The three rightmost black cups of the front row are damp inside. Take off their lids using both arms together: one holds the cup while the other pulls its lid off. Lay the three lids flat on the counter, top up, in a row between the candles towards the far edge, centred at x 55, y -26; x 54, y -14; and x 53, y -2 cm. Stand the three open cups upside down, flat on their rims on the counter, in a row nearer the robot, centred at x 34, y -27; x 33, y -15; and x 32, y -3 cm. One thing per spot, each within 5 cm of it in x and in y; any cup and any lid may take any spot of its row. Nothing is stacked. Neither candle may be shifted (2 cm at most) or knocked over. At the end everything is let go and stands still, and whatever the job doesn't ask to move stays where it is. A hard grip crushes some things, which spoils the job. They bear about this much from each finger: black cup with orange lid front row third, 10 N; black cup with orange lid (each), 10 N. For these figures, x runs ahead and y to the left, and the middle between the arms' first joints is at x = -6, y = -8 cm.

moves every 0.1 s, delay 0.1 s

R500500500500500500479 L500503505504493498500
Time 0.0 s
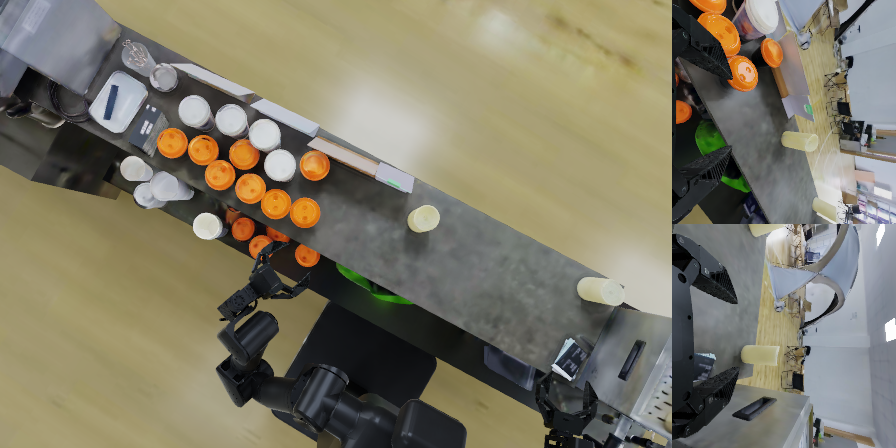C587 R656848170528527592596499471095e585871067 L477850248566558548558502419095e439863159

R500500500500500500478 L501507509507487496500
R500500500500500500482 L504508509509485495500
R500500500500500500491e504491485 L504507509509485495500
Re505489481 L505507509509485495500e547519474
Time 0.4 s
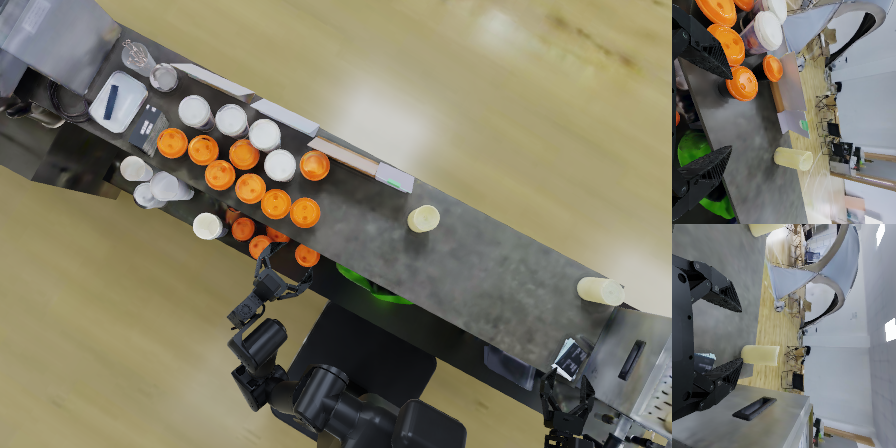C587 R656848170528526592596499471074e585870066 L477853252557549565572506431095e449870152

R501504497 L504507509509485495500e550514470
L504508508509485494500
L505508509509485494500
Re506487480 L496512508508480495500e440421409
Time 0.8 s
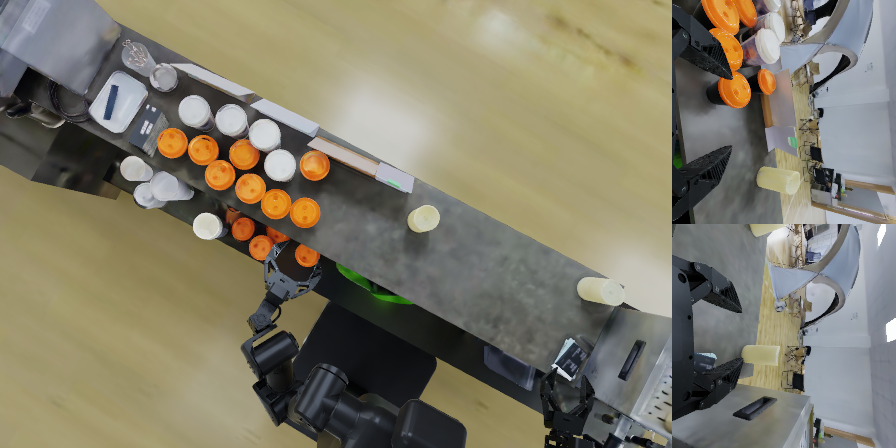C587 R656849169528527592596499471073e586868063 L480854257548536580584510446095e461872139

Re507484477 L494516506507476492500e454427424
R501504498 L494519505504474491500e470445448
L495523504502475491500e486468471
R500498501 L500523504499480494500e497492493
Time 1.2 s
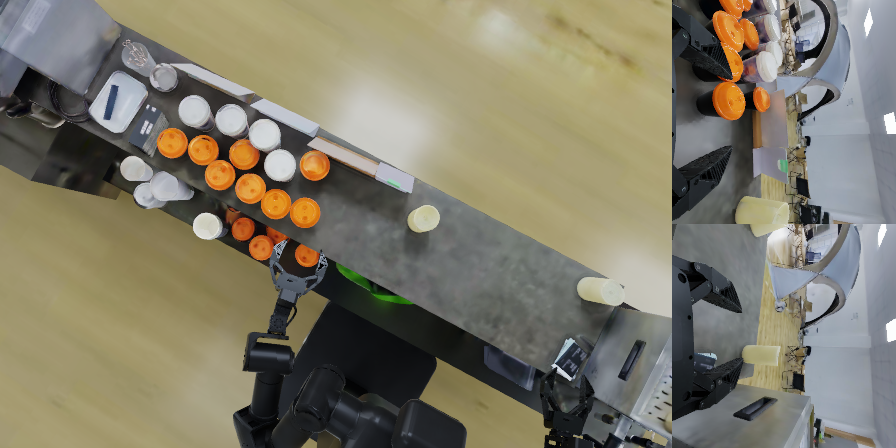C587 R656849169528527592596499471073e587865058 L477856262526524594595510471095e450857120

R500498501e506485481 L507519505498485496500
Re506483479 L507509509499486497500
R500504498 L508507509499487496500e502518523
L507502507500492498500e489506518
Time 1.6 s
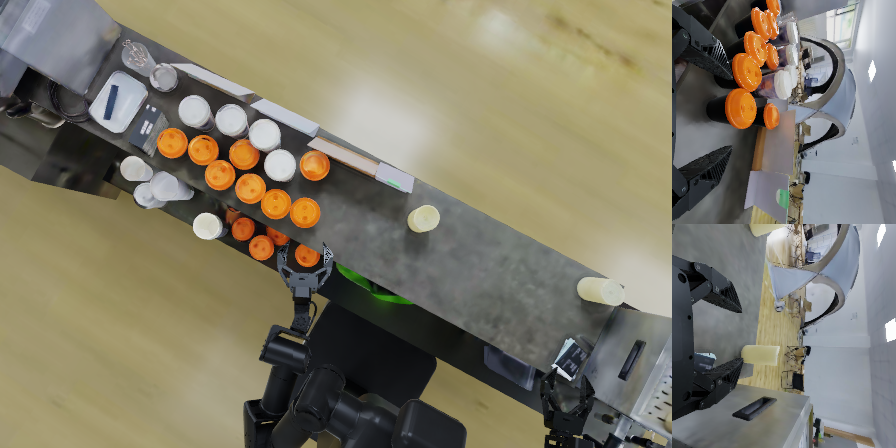C587 R656849170528527592596499471073e588862054 L477863264502526597600505496095e452859121

R500498501 L507505506499494499500
Re505485484 L503506506499491499500
Re506483482 L504505507499491498500e500512521
R500504498 L504505507499492498500e495509523
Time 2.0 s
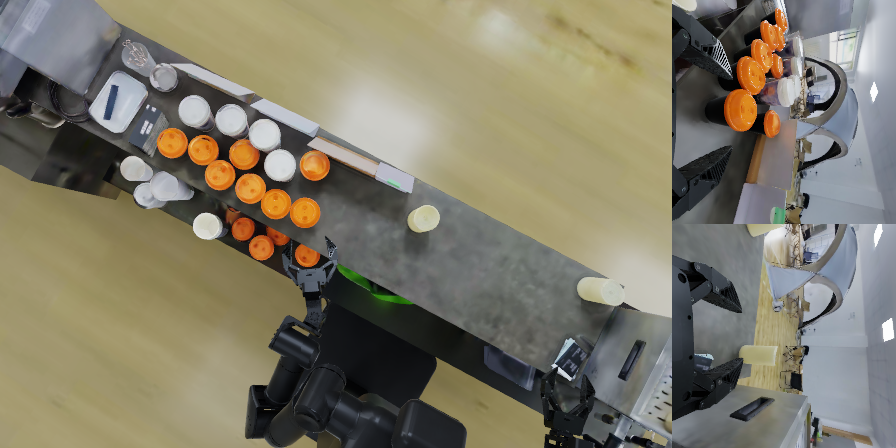C587 R656848170528526592596499471073e589860052 L477865266490527596599503510095e452864128

L504504507500492499500
L505505506500493499500
Re504488488 L504504505499494499500e497506520
Re505486487 L502504504499494499500e492503521
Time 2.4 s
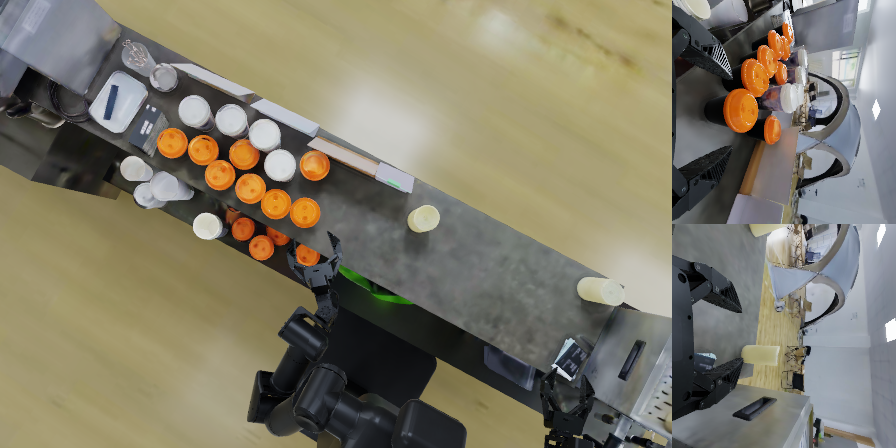C587 R656848170528526592596499471073e590858050 L478867268479528594598502521095e453868136

R499503499 L503502505500495499500
L504504504499495499500
L502503504500495499500e494502518
L502502504500496499500e488498518
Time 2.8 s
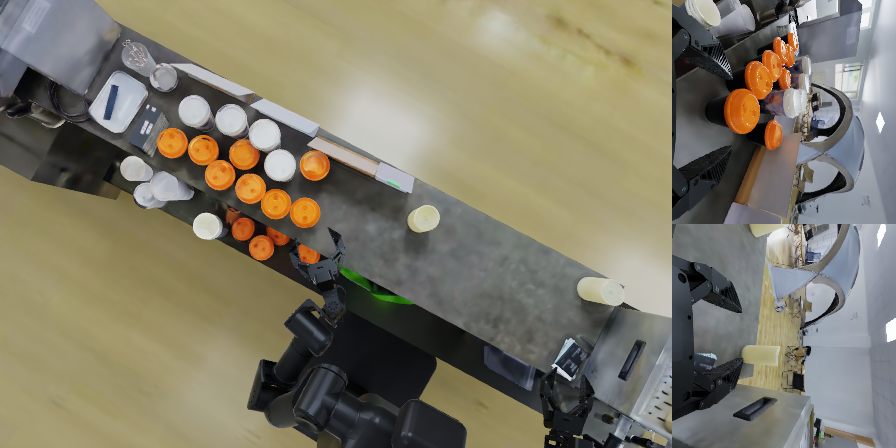C587 R656849170528527592596499471073e590855047 L478868270471529591595501530095e452870143

Re505489491 L502504503499497500500
Re505489491 L502502503
R500503500 L502502503500498500500e495500511
L500502502500497500500e494499512
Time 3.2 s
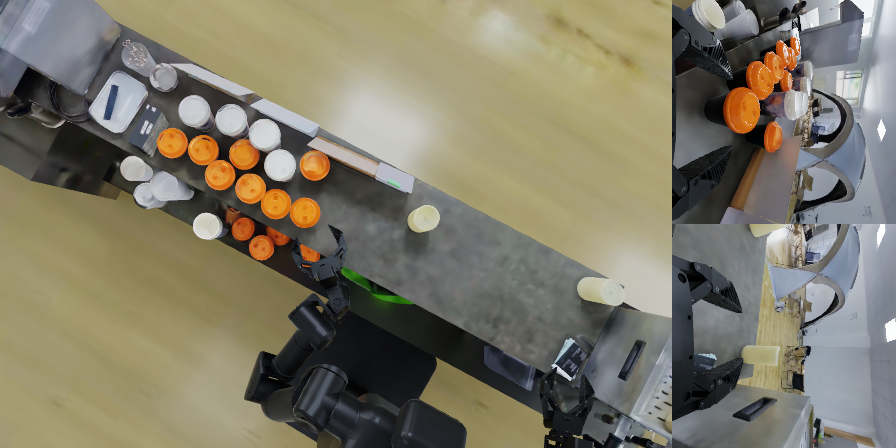C587 R656849170528527592596499471073e591853045 L478869271467530590594500534095e451870148

L502502502500497500500
L502502502499497499500
Re503491493 L502502503499497499500
Re503491493 L501502503500497500500
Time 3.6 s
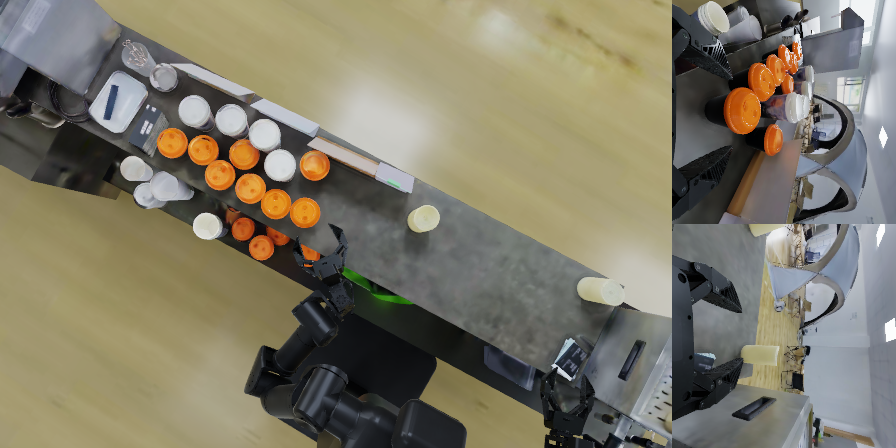C587 R656848170528526592596499471073e592852045 L478870272463530588592500538095e451871151

R499502499 L501502502500497500500
L501502501
L501502502500497499500
L500502502500497500500
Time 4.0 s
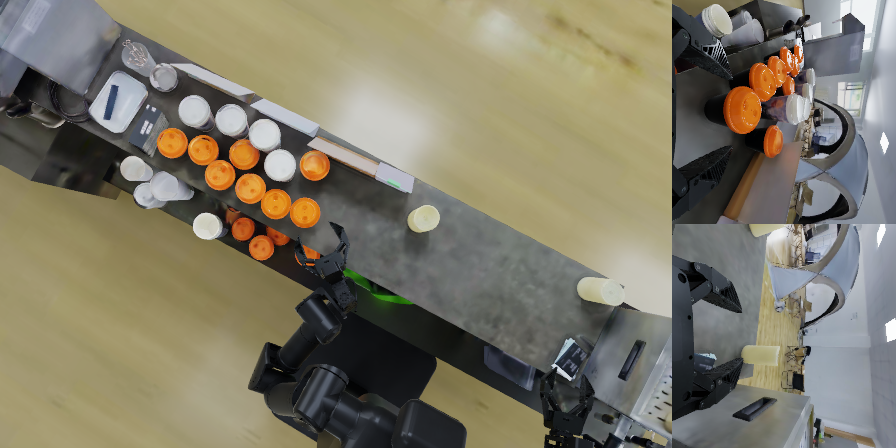C587 R656849170528527592596499471073e592851043 L479870272460531586591500542095e453873153

L501502502500497500500
Re503493495
Re502493495
R500502499
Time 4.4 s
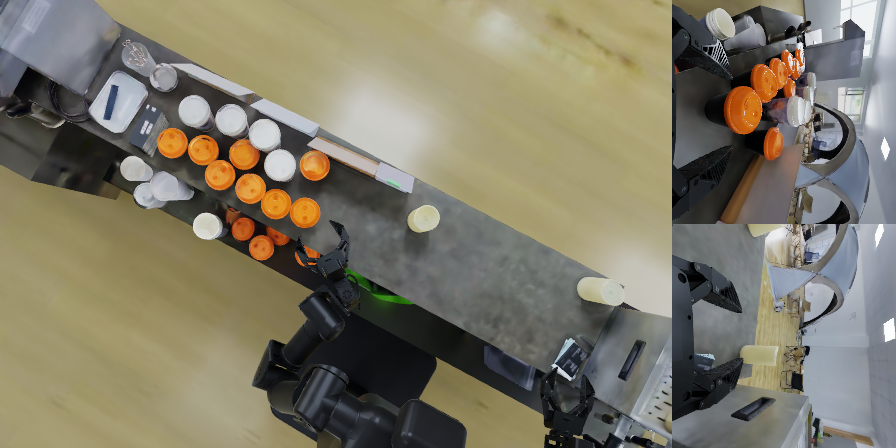C587 R656848170528526592596499471073e592850043 L479871273458531585589500545095e456874155

hold
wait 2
L493504514e499500507
L478512539e496499520
L470511545e494498523
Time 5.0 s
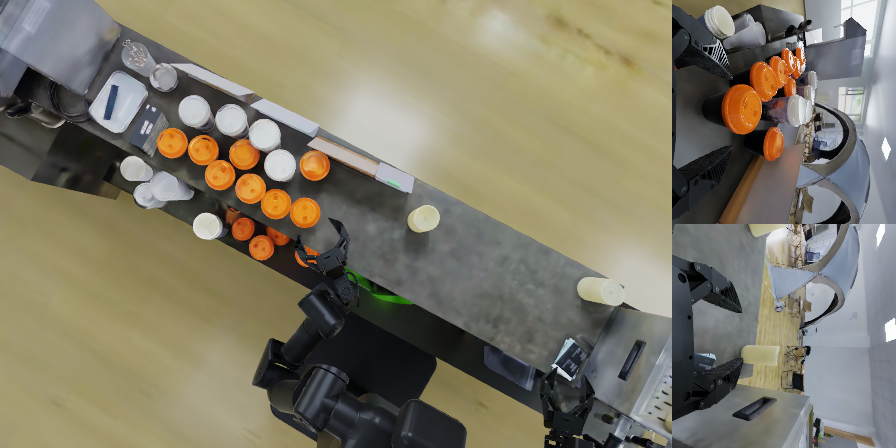C587 R656848170528527592596499471073e593849042 L477873277458531585590500544095e456874156

L479504525e497499513
L494500506
hold
hold
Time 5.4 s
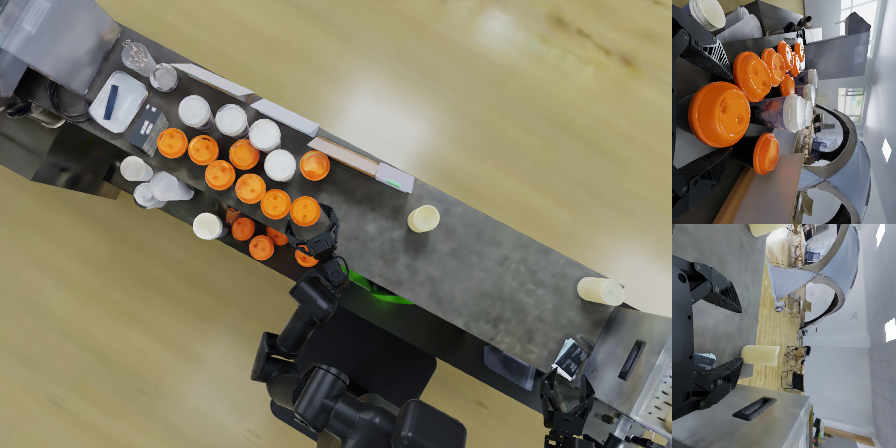C587 R656848170528527592596499471073e593849042 L471875286457531585589500545095e455874161

hold
L501500500500501500494
L500500500500501500494
L499500500500500500494
L500499500500500500488
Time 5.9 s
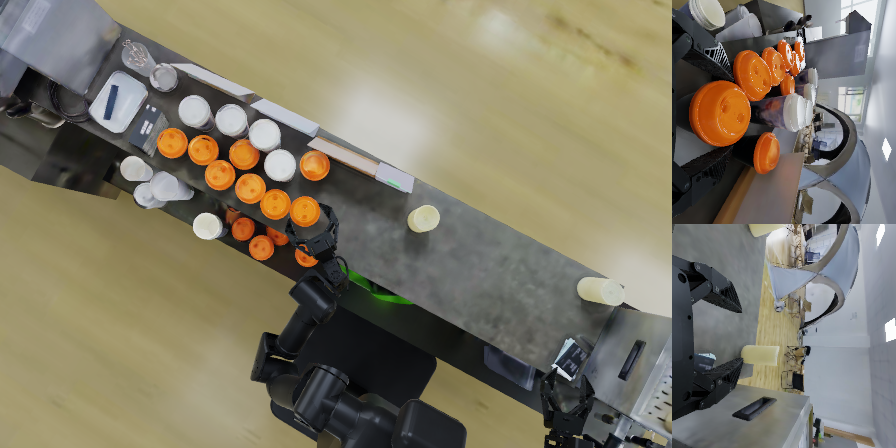C587 R656848170528527592596499471073e593849042 L471875286458531585590500545091e454873161

L500499500500500500488
L500500500500500500488
L500500500500500500494
L500500500500500500494
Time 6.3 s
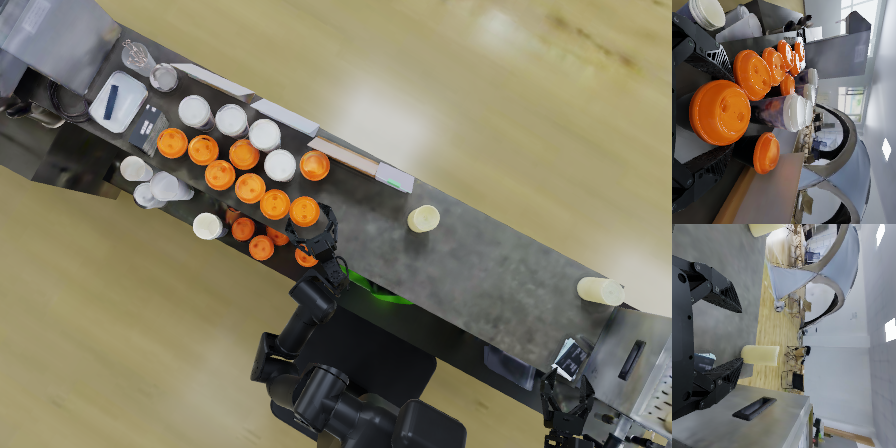C587 R656848170528527592596499471073e593849042 L471875286458531585590500545089e454873161

L500500500500500500494
L500500500500500500504
L514480496
L528461492
L524466497
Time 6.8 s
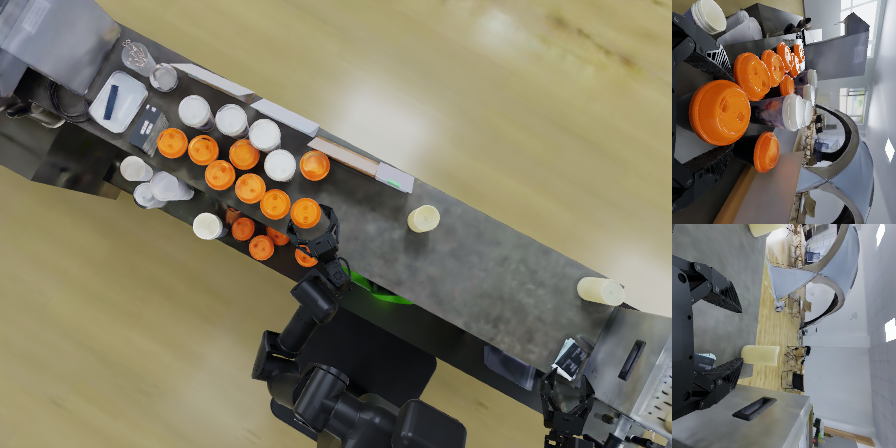C587 R656848170528527592596499471073e593849042 L474871284456532584589502545089e456874163

L510486501
hold
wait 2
L519492504502504495500e503500506
L566470512508514485500e508500523
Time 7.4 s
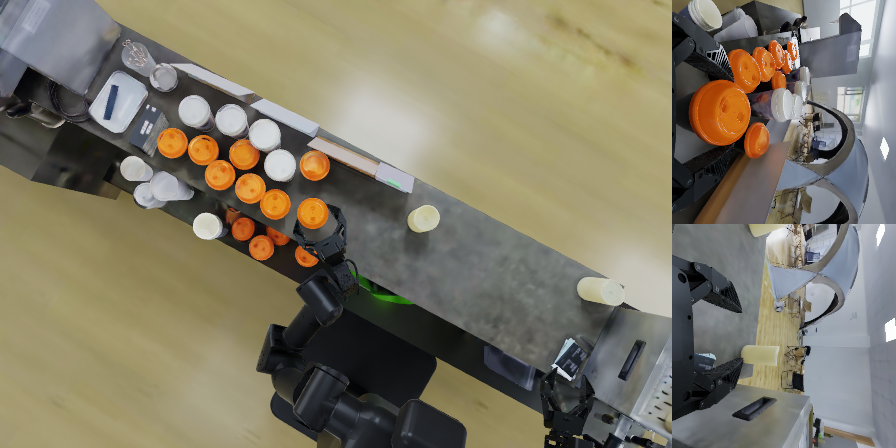C587 R656848170528527592596499471073e593849042 L479865284459531586590499544089e459875169

L616439514515525473500e513498541
L644418501517533467500e516494553
L588445495510521480500e511495535
L578448484508520483500e510492533
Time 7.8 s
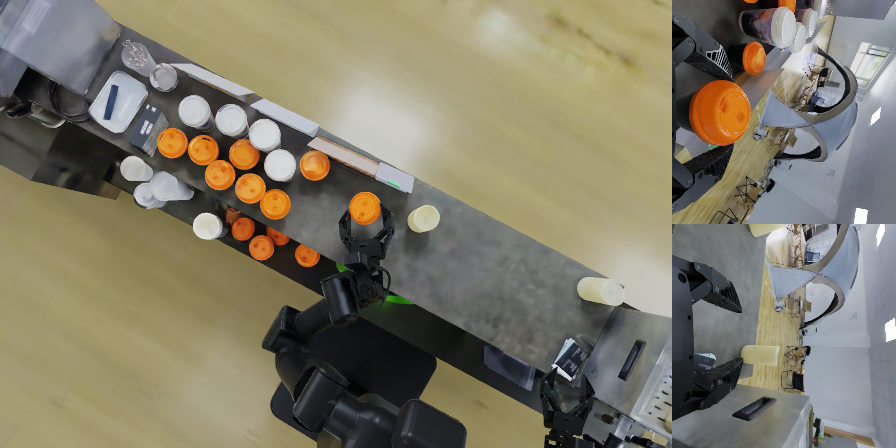C587 R656848170528527592596499471073e593849042 L521843286499524597592462510089e463874182

L584445474507523480500e510489536
L568453474506519484500e509490530
L528478488502508494500e505495515
L507494497
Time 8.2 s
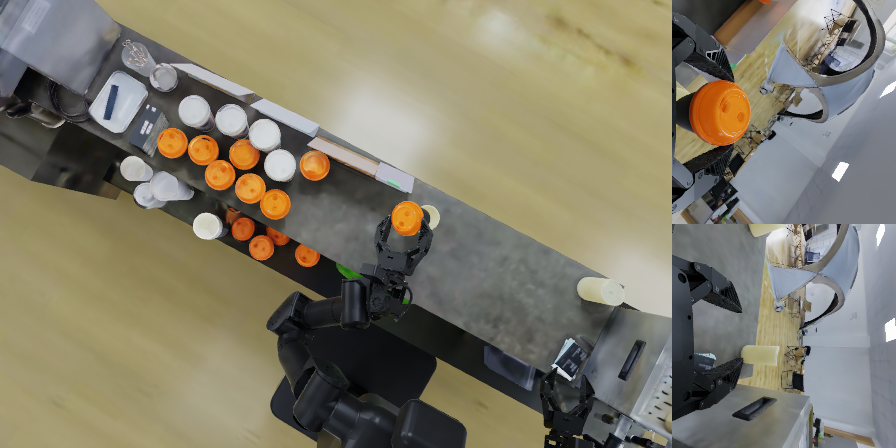C587 R656848170528527592596499471073e593849042 L547826277527514595580442485089e467871192

L500498500
hold
hold
L507500499500502498500e502500500
L528502495498508494500e506500504
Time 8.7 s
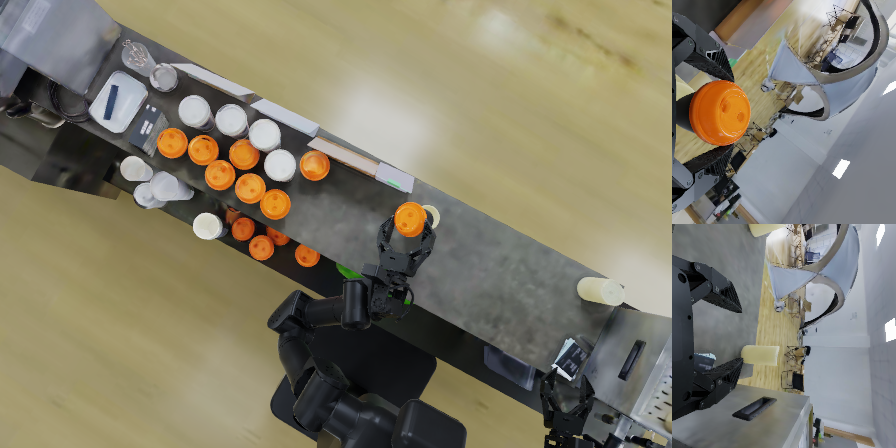C587 R656848170528527592596499471073e593849042 L549825277529514595580442484089e468870194

L556507487494516490500e513499509
L579509478490522486500e520498514
L593508469487526482500e524496517
L599507460485527480500e527494519
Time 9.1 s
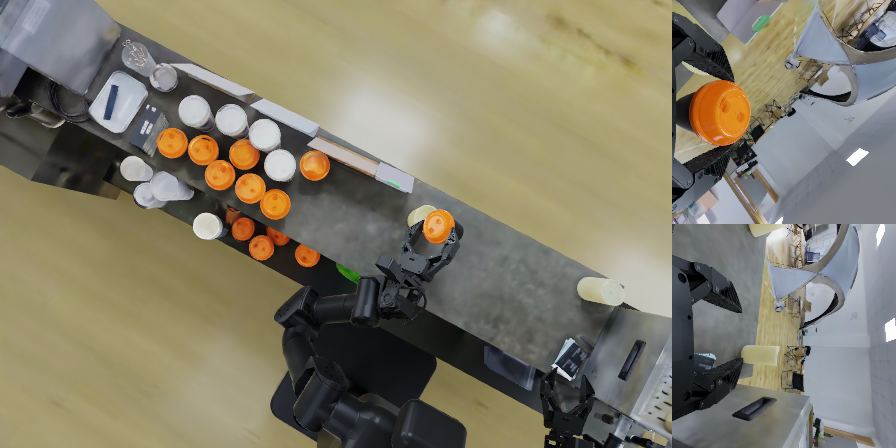C587 R656848170528527592596499471073e593849042 L573827269554516583563427473089e473870197

L598509455482527480500e529492521
L594513453480524482500e530489521
L583519458480519486500e531487522
L573526462481514489500e529485521
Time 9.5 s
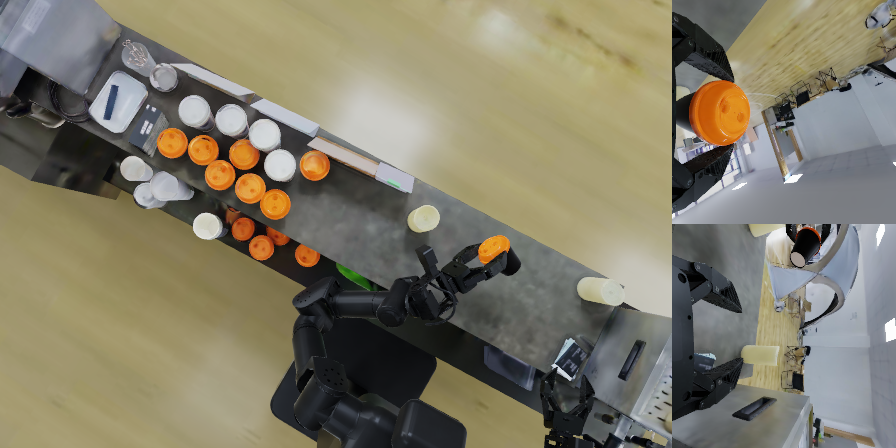C587 R656848170528527592596499471073e593849042 L612832251584515553530407480089e484866205

L560533473482509493500e527484519
L548539483485505497500e525484517
L535540494489500499500e521484515
L524537500492498501500e517486512
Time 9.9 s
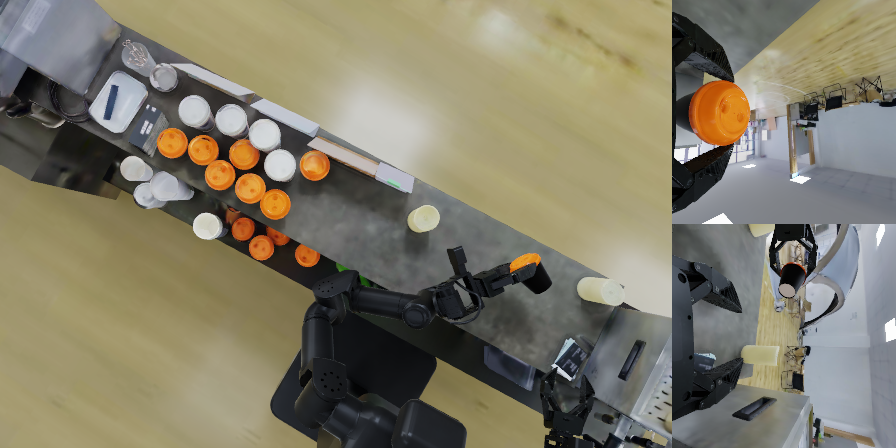C587 R656848170528527592596499471073e593849042 L634845241590518539519402502089e494860212

L515530502495498502500e513489509
L507517504498498502500e508493505
L503507502e504497502
L501502501
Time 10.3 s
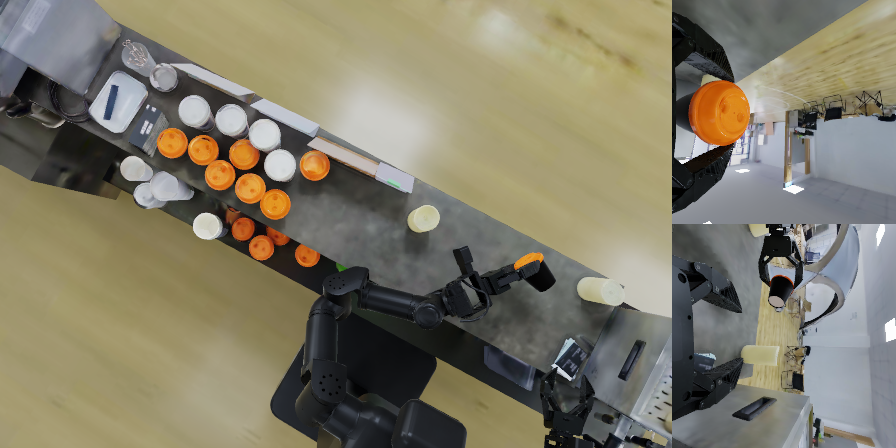C587 R656848170528527592596499471073e593849042 L639855242589523540520403509089e499857215

hold
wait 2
R499498504502500501500e501501501
R495490513507499504500e503505505
R489480524514498509500e506511510
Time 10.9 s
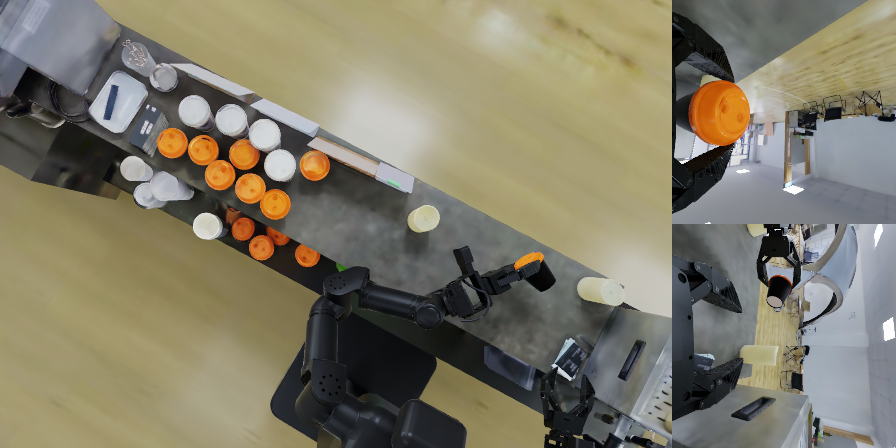C587 R656847171528525593596501471073e593849043 L639856242589523540521403509089e499857215

R487469533520497513500e509516516
R487462537524497518500e513520521
R491457538527498523500e515522525
R497458537528499528500e516522529
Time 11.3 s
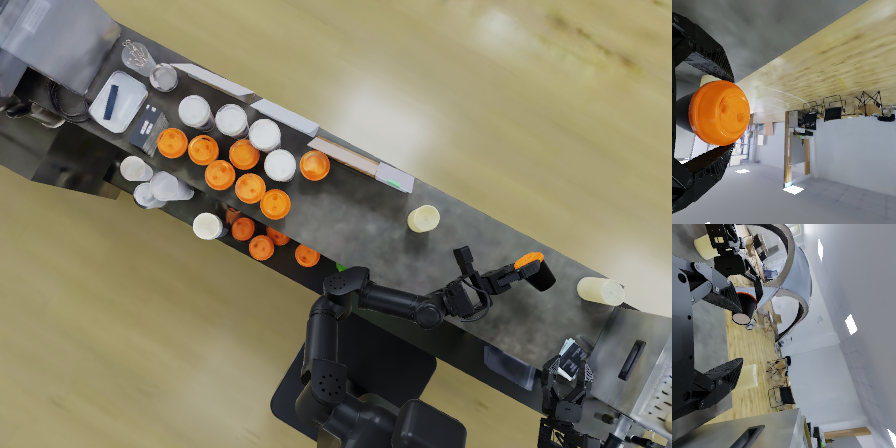C587 R652834183523501597593530478073e597855049 L639856242589523540521403509089e499857215

R504465535526500533500e518522532
R509478535522500537500e519520534
R512495537517499540500e519518536
R511513541511498541500e519516537
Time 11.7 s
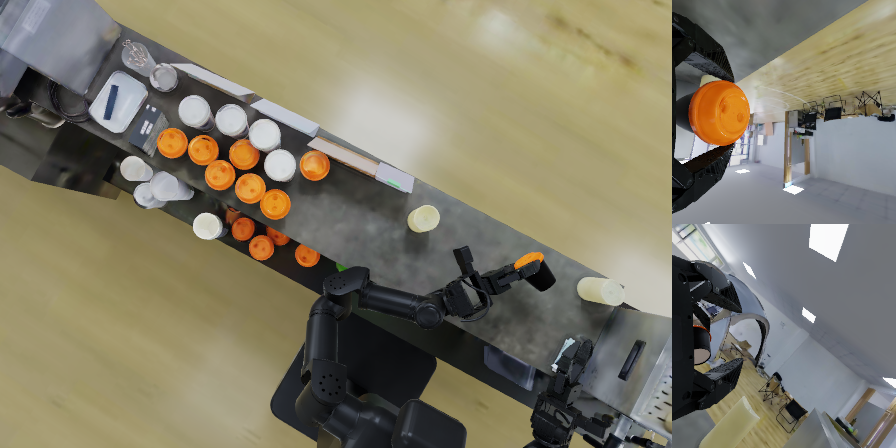C587 R656823197531480593565576495073e604863061 L639856242589523540521403509089e499857215

R506529544506497540500e519512536
R497541545501496538500e518509533
R489550544496496535500e516507531
R482550539493495530500e514505527
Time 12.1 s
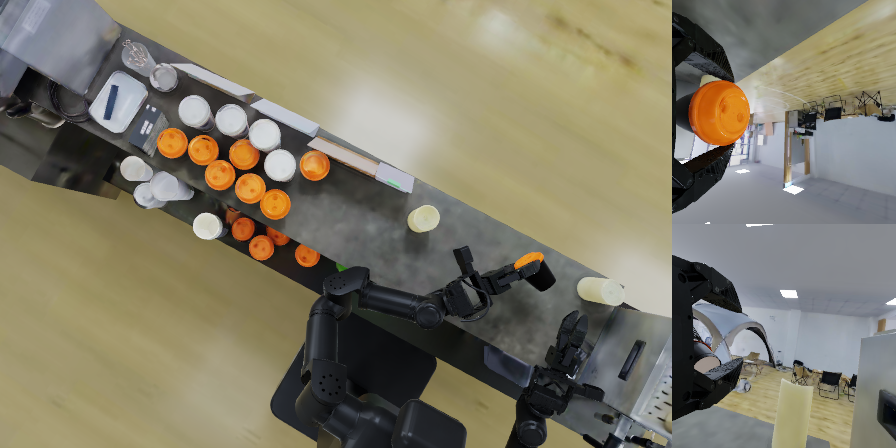C587 R659838213537495593512599501073e610868073 L639856242589523540521403509089e499857215

R479544532492495523500e511503522
R482534522494496516500e509501517
R487519514496497509500e505501510
R494507506498499503500e503500505
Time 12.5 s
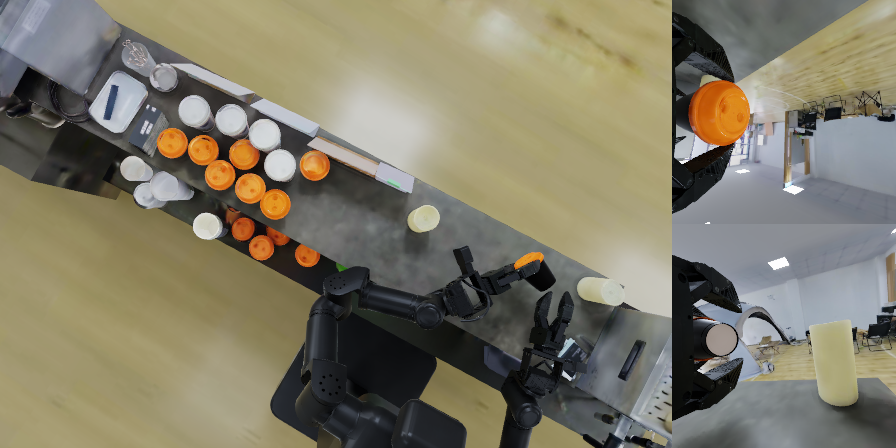C587 R652855224530515594481598491073e614869081 L639856242589523540521403509089e499857215

R498498503
R498498501
R499498501
R499498501
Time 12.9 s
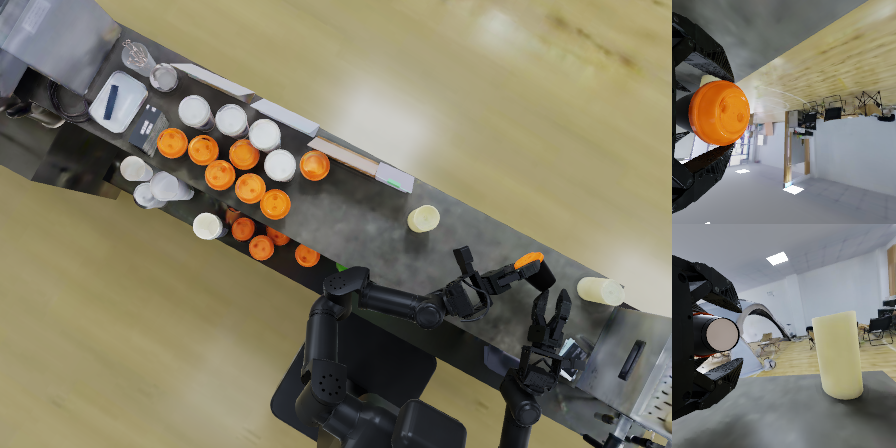C587 R652856225530516594479597490073e615869082 L639856242589523540521403509089e499857215

R499498501
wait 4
R494500508e498503508
R481499523e494509524
R475497527e492510529
R483495517e495506518
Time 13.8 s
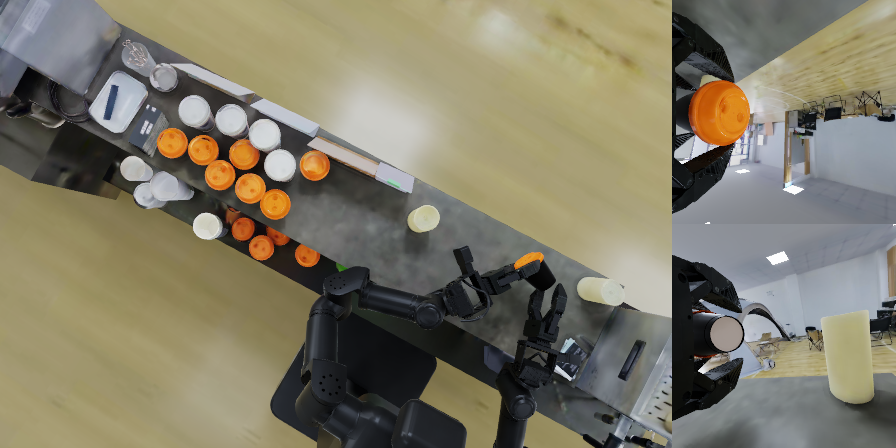C587 R648856230530516594480597490073e614870086 L639856242589523540521403509089e499857215

R496497506
hold
hold
hold
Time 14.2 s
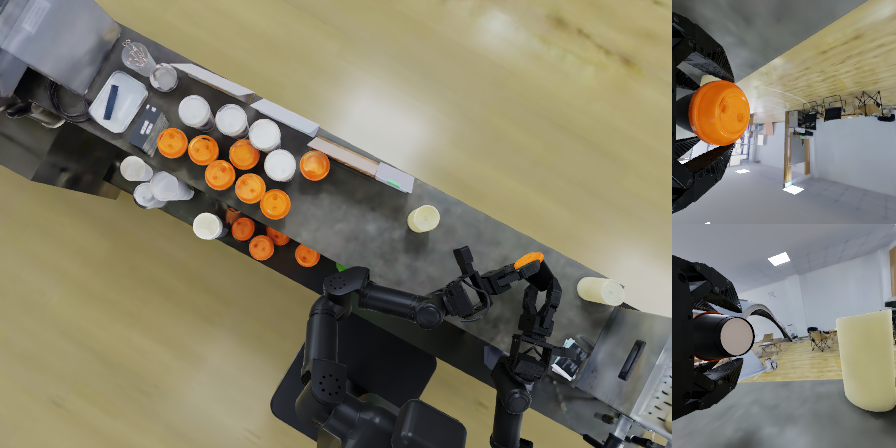C587 R645855232530516594480597490073e613872090 L639856242589523540521403509089e499857215

hold
R500502500500500500495
R500502500500500500495
R499502499500500500495
R499501499500500500495
R499501500500500501495
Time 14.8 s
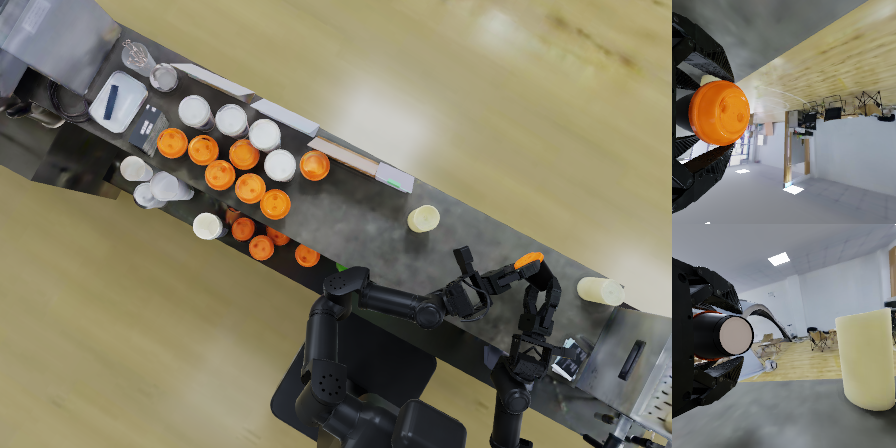C587 R645856232530515594480597490068e613872090 L639856242589523540521403509089e499857215

R499500500500500500495
R500500500500500500495
R500500500500500500495
hold
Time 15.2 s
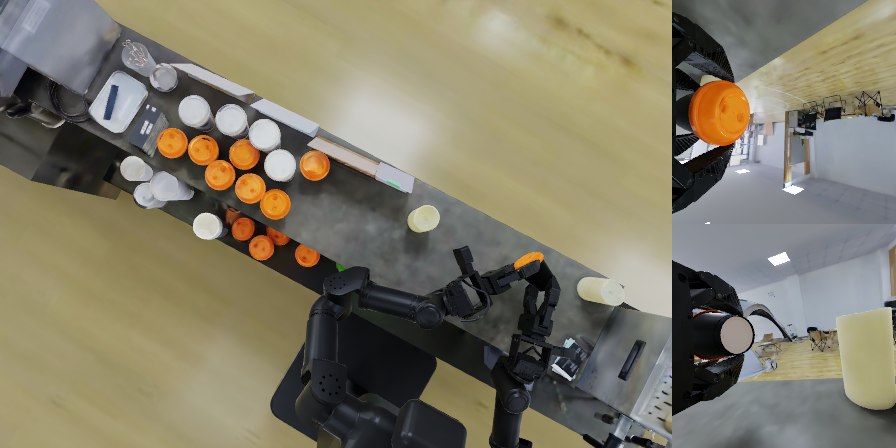C587 R645856232530515594480597490063e613872090 L639856242589523540521403509089e499857215

hold
hold
R500500500500500500495
R500500500500500500507
hold
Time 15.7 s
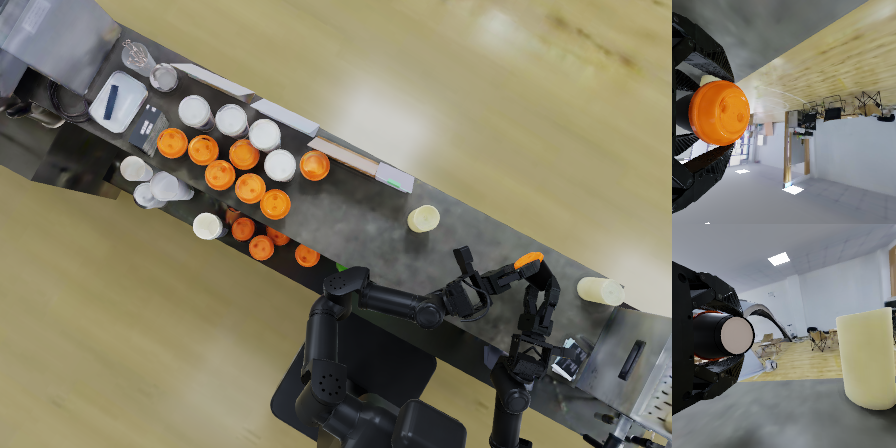C587 R645856232530515594480597490062e613872090 L639856242589523540521403509089e499856215

hold
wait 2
L499500501505501504500
L498500502510503509500
L497500503513504512500
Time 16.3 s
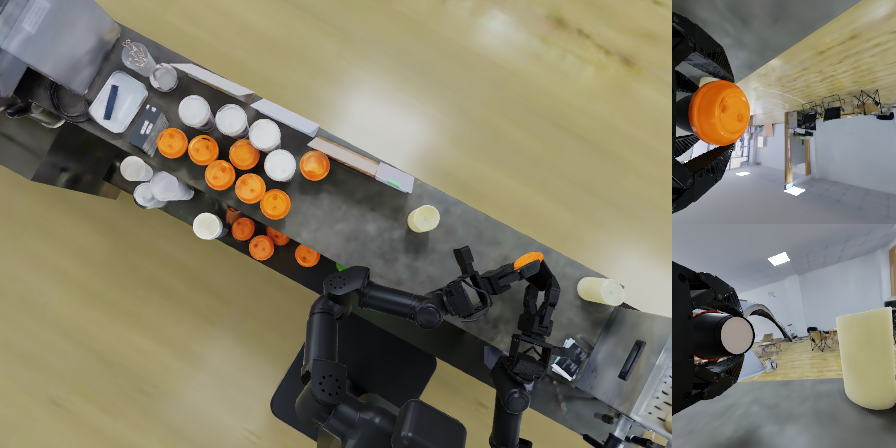C587 R645856232530516594479597490062e613872090 L639856242588524540524403505089e499855216

L497500504513504512500
L497498504512504511500
L497497505511504510500
L497494505508503507500
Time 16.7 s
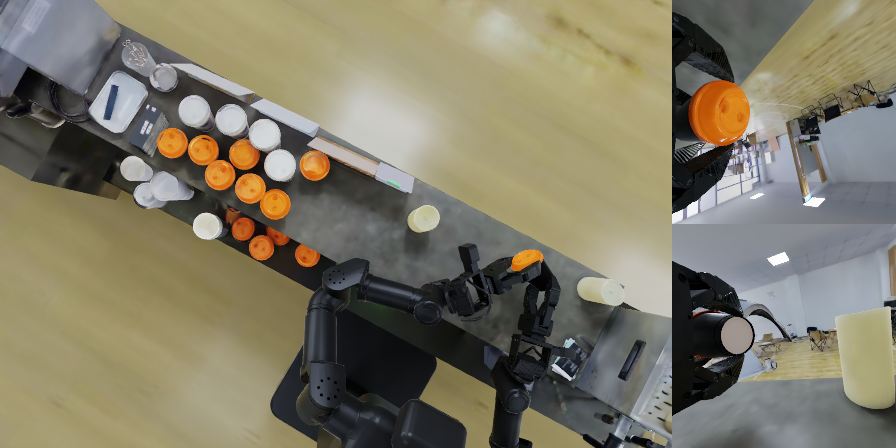C587 R645856232530516594479597490062e613872090 L638856244586531540539409488089e498849222

L497492506506501504500
L496490508503500502500
L495489510
L491484515498499498500
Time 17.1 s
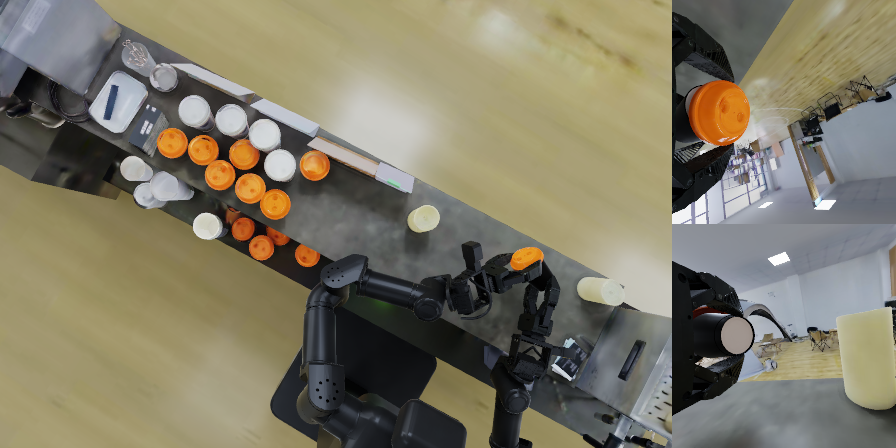C587 R645856233530516594480597490062e613872090 L636853246585533540543412481089e497844225

L489481518496498496500
L493487513498499497500
L497496505
hold
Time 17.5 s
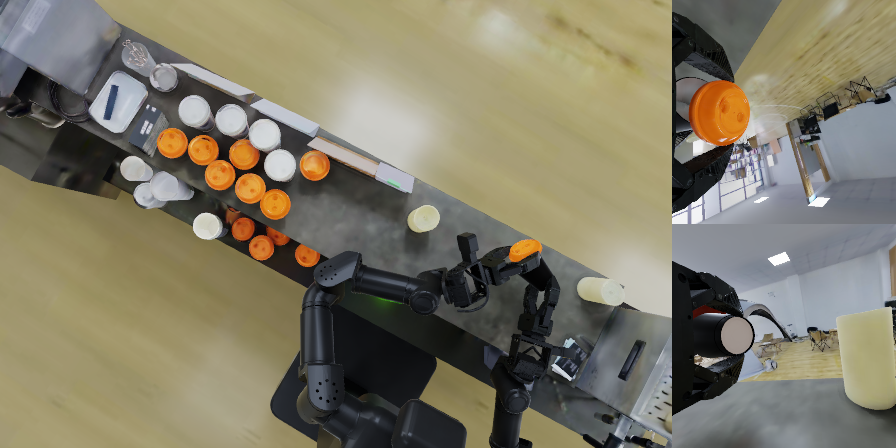C587 R645856233530516594480597490062e613872090 L634848251586532540540410484089e494843226

hold
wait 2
R500501495497497493500
R500503490494494486500
R502505487492494483500
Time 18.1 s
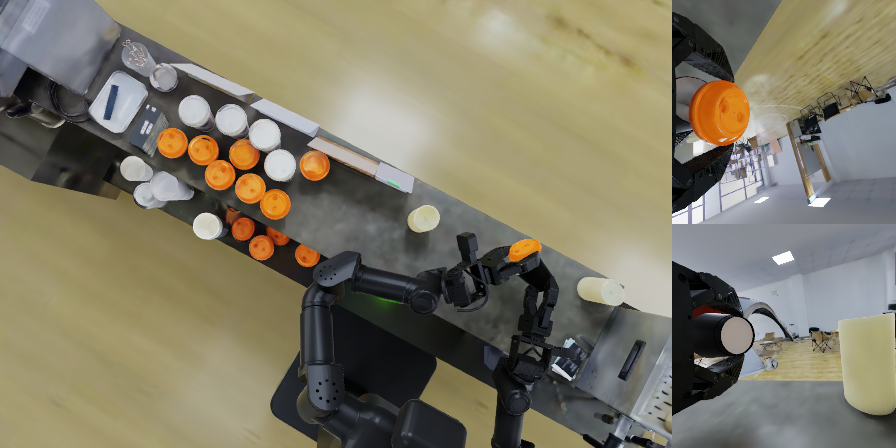C587 R644856232528516595486598488062e615870088 L633848251586532540541410484089e494843226

R502505487492494482500
R501504487492493482500
R503505486492493483500
R502505486492494483500
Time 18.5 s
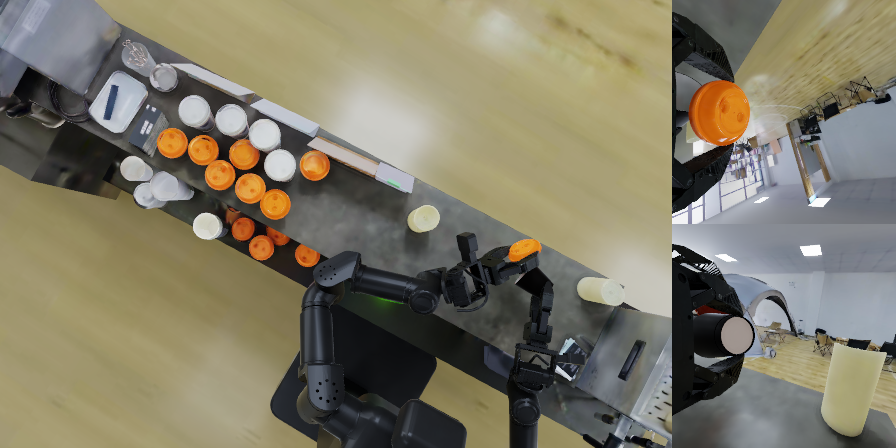C587 R644857227523520595512597477062e625862080 L633848251586532540541410484089e494843226

R500506485492494482500
R497507483492493482500
R496508481491493482500
R494510479491494483500
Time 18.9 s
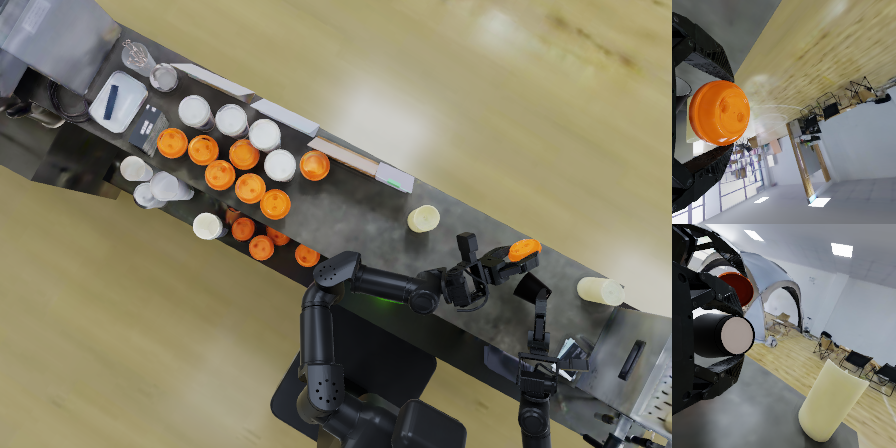C587 R643859221520525595538587469062e632853073 L633848251586532540541410484089e494843226

R492511478492494483500
R490513477492493483500
R490514476491493483500
R490514476491493483500
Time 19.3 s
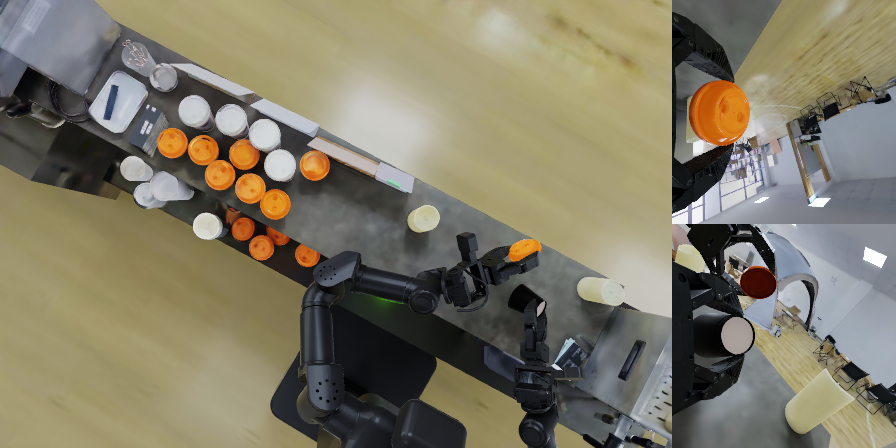C587 R640862213518531593560571465062e637842066 L633848251586532540541410484089e494843226

R489514476491493483500
R493510485494496490500
R497506494497498497500
R500502499
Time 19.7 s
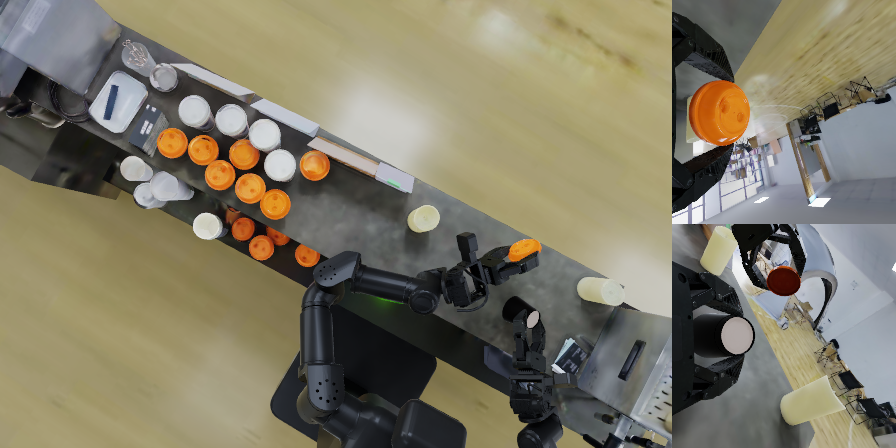C587 R636866206518536592574556464062e640831062 L633848251586532540541410484089e494843226

hold
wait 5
R498499500501499499500e499502499
R490494502502496497500e496506498
R481488505504491494500e492511497
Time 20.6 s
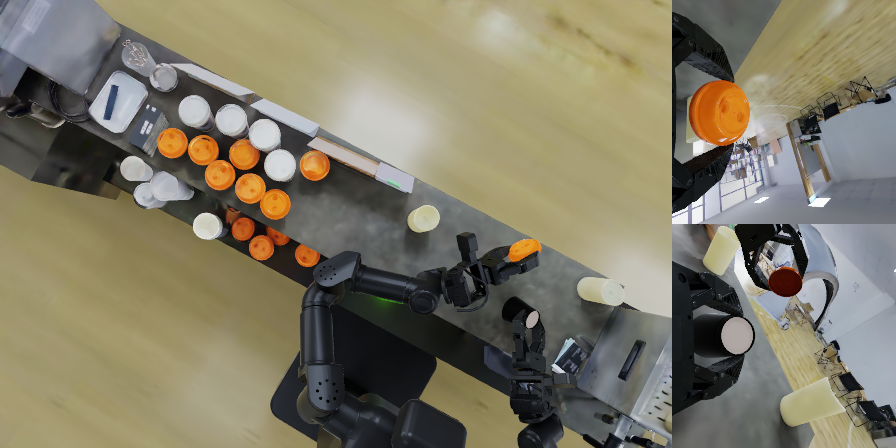C587 R635866206516536592576555465062e640832061 L633848251586532540541410484089e494843226

R473483506506488490500e489516496
R471484504506486487500e485520495
R470488501505485485500e481522494
R477493497504487483500e478524494
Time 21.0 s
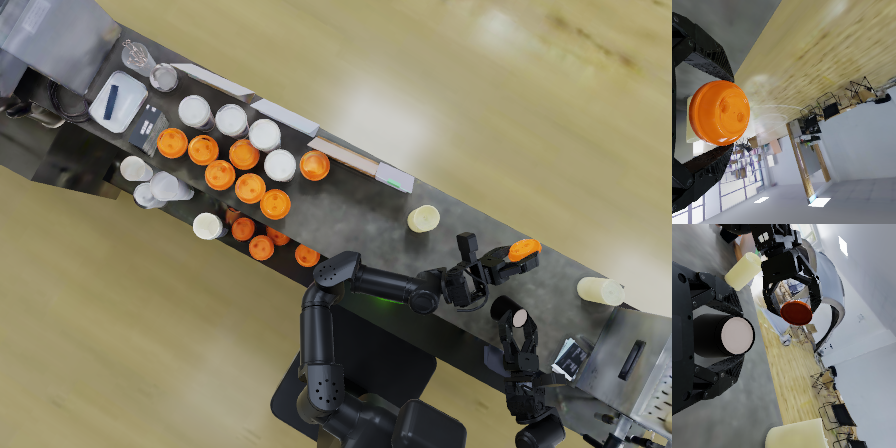C587 R624861207503528596589542484062e635838060 L633848251586532540541410484089e494843226

R483502494501488483500e476525494
R493512491498491483500e474524495
R505517488495494483500e473523496
R513523485492497486500e473522497
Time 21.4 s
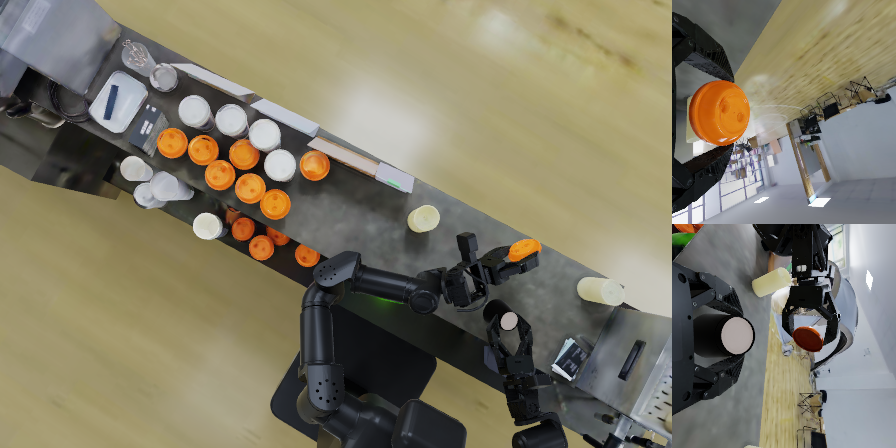C587 R618865204494531595599517500062e626847058 L633848251586532540541410484089e494843226

R520523484492501488500e474519498
R523522482492503490500e476516498
R521520482492503493500e480513498
R518515485494503496500e485510500
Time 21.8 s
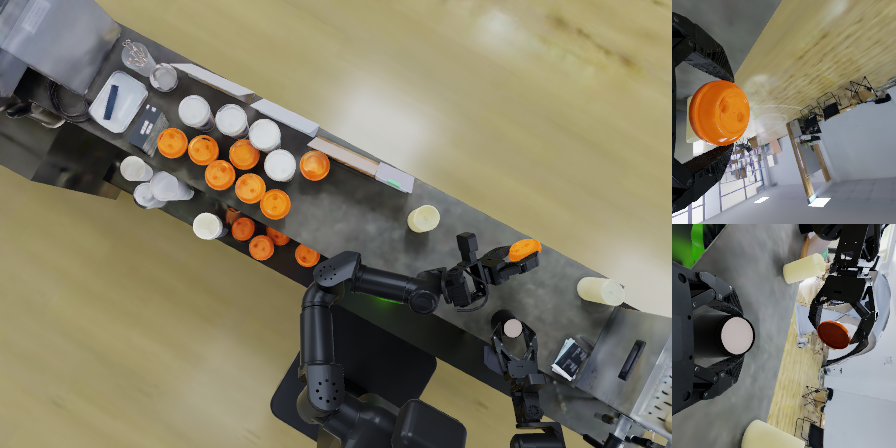C587 R626876197501544590600500500062e617854057 L633848251586532540541410484089e494843226

R511508491497502498500e490506500
R504502497e496503501
hold
hold
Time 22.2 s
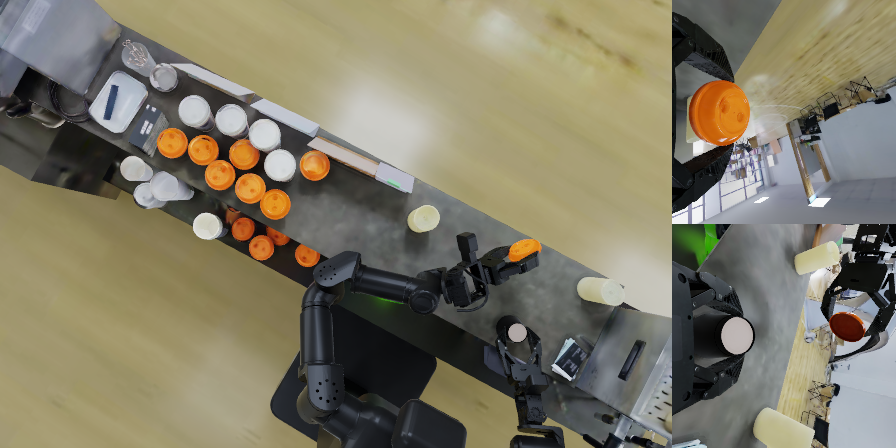C587 R630879193504548588600497497062e613856057 L633848251586532540541410484089e494843226

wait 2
L503501500502500500500e503500500
L511506500507501502500e509500499
L522514499515504504500e517501497
L532520495522507505500e524500496
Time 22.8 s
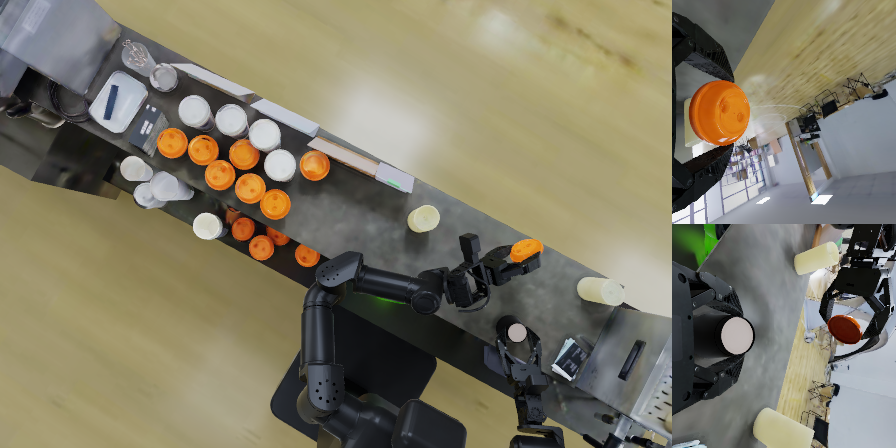C587 R630879194504548588600497497062e613856057 L636849251586530541541412477089e496843225

L537531490527509508500e529499495
L540539483532512511500e533498493
L539547478534514514500e534498491
L535554477535516516500e534496490
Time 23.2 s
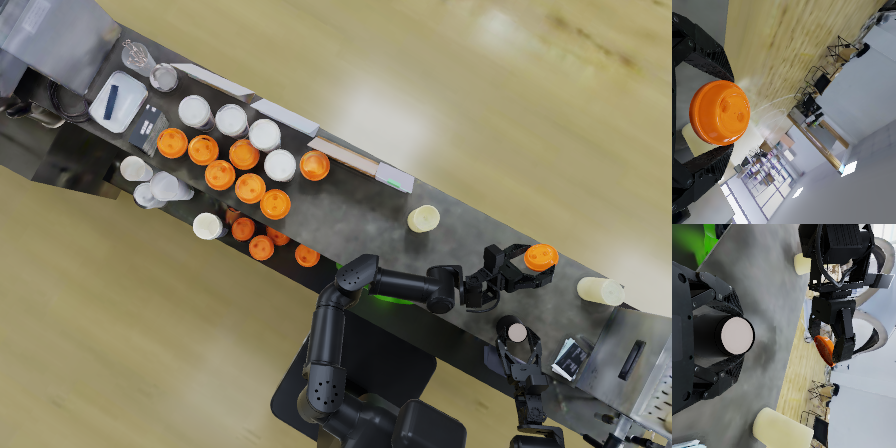C587 R630879194504548588600497497062e613856057 L651862245590522539543435437089e507843223

L529556478535516517500e532495489
L521554485532515517500e529495490
L514547490527513516500e524495490
L508536498522510513500e518495493
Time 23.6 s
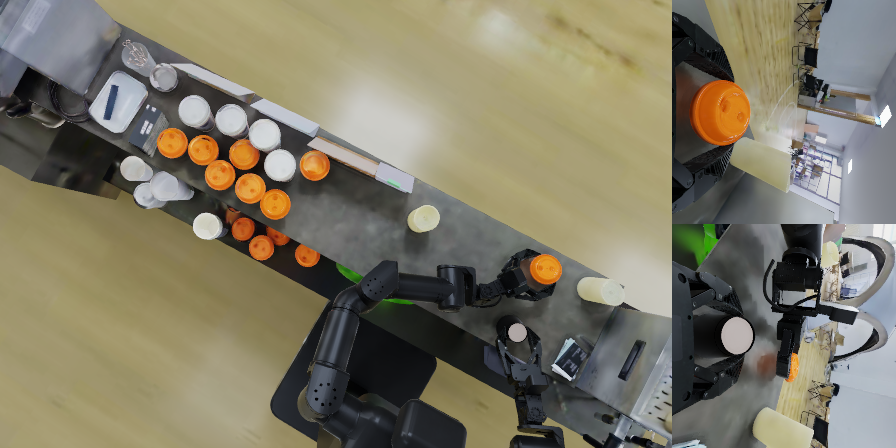C587 R630879194504548588600497497062e613856057 L662883236592527529534482408089e519842219

L504521500513506508500e512497495
L502508502505502503500e505498498
hold
L501498501
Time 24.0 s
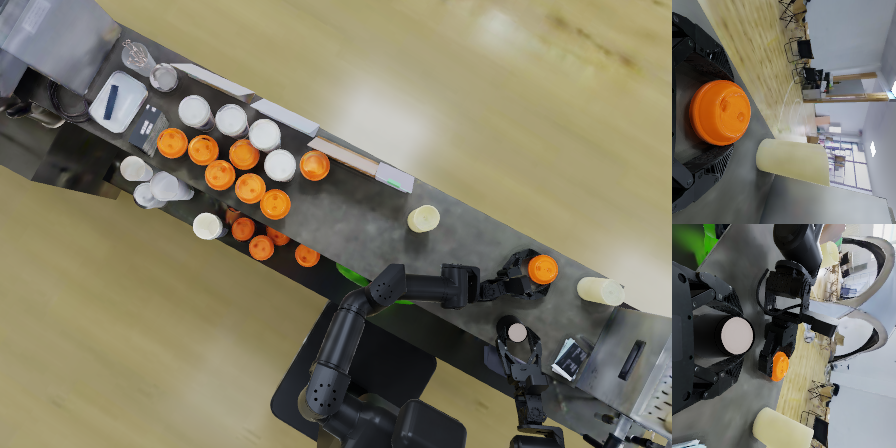C587 R630879194504548588600497497062e613856057 L663892235591531527528499404089e523841217

L501497500
L501497500
hold
hold
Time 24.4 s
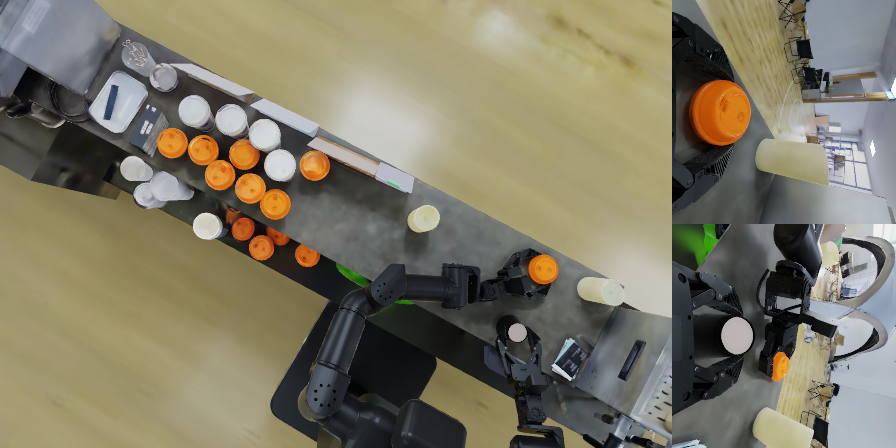C587 R630879194504548588600497497062e613856057 L663891236591531526528500404089e523841217

hold
hold
R500500500500500500514 L500500500500500500514
R500500500500500500512 L500500500500500500506
R500500500500500500509 L500499500500500500505
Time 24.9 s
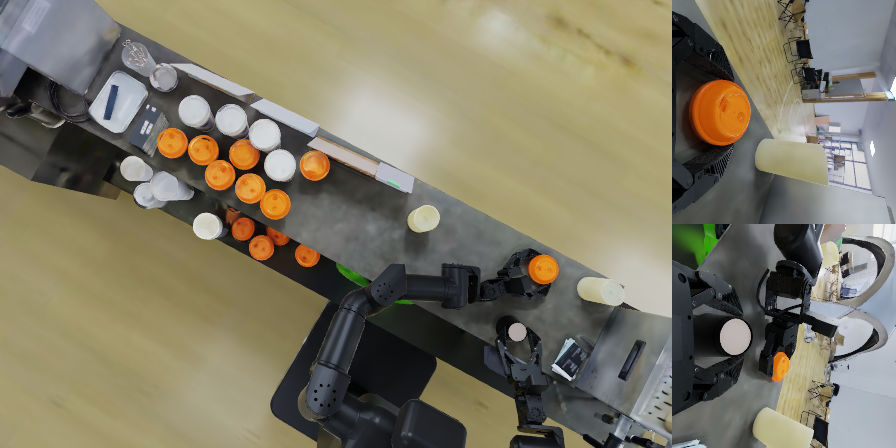C587 R630879194504548588600497497067e613856057 L664891236591531527528500404091e523840217

hold
R500486499504500500500 L498484500
R500472498508500500500 L496470500
R500465494511500500500 L490453498
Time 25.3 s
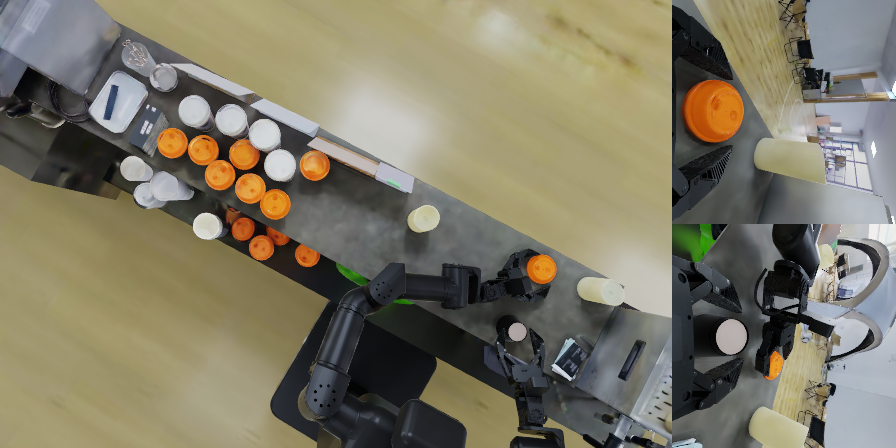C587 R630874194504544590600497498073e612856056 L663888235591531527528500404095e521839219

R500464492513500500500e480490479 L483448495
R501481493507500501500e488492485 L488466496
R501500495 L497486498
R500502498
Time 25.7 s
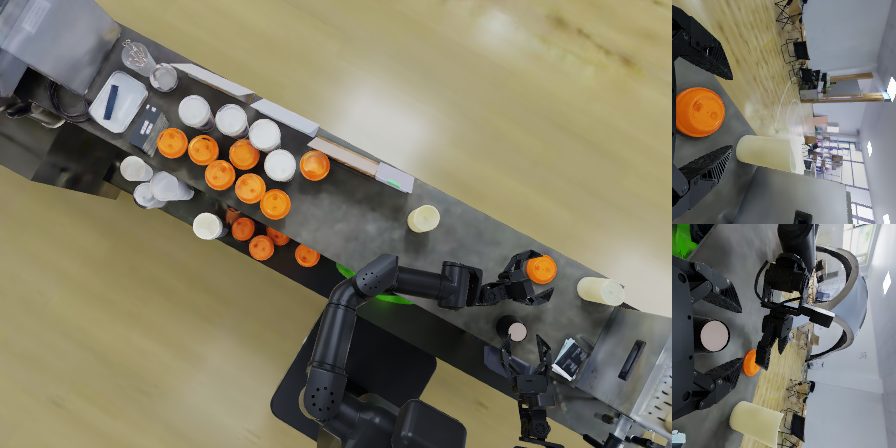C587 R630863192503532595600497498073e606853050 L658873234591530527528500404095e515832225

hold
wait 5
L500500497499500499500e500503499
L501498489497499497500e498508497
L501494479493499495500e496516494
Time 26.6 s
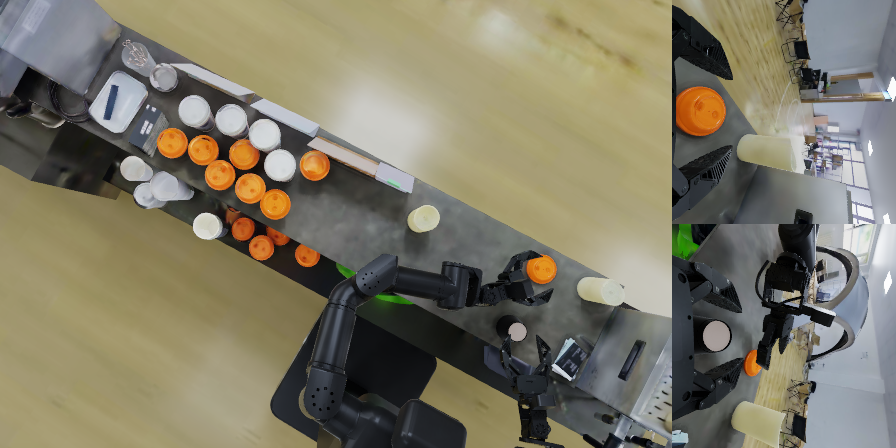C587 R630863192503532595600497498073e606853050 L658873233592530527528499404095e515833225

L500489470489499492500e493524491
L497483468486497490500e490530488
L493478470483495488500e487536484
L487470476481492486500e484540479
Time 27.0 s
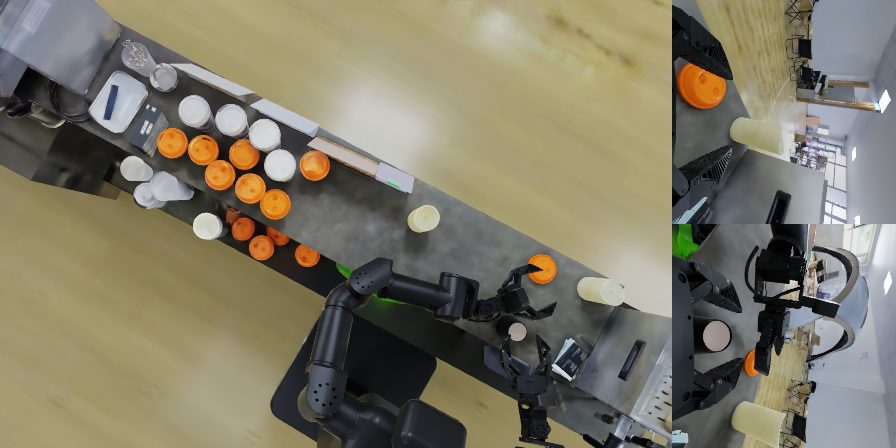C587 R630863192503532595600497498073e606853050 L657867222594524526530481407095e512842221

L479467487479489485500e480542475
L469465500478487484500e476543471
L457467517478484484500e471542466
L445471532478480485500e468540462
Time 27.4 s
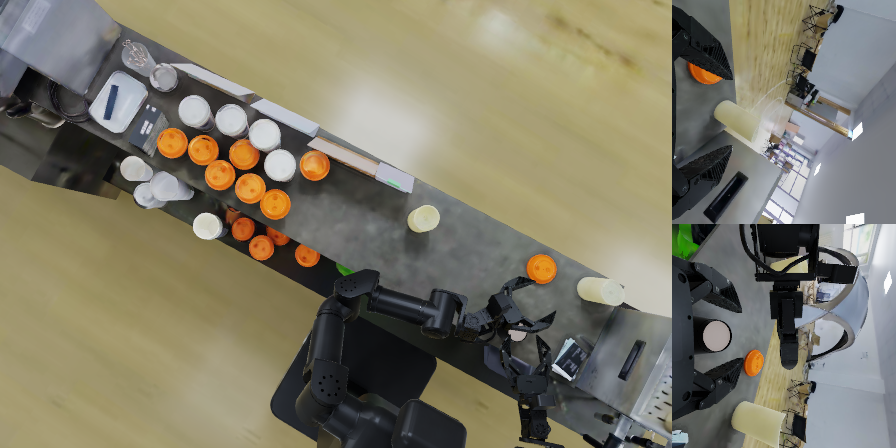C587 R630863192503532595600497498073e606853050 L648853220593513536537449422095e503858211

L432479544478477486500e465537458
L420487551479475488500e462533455
L407497555481474490500e460528452
L398503553483473491500e459522451
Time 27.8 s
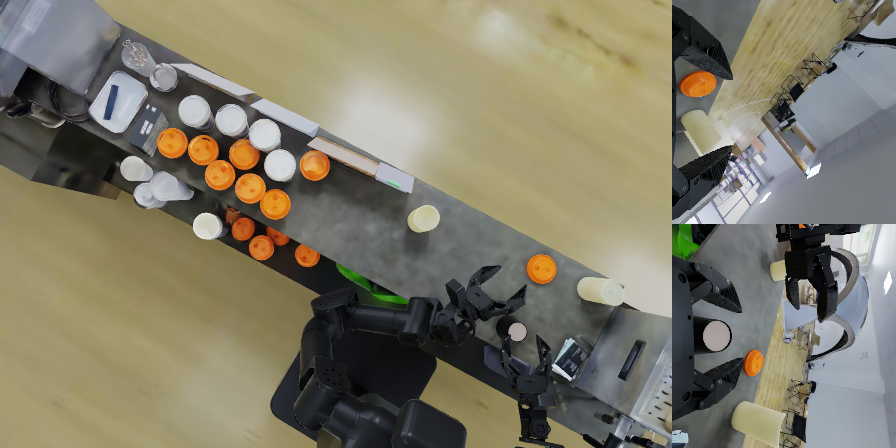C587 R630863192503532595600497498073e606853050 L620844238579511561546423455095e490872196

L392510547484473494500e459515452
L391512538487474496500e460509454
L393512530490475498500e462504456
L399512520491477499500e465500459
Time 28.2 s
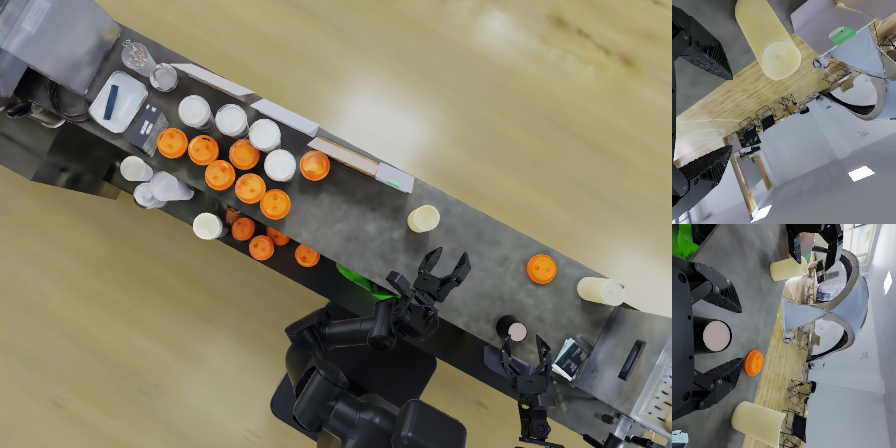C587 R630863192503532595600497498073e606853050 L578847256553520582550414489095e474877178

L409508512493480500500e469497463
L422504505495483501500e474495469
L436502502497486501500e479494475
L454501500498490501500e484495482
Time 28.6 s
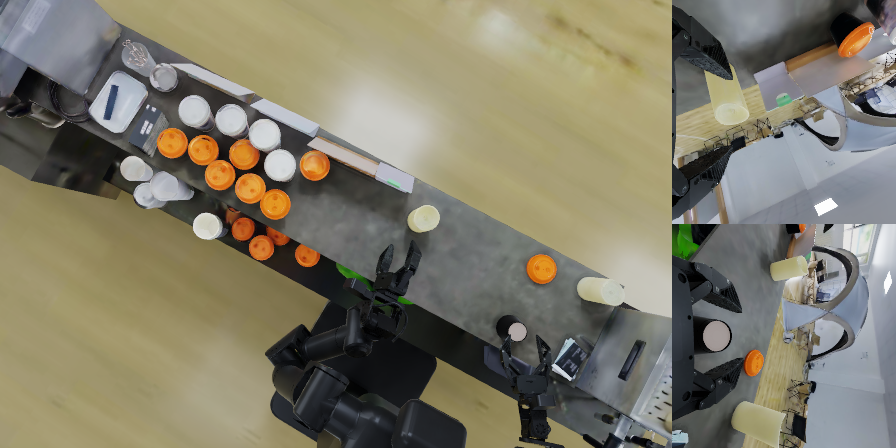C587 R630863192503532595600497498073e606853050 L544849261530528591550414510095e462876165

L472501499498494501500e491497490
L488500500499497500500e496499496
L496500500
L498500500
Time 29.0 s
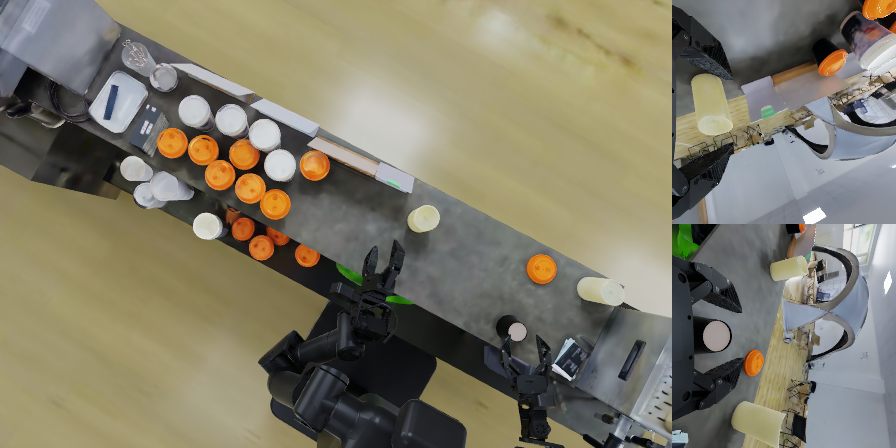C587 R630863192503532595600497498073e606853050 L534849261523530592549414515095e458875161

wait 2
L493505502500499503500e495498498
L477519507499497509500e484493495
L456536513498494517500e471486490
L435548516496492524500e459477487
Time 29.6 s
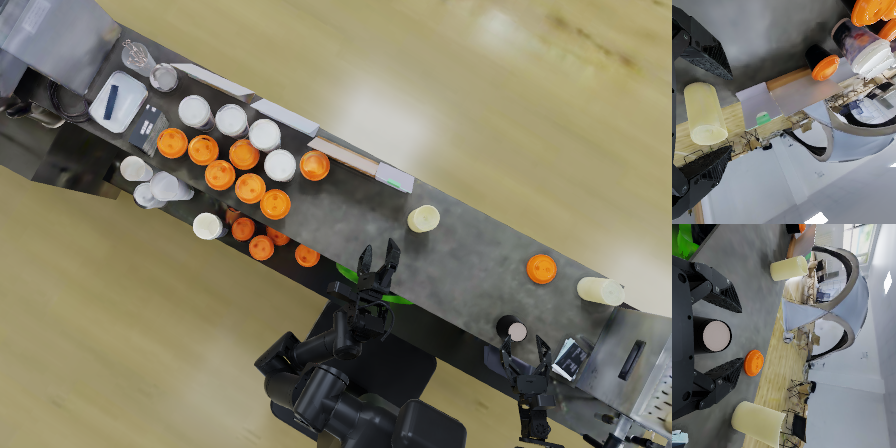C587 R630863192503532595600497498073e606853050 L528854263518532593556419517095e454873160

L417551517496492529500e451468486
L404545516496492533500e447459487
L399536514496493535500e448452491
L403522514497496535500e452448496
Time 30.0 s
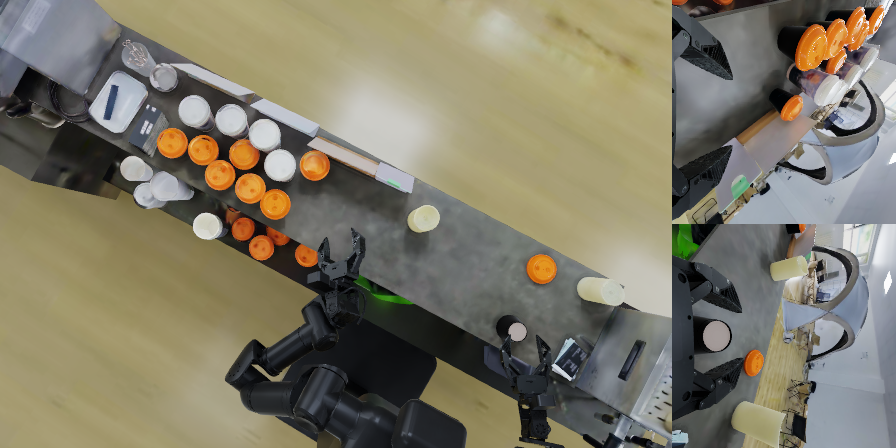C587 R630863192503532595600497498073e606853050 L495872270493539592581448528095e435860156

L412509514497498533500e459447501
L426500514498499529500e467450506
L443493514498500523500e476457509
L461493512498501517500e484467508
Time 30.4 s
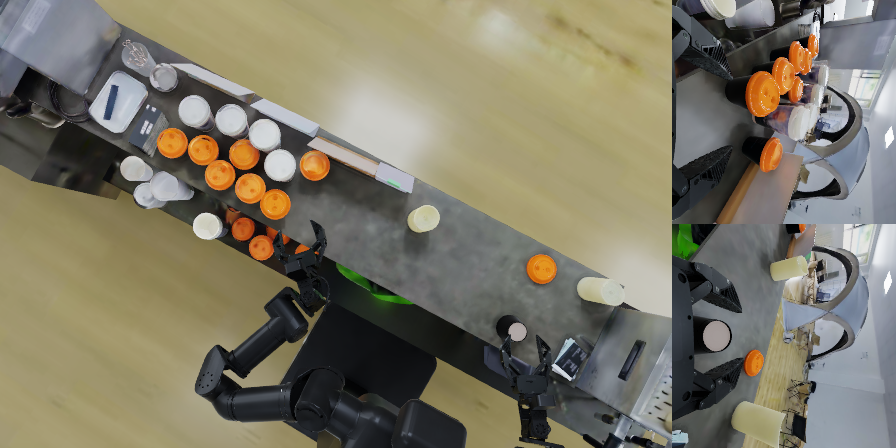C587 R630863192503532595600497498073e606853050 L463875276475534591594487531095e420841157

L477493508500501511500e491480506
L490498503500501505500e496491502
L497500501
L499500500
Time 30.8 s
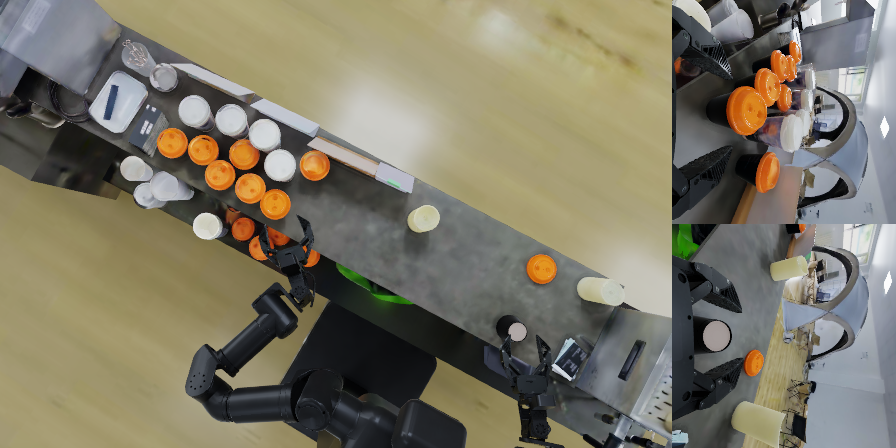C587 R630863192503532595600497498073e606853050 L455873279472531591595500530095e416833159

hold
hold
L495504514e500502510
L485506539e502504526
L482503546e502504531
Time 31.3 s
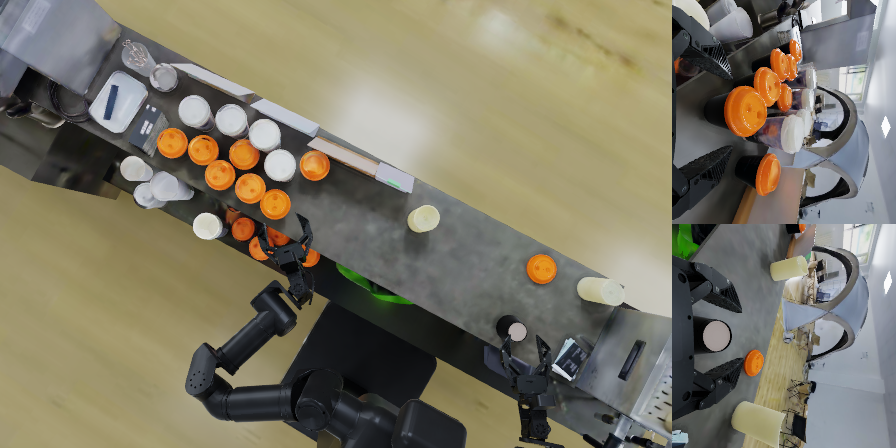C587 R630863192503532595600497498073e606853050 L454874283472532591596500529095e416833161

L489497527e502502518
L497497508
hold
hold
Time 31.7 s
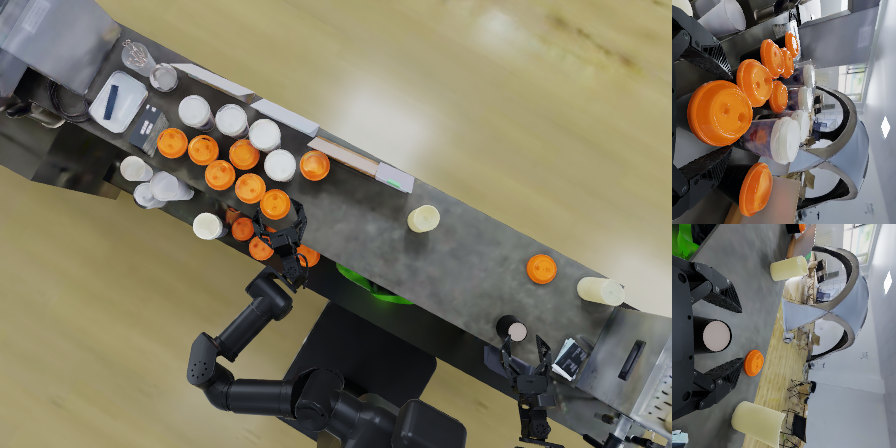C587 R630863192503532595600497498073e606853050 L450874292472531591596500530095e417834167

hold
L501499501500500500494
L501499501500500500494
L500500500500499500488
L499500500500499500488
L500501500500500500488
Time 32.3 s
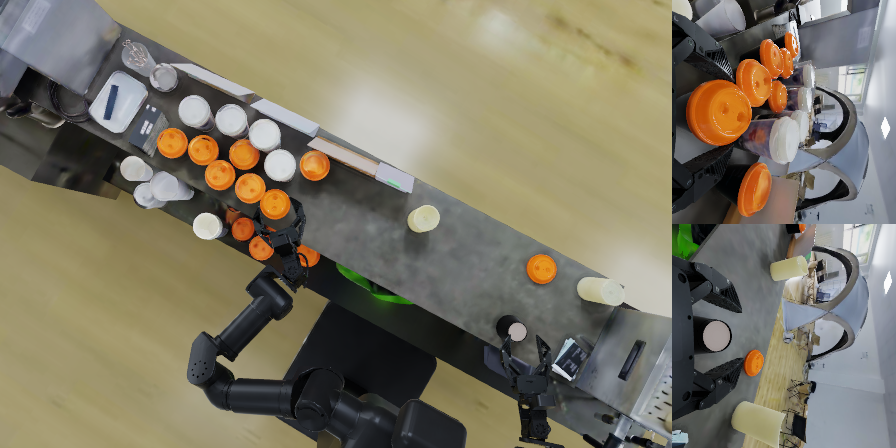C587 R630863192503532595600497498073e606853050 L450874292471531591595500530089e417834167

L500501500500500500494
L500501500500500500494
L500501500500500500494
L500500500500500500504
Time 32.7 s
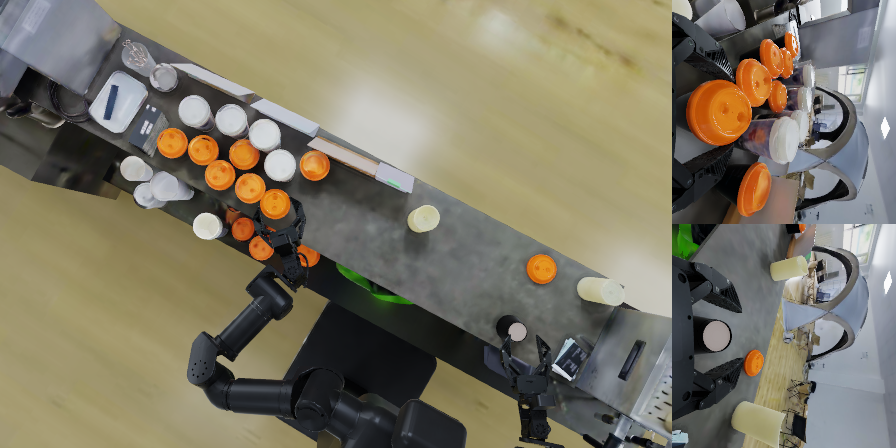C587 R630863192503532595600497498073e606853050 L450874292472531591595500530089e417834168

L512481492
L525462484
L521467490
L508486497
hold
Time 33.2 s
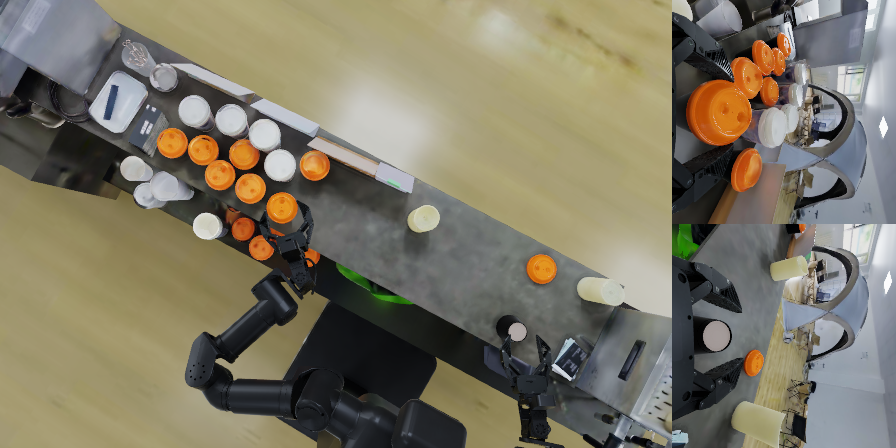C587 R630863192503532595600497498073e606853050 L457865289472531591595500530089e416832168

hold
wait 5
L504501500500500498500e501502500
L514503499501501493500e504509499
L529503499502502485500e508519497
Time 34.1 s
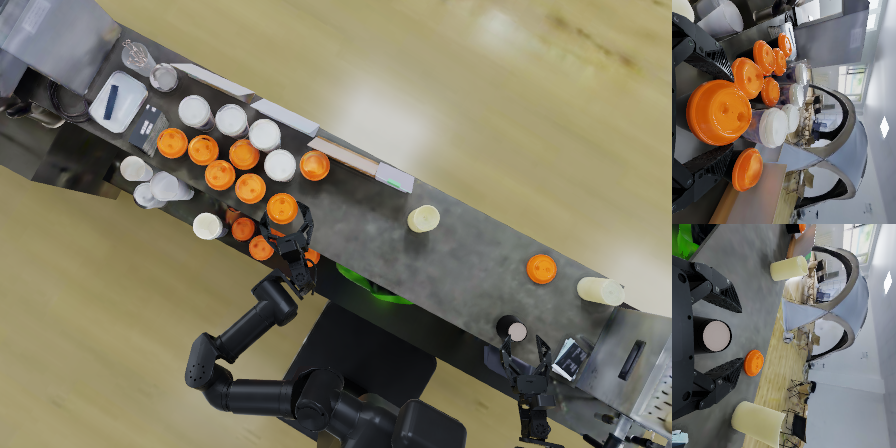C587 R630863192503532595600497498073e606853050 L458865288472531591595498530089e417833167

L545502499504504477500e513529497
L561496499506505471500e519537498
L574489498507507466500e526543501
L587476498508509462500e533546506
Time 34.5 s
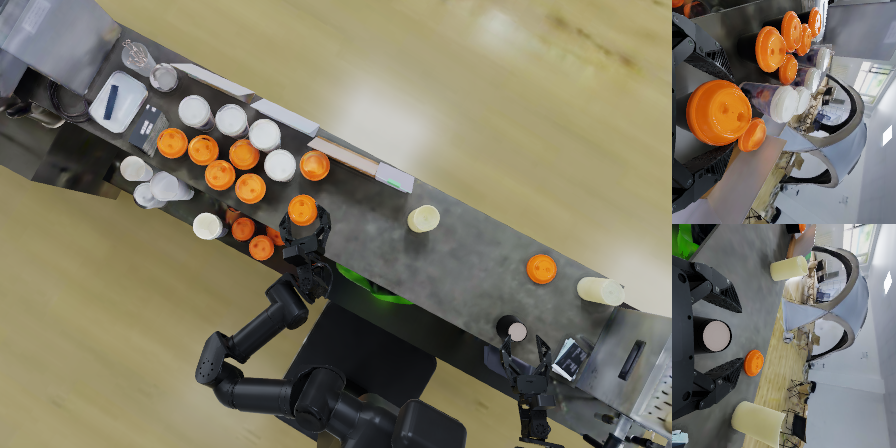C587 R630863192503532595600497498073e606853050 L477865287488533594590465524089e423845166

L593463496509509459500e540547512
L597448493510511458500e546545518
L595436489510512458500e549540522
L587427484510512460500e551534525
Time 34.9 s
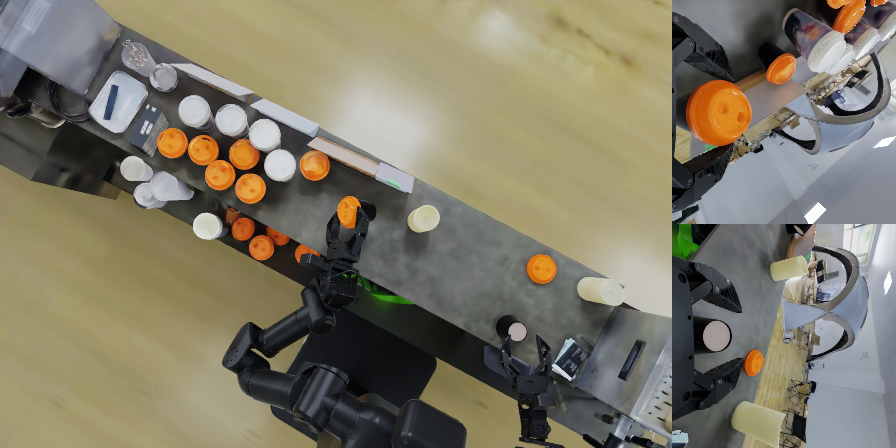C587 R630863192503532595600497498073e606853050 L513850284517521596558419507089e438862170

L577424479510513463500e550527526
L564427477509513468500e546519525
L549436477507511474500e540513523
L535449480505508480500e532508518
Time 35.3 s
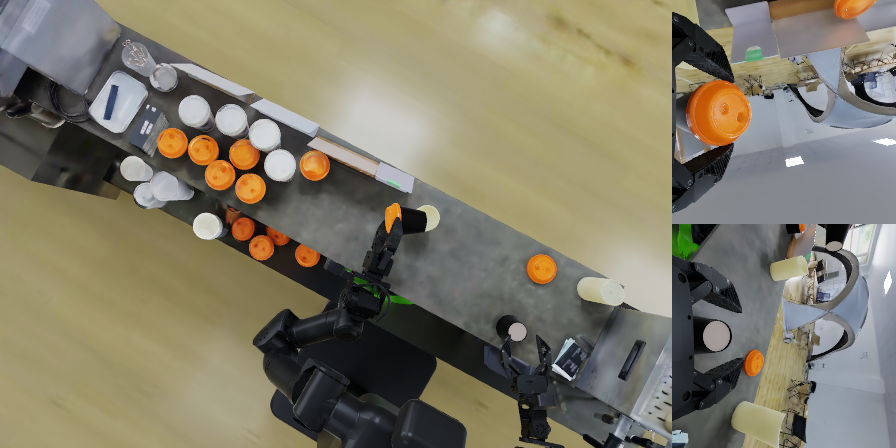C587 R630863192503532595600497498073e606853050 L541823276538496593513401491089e456872178

L521467487503505488500e520504512
L509485494502502495500e508501505
L501494499
L500498500
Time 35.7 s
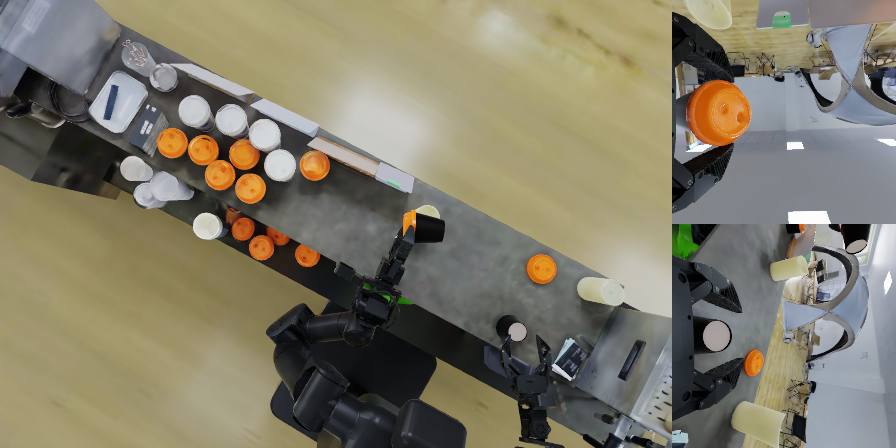C587 R630863192503532595600497498073e606853050 L548812271542488590498401488089e464874183

L500498500
L500498500
L500498500
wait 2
L510504500500503500500e501499503
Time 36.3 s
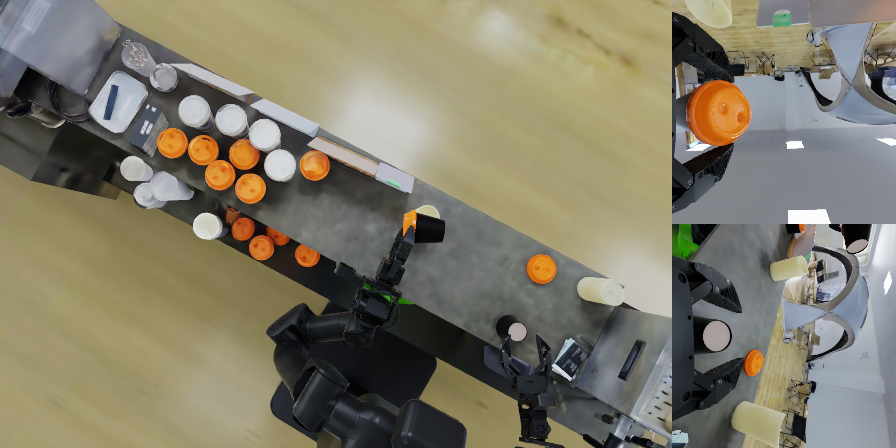C587 R630863192503532595600497498073e606853050 L548812271542487590498401487089e465874183

L537516500497508499500e508499509
L571532497494515500500e519499518
L599544488493521501500e527498525
L612553478493523502500e532495529
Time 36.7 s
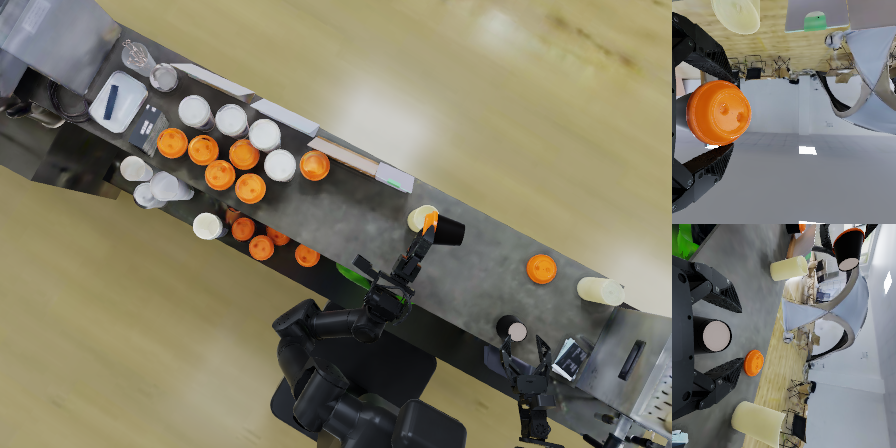C587 R630863192503532595600497498073e606853050 L568821270555491583495400493089e469873188

L612558469493523504500e534492531
L601560465495520506500e533489531
L581555468497516507500e529487527
L559547475498512507500e522488521
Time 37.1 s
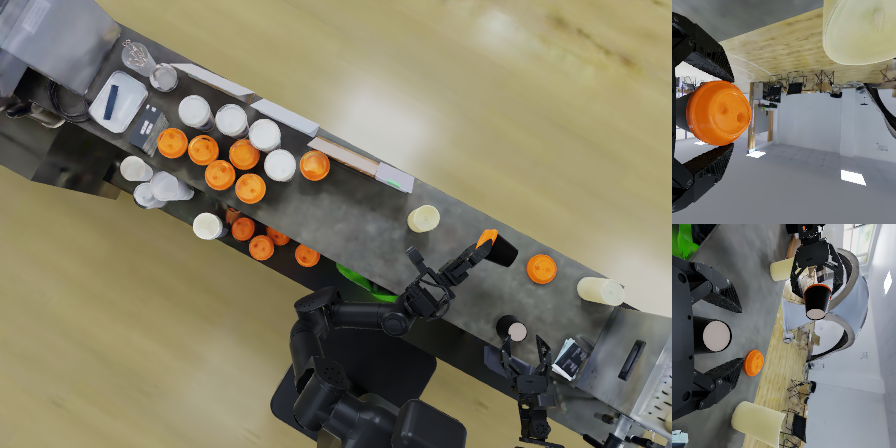C587 R630863192503532595600497498073e606853050 L609844257577502563500400503089e481870198

L533528486500507505500e514492514
L512511495501503502500e505496506
L503502499
hold
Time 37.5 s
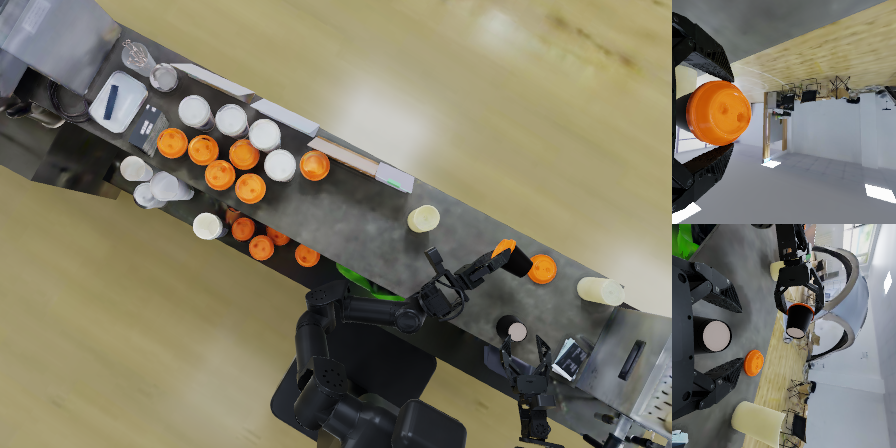C587 R630863192503532595600497498073e606853050 L621854252582506556505400503089e487868203

hold
hold
R499499502e500501501
R496495507503500504500e501503504
R491488514507500509500e501506507
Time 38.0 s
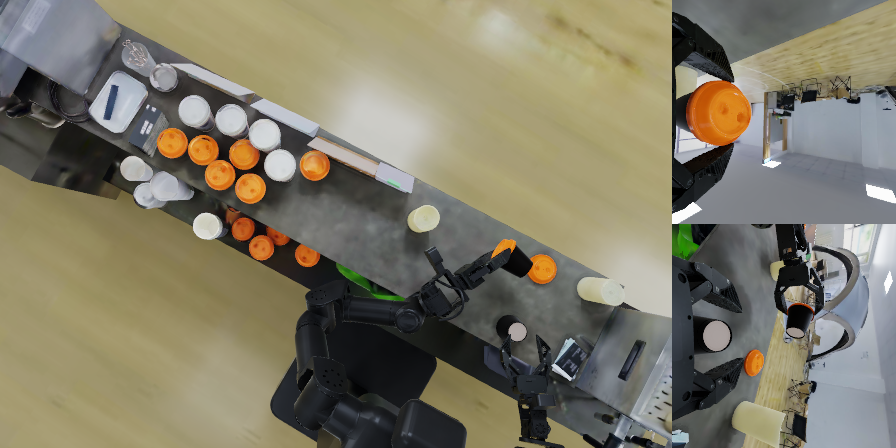C587 R629863192503532595600498498073e606854050 L621854252583506556505400504089e487868203

R490483519509500513500e502509510
R488478523512500516500e503512514
R490472526514501520500e503514517
R492471527514501524500e504515521
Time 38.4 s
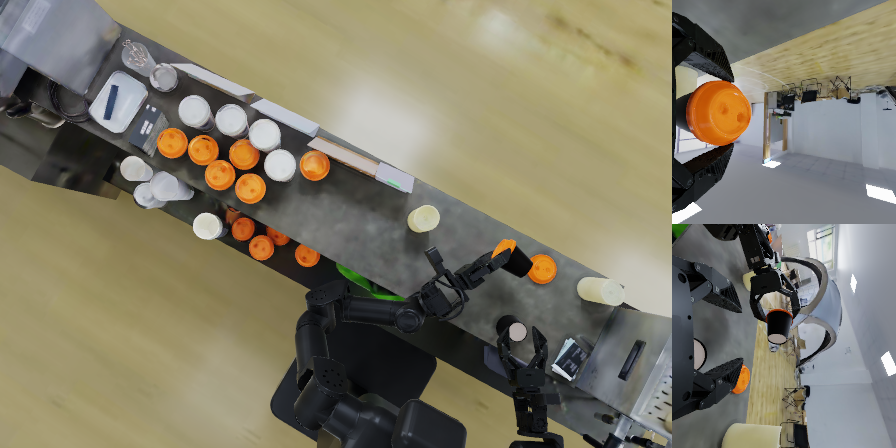C587 R625855200498517599598519499073e607857055 L621854252583506556505400504089e487868203

R498468528514502526500e505516524
R504469529514503529500e506516526
R509473529512503531500e506515528
R512481529510503532500e507514529
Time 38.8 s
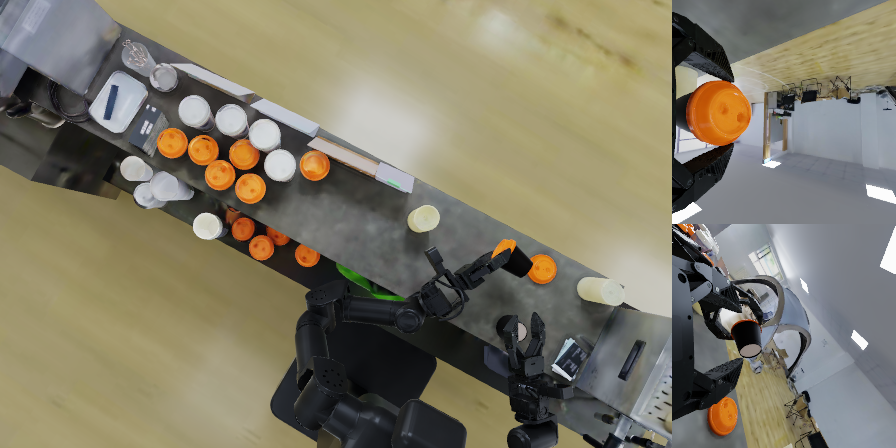C587 R625843211499496600582556503073e609863064 L621854252583506556505400504089e487868203

R516487529508504532500e507513530
R516498530504503533500e507511530
R515506530501502532500e507509530
R512513530499502529500e507508529
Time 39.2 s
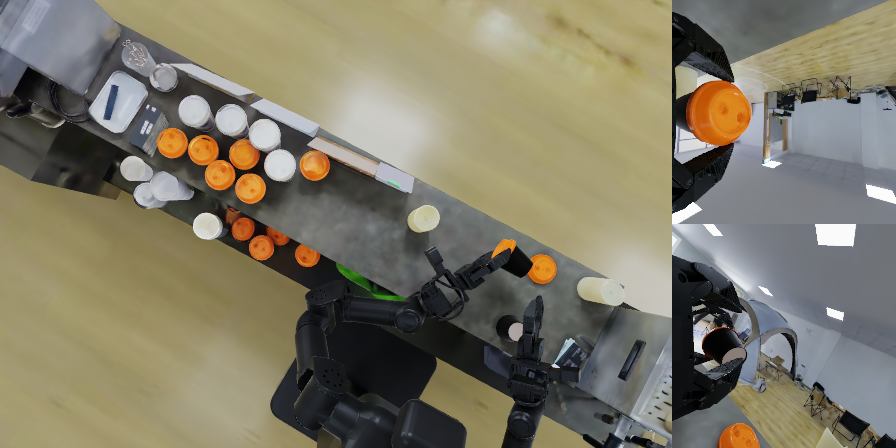C587 R632840222509489599547588505073e612868075 L621854252583506556505400504089e487868203

R508519529497501527500e507506527
R503523527496500525500e506504525
R501522524496500521500e506503521
R498520520496499516500e505502518
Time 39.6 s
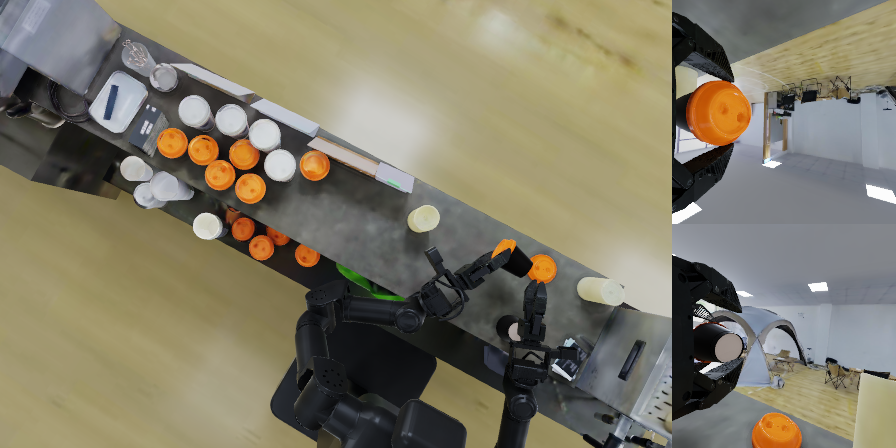C587 R636849232514498599509600501073e614870084 L621854252583506556505400504089e487868203

R497516515496499511500e503501513
R499509509497500506500e502501508
R499502504e501500504
hold
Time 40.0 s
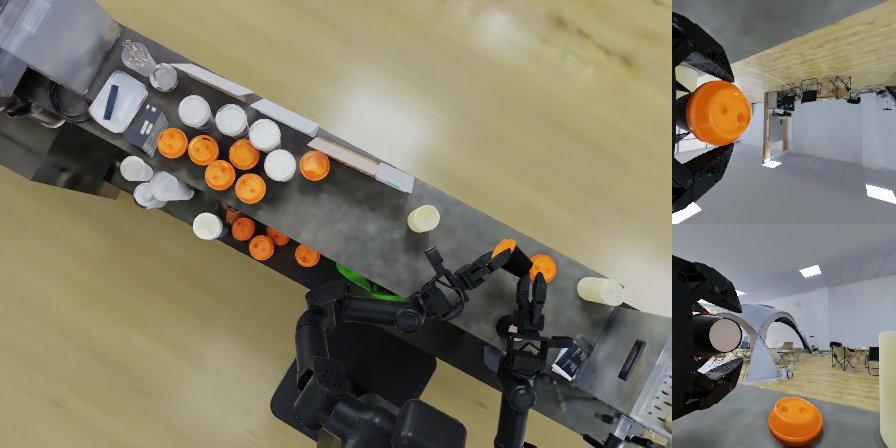C587 R635854237514504599495600496073e615870089 L621854252583506556505400504089e487868203

hold
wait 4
R493501506e496503506
R481501516e490507516
R475498519e489508519
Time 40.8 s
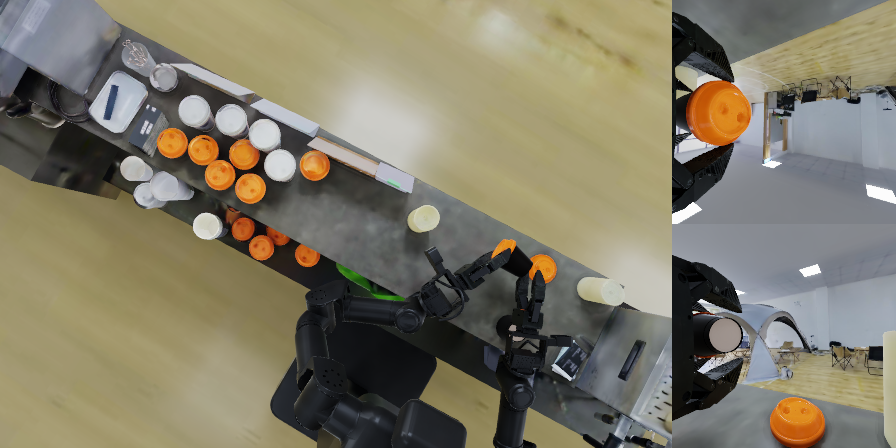C587 R634855239514505599495600496073e615871090 L621854252583506556505400504089e487868203

R484496511e494504512
R496497503
hold
hold
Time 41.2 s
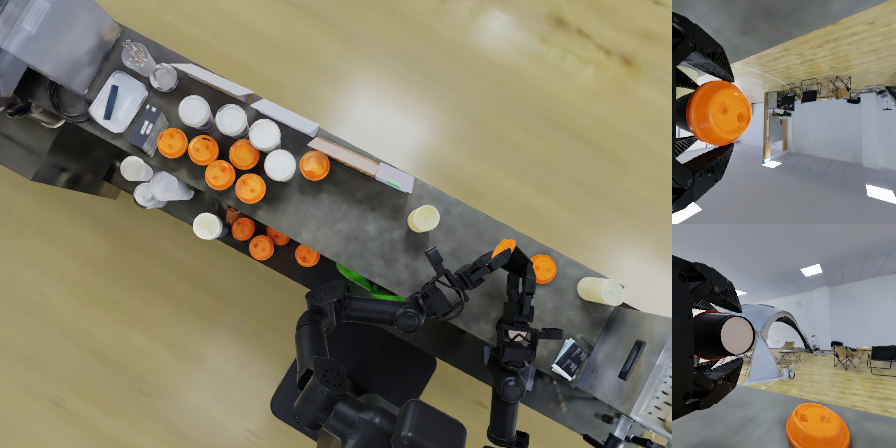C587 R628854243513505599495600496073e612873095 L621854252583506556505400504089e487868203

hold
R501500500500500500495
R501499500500500500495
R501499500500500500495
R500499500500500500495
R500500500500500500495
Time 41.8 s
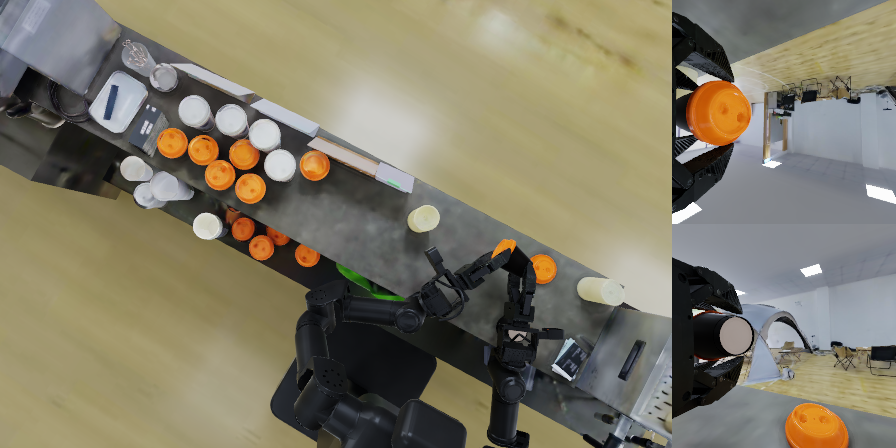C587 R629854243514505599495600496068e612873095 L621854252583506556505400504089e487868203

R500500500500500500495
R500500500500500500495
hold
hold
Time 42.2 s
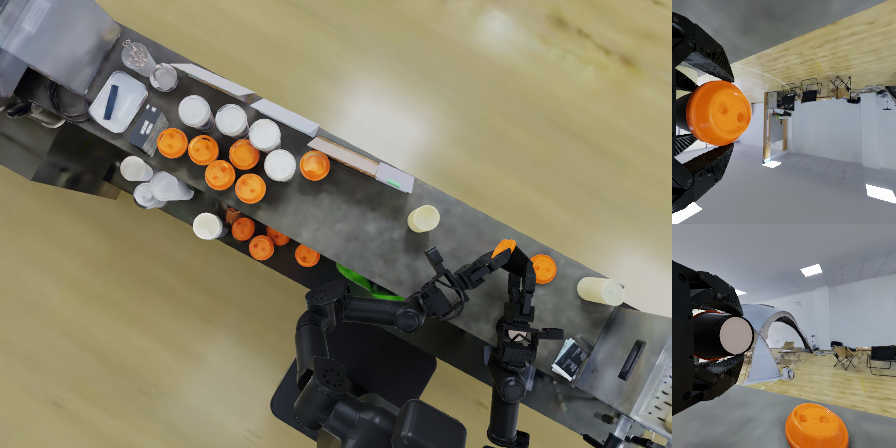C587 R629854243514505599495600496063e612873095 L621854252583506556505400503089e487868203

hold
hold
R499500500500500500495
R499500500500500500495
R500500500500500500495
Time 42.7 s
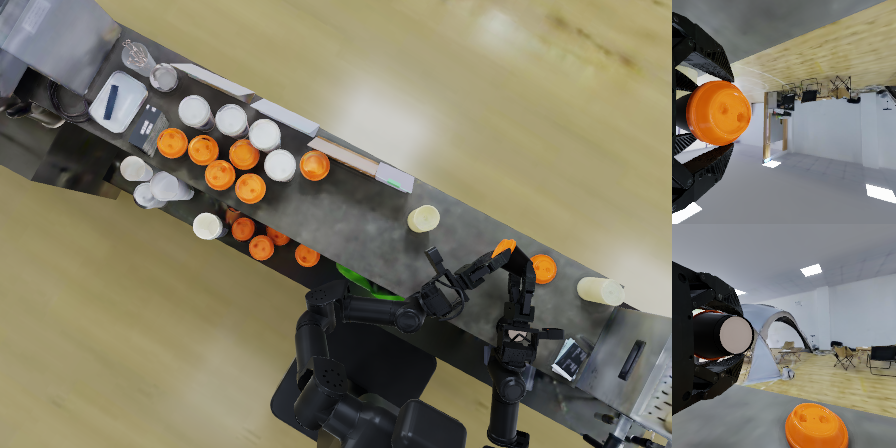C587 R629854243514505599495600496062e612873095 L621854252583506556505400503089e487867204

R500500500500500500507
hold
hold
L498501501504500506500
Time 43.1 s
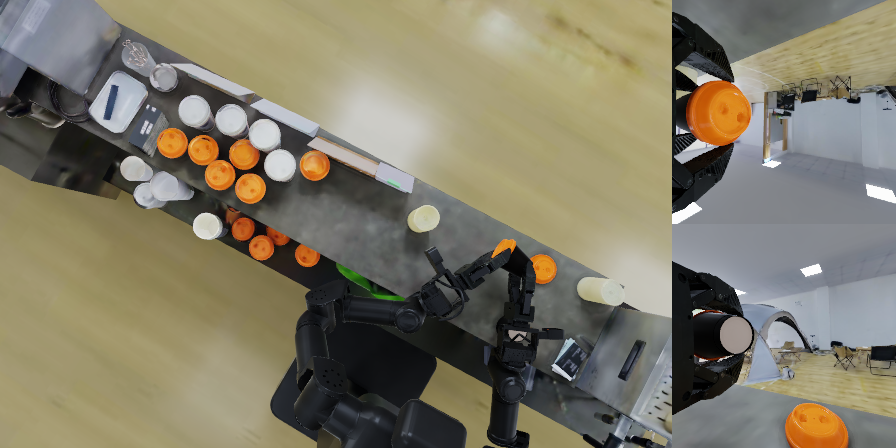C587 R629854243514505599495600496062e612873095 L621854252583506556505400503089e486867204

L497502502508500511500
L497501502510501513500
L496501502510502514500
L497498502510502513500
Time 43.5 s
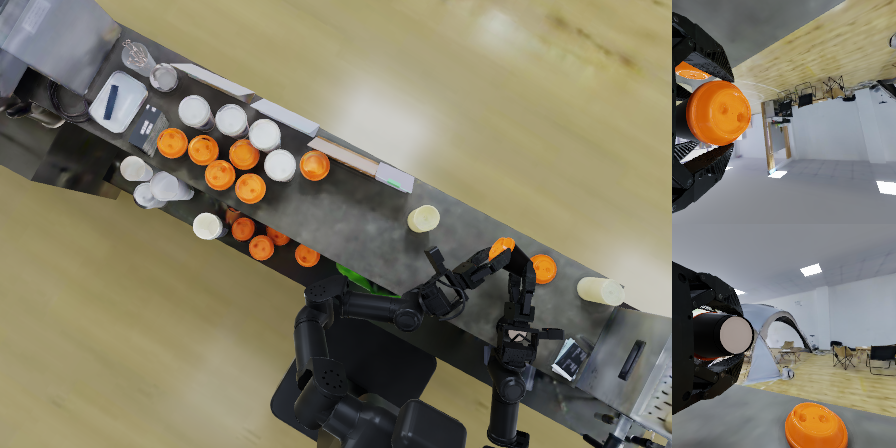C587 R629854243514505599495600496062e612873095 L620855253581513557520402493089e485864208

L497494502509502511500
L497492502507501508500
L496489503505501505500
L495488504
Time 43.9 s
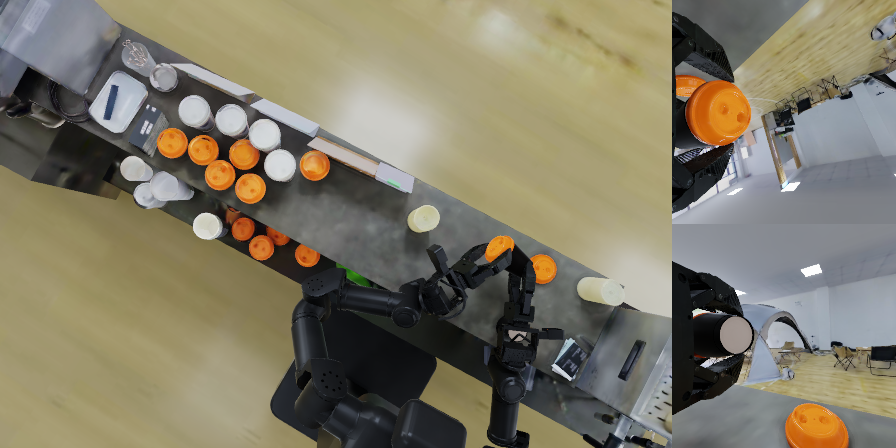C587 R629854243514505599495600496062e612873095 L618855254580519557534408482089e483859213

L492487507
L489484510499500497500
L485480513497499494500
L490485509498499496500
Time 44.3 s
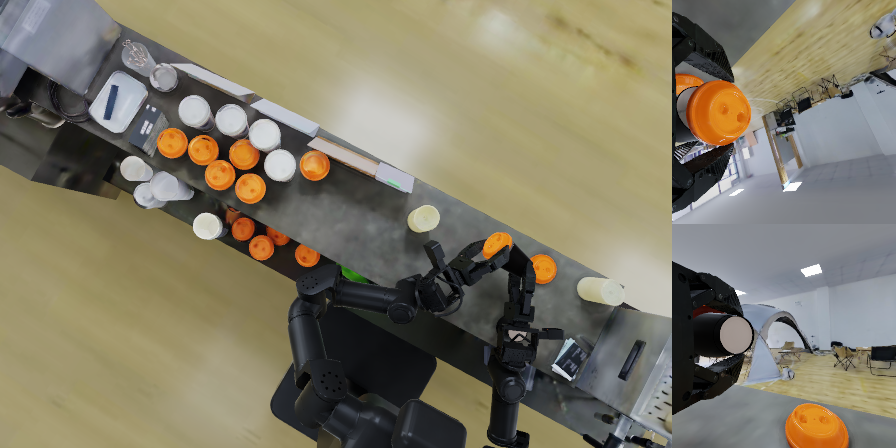C587 R629854243514505599495600496062e612873095 L615850257580518557533407482089e481857216

L496495503
hold
hold
R496502489497498493500
R492504479493497486500
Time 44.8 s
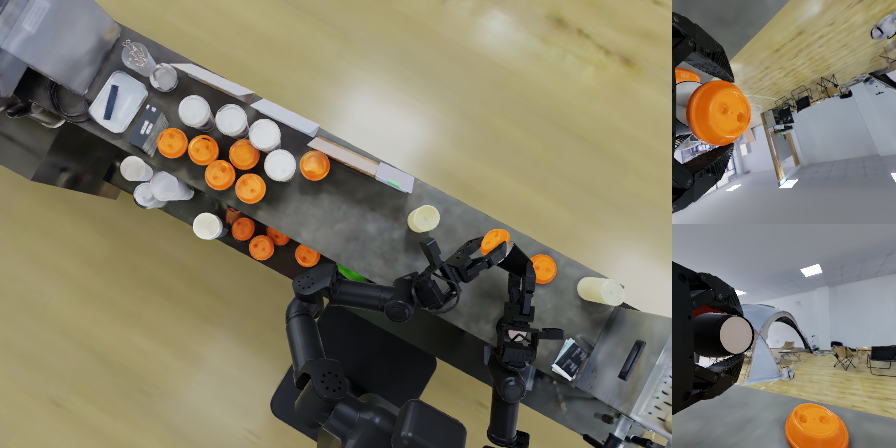C587 R628854242513505599497600495062e613872094 L613848259580517557531406484089e479856216

R492505474491497483500
R491505473492497482500
R491505473492496482500
R491507473491496483500
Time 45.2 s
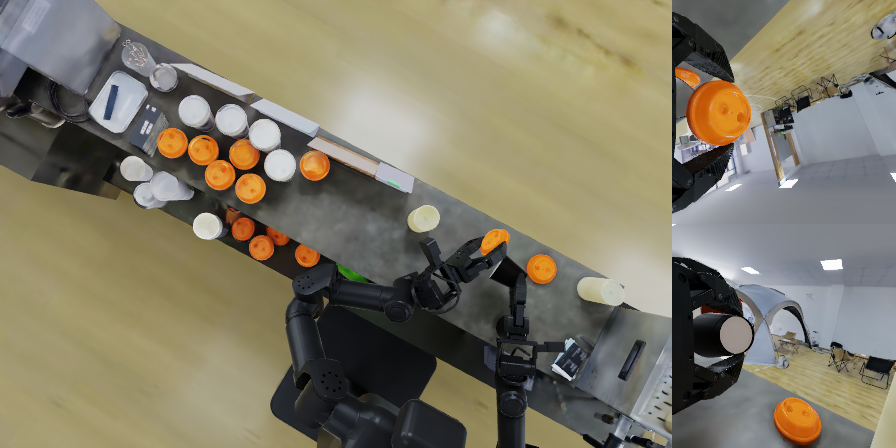C587 R625856233511514598520597484062e619867085 L613847259580517557531406484089e479856216

R492506475491497483500
R490507477491496482500
R488508480492496482500
R488509482492496483500
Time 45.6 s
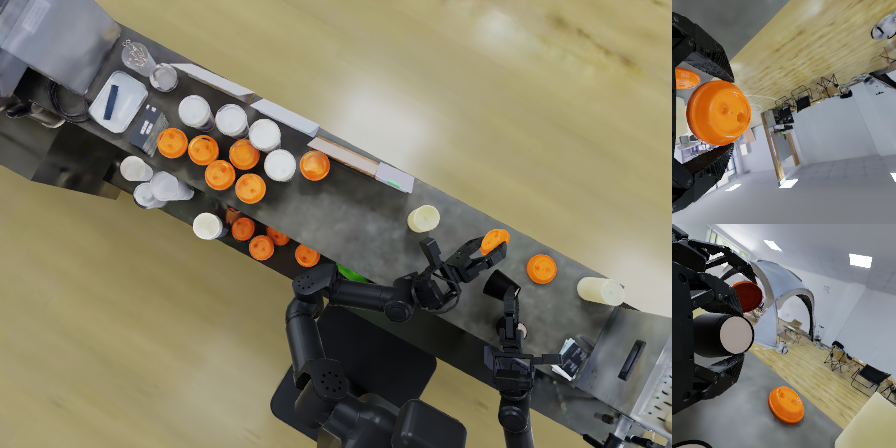C587 R621858224511523597545586474062e626860077 L613847259580517557531406484089e479856216

R485512484491496483500
R485512486491496483500
R484511487491496483500
R485509488492496483500
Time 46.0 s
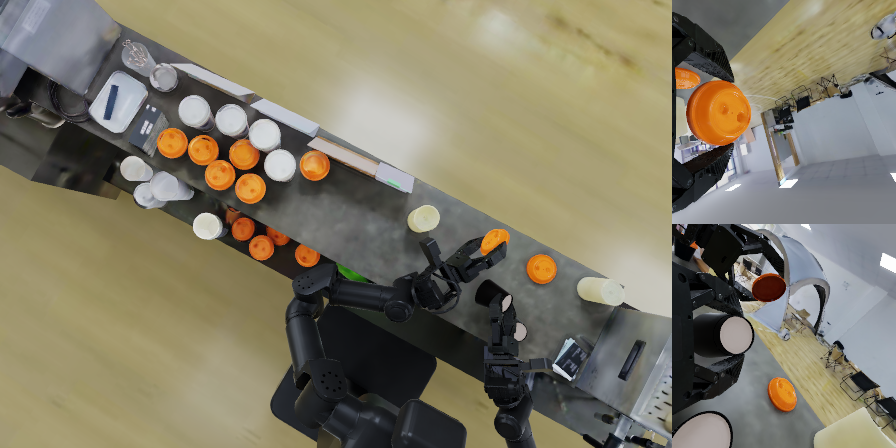C587 R616863217514533593565568466062e630856074 L613847259580517557531406484089e479856216

R485509488493496483500
R485509488492496483500
R484510488492496483500
R485507490493495483500
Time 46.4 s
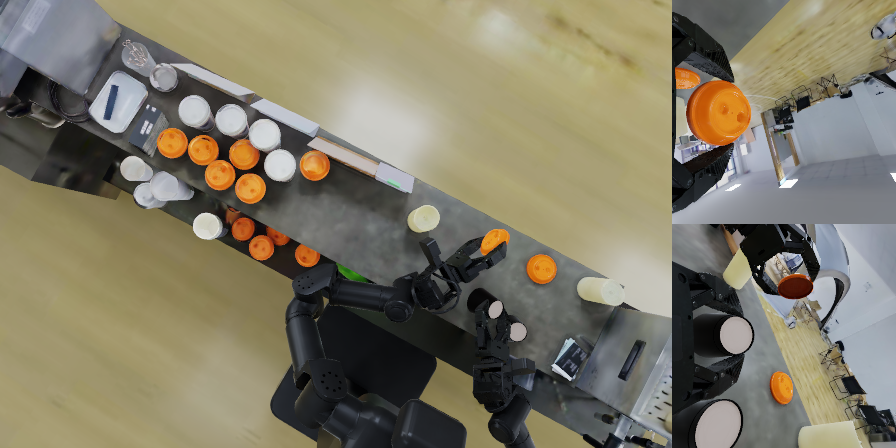C587 R611868212519541589581545462062e633854076 L613847259580517557531406484089e479856216

R487510491492495483500
R491509493493496484500
R493504497496498491500
R495504499496498492500
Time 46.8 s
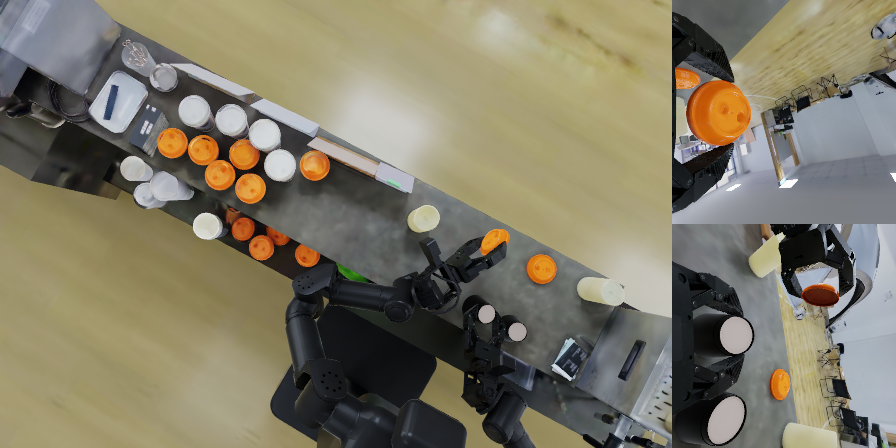C587 R607873208524546585590521463062e634854080 L613847259580517557531406484089e479856216

R496506499496498490500
R497506500497498491500
R497504500498498495500
R499503501498499496500
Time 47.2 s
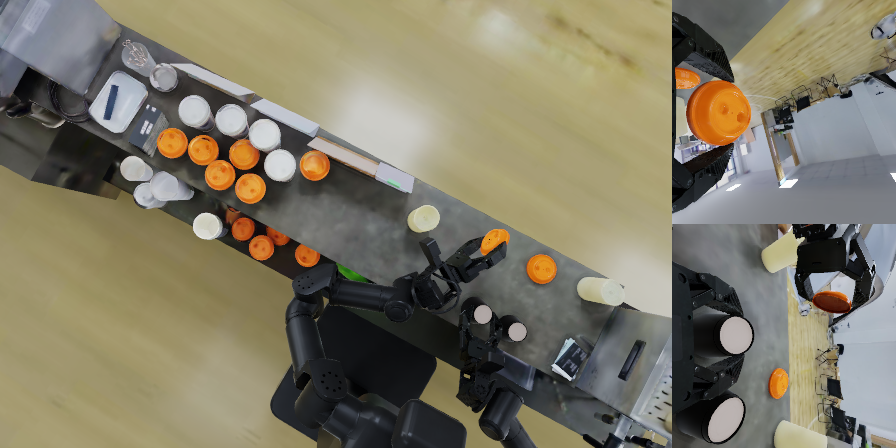C587 R605875208528548583593508464062e634856084 L613847259580517557531406484089e479856216

R500504501498499495500
R499505501498499495500
R499505501498499496500
R499505501498499496500
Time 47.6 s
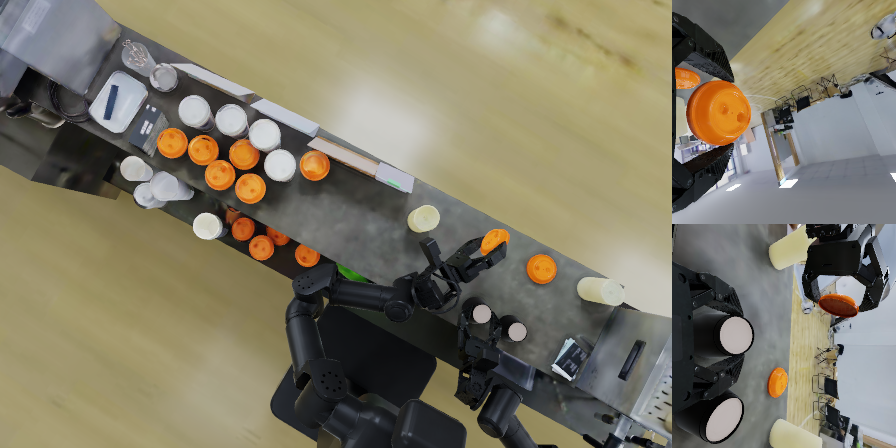C587 R605877208530549582594501465062e634856086 L613847259580517557531406484089e479856216

R500502501499499497500
hold
hold
hold
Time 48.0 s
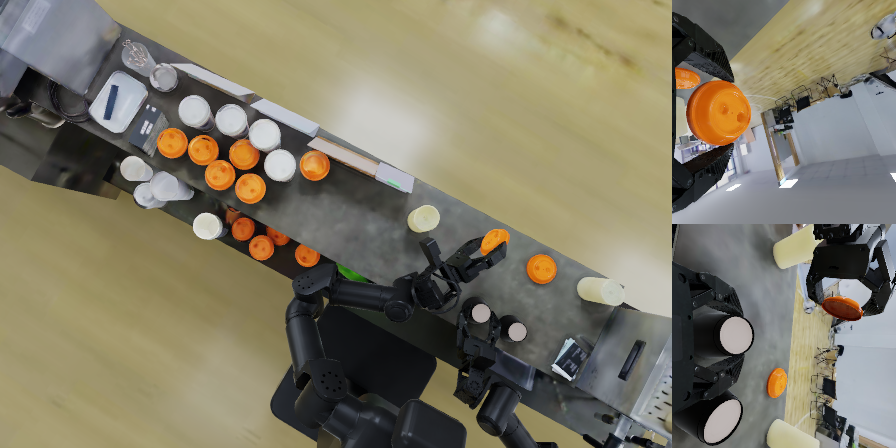C587 R605878208531549582594497466062e634857088 L613847259580517557531406484089e479856216

hold
L505501498503501501500e502499501
L520507492511505506500e510496505
L538518484522511513500e519491510
L550532477532515519500e527486514
L552549475538518524500e531481516
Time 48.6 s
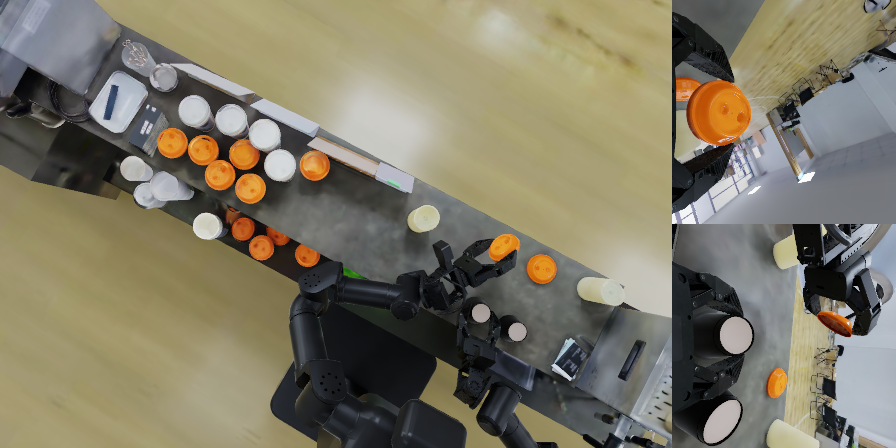C587 R605878208530549582594497466062e634857088 L623852254584514552539417459089e484854218

L545564478541520528500e533478516
L531571491541518530500e531475515
L516569506537515530500e527476513
L505555516530512525500e521479510
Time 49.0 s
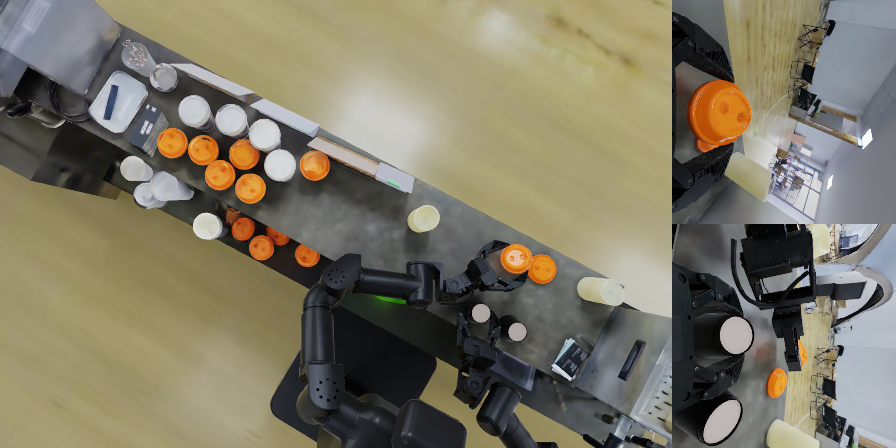C587 R605878208530549582594497467062e634857088 L639879245590523537543471414089e495846224

L500532518519506515500e513486506
L499512510509502506500e506493503
L501501502503501501500
L501499501
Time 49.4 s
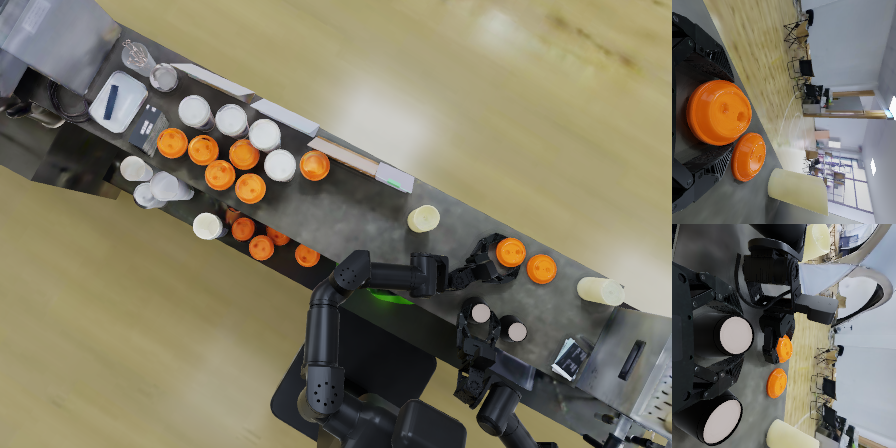C587 R605878208530549582594497466062e634857088 L639891250588531536538499408089e500842226

L501498502
L501498501
L501498501
hold
hold
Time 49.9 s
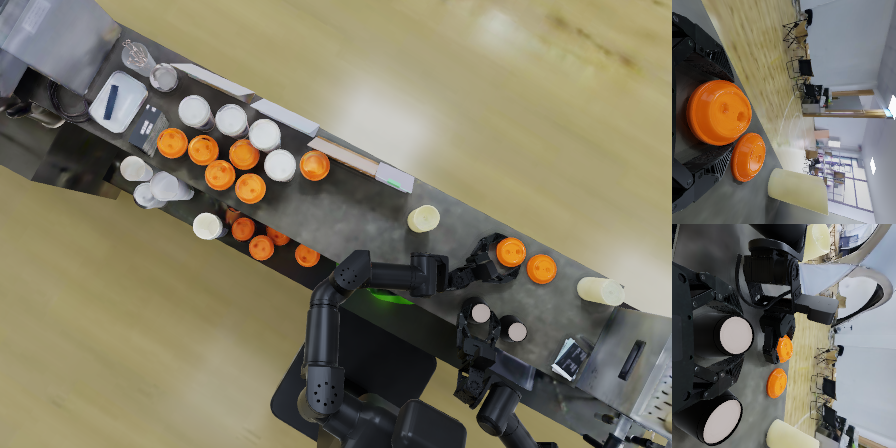C587 R605878208530549582594497467062e634857088 L639890250588531536538500407089e500841226

hold
hold
R500500500500500500514 L500500500500500500514
R500500500500500500512 L500500500500500500506
R500500500500500500510 L500499500500500500505
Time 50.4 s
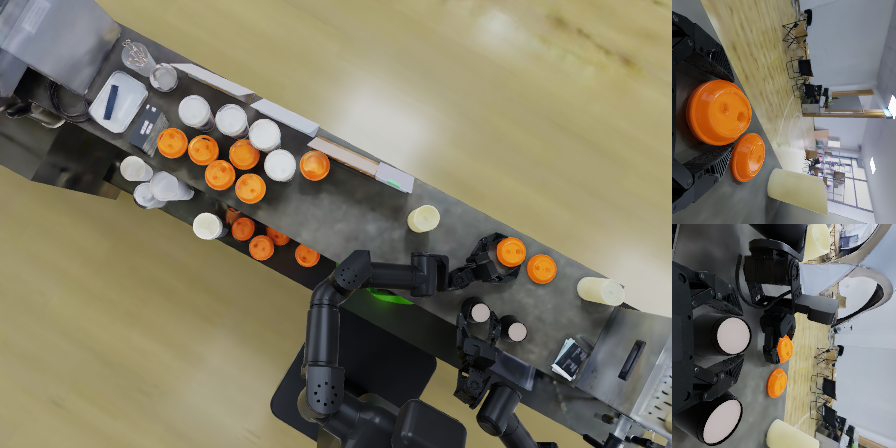C587 R605878208530549582594497467067e634857088 L639890250588530536538500407091e500841226

R500499500
R499486499504500499500 L498484499
R499472498507500498500 L496469498
R498464495510500496500 L490453497
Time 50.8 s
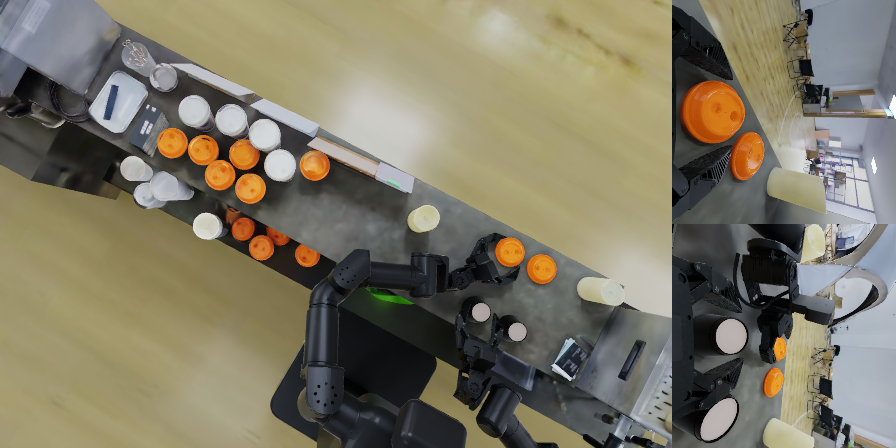C587 R605874208531546583594497467073e635856087 L639887249588531536538500407095e499840227

R499461494513500495500 L483448493
R497480494507499498500 L489466495
R497498496 L497486498
R500502499
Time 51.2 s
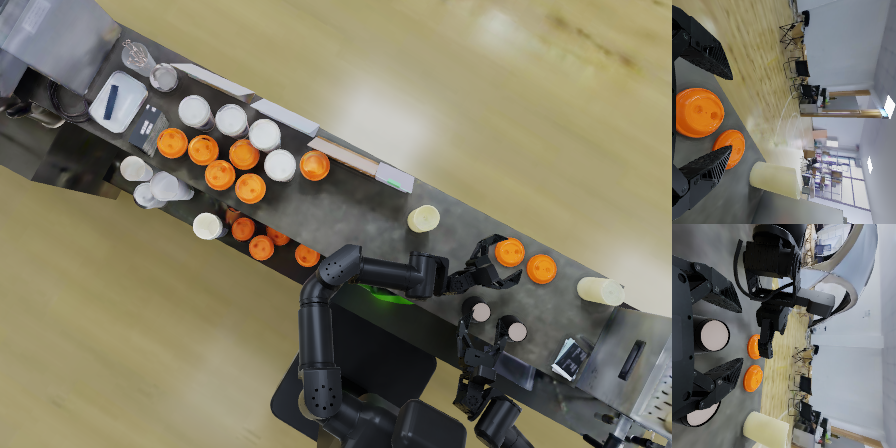C587 R605862206533533589594497467073e636854084 L634872248588530536538500407095e493833231

hold
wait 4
L501499499e501501500
L503495495499500498500e501504498
L506488491498499496500e501509496
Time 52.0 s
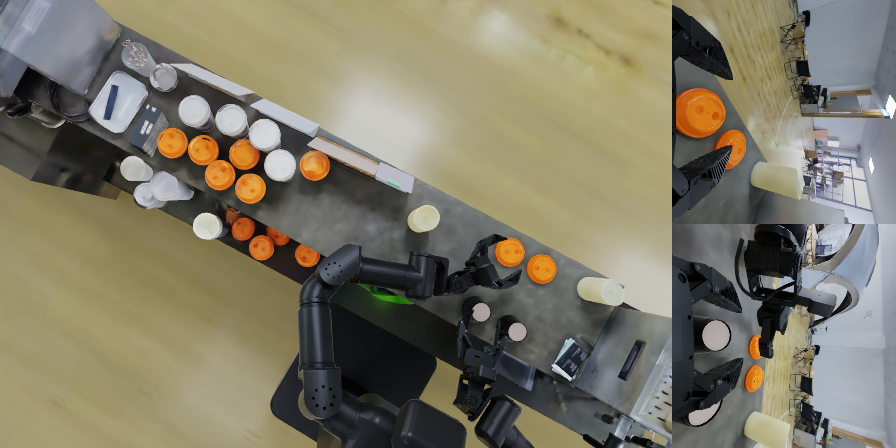C587 R605863206532534588594497467073e636854084 L634872248588530536538500407095e493833231

L508483487498499493500e501515494
L508476485497499491500e500519491
L506472486496498490500e499523489
L504465490495496488500e498526486
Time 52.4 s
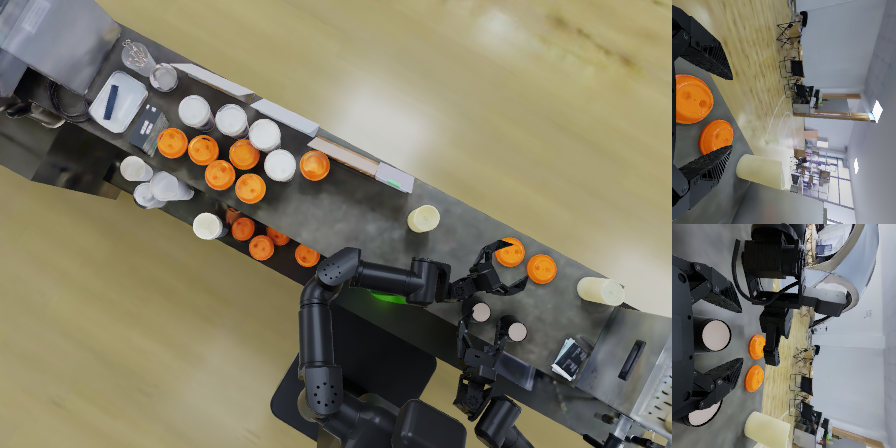C587 R605863206532534588594497467073e636854084 L637864243590523537539494408095e493839228

L498462496495494486500e497529483
L491460504495492485500e495532479
L482459514494489484500e493533476
L471460526493485484500e491534473
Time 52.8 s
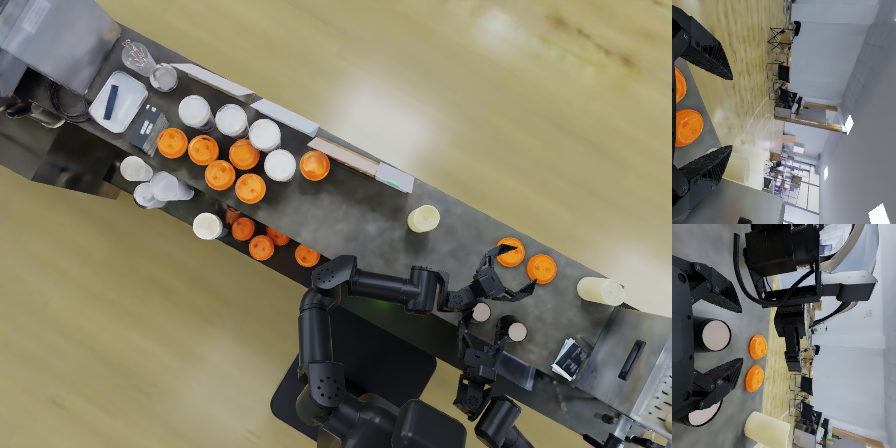C587 R605863206532534588594497467073e636854084 L635848243589508545545480413095e491850221

L458464537494482485500e488534469
L444470547494480486500e485533466
L429479556494477487500e482531463
L414489561494473489500e480529460
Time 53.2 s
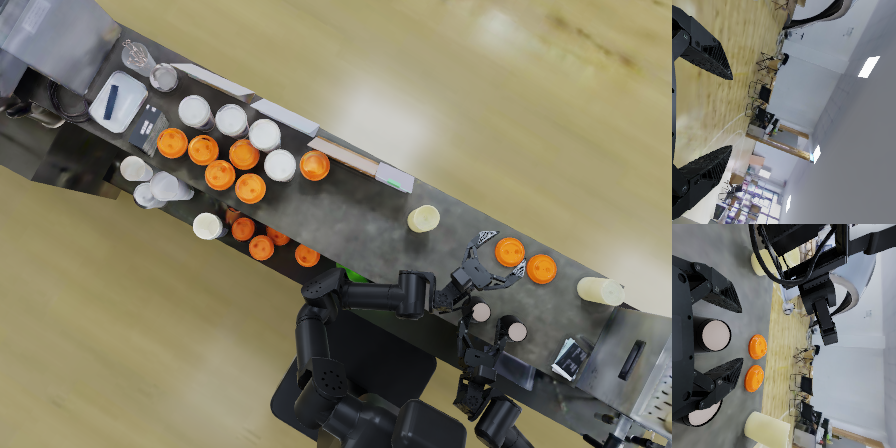C587 R605863206532534588594497467073e636854084 L617833260575494566560463429095e486863209

L399499561495471491500e479527457
L386507557495469494500e476523455
L373515551495467497500e474519454
L365518540497467499500e473515452
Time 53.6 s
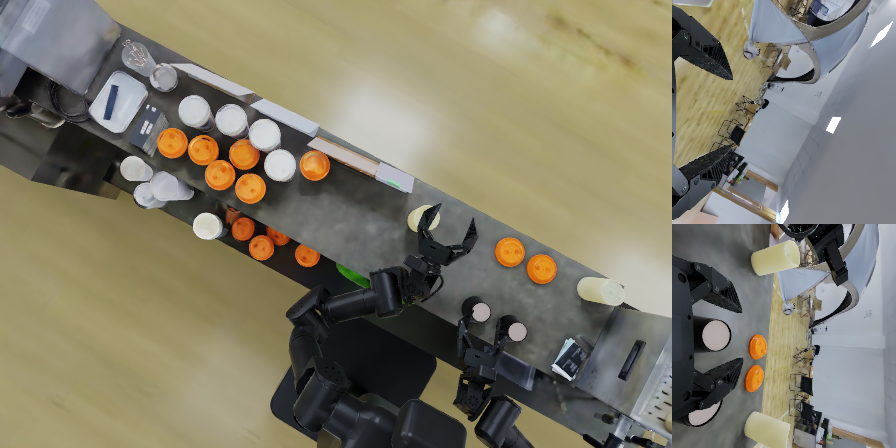C587 R605863206532534588594497467073e636854084 L575831284540492591579452461095e477872193

L360520527498467502500e472511451
L358520514498467505500e472506452
L361515500499468507500e473502453
L368509488500469509500e474498455
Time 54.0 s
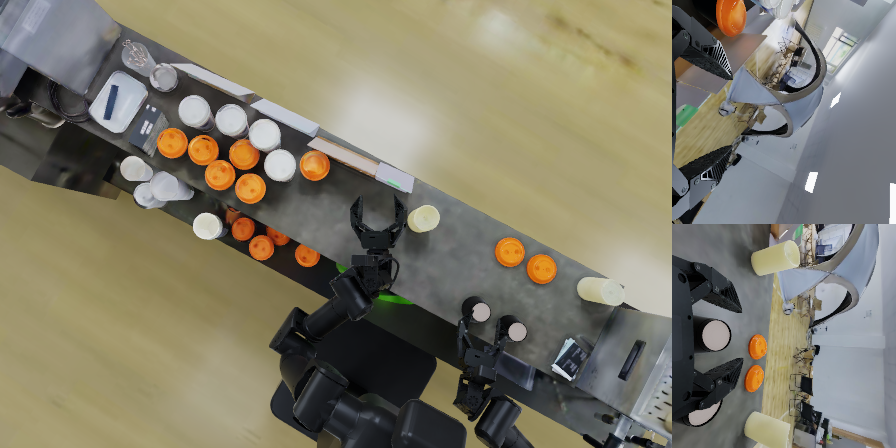C587 R605863206532534588594497467073e636854084 L520837294495494600589455502095e466876175

L378503479500471510500e476495458
L390496472501474511500e478493461
L404490468501477511500e479491464
L419487467501480511500e482490468
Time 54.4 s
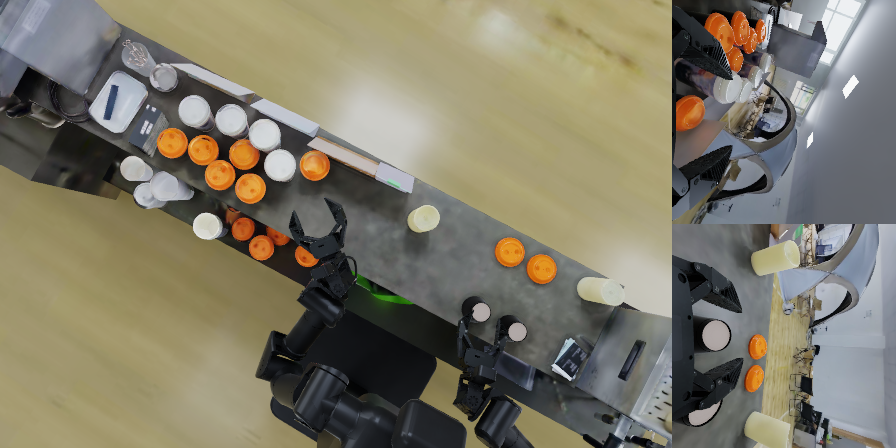C587 R605863206532534588594497467073e636854084 L473837287459489590587467536095e457875160

L435485469502484510500e485490473
L449487473501487508500e488491478
L464489479501490506500e491493484
L480492488501494504500e495496491
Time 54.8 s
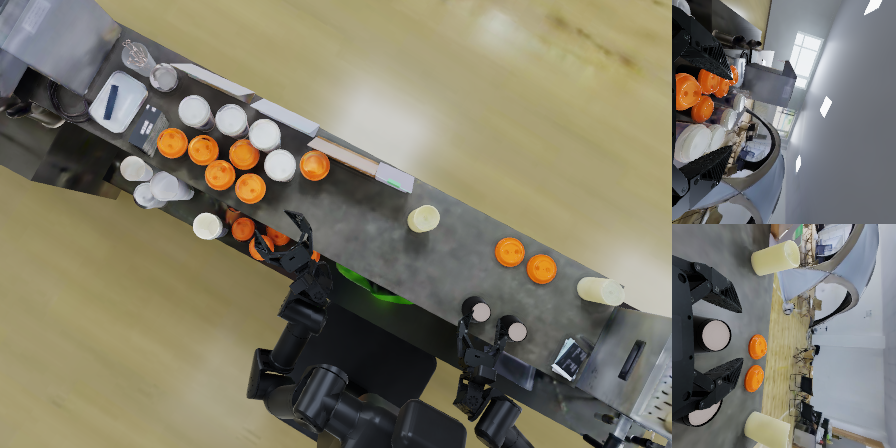C587 R605863206532534588594497467073e636854084 L449831276442481579581477554095e452871150

L492497495e498498495
L497499498
L498499499
L498499499
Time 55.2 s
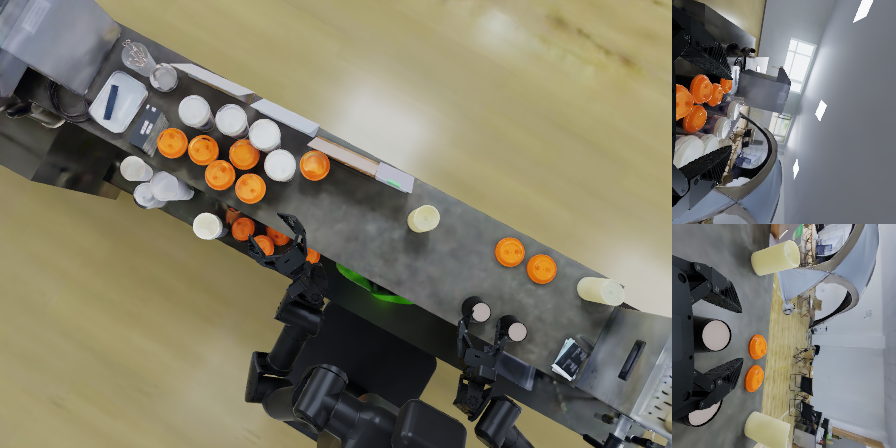C587 R605863206532534588594497467073e636854084 L445830274440480577580478556095e450870149

hold
L499505504498502501500e497498498
L496519515492506503500e490494497
L491539527484510505500e482488497
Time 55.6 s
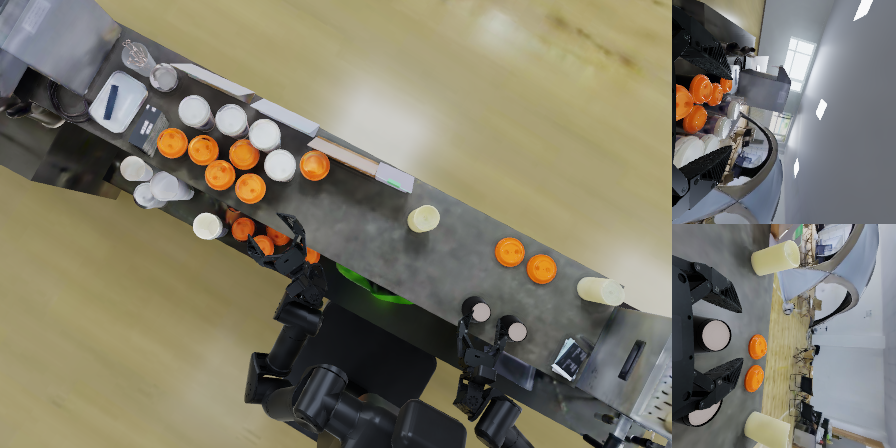C587 R605863206532534588594497467073e636854084 L445831275442481579581480555095e449869148

L486554533478513505500e476484497
L482563531476515503500e473480497
L479563523476516501500e472477496
L479559514477516498500e473476496
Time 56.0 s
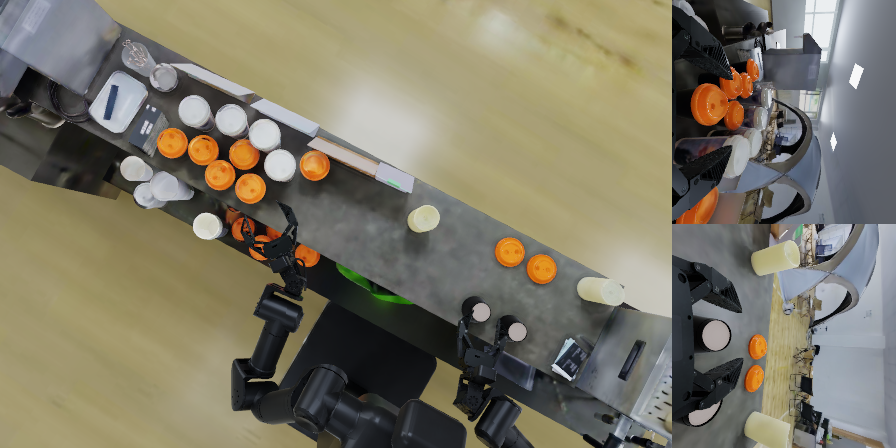C587 R605863206532534588594497467073e636854084 L442854288462505592592498538095e440863147

L482547506481513496500e476477498
L486533501486510496500e482481499
L492519499492506497500e489488499
L495507499497502499500e495495499
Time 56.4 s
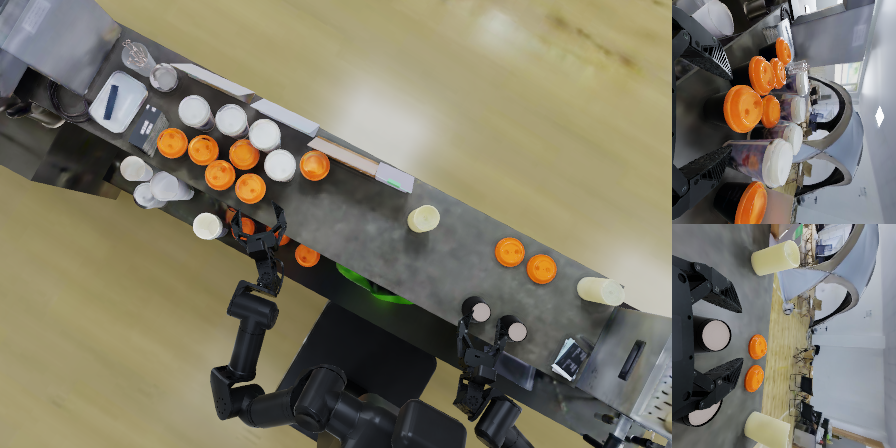C587 R605863206532534588594497467073e636854084 L437871291480529594598500521095e432856147

L499503500
hold
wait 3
L498503509e499501509
L494506528e497503528
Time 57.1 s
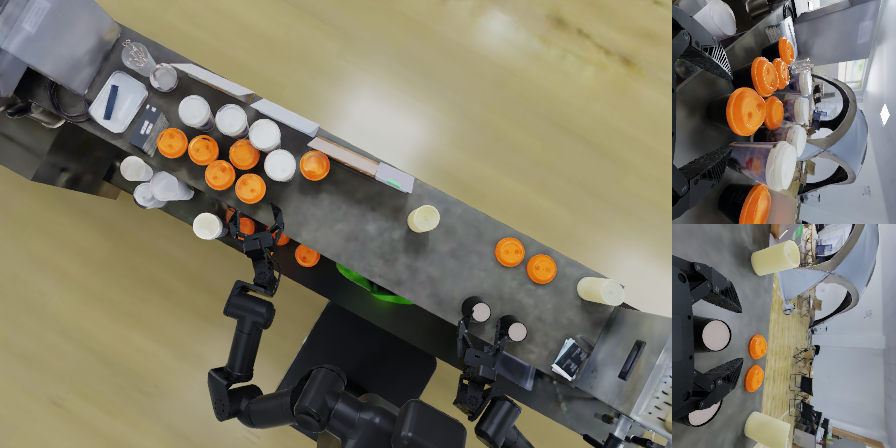C587 R605863206532534588594497467073e636854084 L436873291481531593598500520095e431854148

L491506544e497504542
L491502540e498503538
L496499520e500501519
L500499506
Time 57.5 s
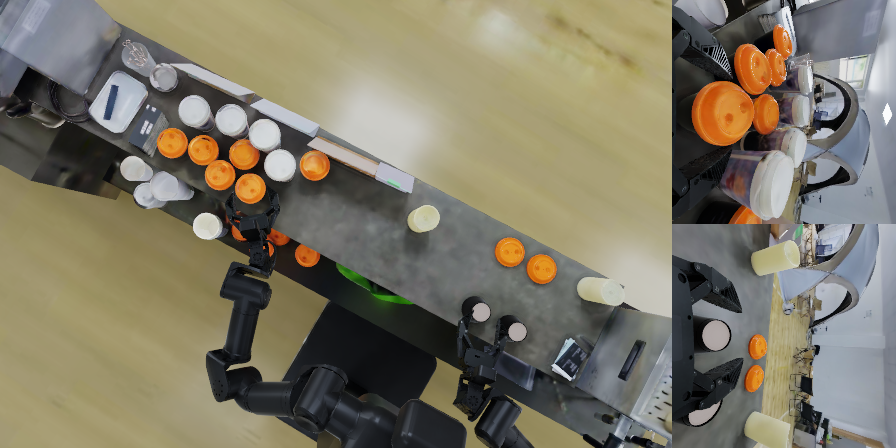C587 R605863206532534588594497467073e636854084 L433875304481531593598500520095e430855159

hold
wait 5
L500500500500500500494
L500500500500500500494
L500500500500500500488
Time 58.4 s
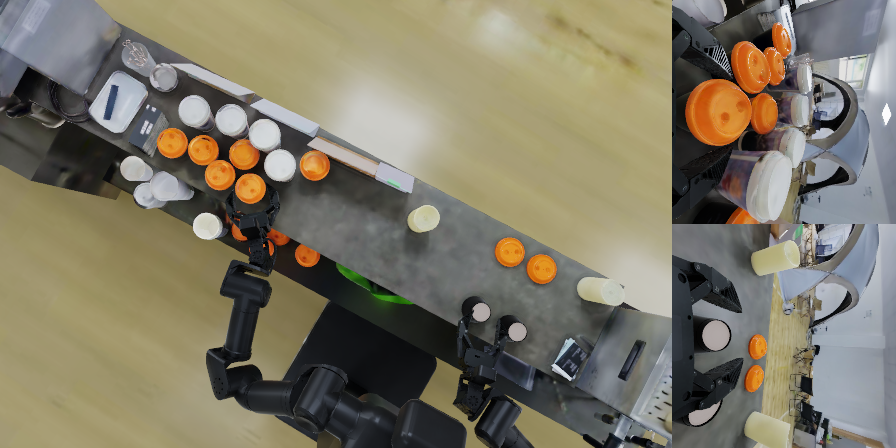C587 R605863206532534588594497467073e636854084 L433875305481531593598500520093e430855160

L500500500500500500488
L500500500500500500488
L500500500500500500494
L500500500500500500494
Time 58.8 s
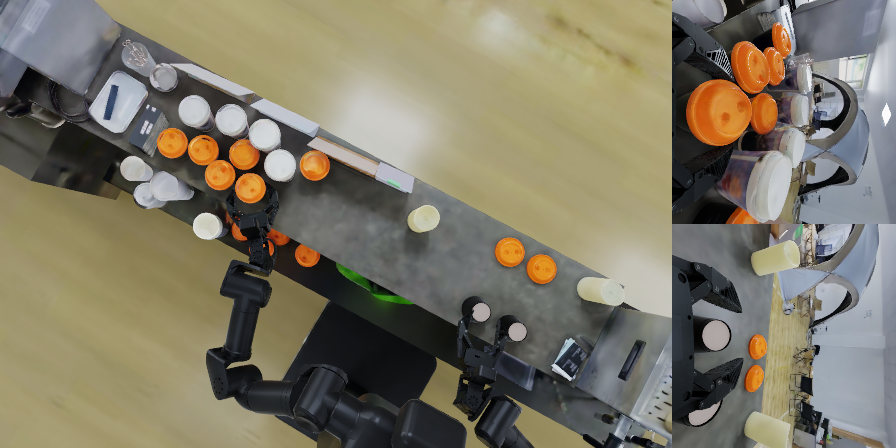C587 R605863206532534588594497467073e636854084 L433875305481531593598500520089e430855160

L500500500500500500494
L500500500500500500504
L506480487
L513461474
L509467481
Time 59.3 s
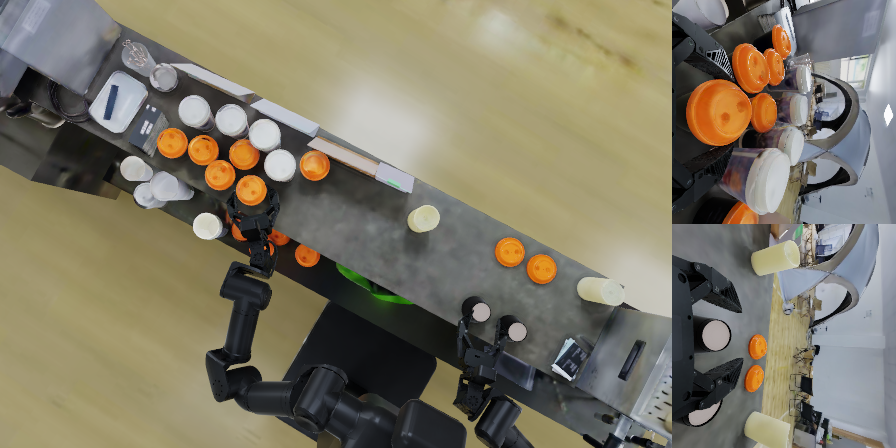C587 R605863206532534588594497467073e636854084 L435870302481532593598499520089e430855159

L502488493
L499502498
hold
hold
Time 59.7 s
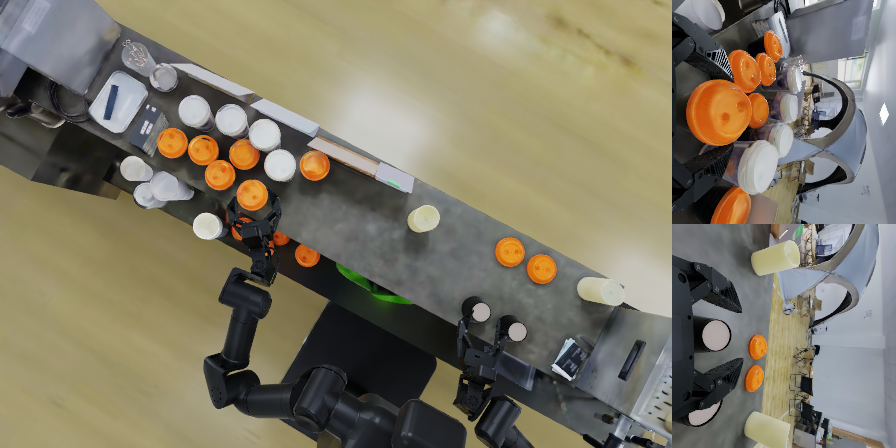C587 R605863206532534588594497467073e636854084 L436865299481531593598500520089e429854155

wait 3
L506500495502501500500e502502493
L521497484507502499500e508505476
L538491470512504497500e515506458
L549482459516506496500e520504447
L545474457516505496500e521501449
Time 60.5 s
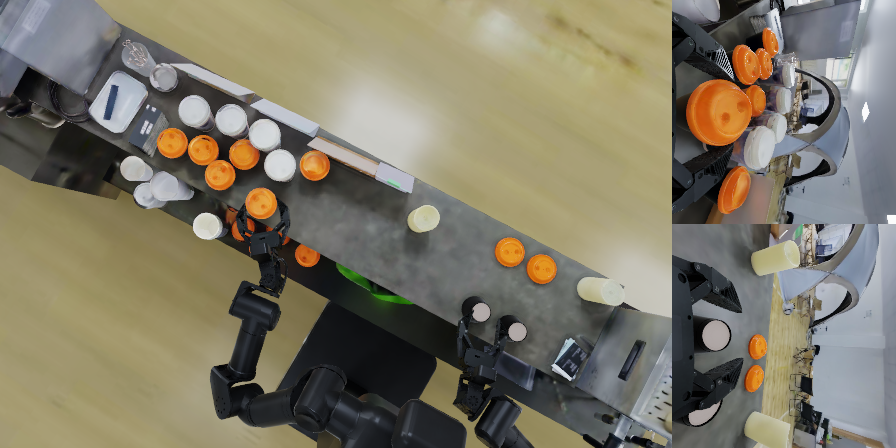C587 R605863206532534588594497467073e636854084 L445860290485518597599495516089e433855145

L532479468510503496500e515498465
L514491486504502498500e506499485
L504498497
hold
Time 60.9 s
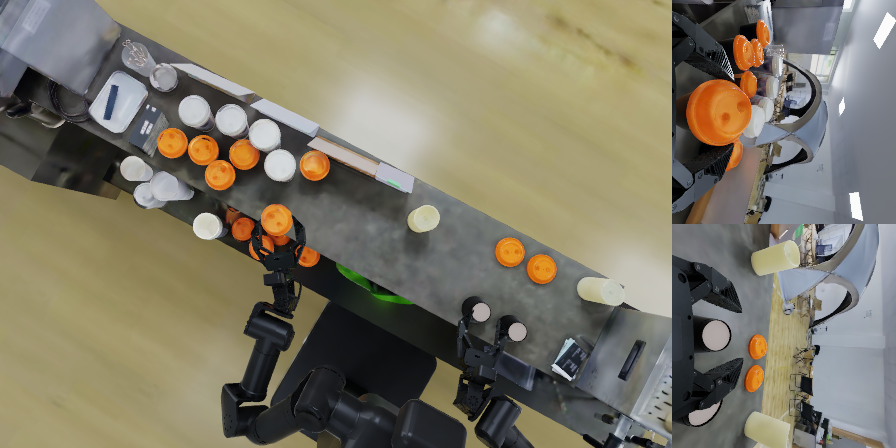C587 R605863206532534588594497467073e636854084 L455853280489506599599489512089e438855133

hold
hold
L504500501501500498500e501502502
L516498504502502494500e502506506
L533496508502505489500e504510513
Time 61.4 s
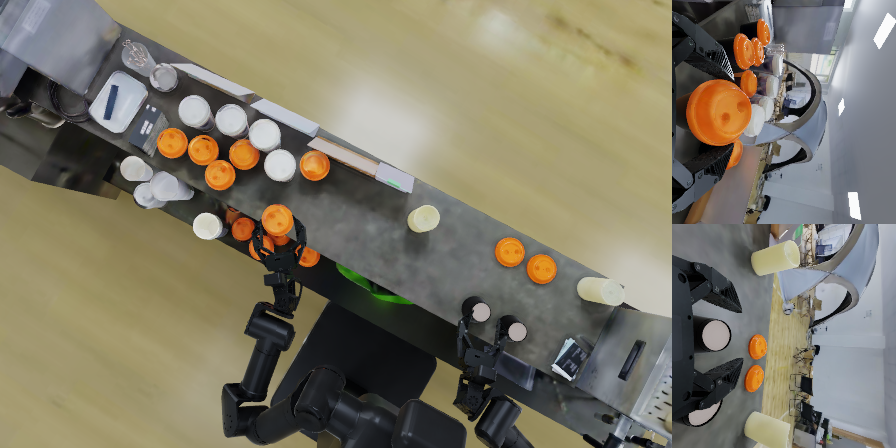C587 R605863206532534588594497467073e636854084 L457854280490506599599487511089e438856134

L550491512504508483500e506515520
L565485513505511478500e508518526
L576482512505513474500e511520531
L584476510504515471500e513521536
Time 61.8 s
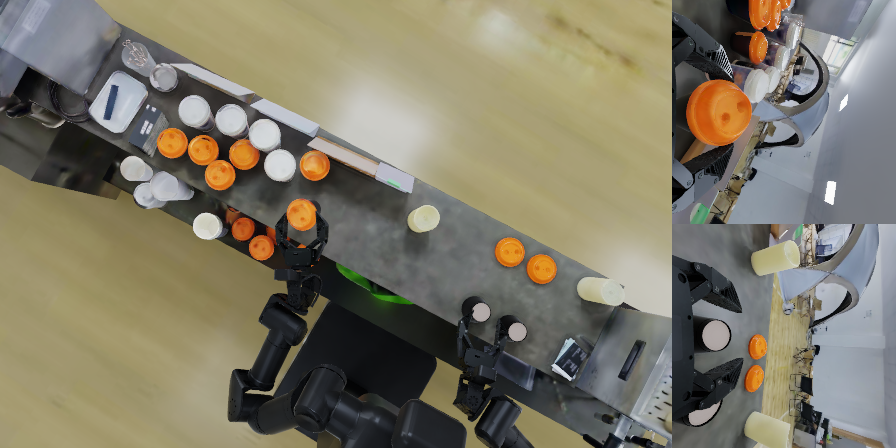C587 R605863206532534588594497467073e636854084 L478850284503502600592462498089e441862141

L592472506503517469500e515521541
L595466501502518469500e517519545
L597466494499520469500e518516548
L596466488497521470500e519512550
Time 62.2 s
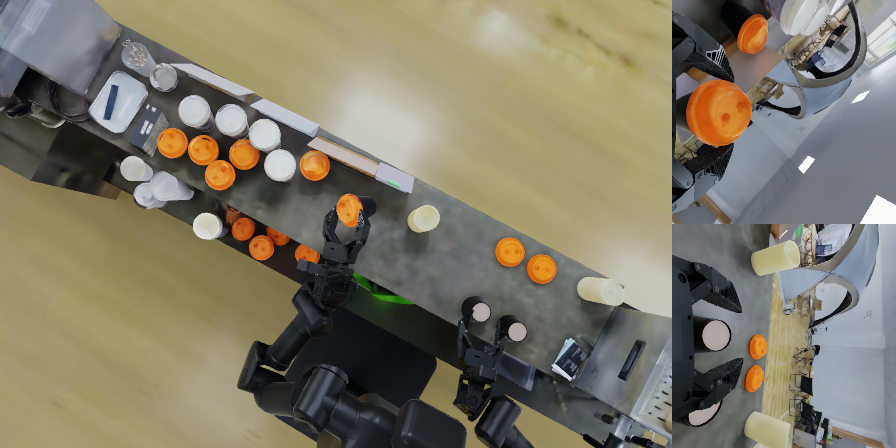C587 R605863206532534588594497467073e636854084 L514839285526494597564426479089e447869157

L595469482494522473500e520508551
L592474477492522476500e520503552
L587479472490521480500e519499551
L583489468488521485500e518495549
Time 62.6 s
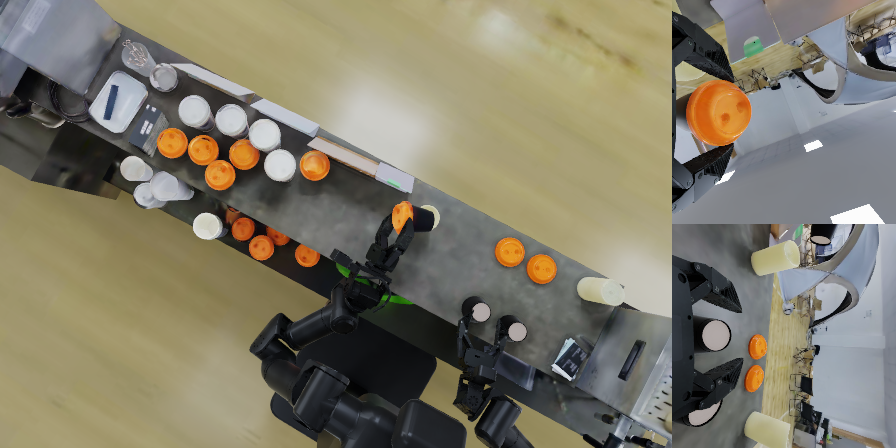C587 R605863206532534588594497467073e636854084 L550830277550491586525406476089e454871176

L576497465488520490500e516491546
L567506464487518494500e514488543
L557514465487516498500e512486539
L547521468488514502500e510484535
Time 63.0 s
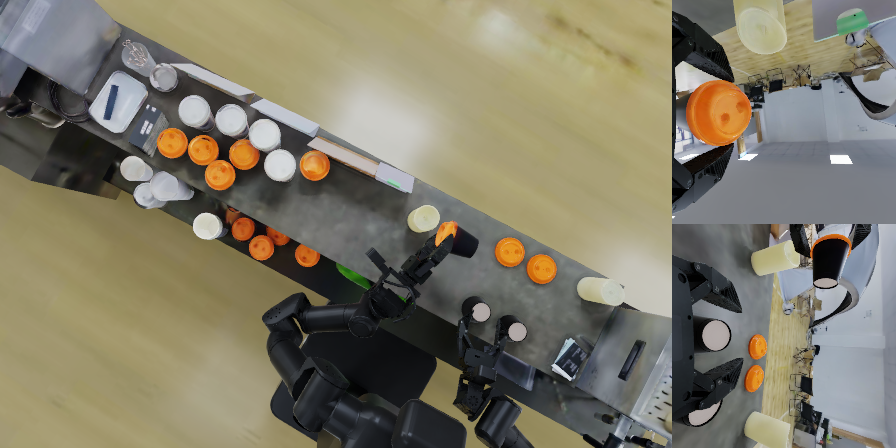C587 R605863206532534588594497467073e636854084 L579831263570499571507401492090e461868193

L537526472489511504500e508484531
L528527477490509505500e506484526
L521526481492507506500e505486522
L513522487494504506500e504488517
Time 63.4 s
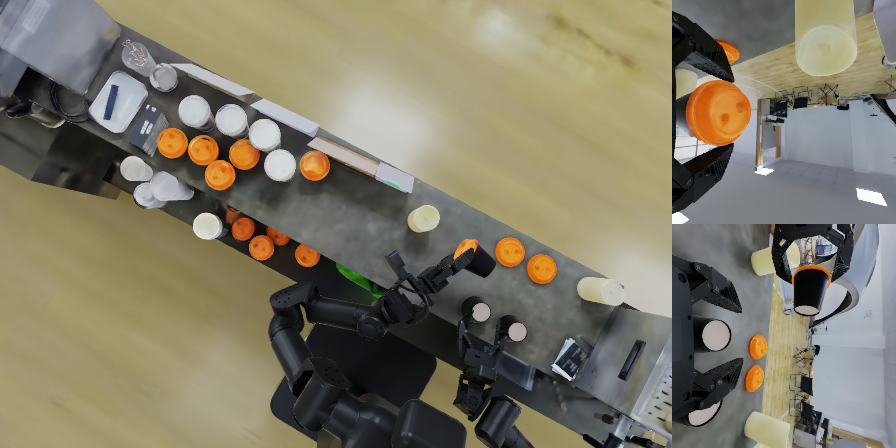C587 R605863206532534588594497467073e636854084 L593843251579515559512401508090e464862204

L508518491496503505500e502491512
L504510495498502503500e500494508
L501503499e500497504
hold
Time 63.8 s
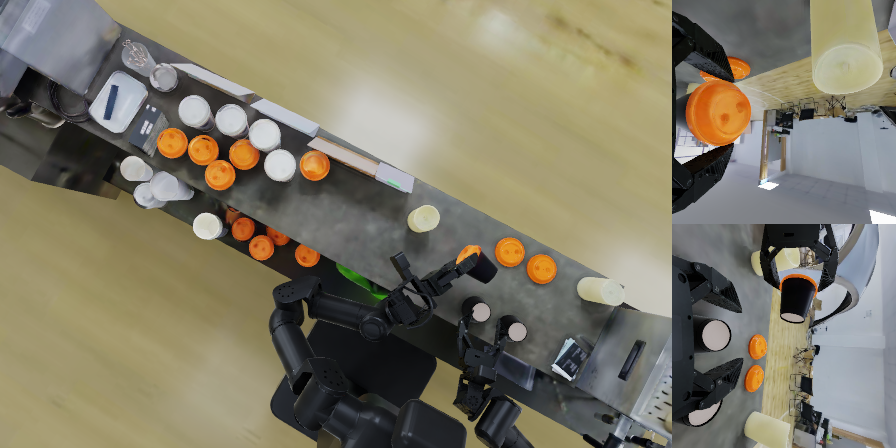C587 R605863206532534588594497467073e636854084 L595849248580522555518403513090e464859209

hold
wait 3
R498500501501500503500e499500498
R496499504502500512500e499500496
R495496508503501523500e498500494
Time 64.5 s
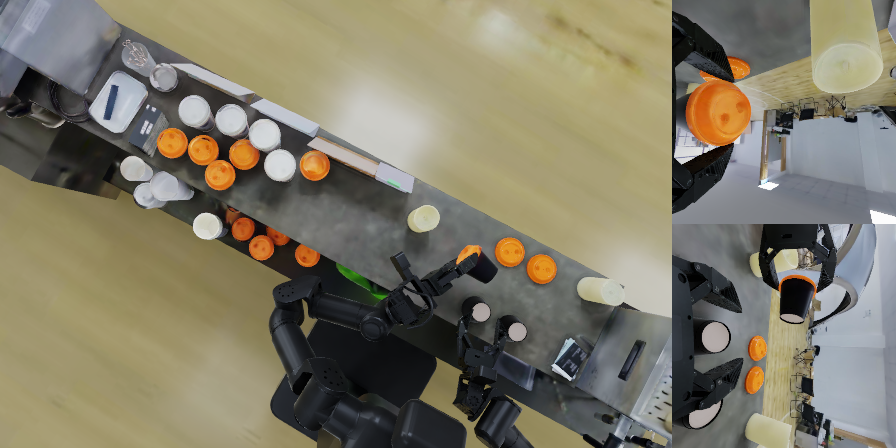C587 R604862207530534589594502467073e636854083 L595849248580522555518403512090e465859209

R500490512504502530500e498499493
R507484514506504534500e498499491
R518479514508508534500e497499490
R526479512509509531500e497498490
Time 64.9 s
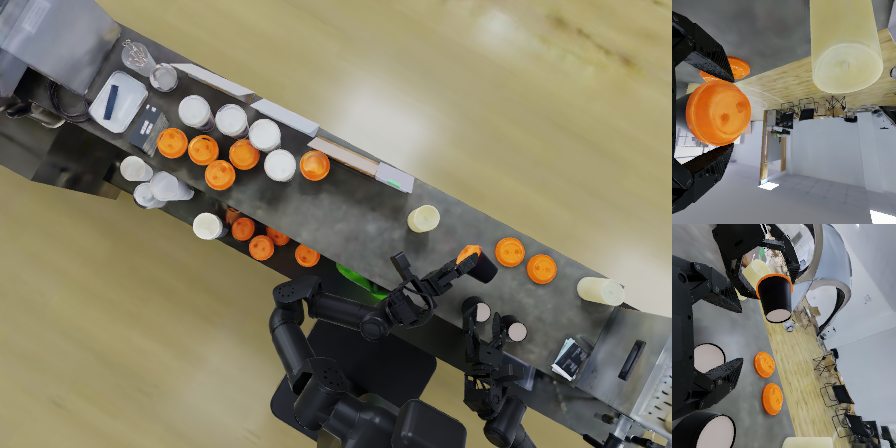C587 R604857212517537591582545466073e635854080 L595849248580522555518403512090e465859209

R527482509508508524500e498498492
R521490504504506514500e499499495
R509497501501503506500e500500499
R502499501
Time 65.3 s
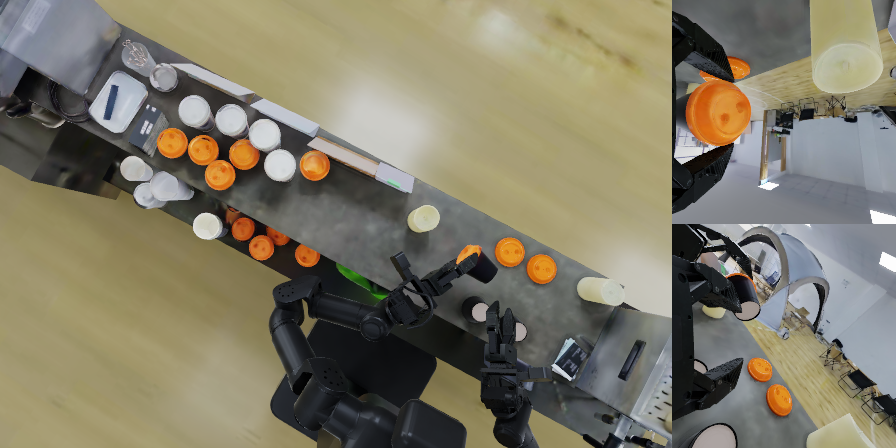C587 R612851215515533593562570465073e634853077 L595849248580522555518403512090e465859209

hold
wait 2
R497499505502500506500e496505503
R491495516507502520500e486517509
R489492529513505537500e474530518
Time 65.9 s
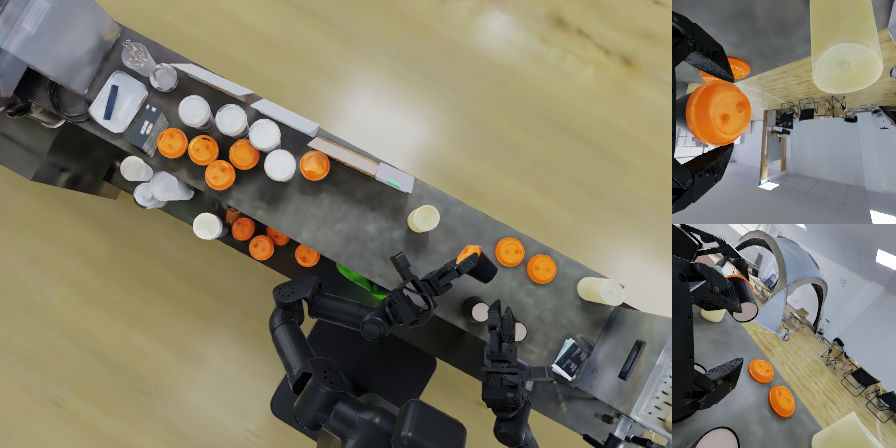C587 R612851216513532594555576466073e632855079 L595849248580522555518403512090e465859209

R490493537516507546500e464537525
R496499537515510546500e460536529
R498504531511511539500e463529528
R497506520506507525500e475518520
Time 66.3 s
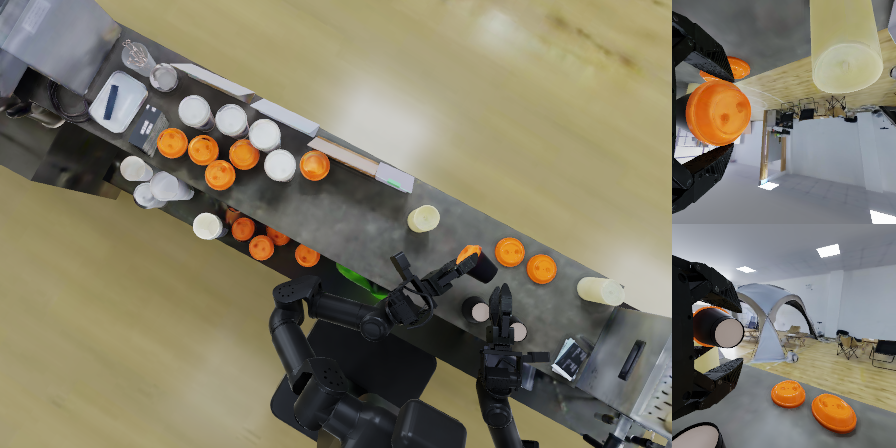C587 R610849230510518598497598483073e621867087 L595849248580522555518403512090e465859209

R497502509503502510500e489507509
R500499502
hold
hold
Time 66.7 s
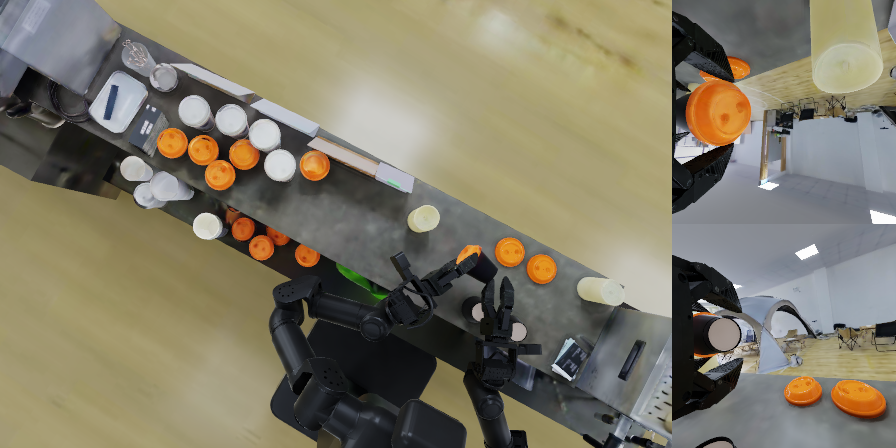C587 R609850233511515598482597487073e615871092 L595849248580522555518403512090e465859209

hold
R494499506e494504509
R479498518e484510526
R473496521e482510531
R481495513e490505520
R494496505
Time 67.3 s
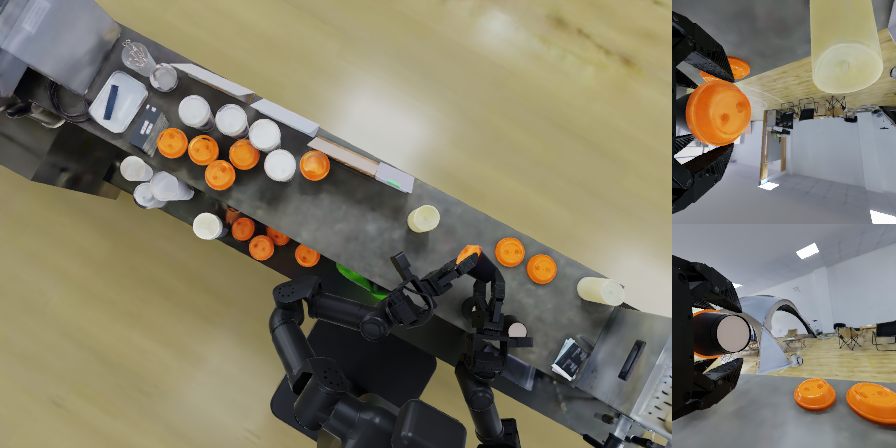C587 R603850239511515598482597487073e611873098 L595849248580522555518403512090e465859209

hold
hold
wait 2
R500500500500501500495
R500501500500501500495
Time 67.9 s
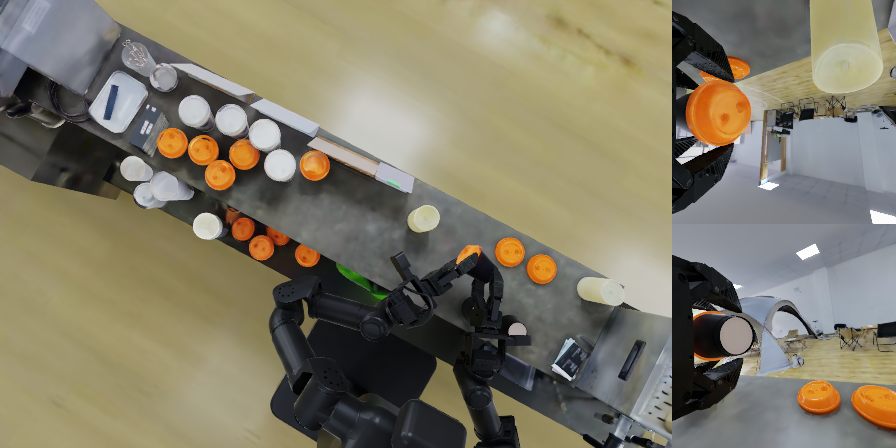C587 R602849240512515598482597487073e611874100 L595849248580522555518403512090e465859209

R499501500500500500495
R500500500500500500495
R500500499500500500495
R501500499500500500495
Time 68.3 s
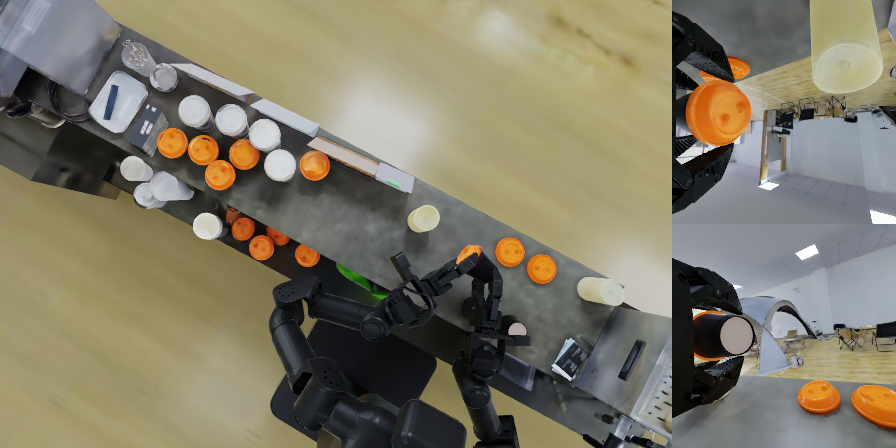C587 R602849240512515598482597487067e610874100 L595849248580522555518403512090e465859209

R501501500500500500495
R501501500500500500495
hold
hold
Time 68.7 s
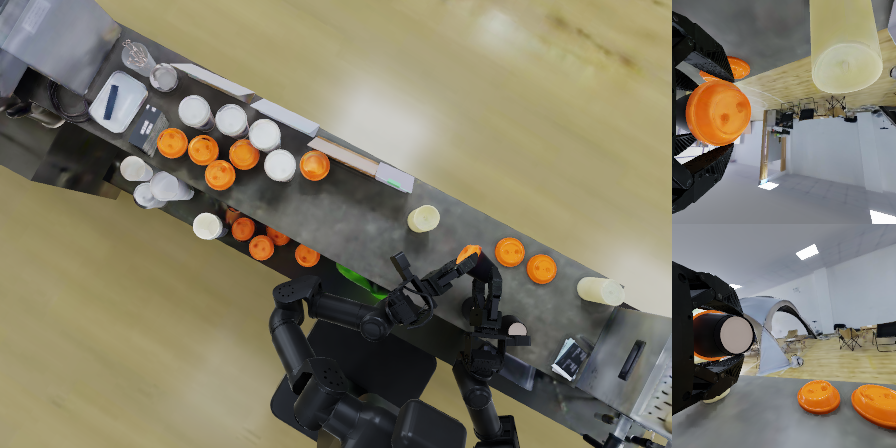C587 R602849240512515598482597487062e610874100 L595849248580522555518403512090e465859209

hold
R500500500500500500495
R500500500500500500507
hold
hold
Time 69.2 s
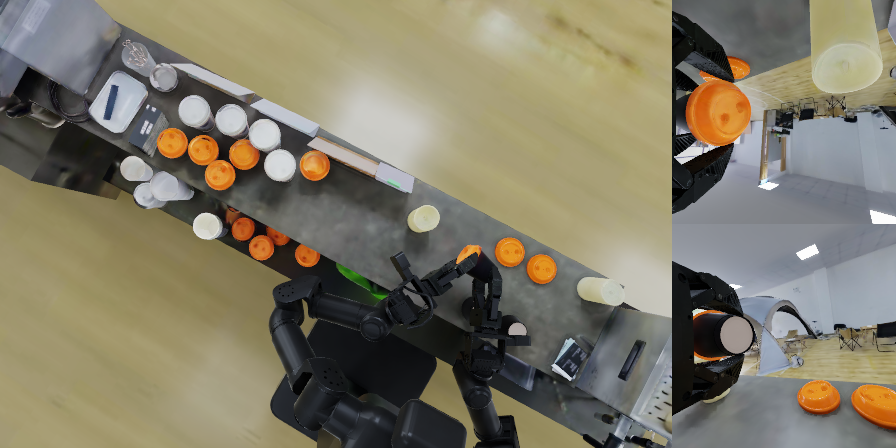C587 R602849240512515598482597487062e610874100 L595849248580522555518403512090e464859209

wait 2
L499501501504501505500
L497502502508503511500
L497502502509504513500
L497502502509504512500
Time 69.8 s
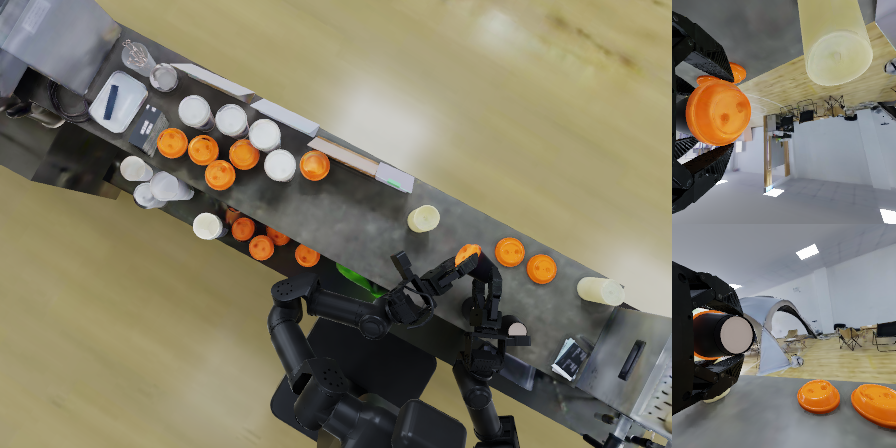C587 R602850239512515598482597487062e610874100 L595849249579526555528404505090e463856212

L497501503509503512500
L497501503508503512500
L497500503507503511500
L496499503507503510500
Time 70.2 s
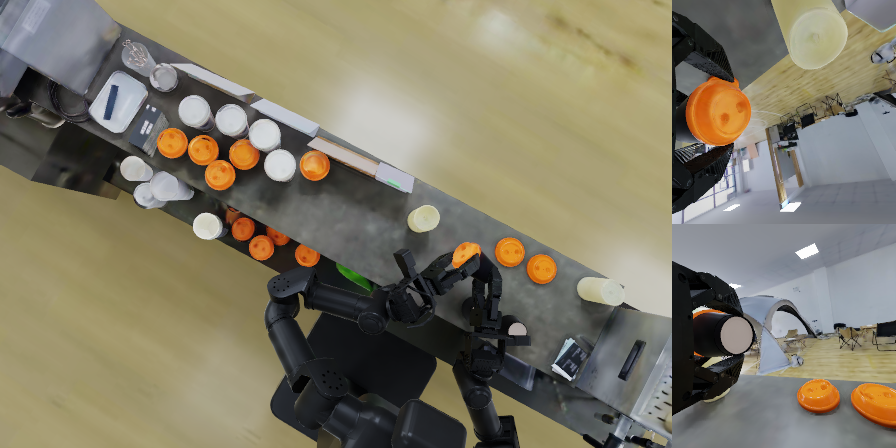C587 R602850239512515598482597487062e610874100 L593849250577532555543410492090e462850216

L496498504507503509500
L496497504506502508500
L497495505504501506500
L498493504502501503500
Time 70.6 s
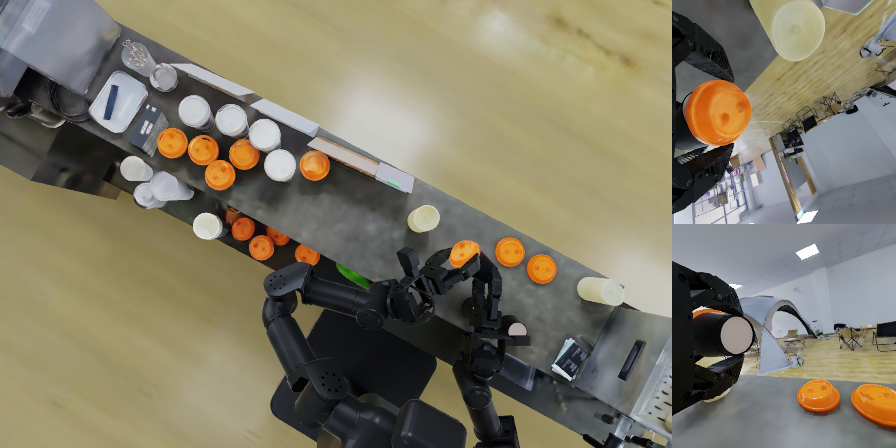C587 R602849239512515598482597487062e610874100 L592848251575536555553417483090e461845219

L496489507
L495486509
L492481512500499497500
L489479513498498495500
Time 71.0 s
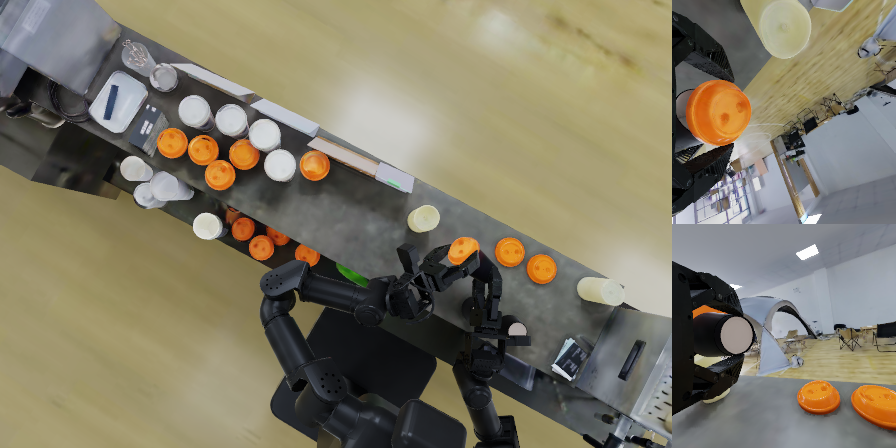C587 R602849239512515598482598487062e610874100 L590845254575537555554418482090e459842221

L492485510498498496500
L497494504
hold
hold
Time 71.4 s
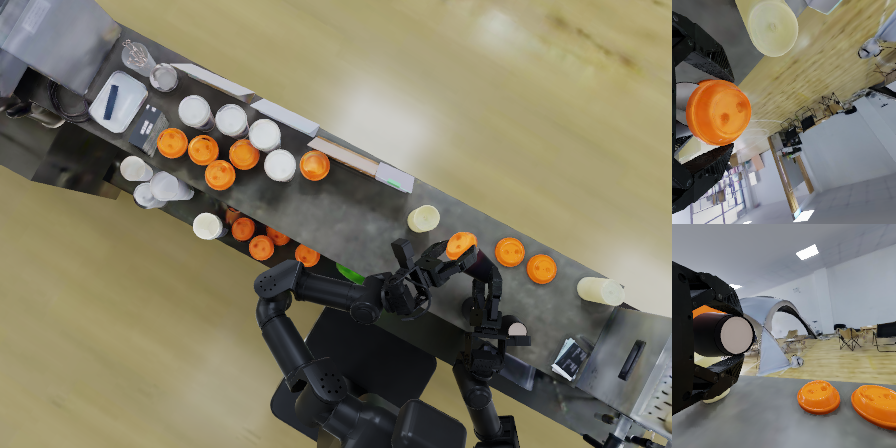C587 R602849239512515598482598487062e611873099 L588840257575536555551415485090e457840221

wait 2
R498502493498498493500
R497504486496495485500
R496505483495493481500
R497505483494494481500
R496505483494494481500
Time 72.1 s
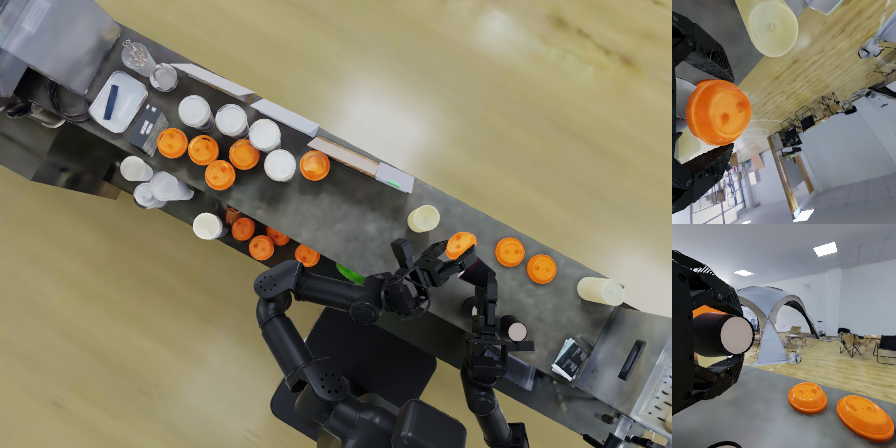C587 R601851235509519598502598481062e618870095 L588840257575535555551415485090e457840221

R495504483495493481500
R495505484495493481500
R494506486495494481500
R491508488495494481500
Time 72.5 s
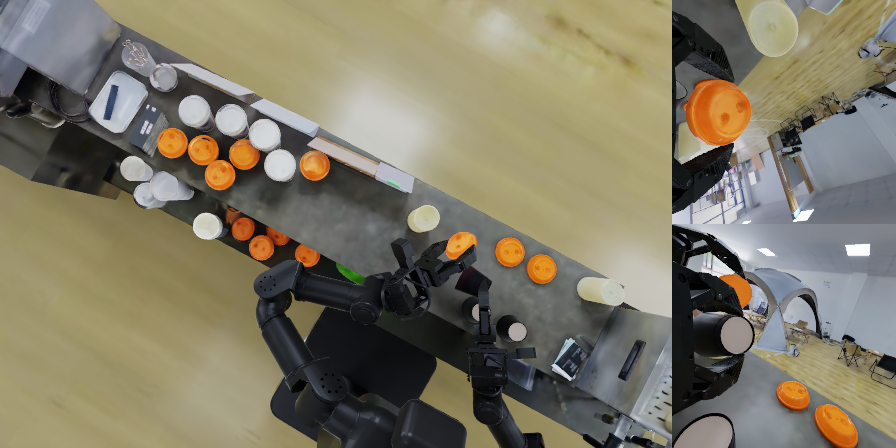C587 R599853228506525597530592475062e628863091 L588840257575535555551415485090e457840221

R489509490495493482500
R487510493495493482500
R486510496495494481500
R484511497495494482500
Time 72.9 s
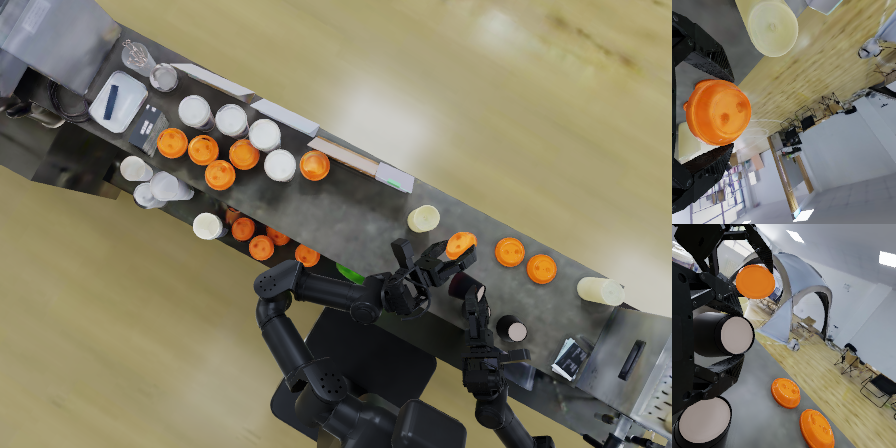C587 R595857225505531595555579471062e633859091 L588840257575535555551415485090e457840221

R483510498495493482500
R483511498495493482500
R483510499496494482500
R482510498496494482500
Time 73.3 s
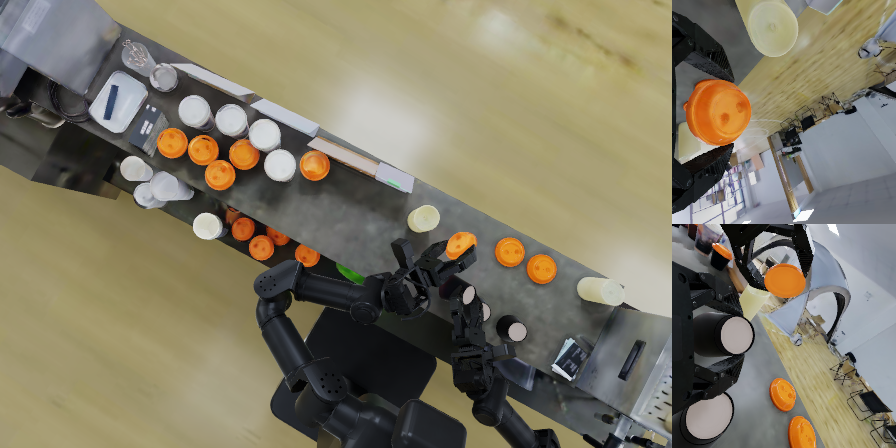C587 R589862224506537593576559471062e635858096 L588840257575535555551415485090e457840221

R481510498495493482500
R483510499495493482500
R484509500496493482500
R486510500496494482500
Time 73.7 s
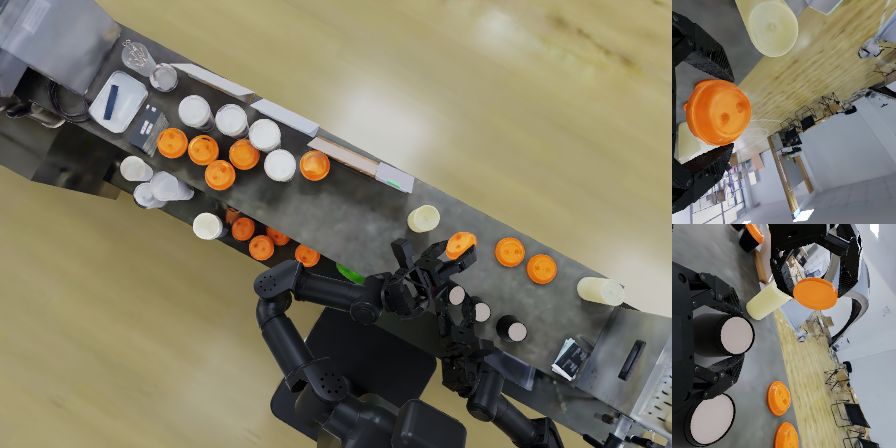C587 R582867223508543590590535475062e635858104 L588840257575535555551415485090e457840221

R489510500496494483500
R492506500497496490500
R496505501498496491500
R497508500497496490500
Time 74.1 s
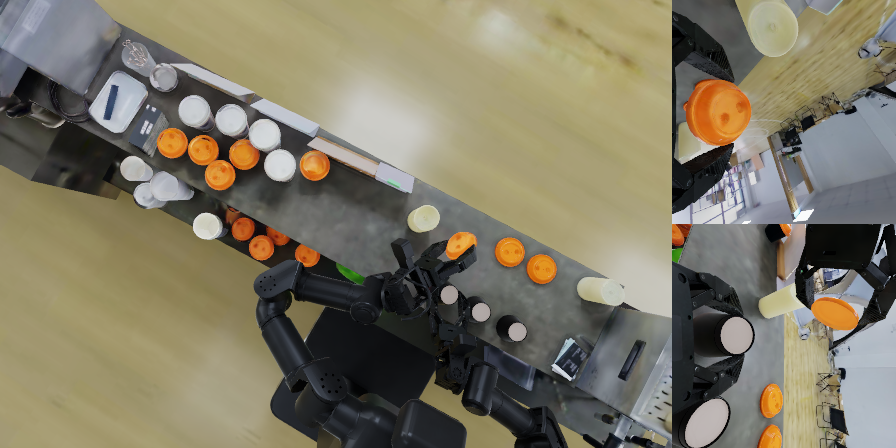C587 R579870223511546588597514480062e635857111 L588840257575535555551415485090e457840221

R498508500497497490500
R497505500498497494500
R497505500499498495500
R499506500499498495500e496503502
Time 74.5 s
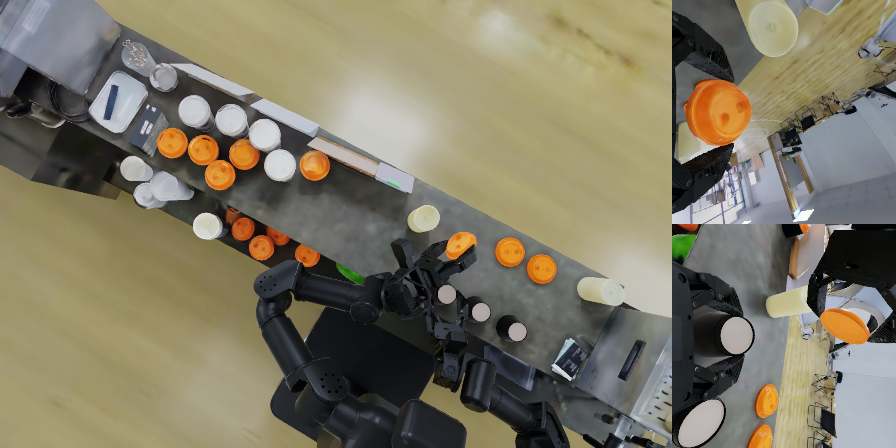C587 R578873223513548587599503484062e635856115 L588840257575535555551415485090e457840221

R498507499498498495500
R500506499498498495500
R499506500499498496500
R499503500
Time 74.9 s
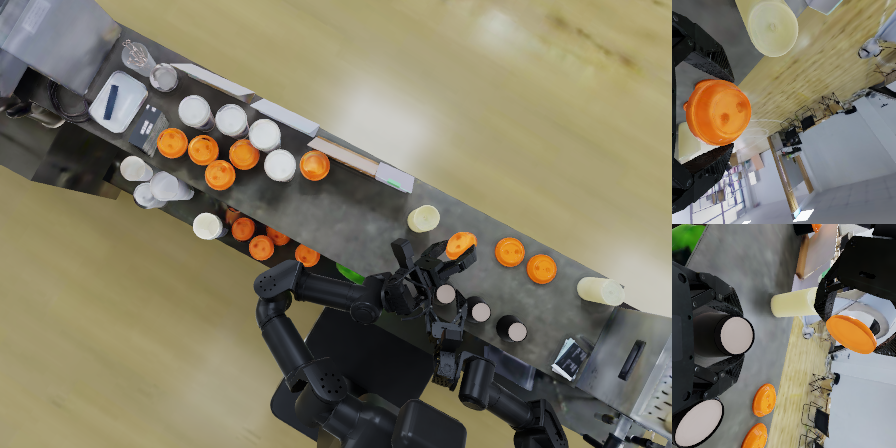C587 R578875223514548586599495486062e635857116 L588840257575535555551415485090e457840221

R499502499
hold
hold
L503501501501501500500e501500501
L509505506505501501500e505500503
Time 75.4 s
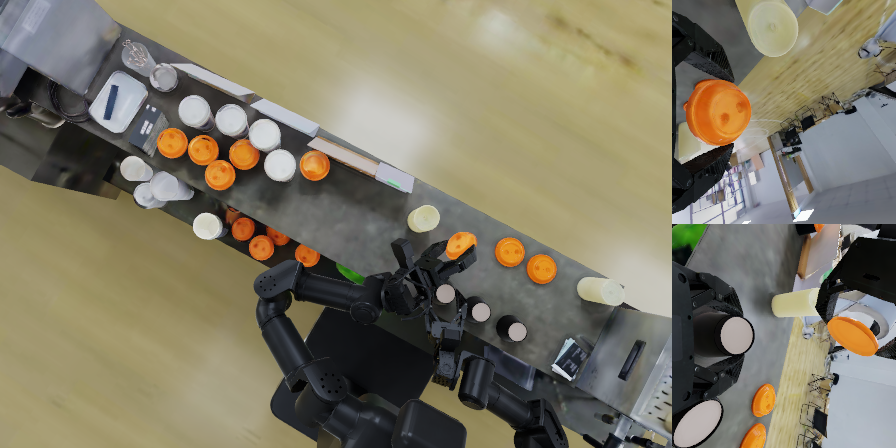C587 R578876223515548586599494487062e635856117 L588840257576535555551415485090e457840221

L516512511509502503500e511500506
L525518513513504504500e516499508
L531525514518506506500e520498510
L535533511521508509500e524496511
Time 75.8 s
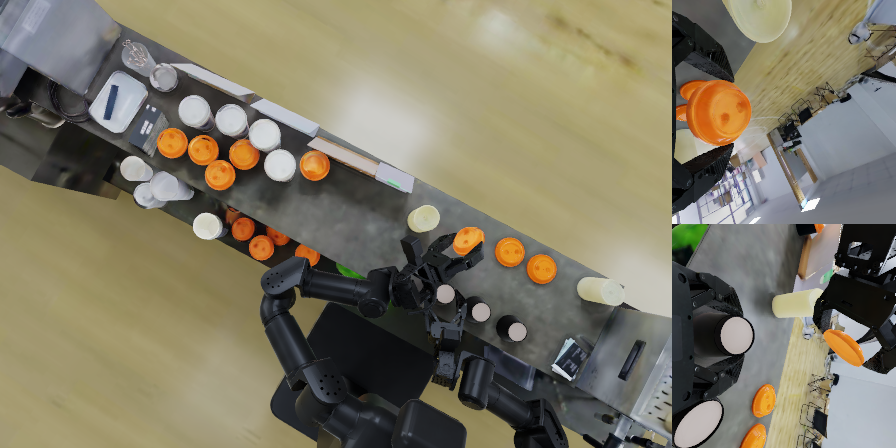C587 R578876223514548586599494487062e635856117 L595845261577528557552420469090e461840223

L537541507523511512500e525494512
L536547503526514514500e526491512
L530554502527515516500e526489512
L523558501527516519500e525488511
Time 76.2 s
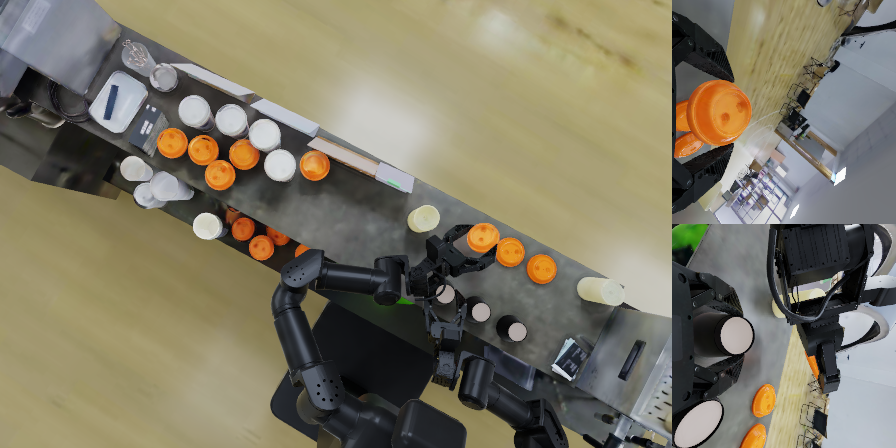C587 R578876223514548586599494487062e635856117 L610861262583521552554445436090e471837227

L515558502526517520500e522487510
L507554505524516519500e520486509
L500547508520513517500e517487507
L497536508515510514500e513490505
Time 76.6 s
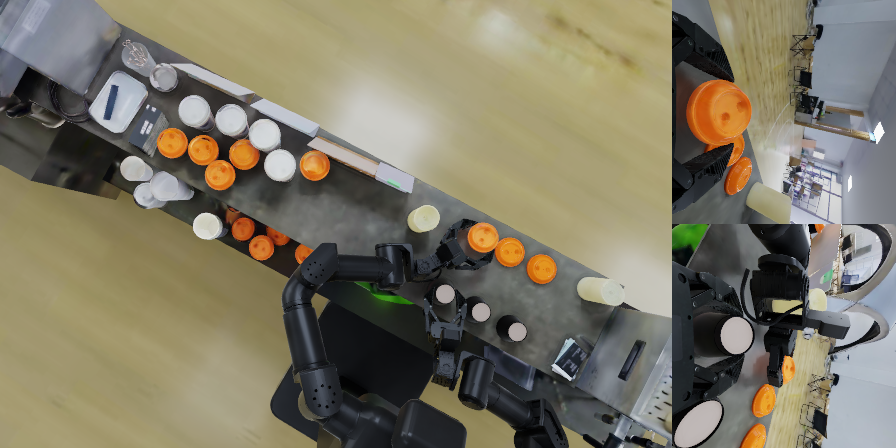C587 R578876223514548586599494487062e635856116 L616883262588527539544485411090e479833231

L497521507509506508500e508493503
L499508505504502503500e504497502
L500501502
hold
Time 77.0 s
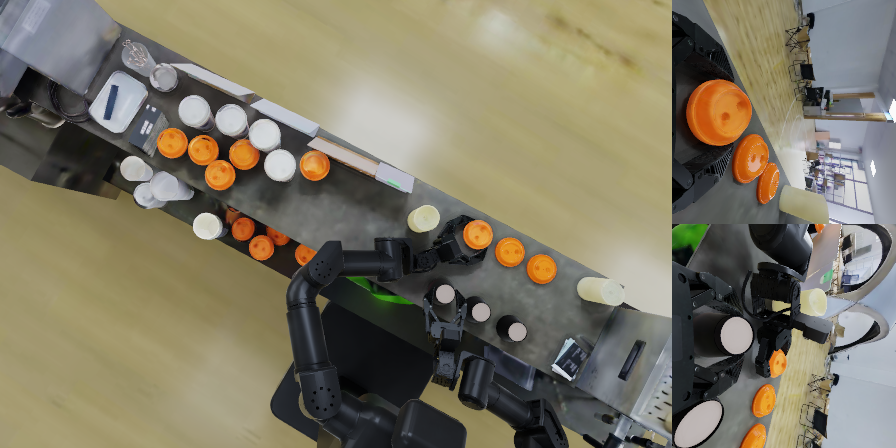C587 R578876223514548586599494487062e635856116 L615891264588531536538499408090e482831232

hold
hold
hold
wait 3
R500500500500500500514 L500500500500500500514
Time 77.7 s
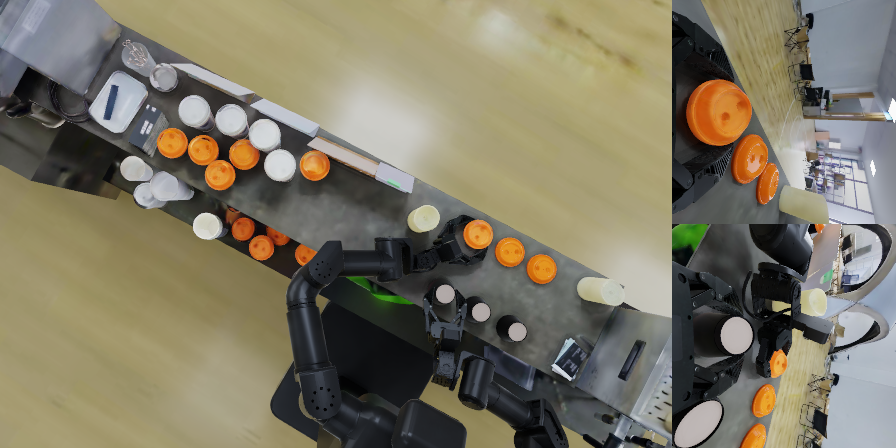C587 R578876223514548586599494487062e635856117 L615891264588531536538500408090e482831232

R500500500500500500512 L500500500500500500506
R500499500499500500509 L500500500500500500505
L500499500
R500484501505500499500 L498484500
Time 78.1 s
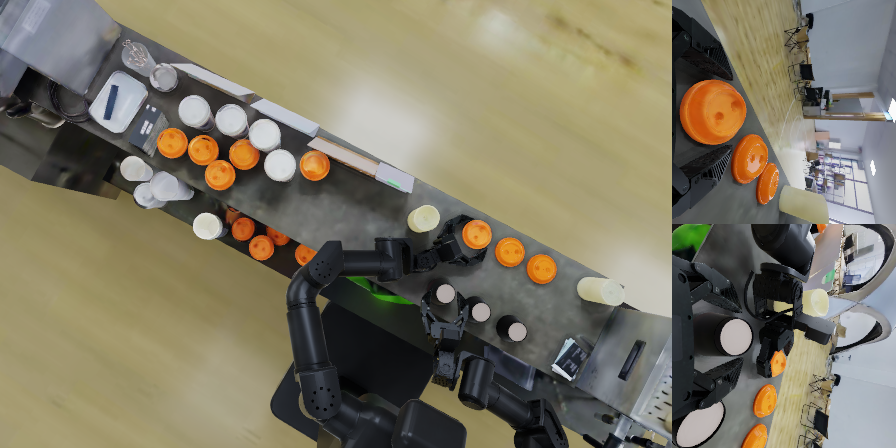C587 R578876222514549586599494487073e635856116 L615891264588531536538500408094e481830232

R500471499509500499500 L496469499
R498464495511499499500 L499453501
R499462493512499499500e501502488 L502447501
R498463488513499499500e501503483 L502445501
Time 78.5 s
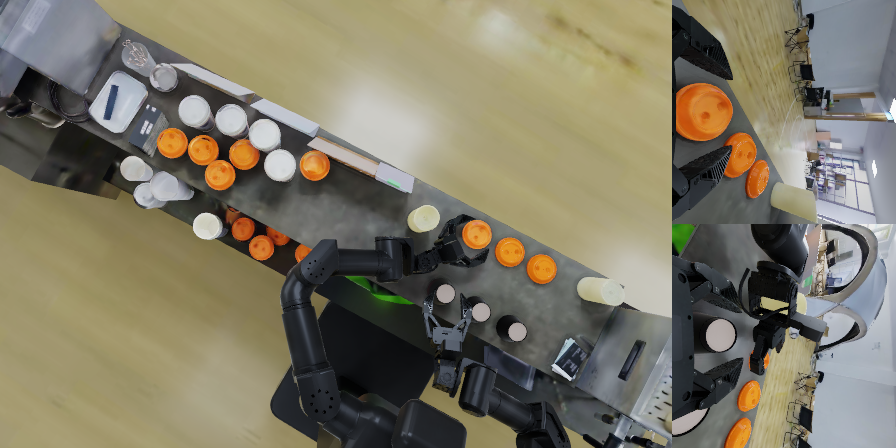C587 R578864222515536592599494487073e636856115 L614879263588532536538500408095e478824233

R498465485513499499500 L500447501
R498483489507499499500 L500467501
R499499495 L501486501
R499503499
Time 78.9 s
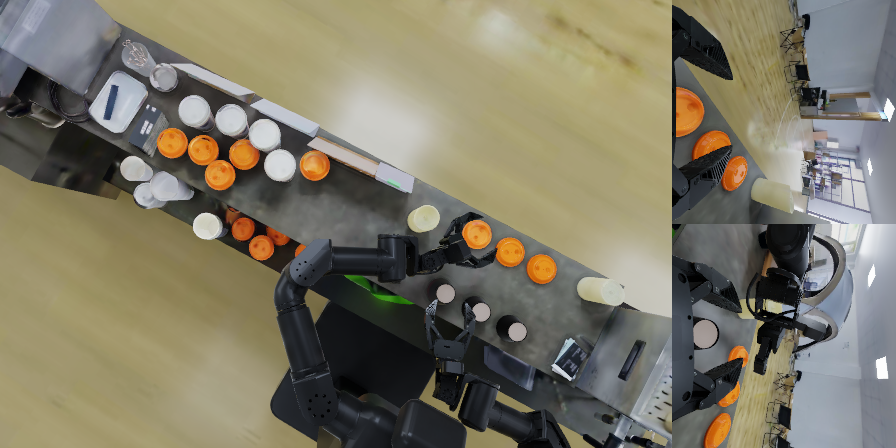C587 R577852218514522597599494487073e637856110 L614863264588531536538500408095e475816235

hold
hold
hold
hold
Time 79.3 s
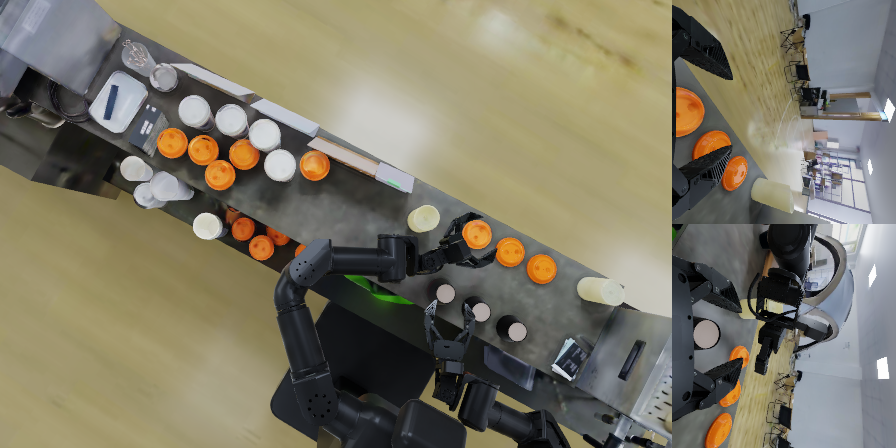C587 R577852218514522596599494487073e637856110 L614863264588531536538500408095e475816235

hold
hold
hold
hold
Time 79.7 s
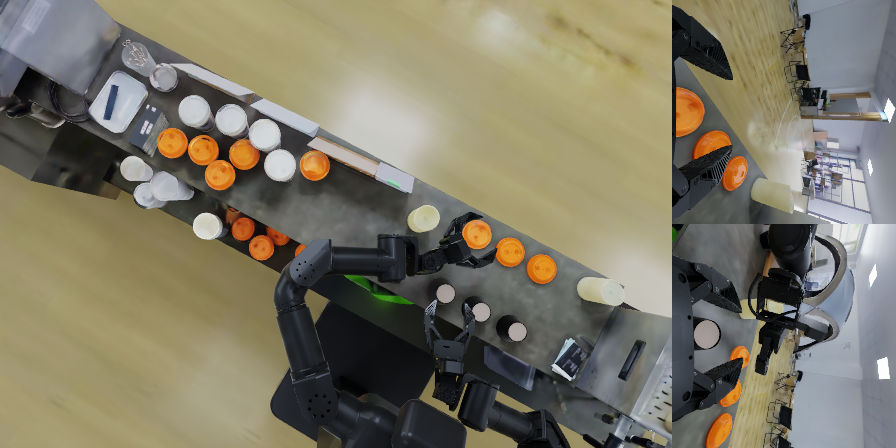C587 R577853218514522596599494487073e636856110 L614863264588531536538500408095e474816235

hold
hold
hold
hold
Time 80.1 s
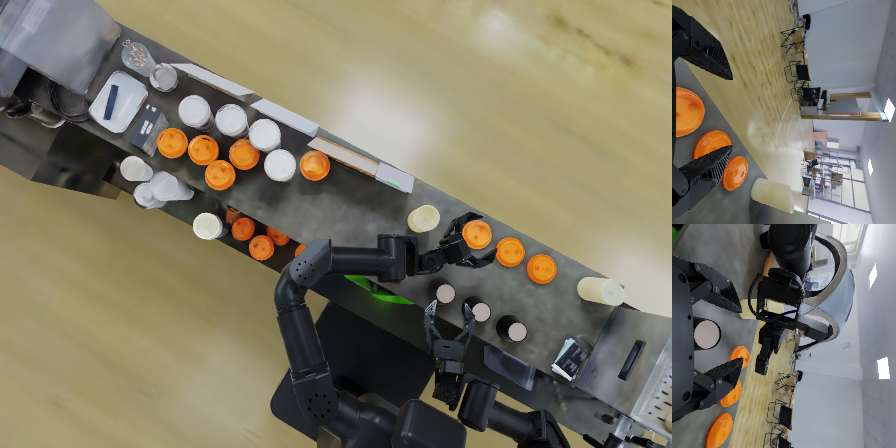C587 R577853218514523596599494487073e636856110 L614863264588531536538500408095e474816235

hold
hold
hold
hold
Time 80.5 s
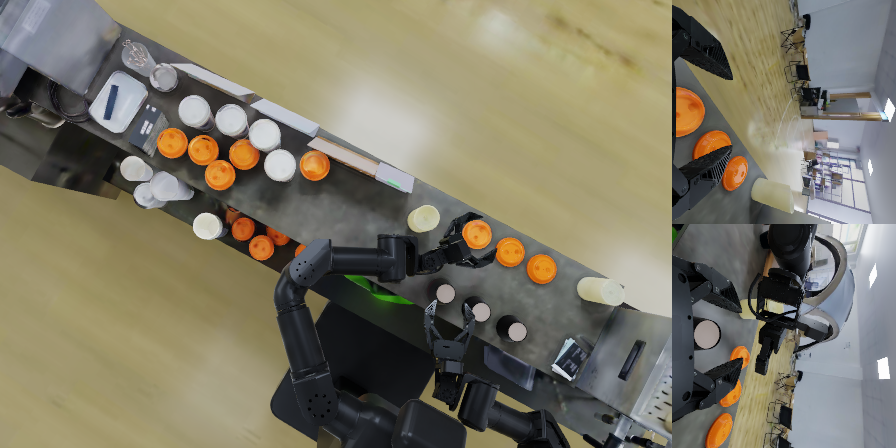C587 R577853218514523596599494487073e636856110 L614863264588531536538500408095e474816235

done
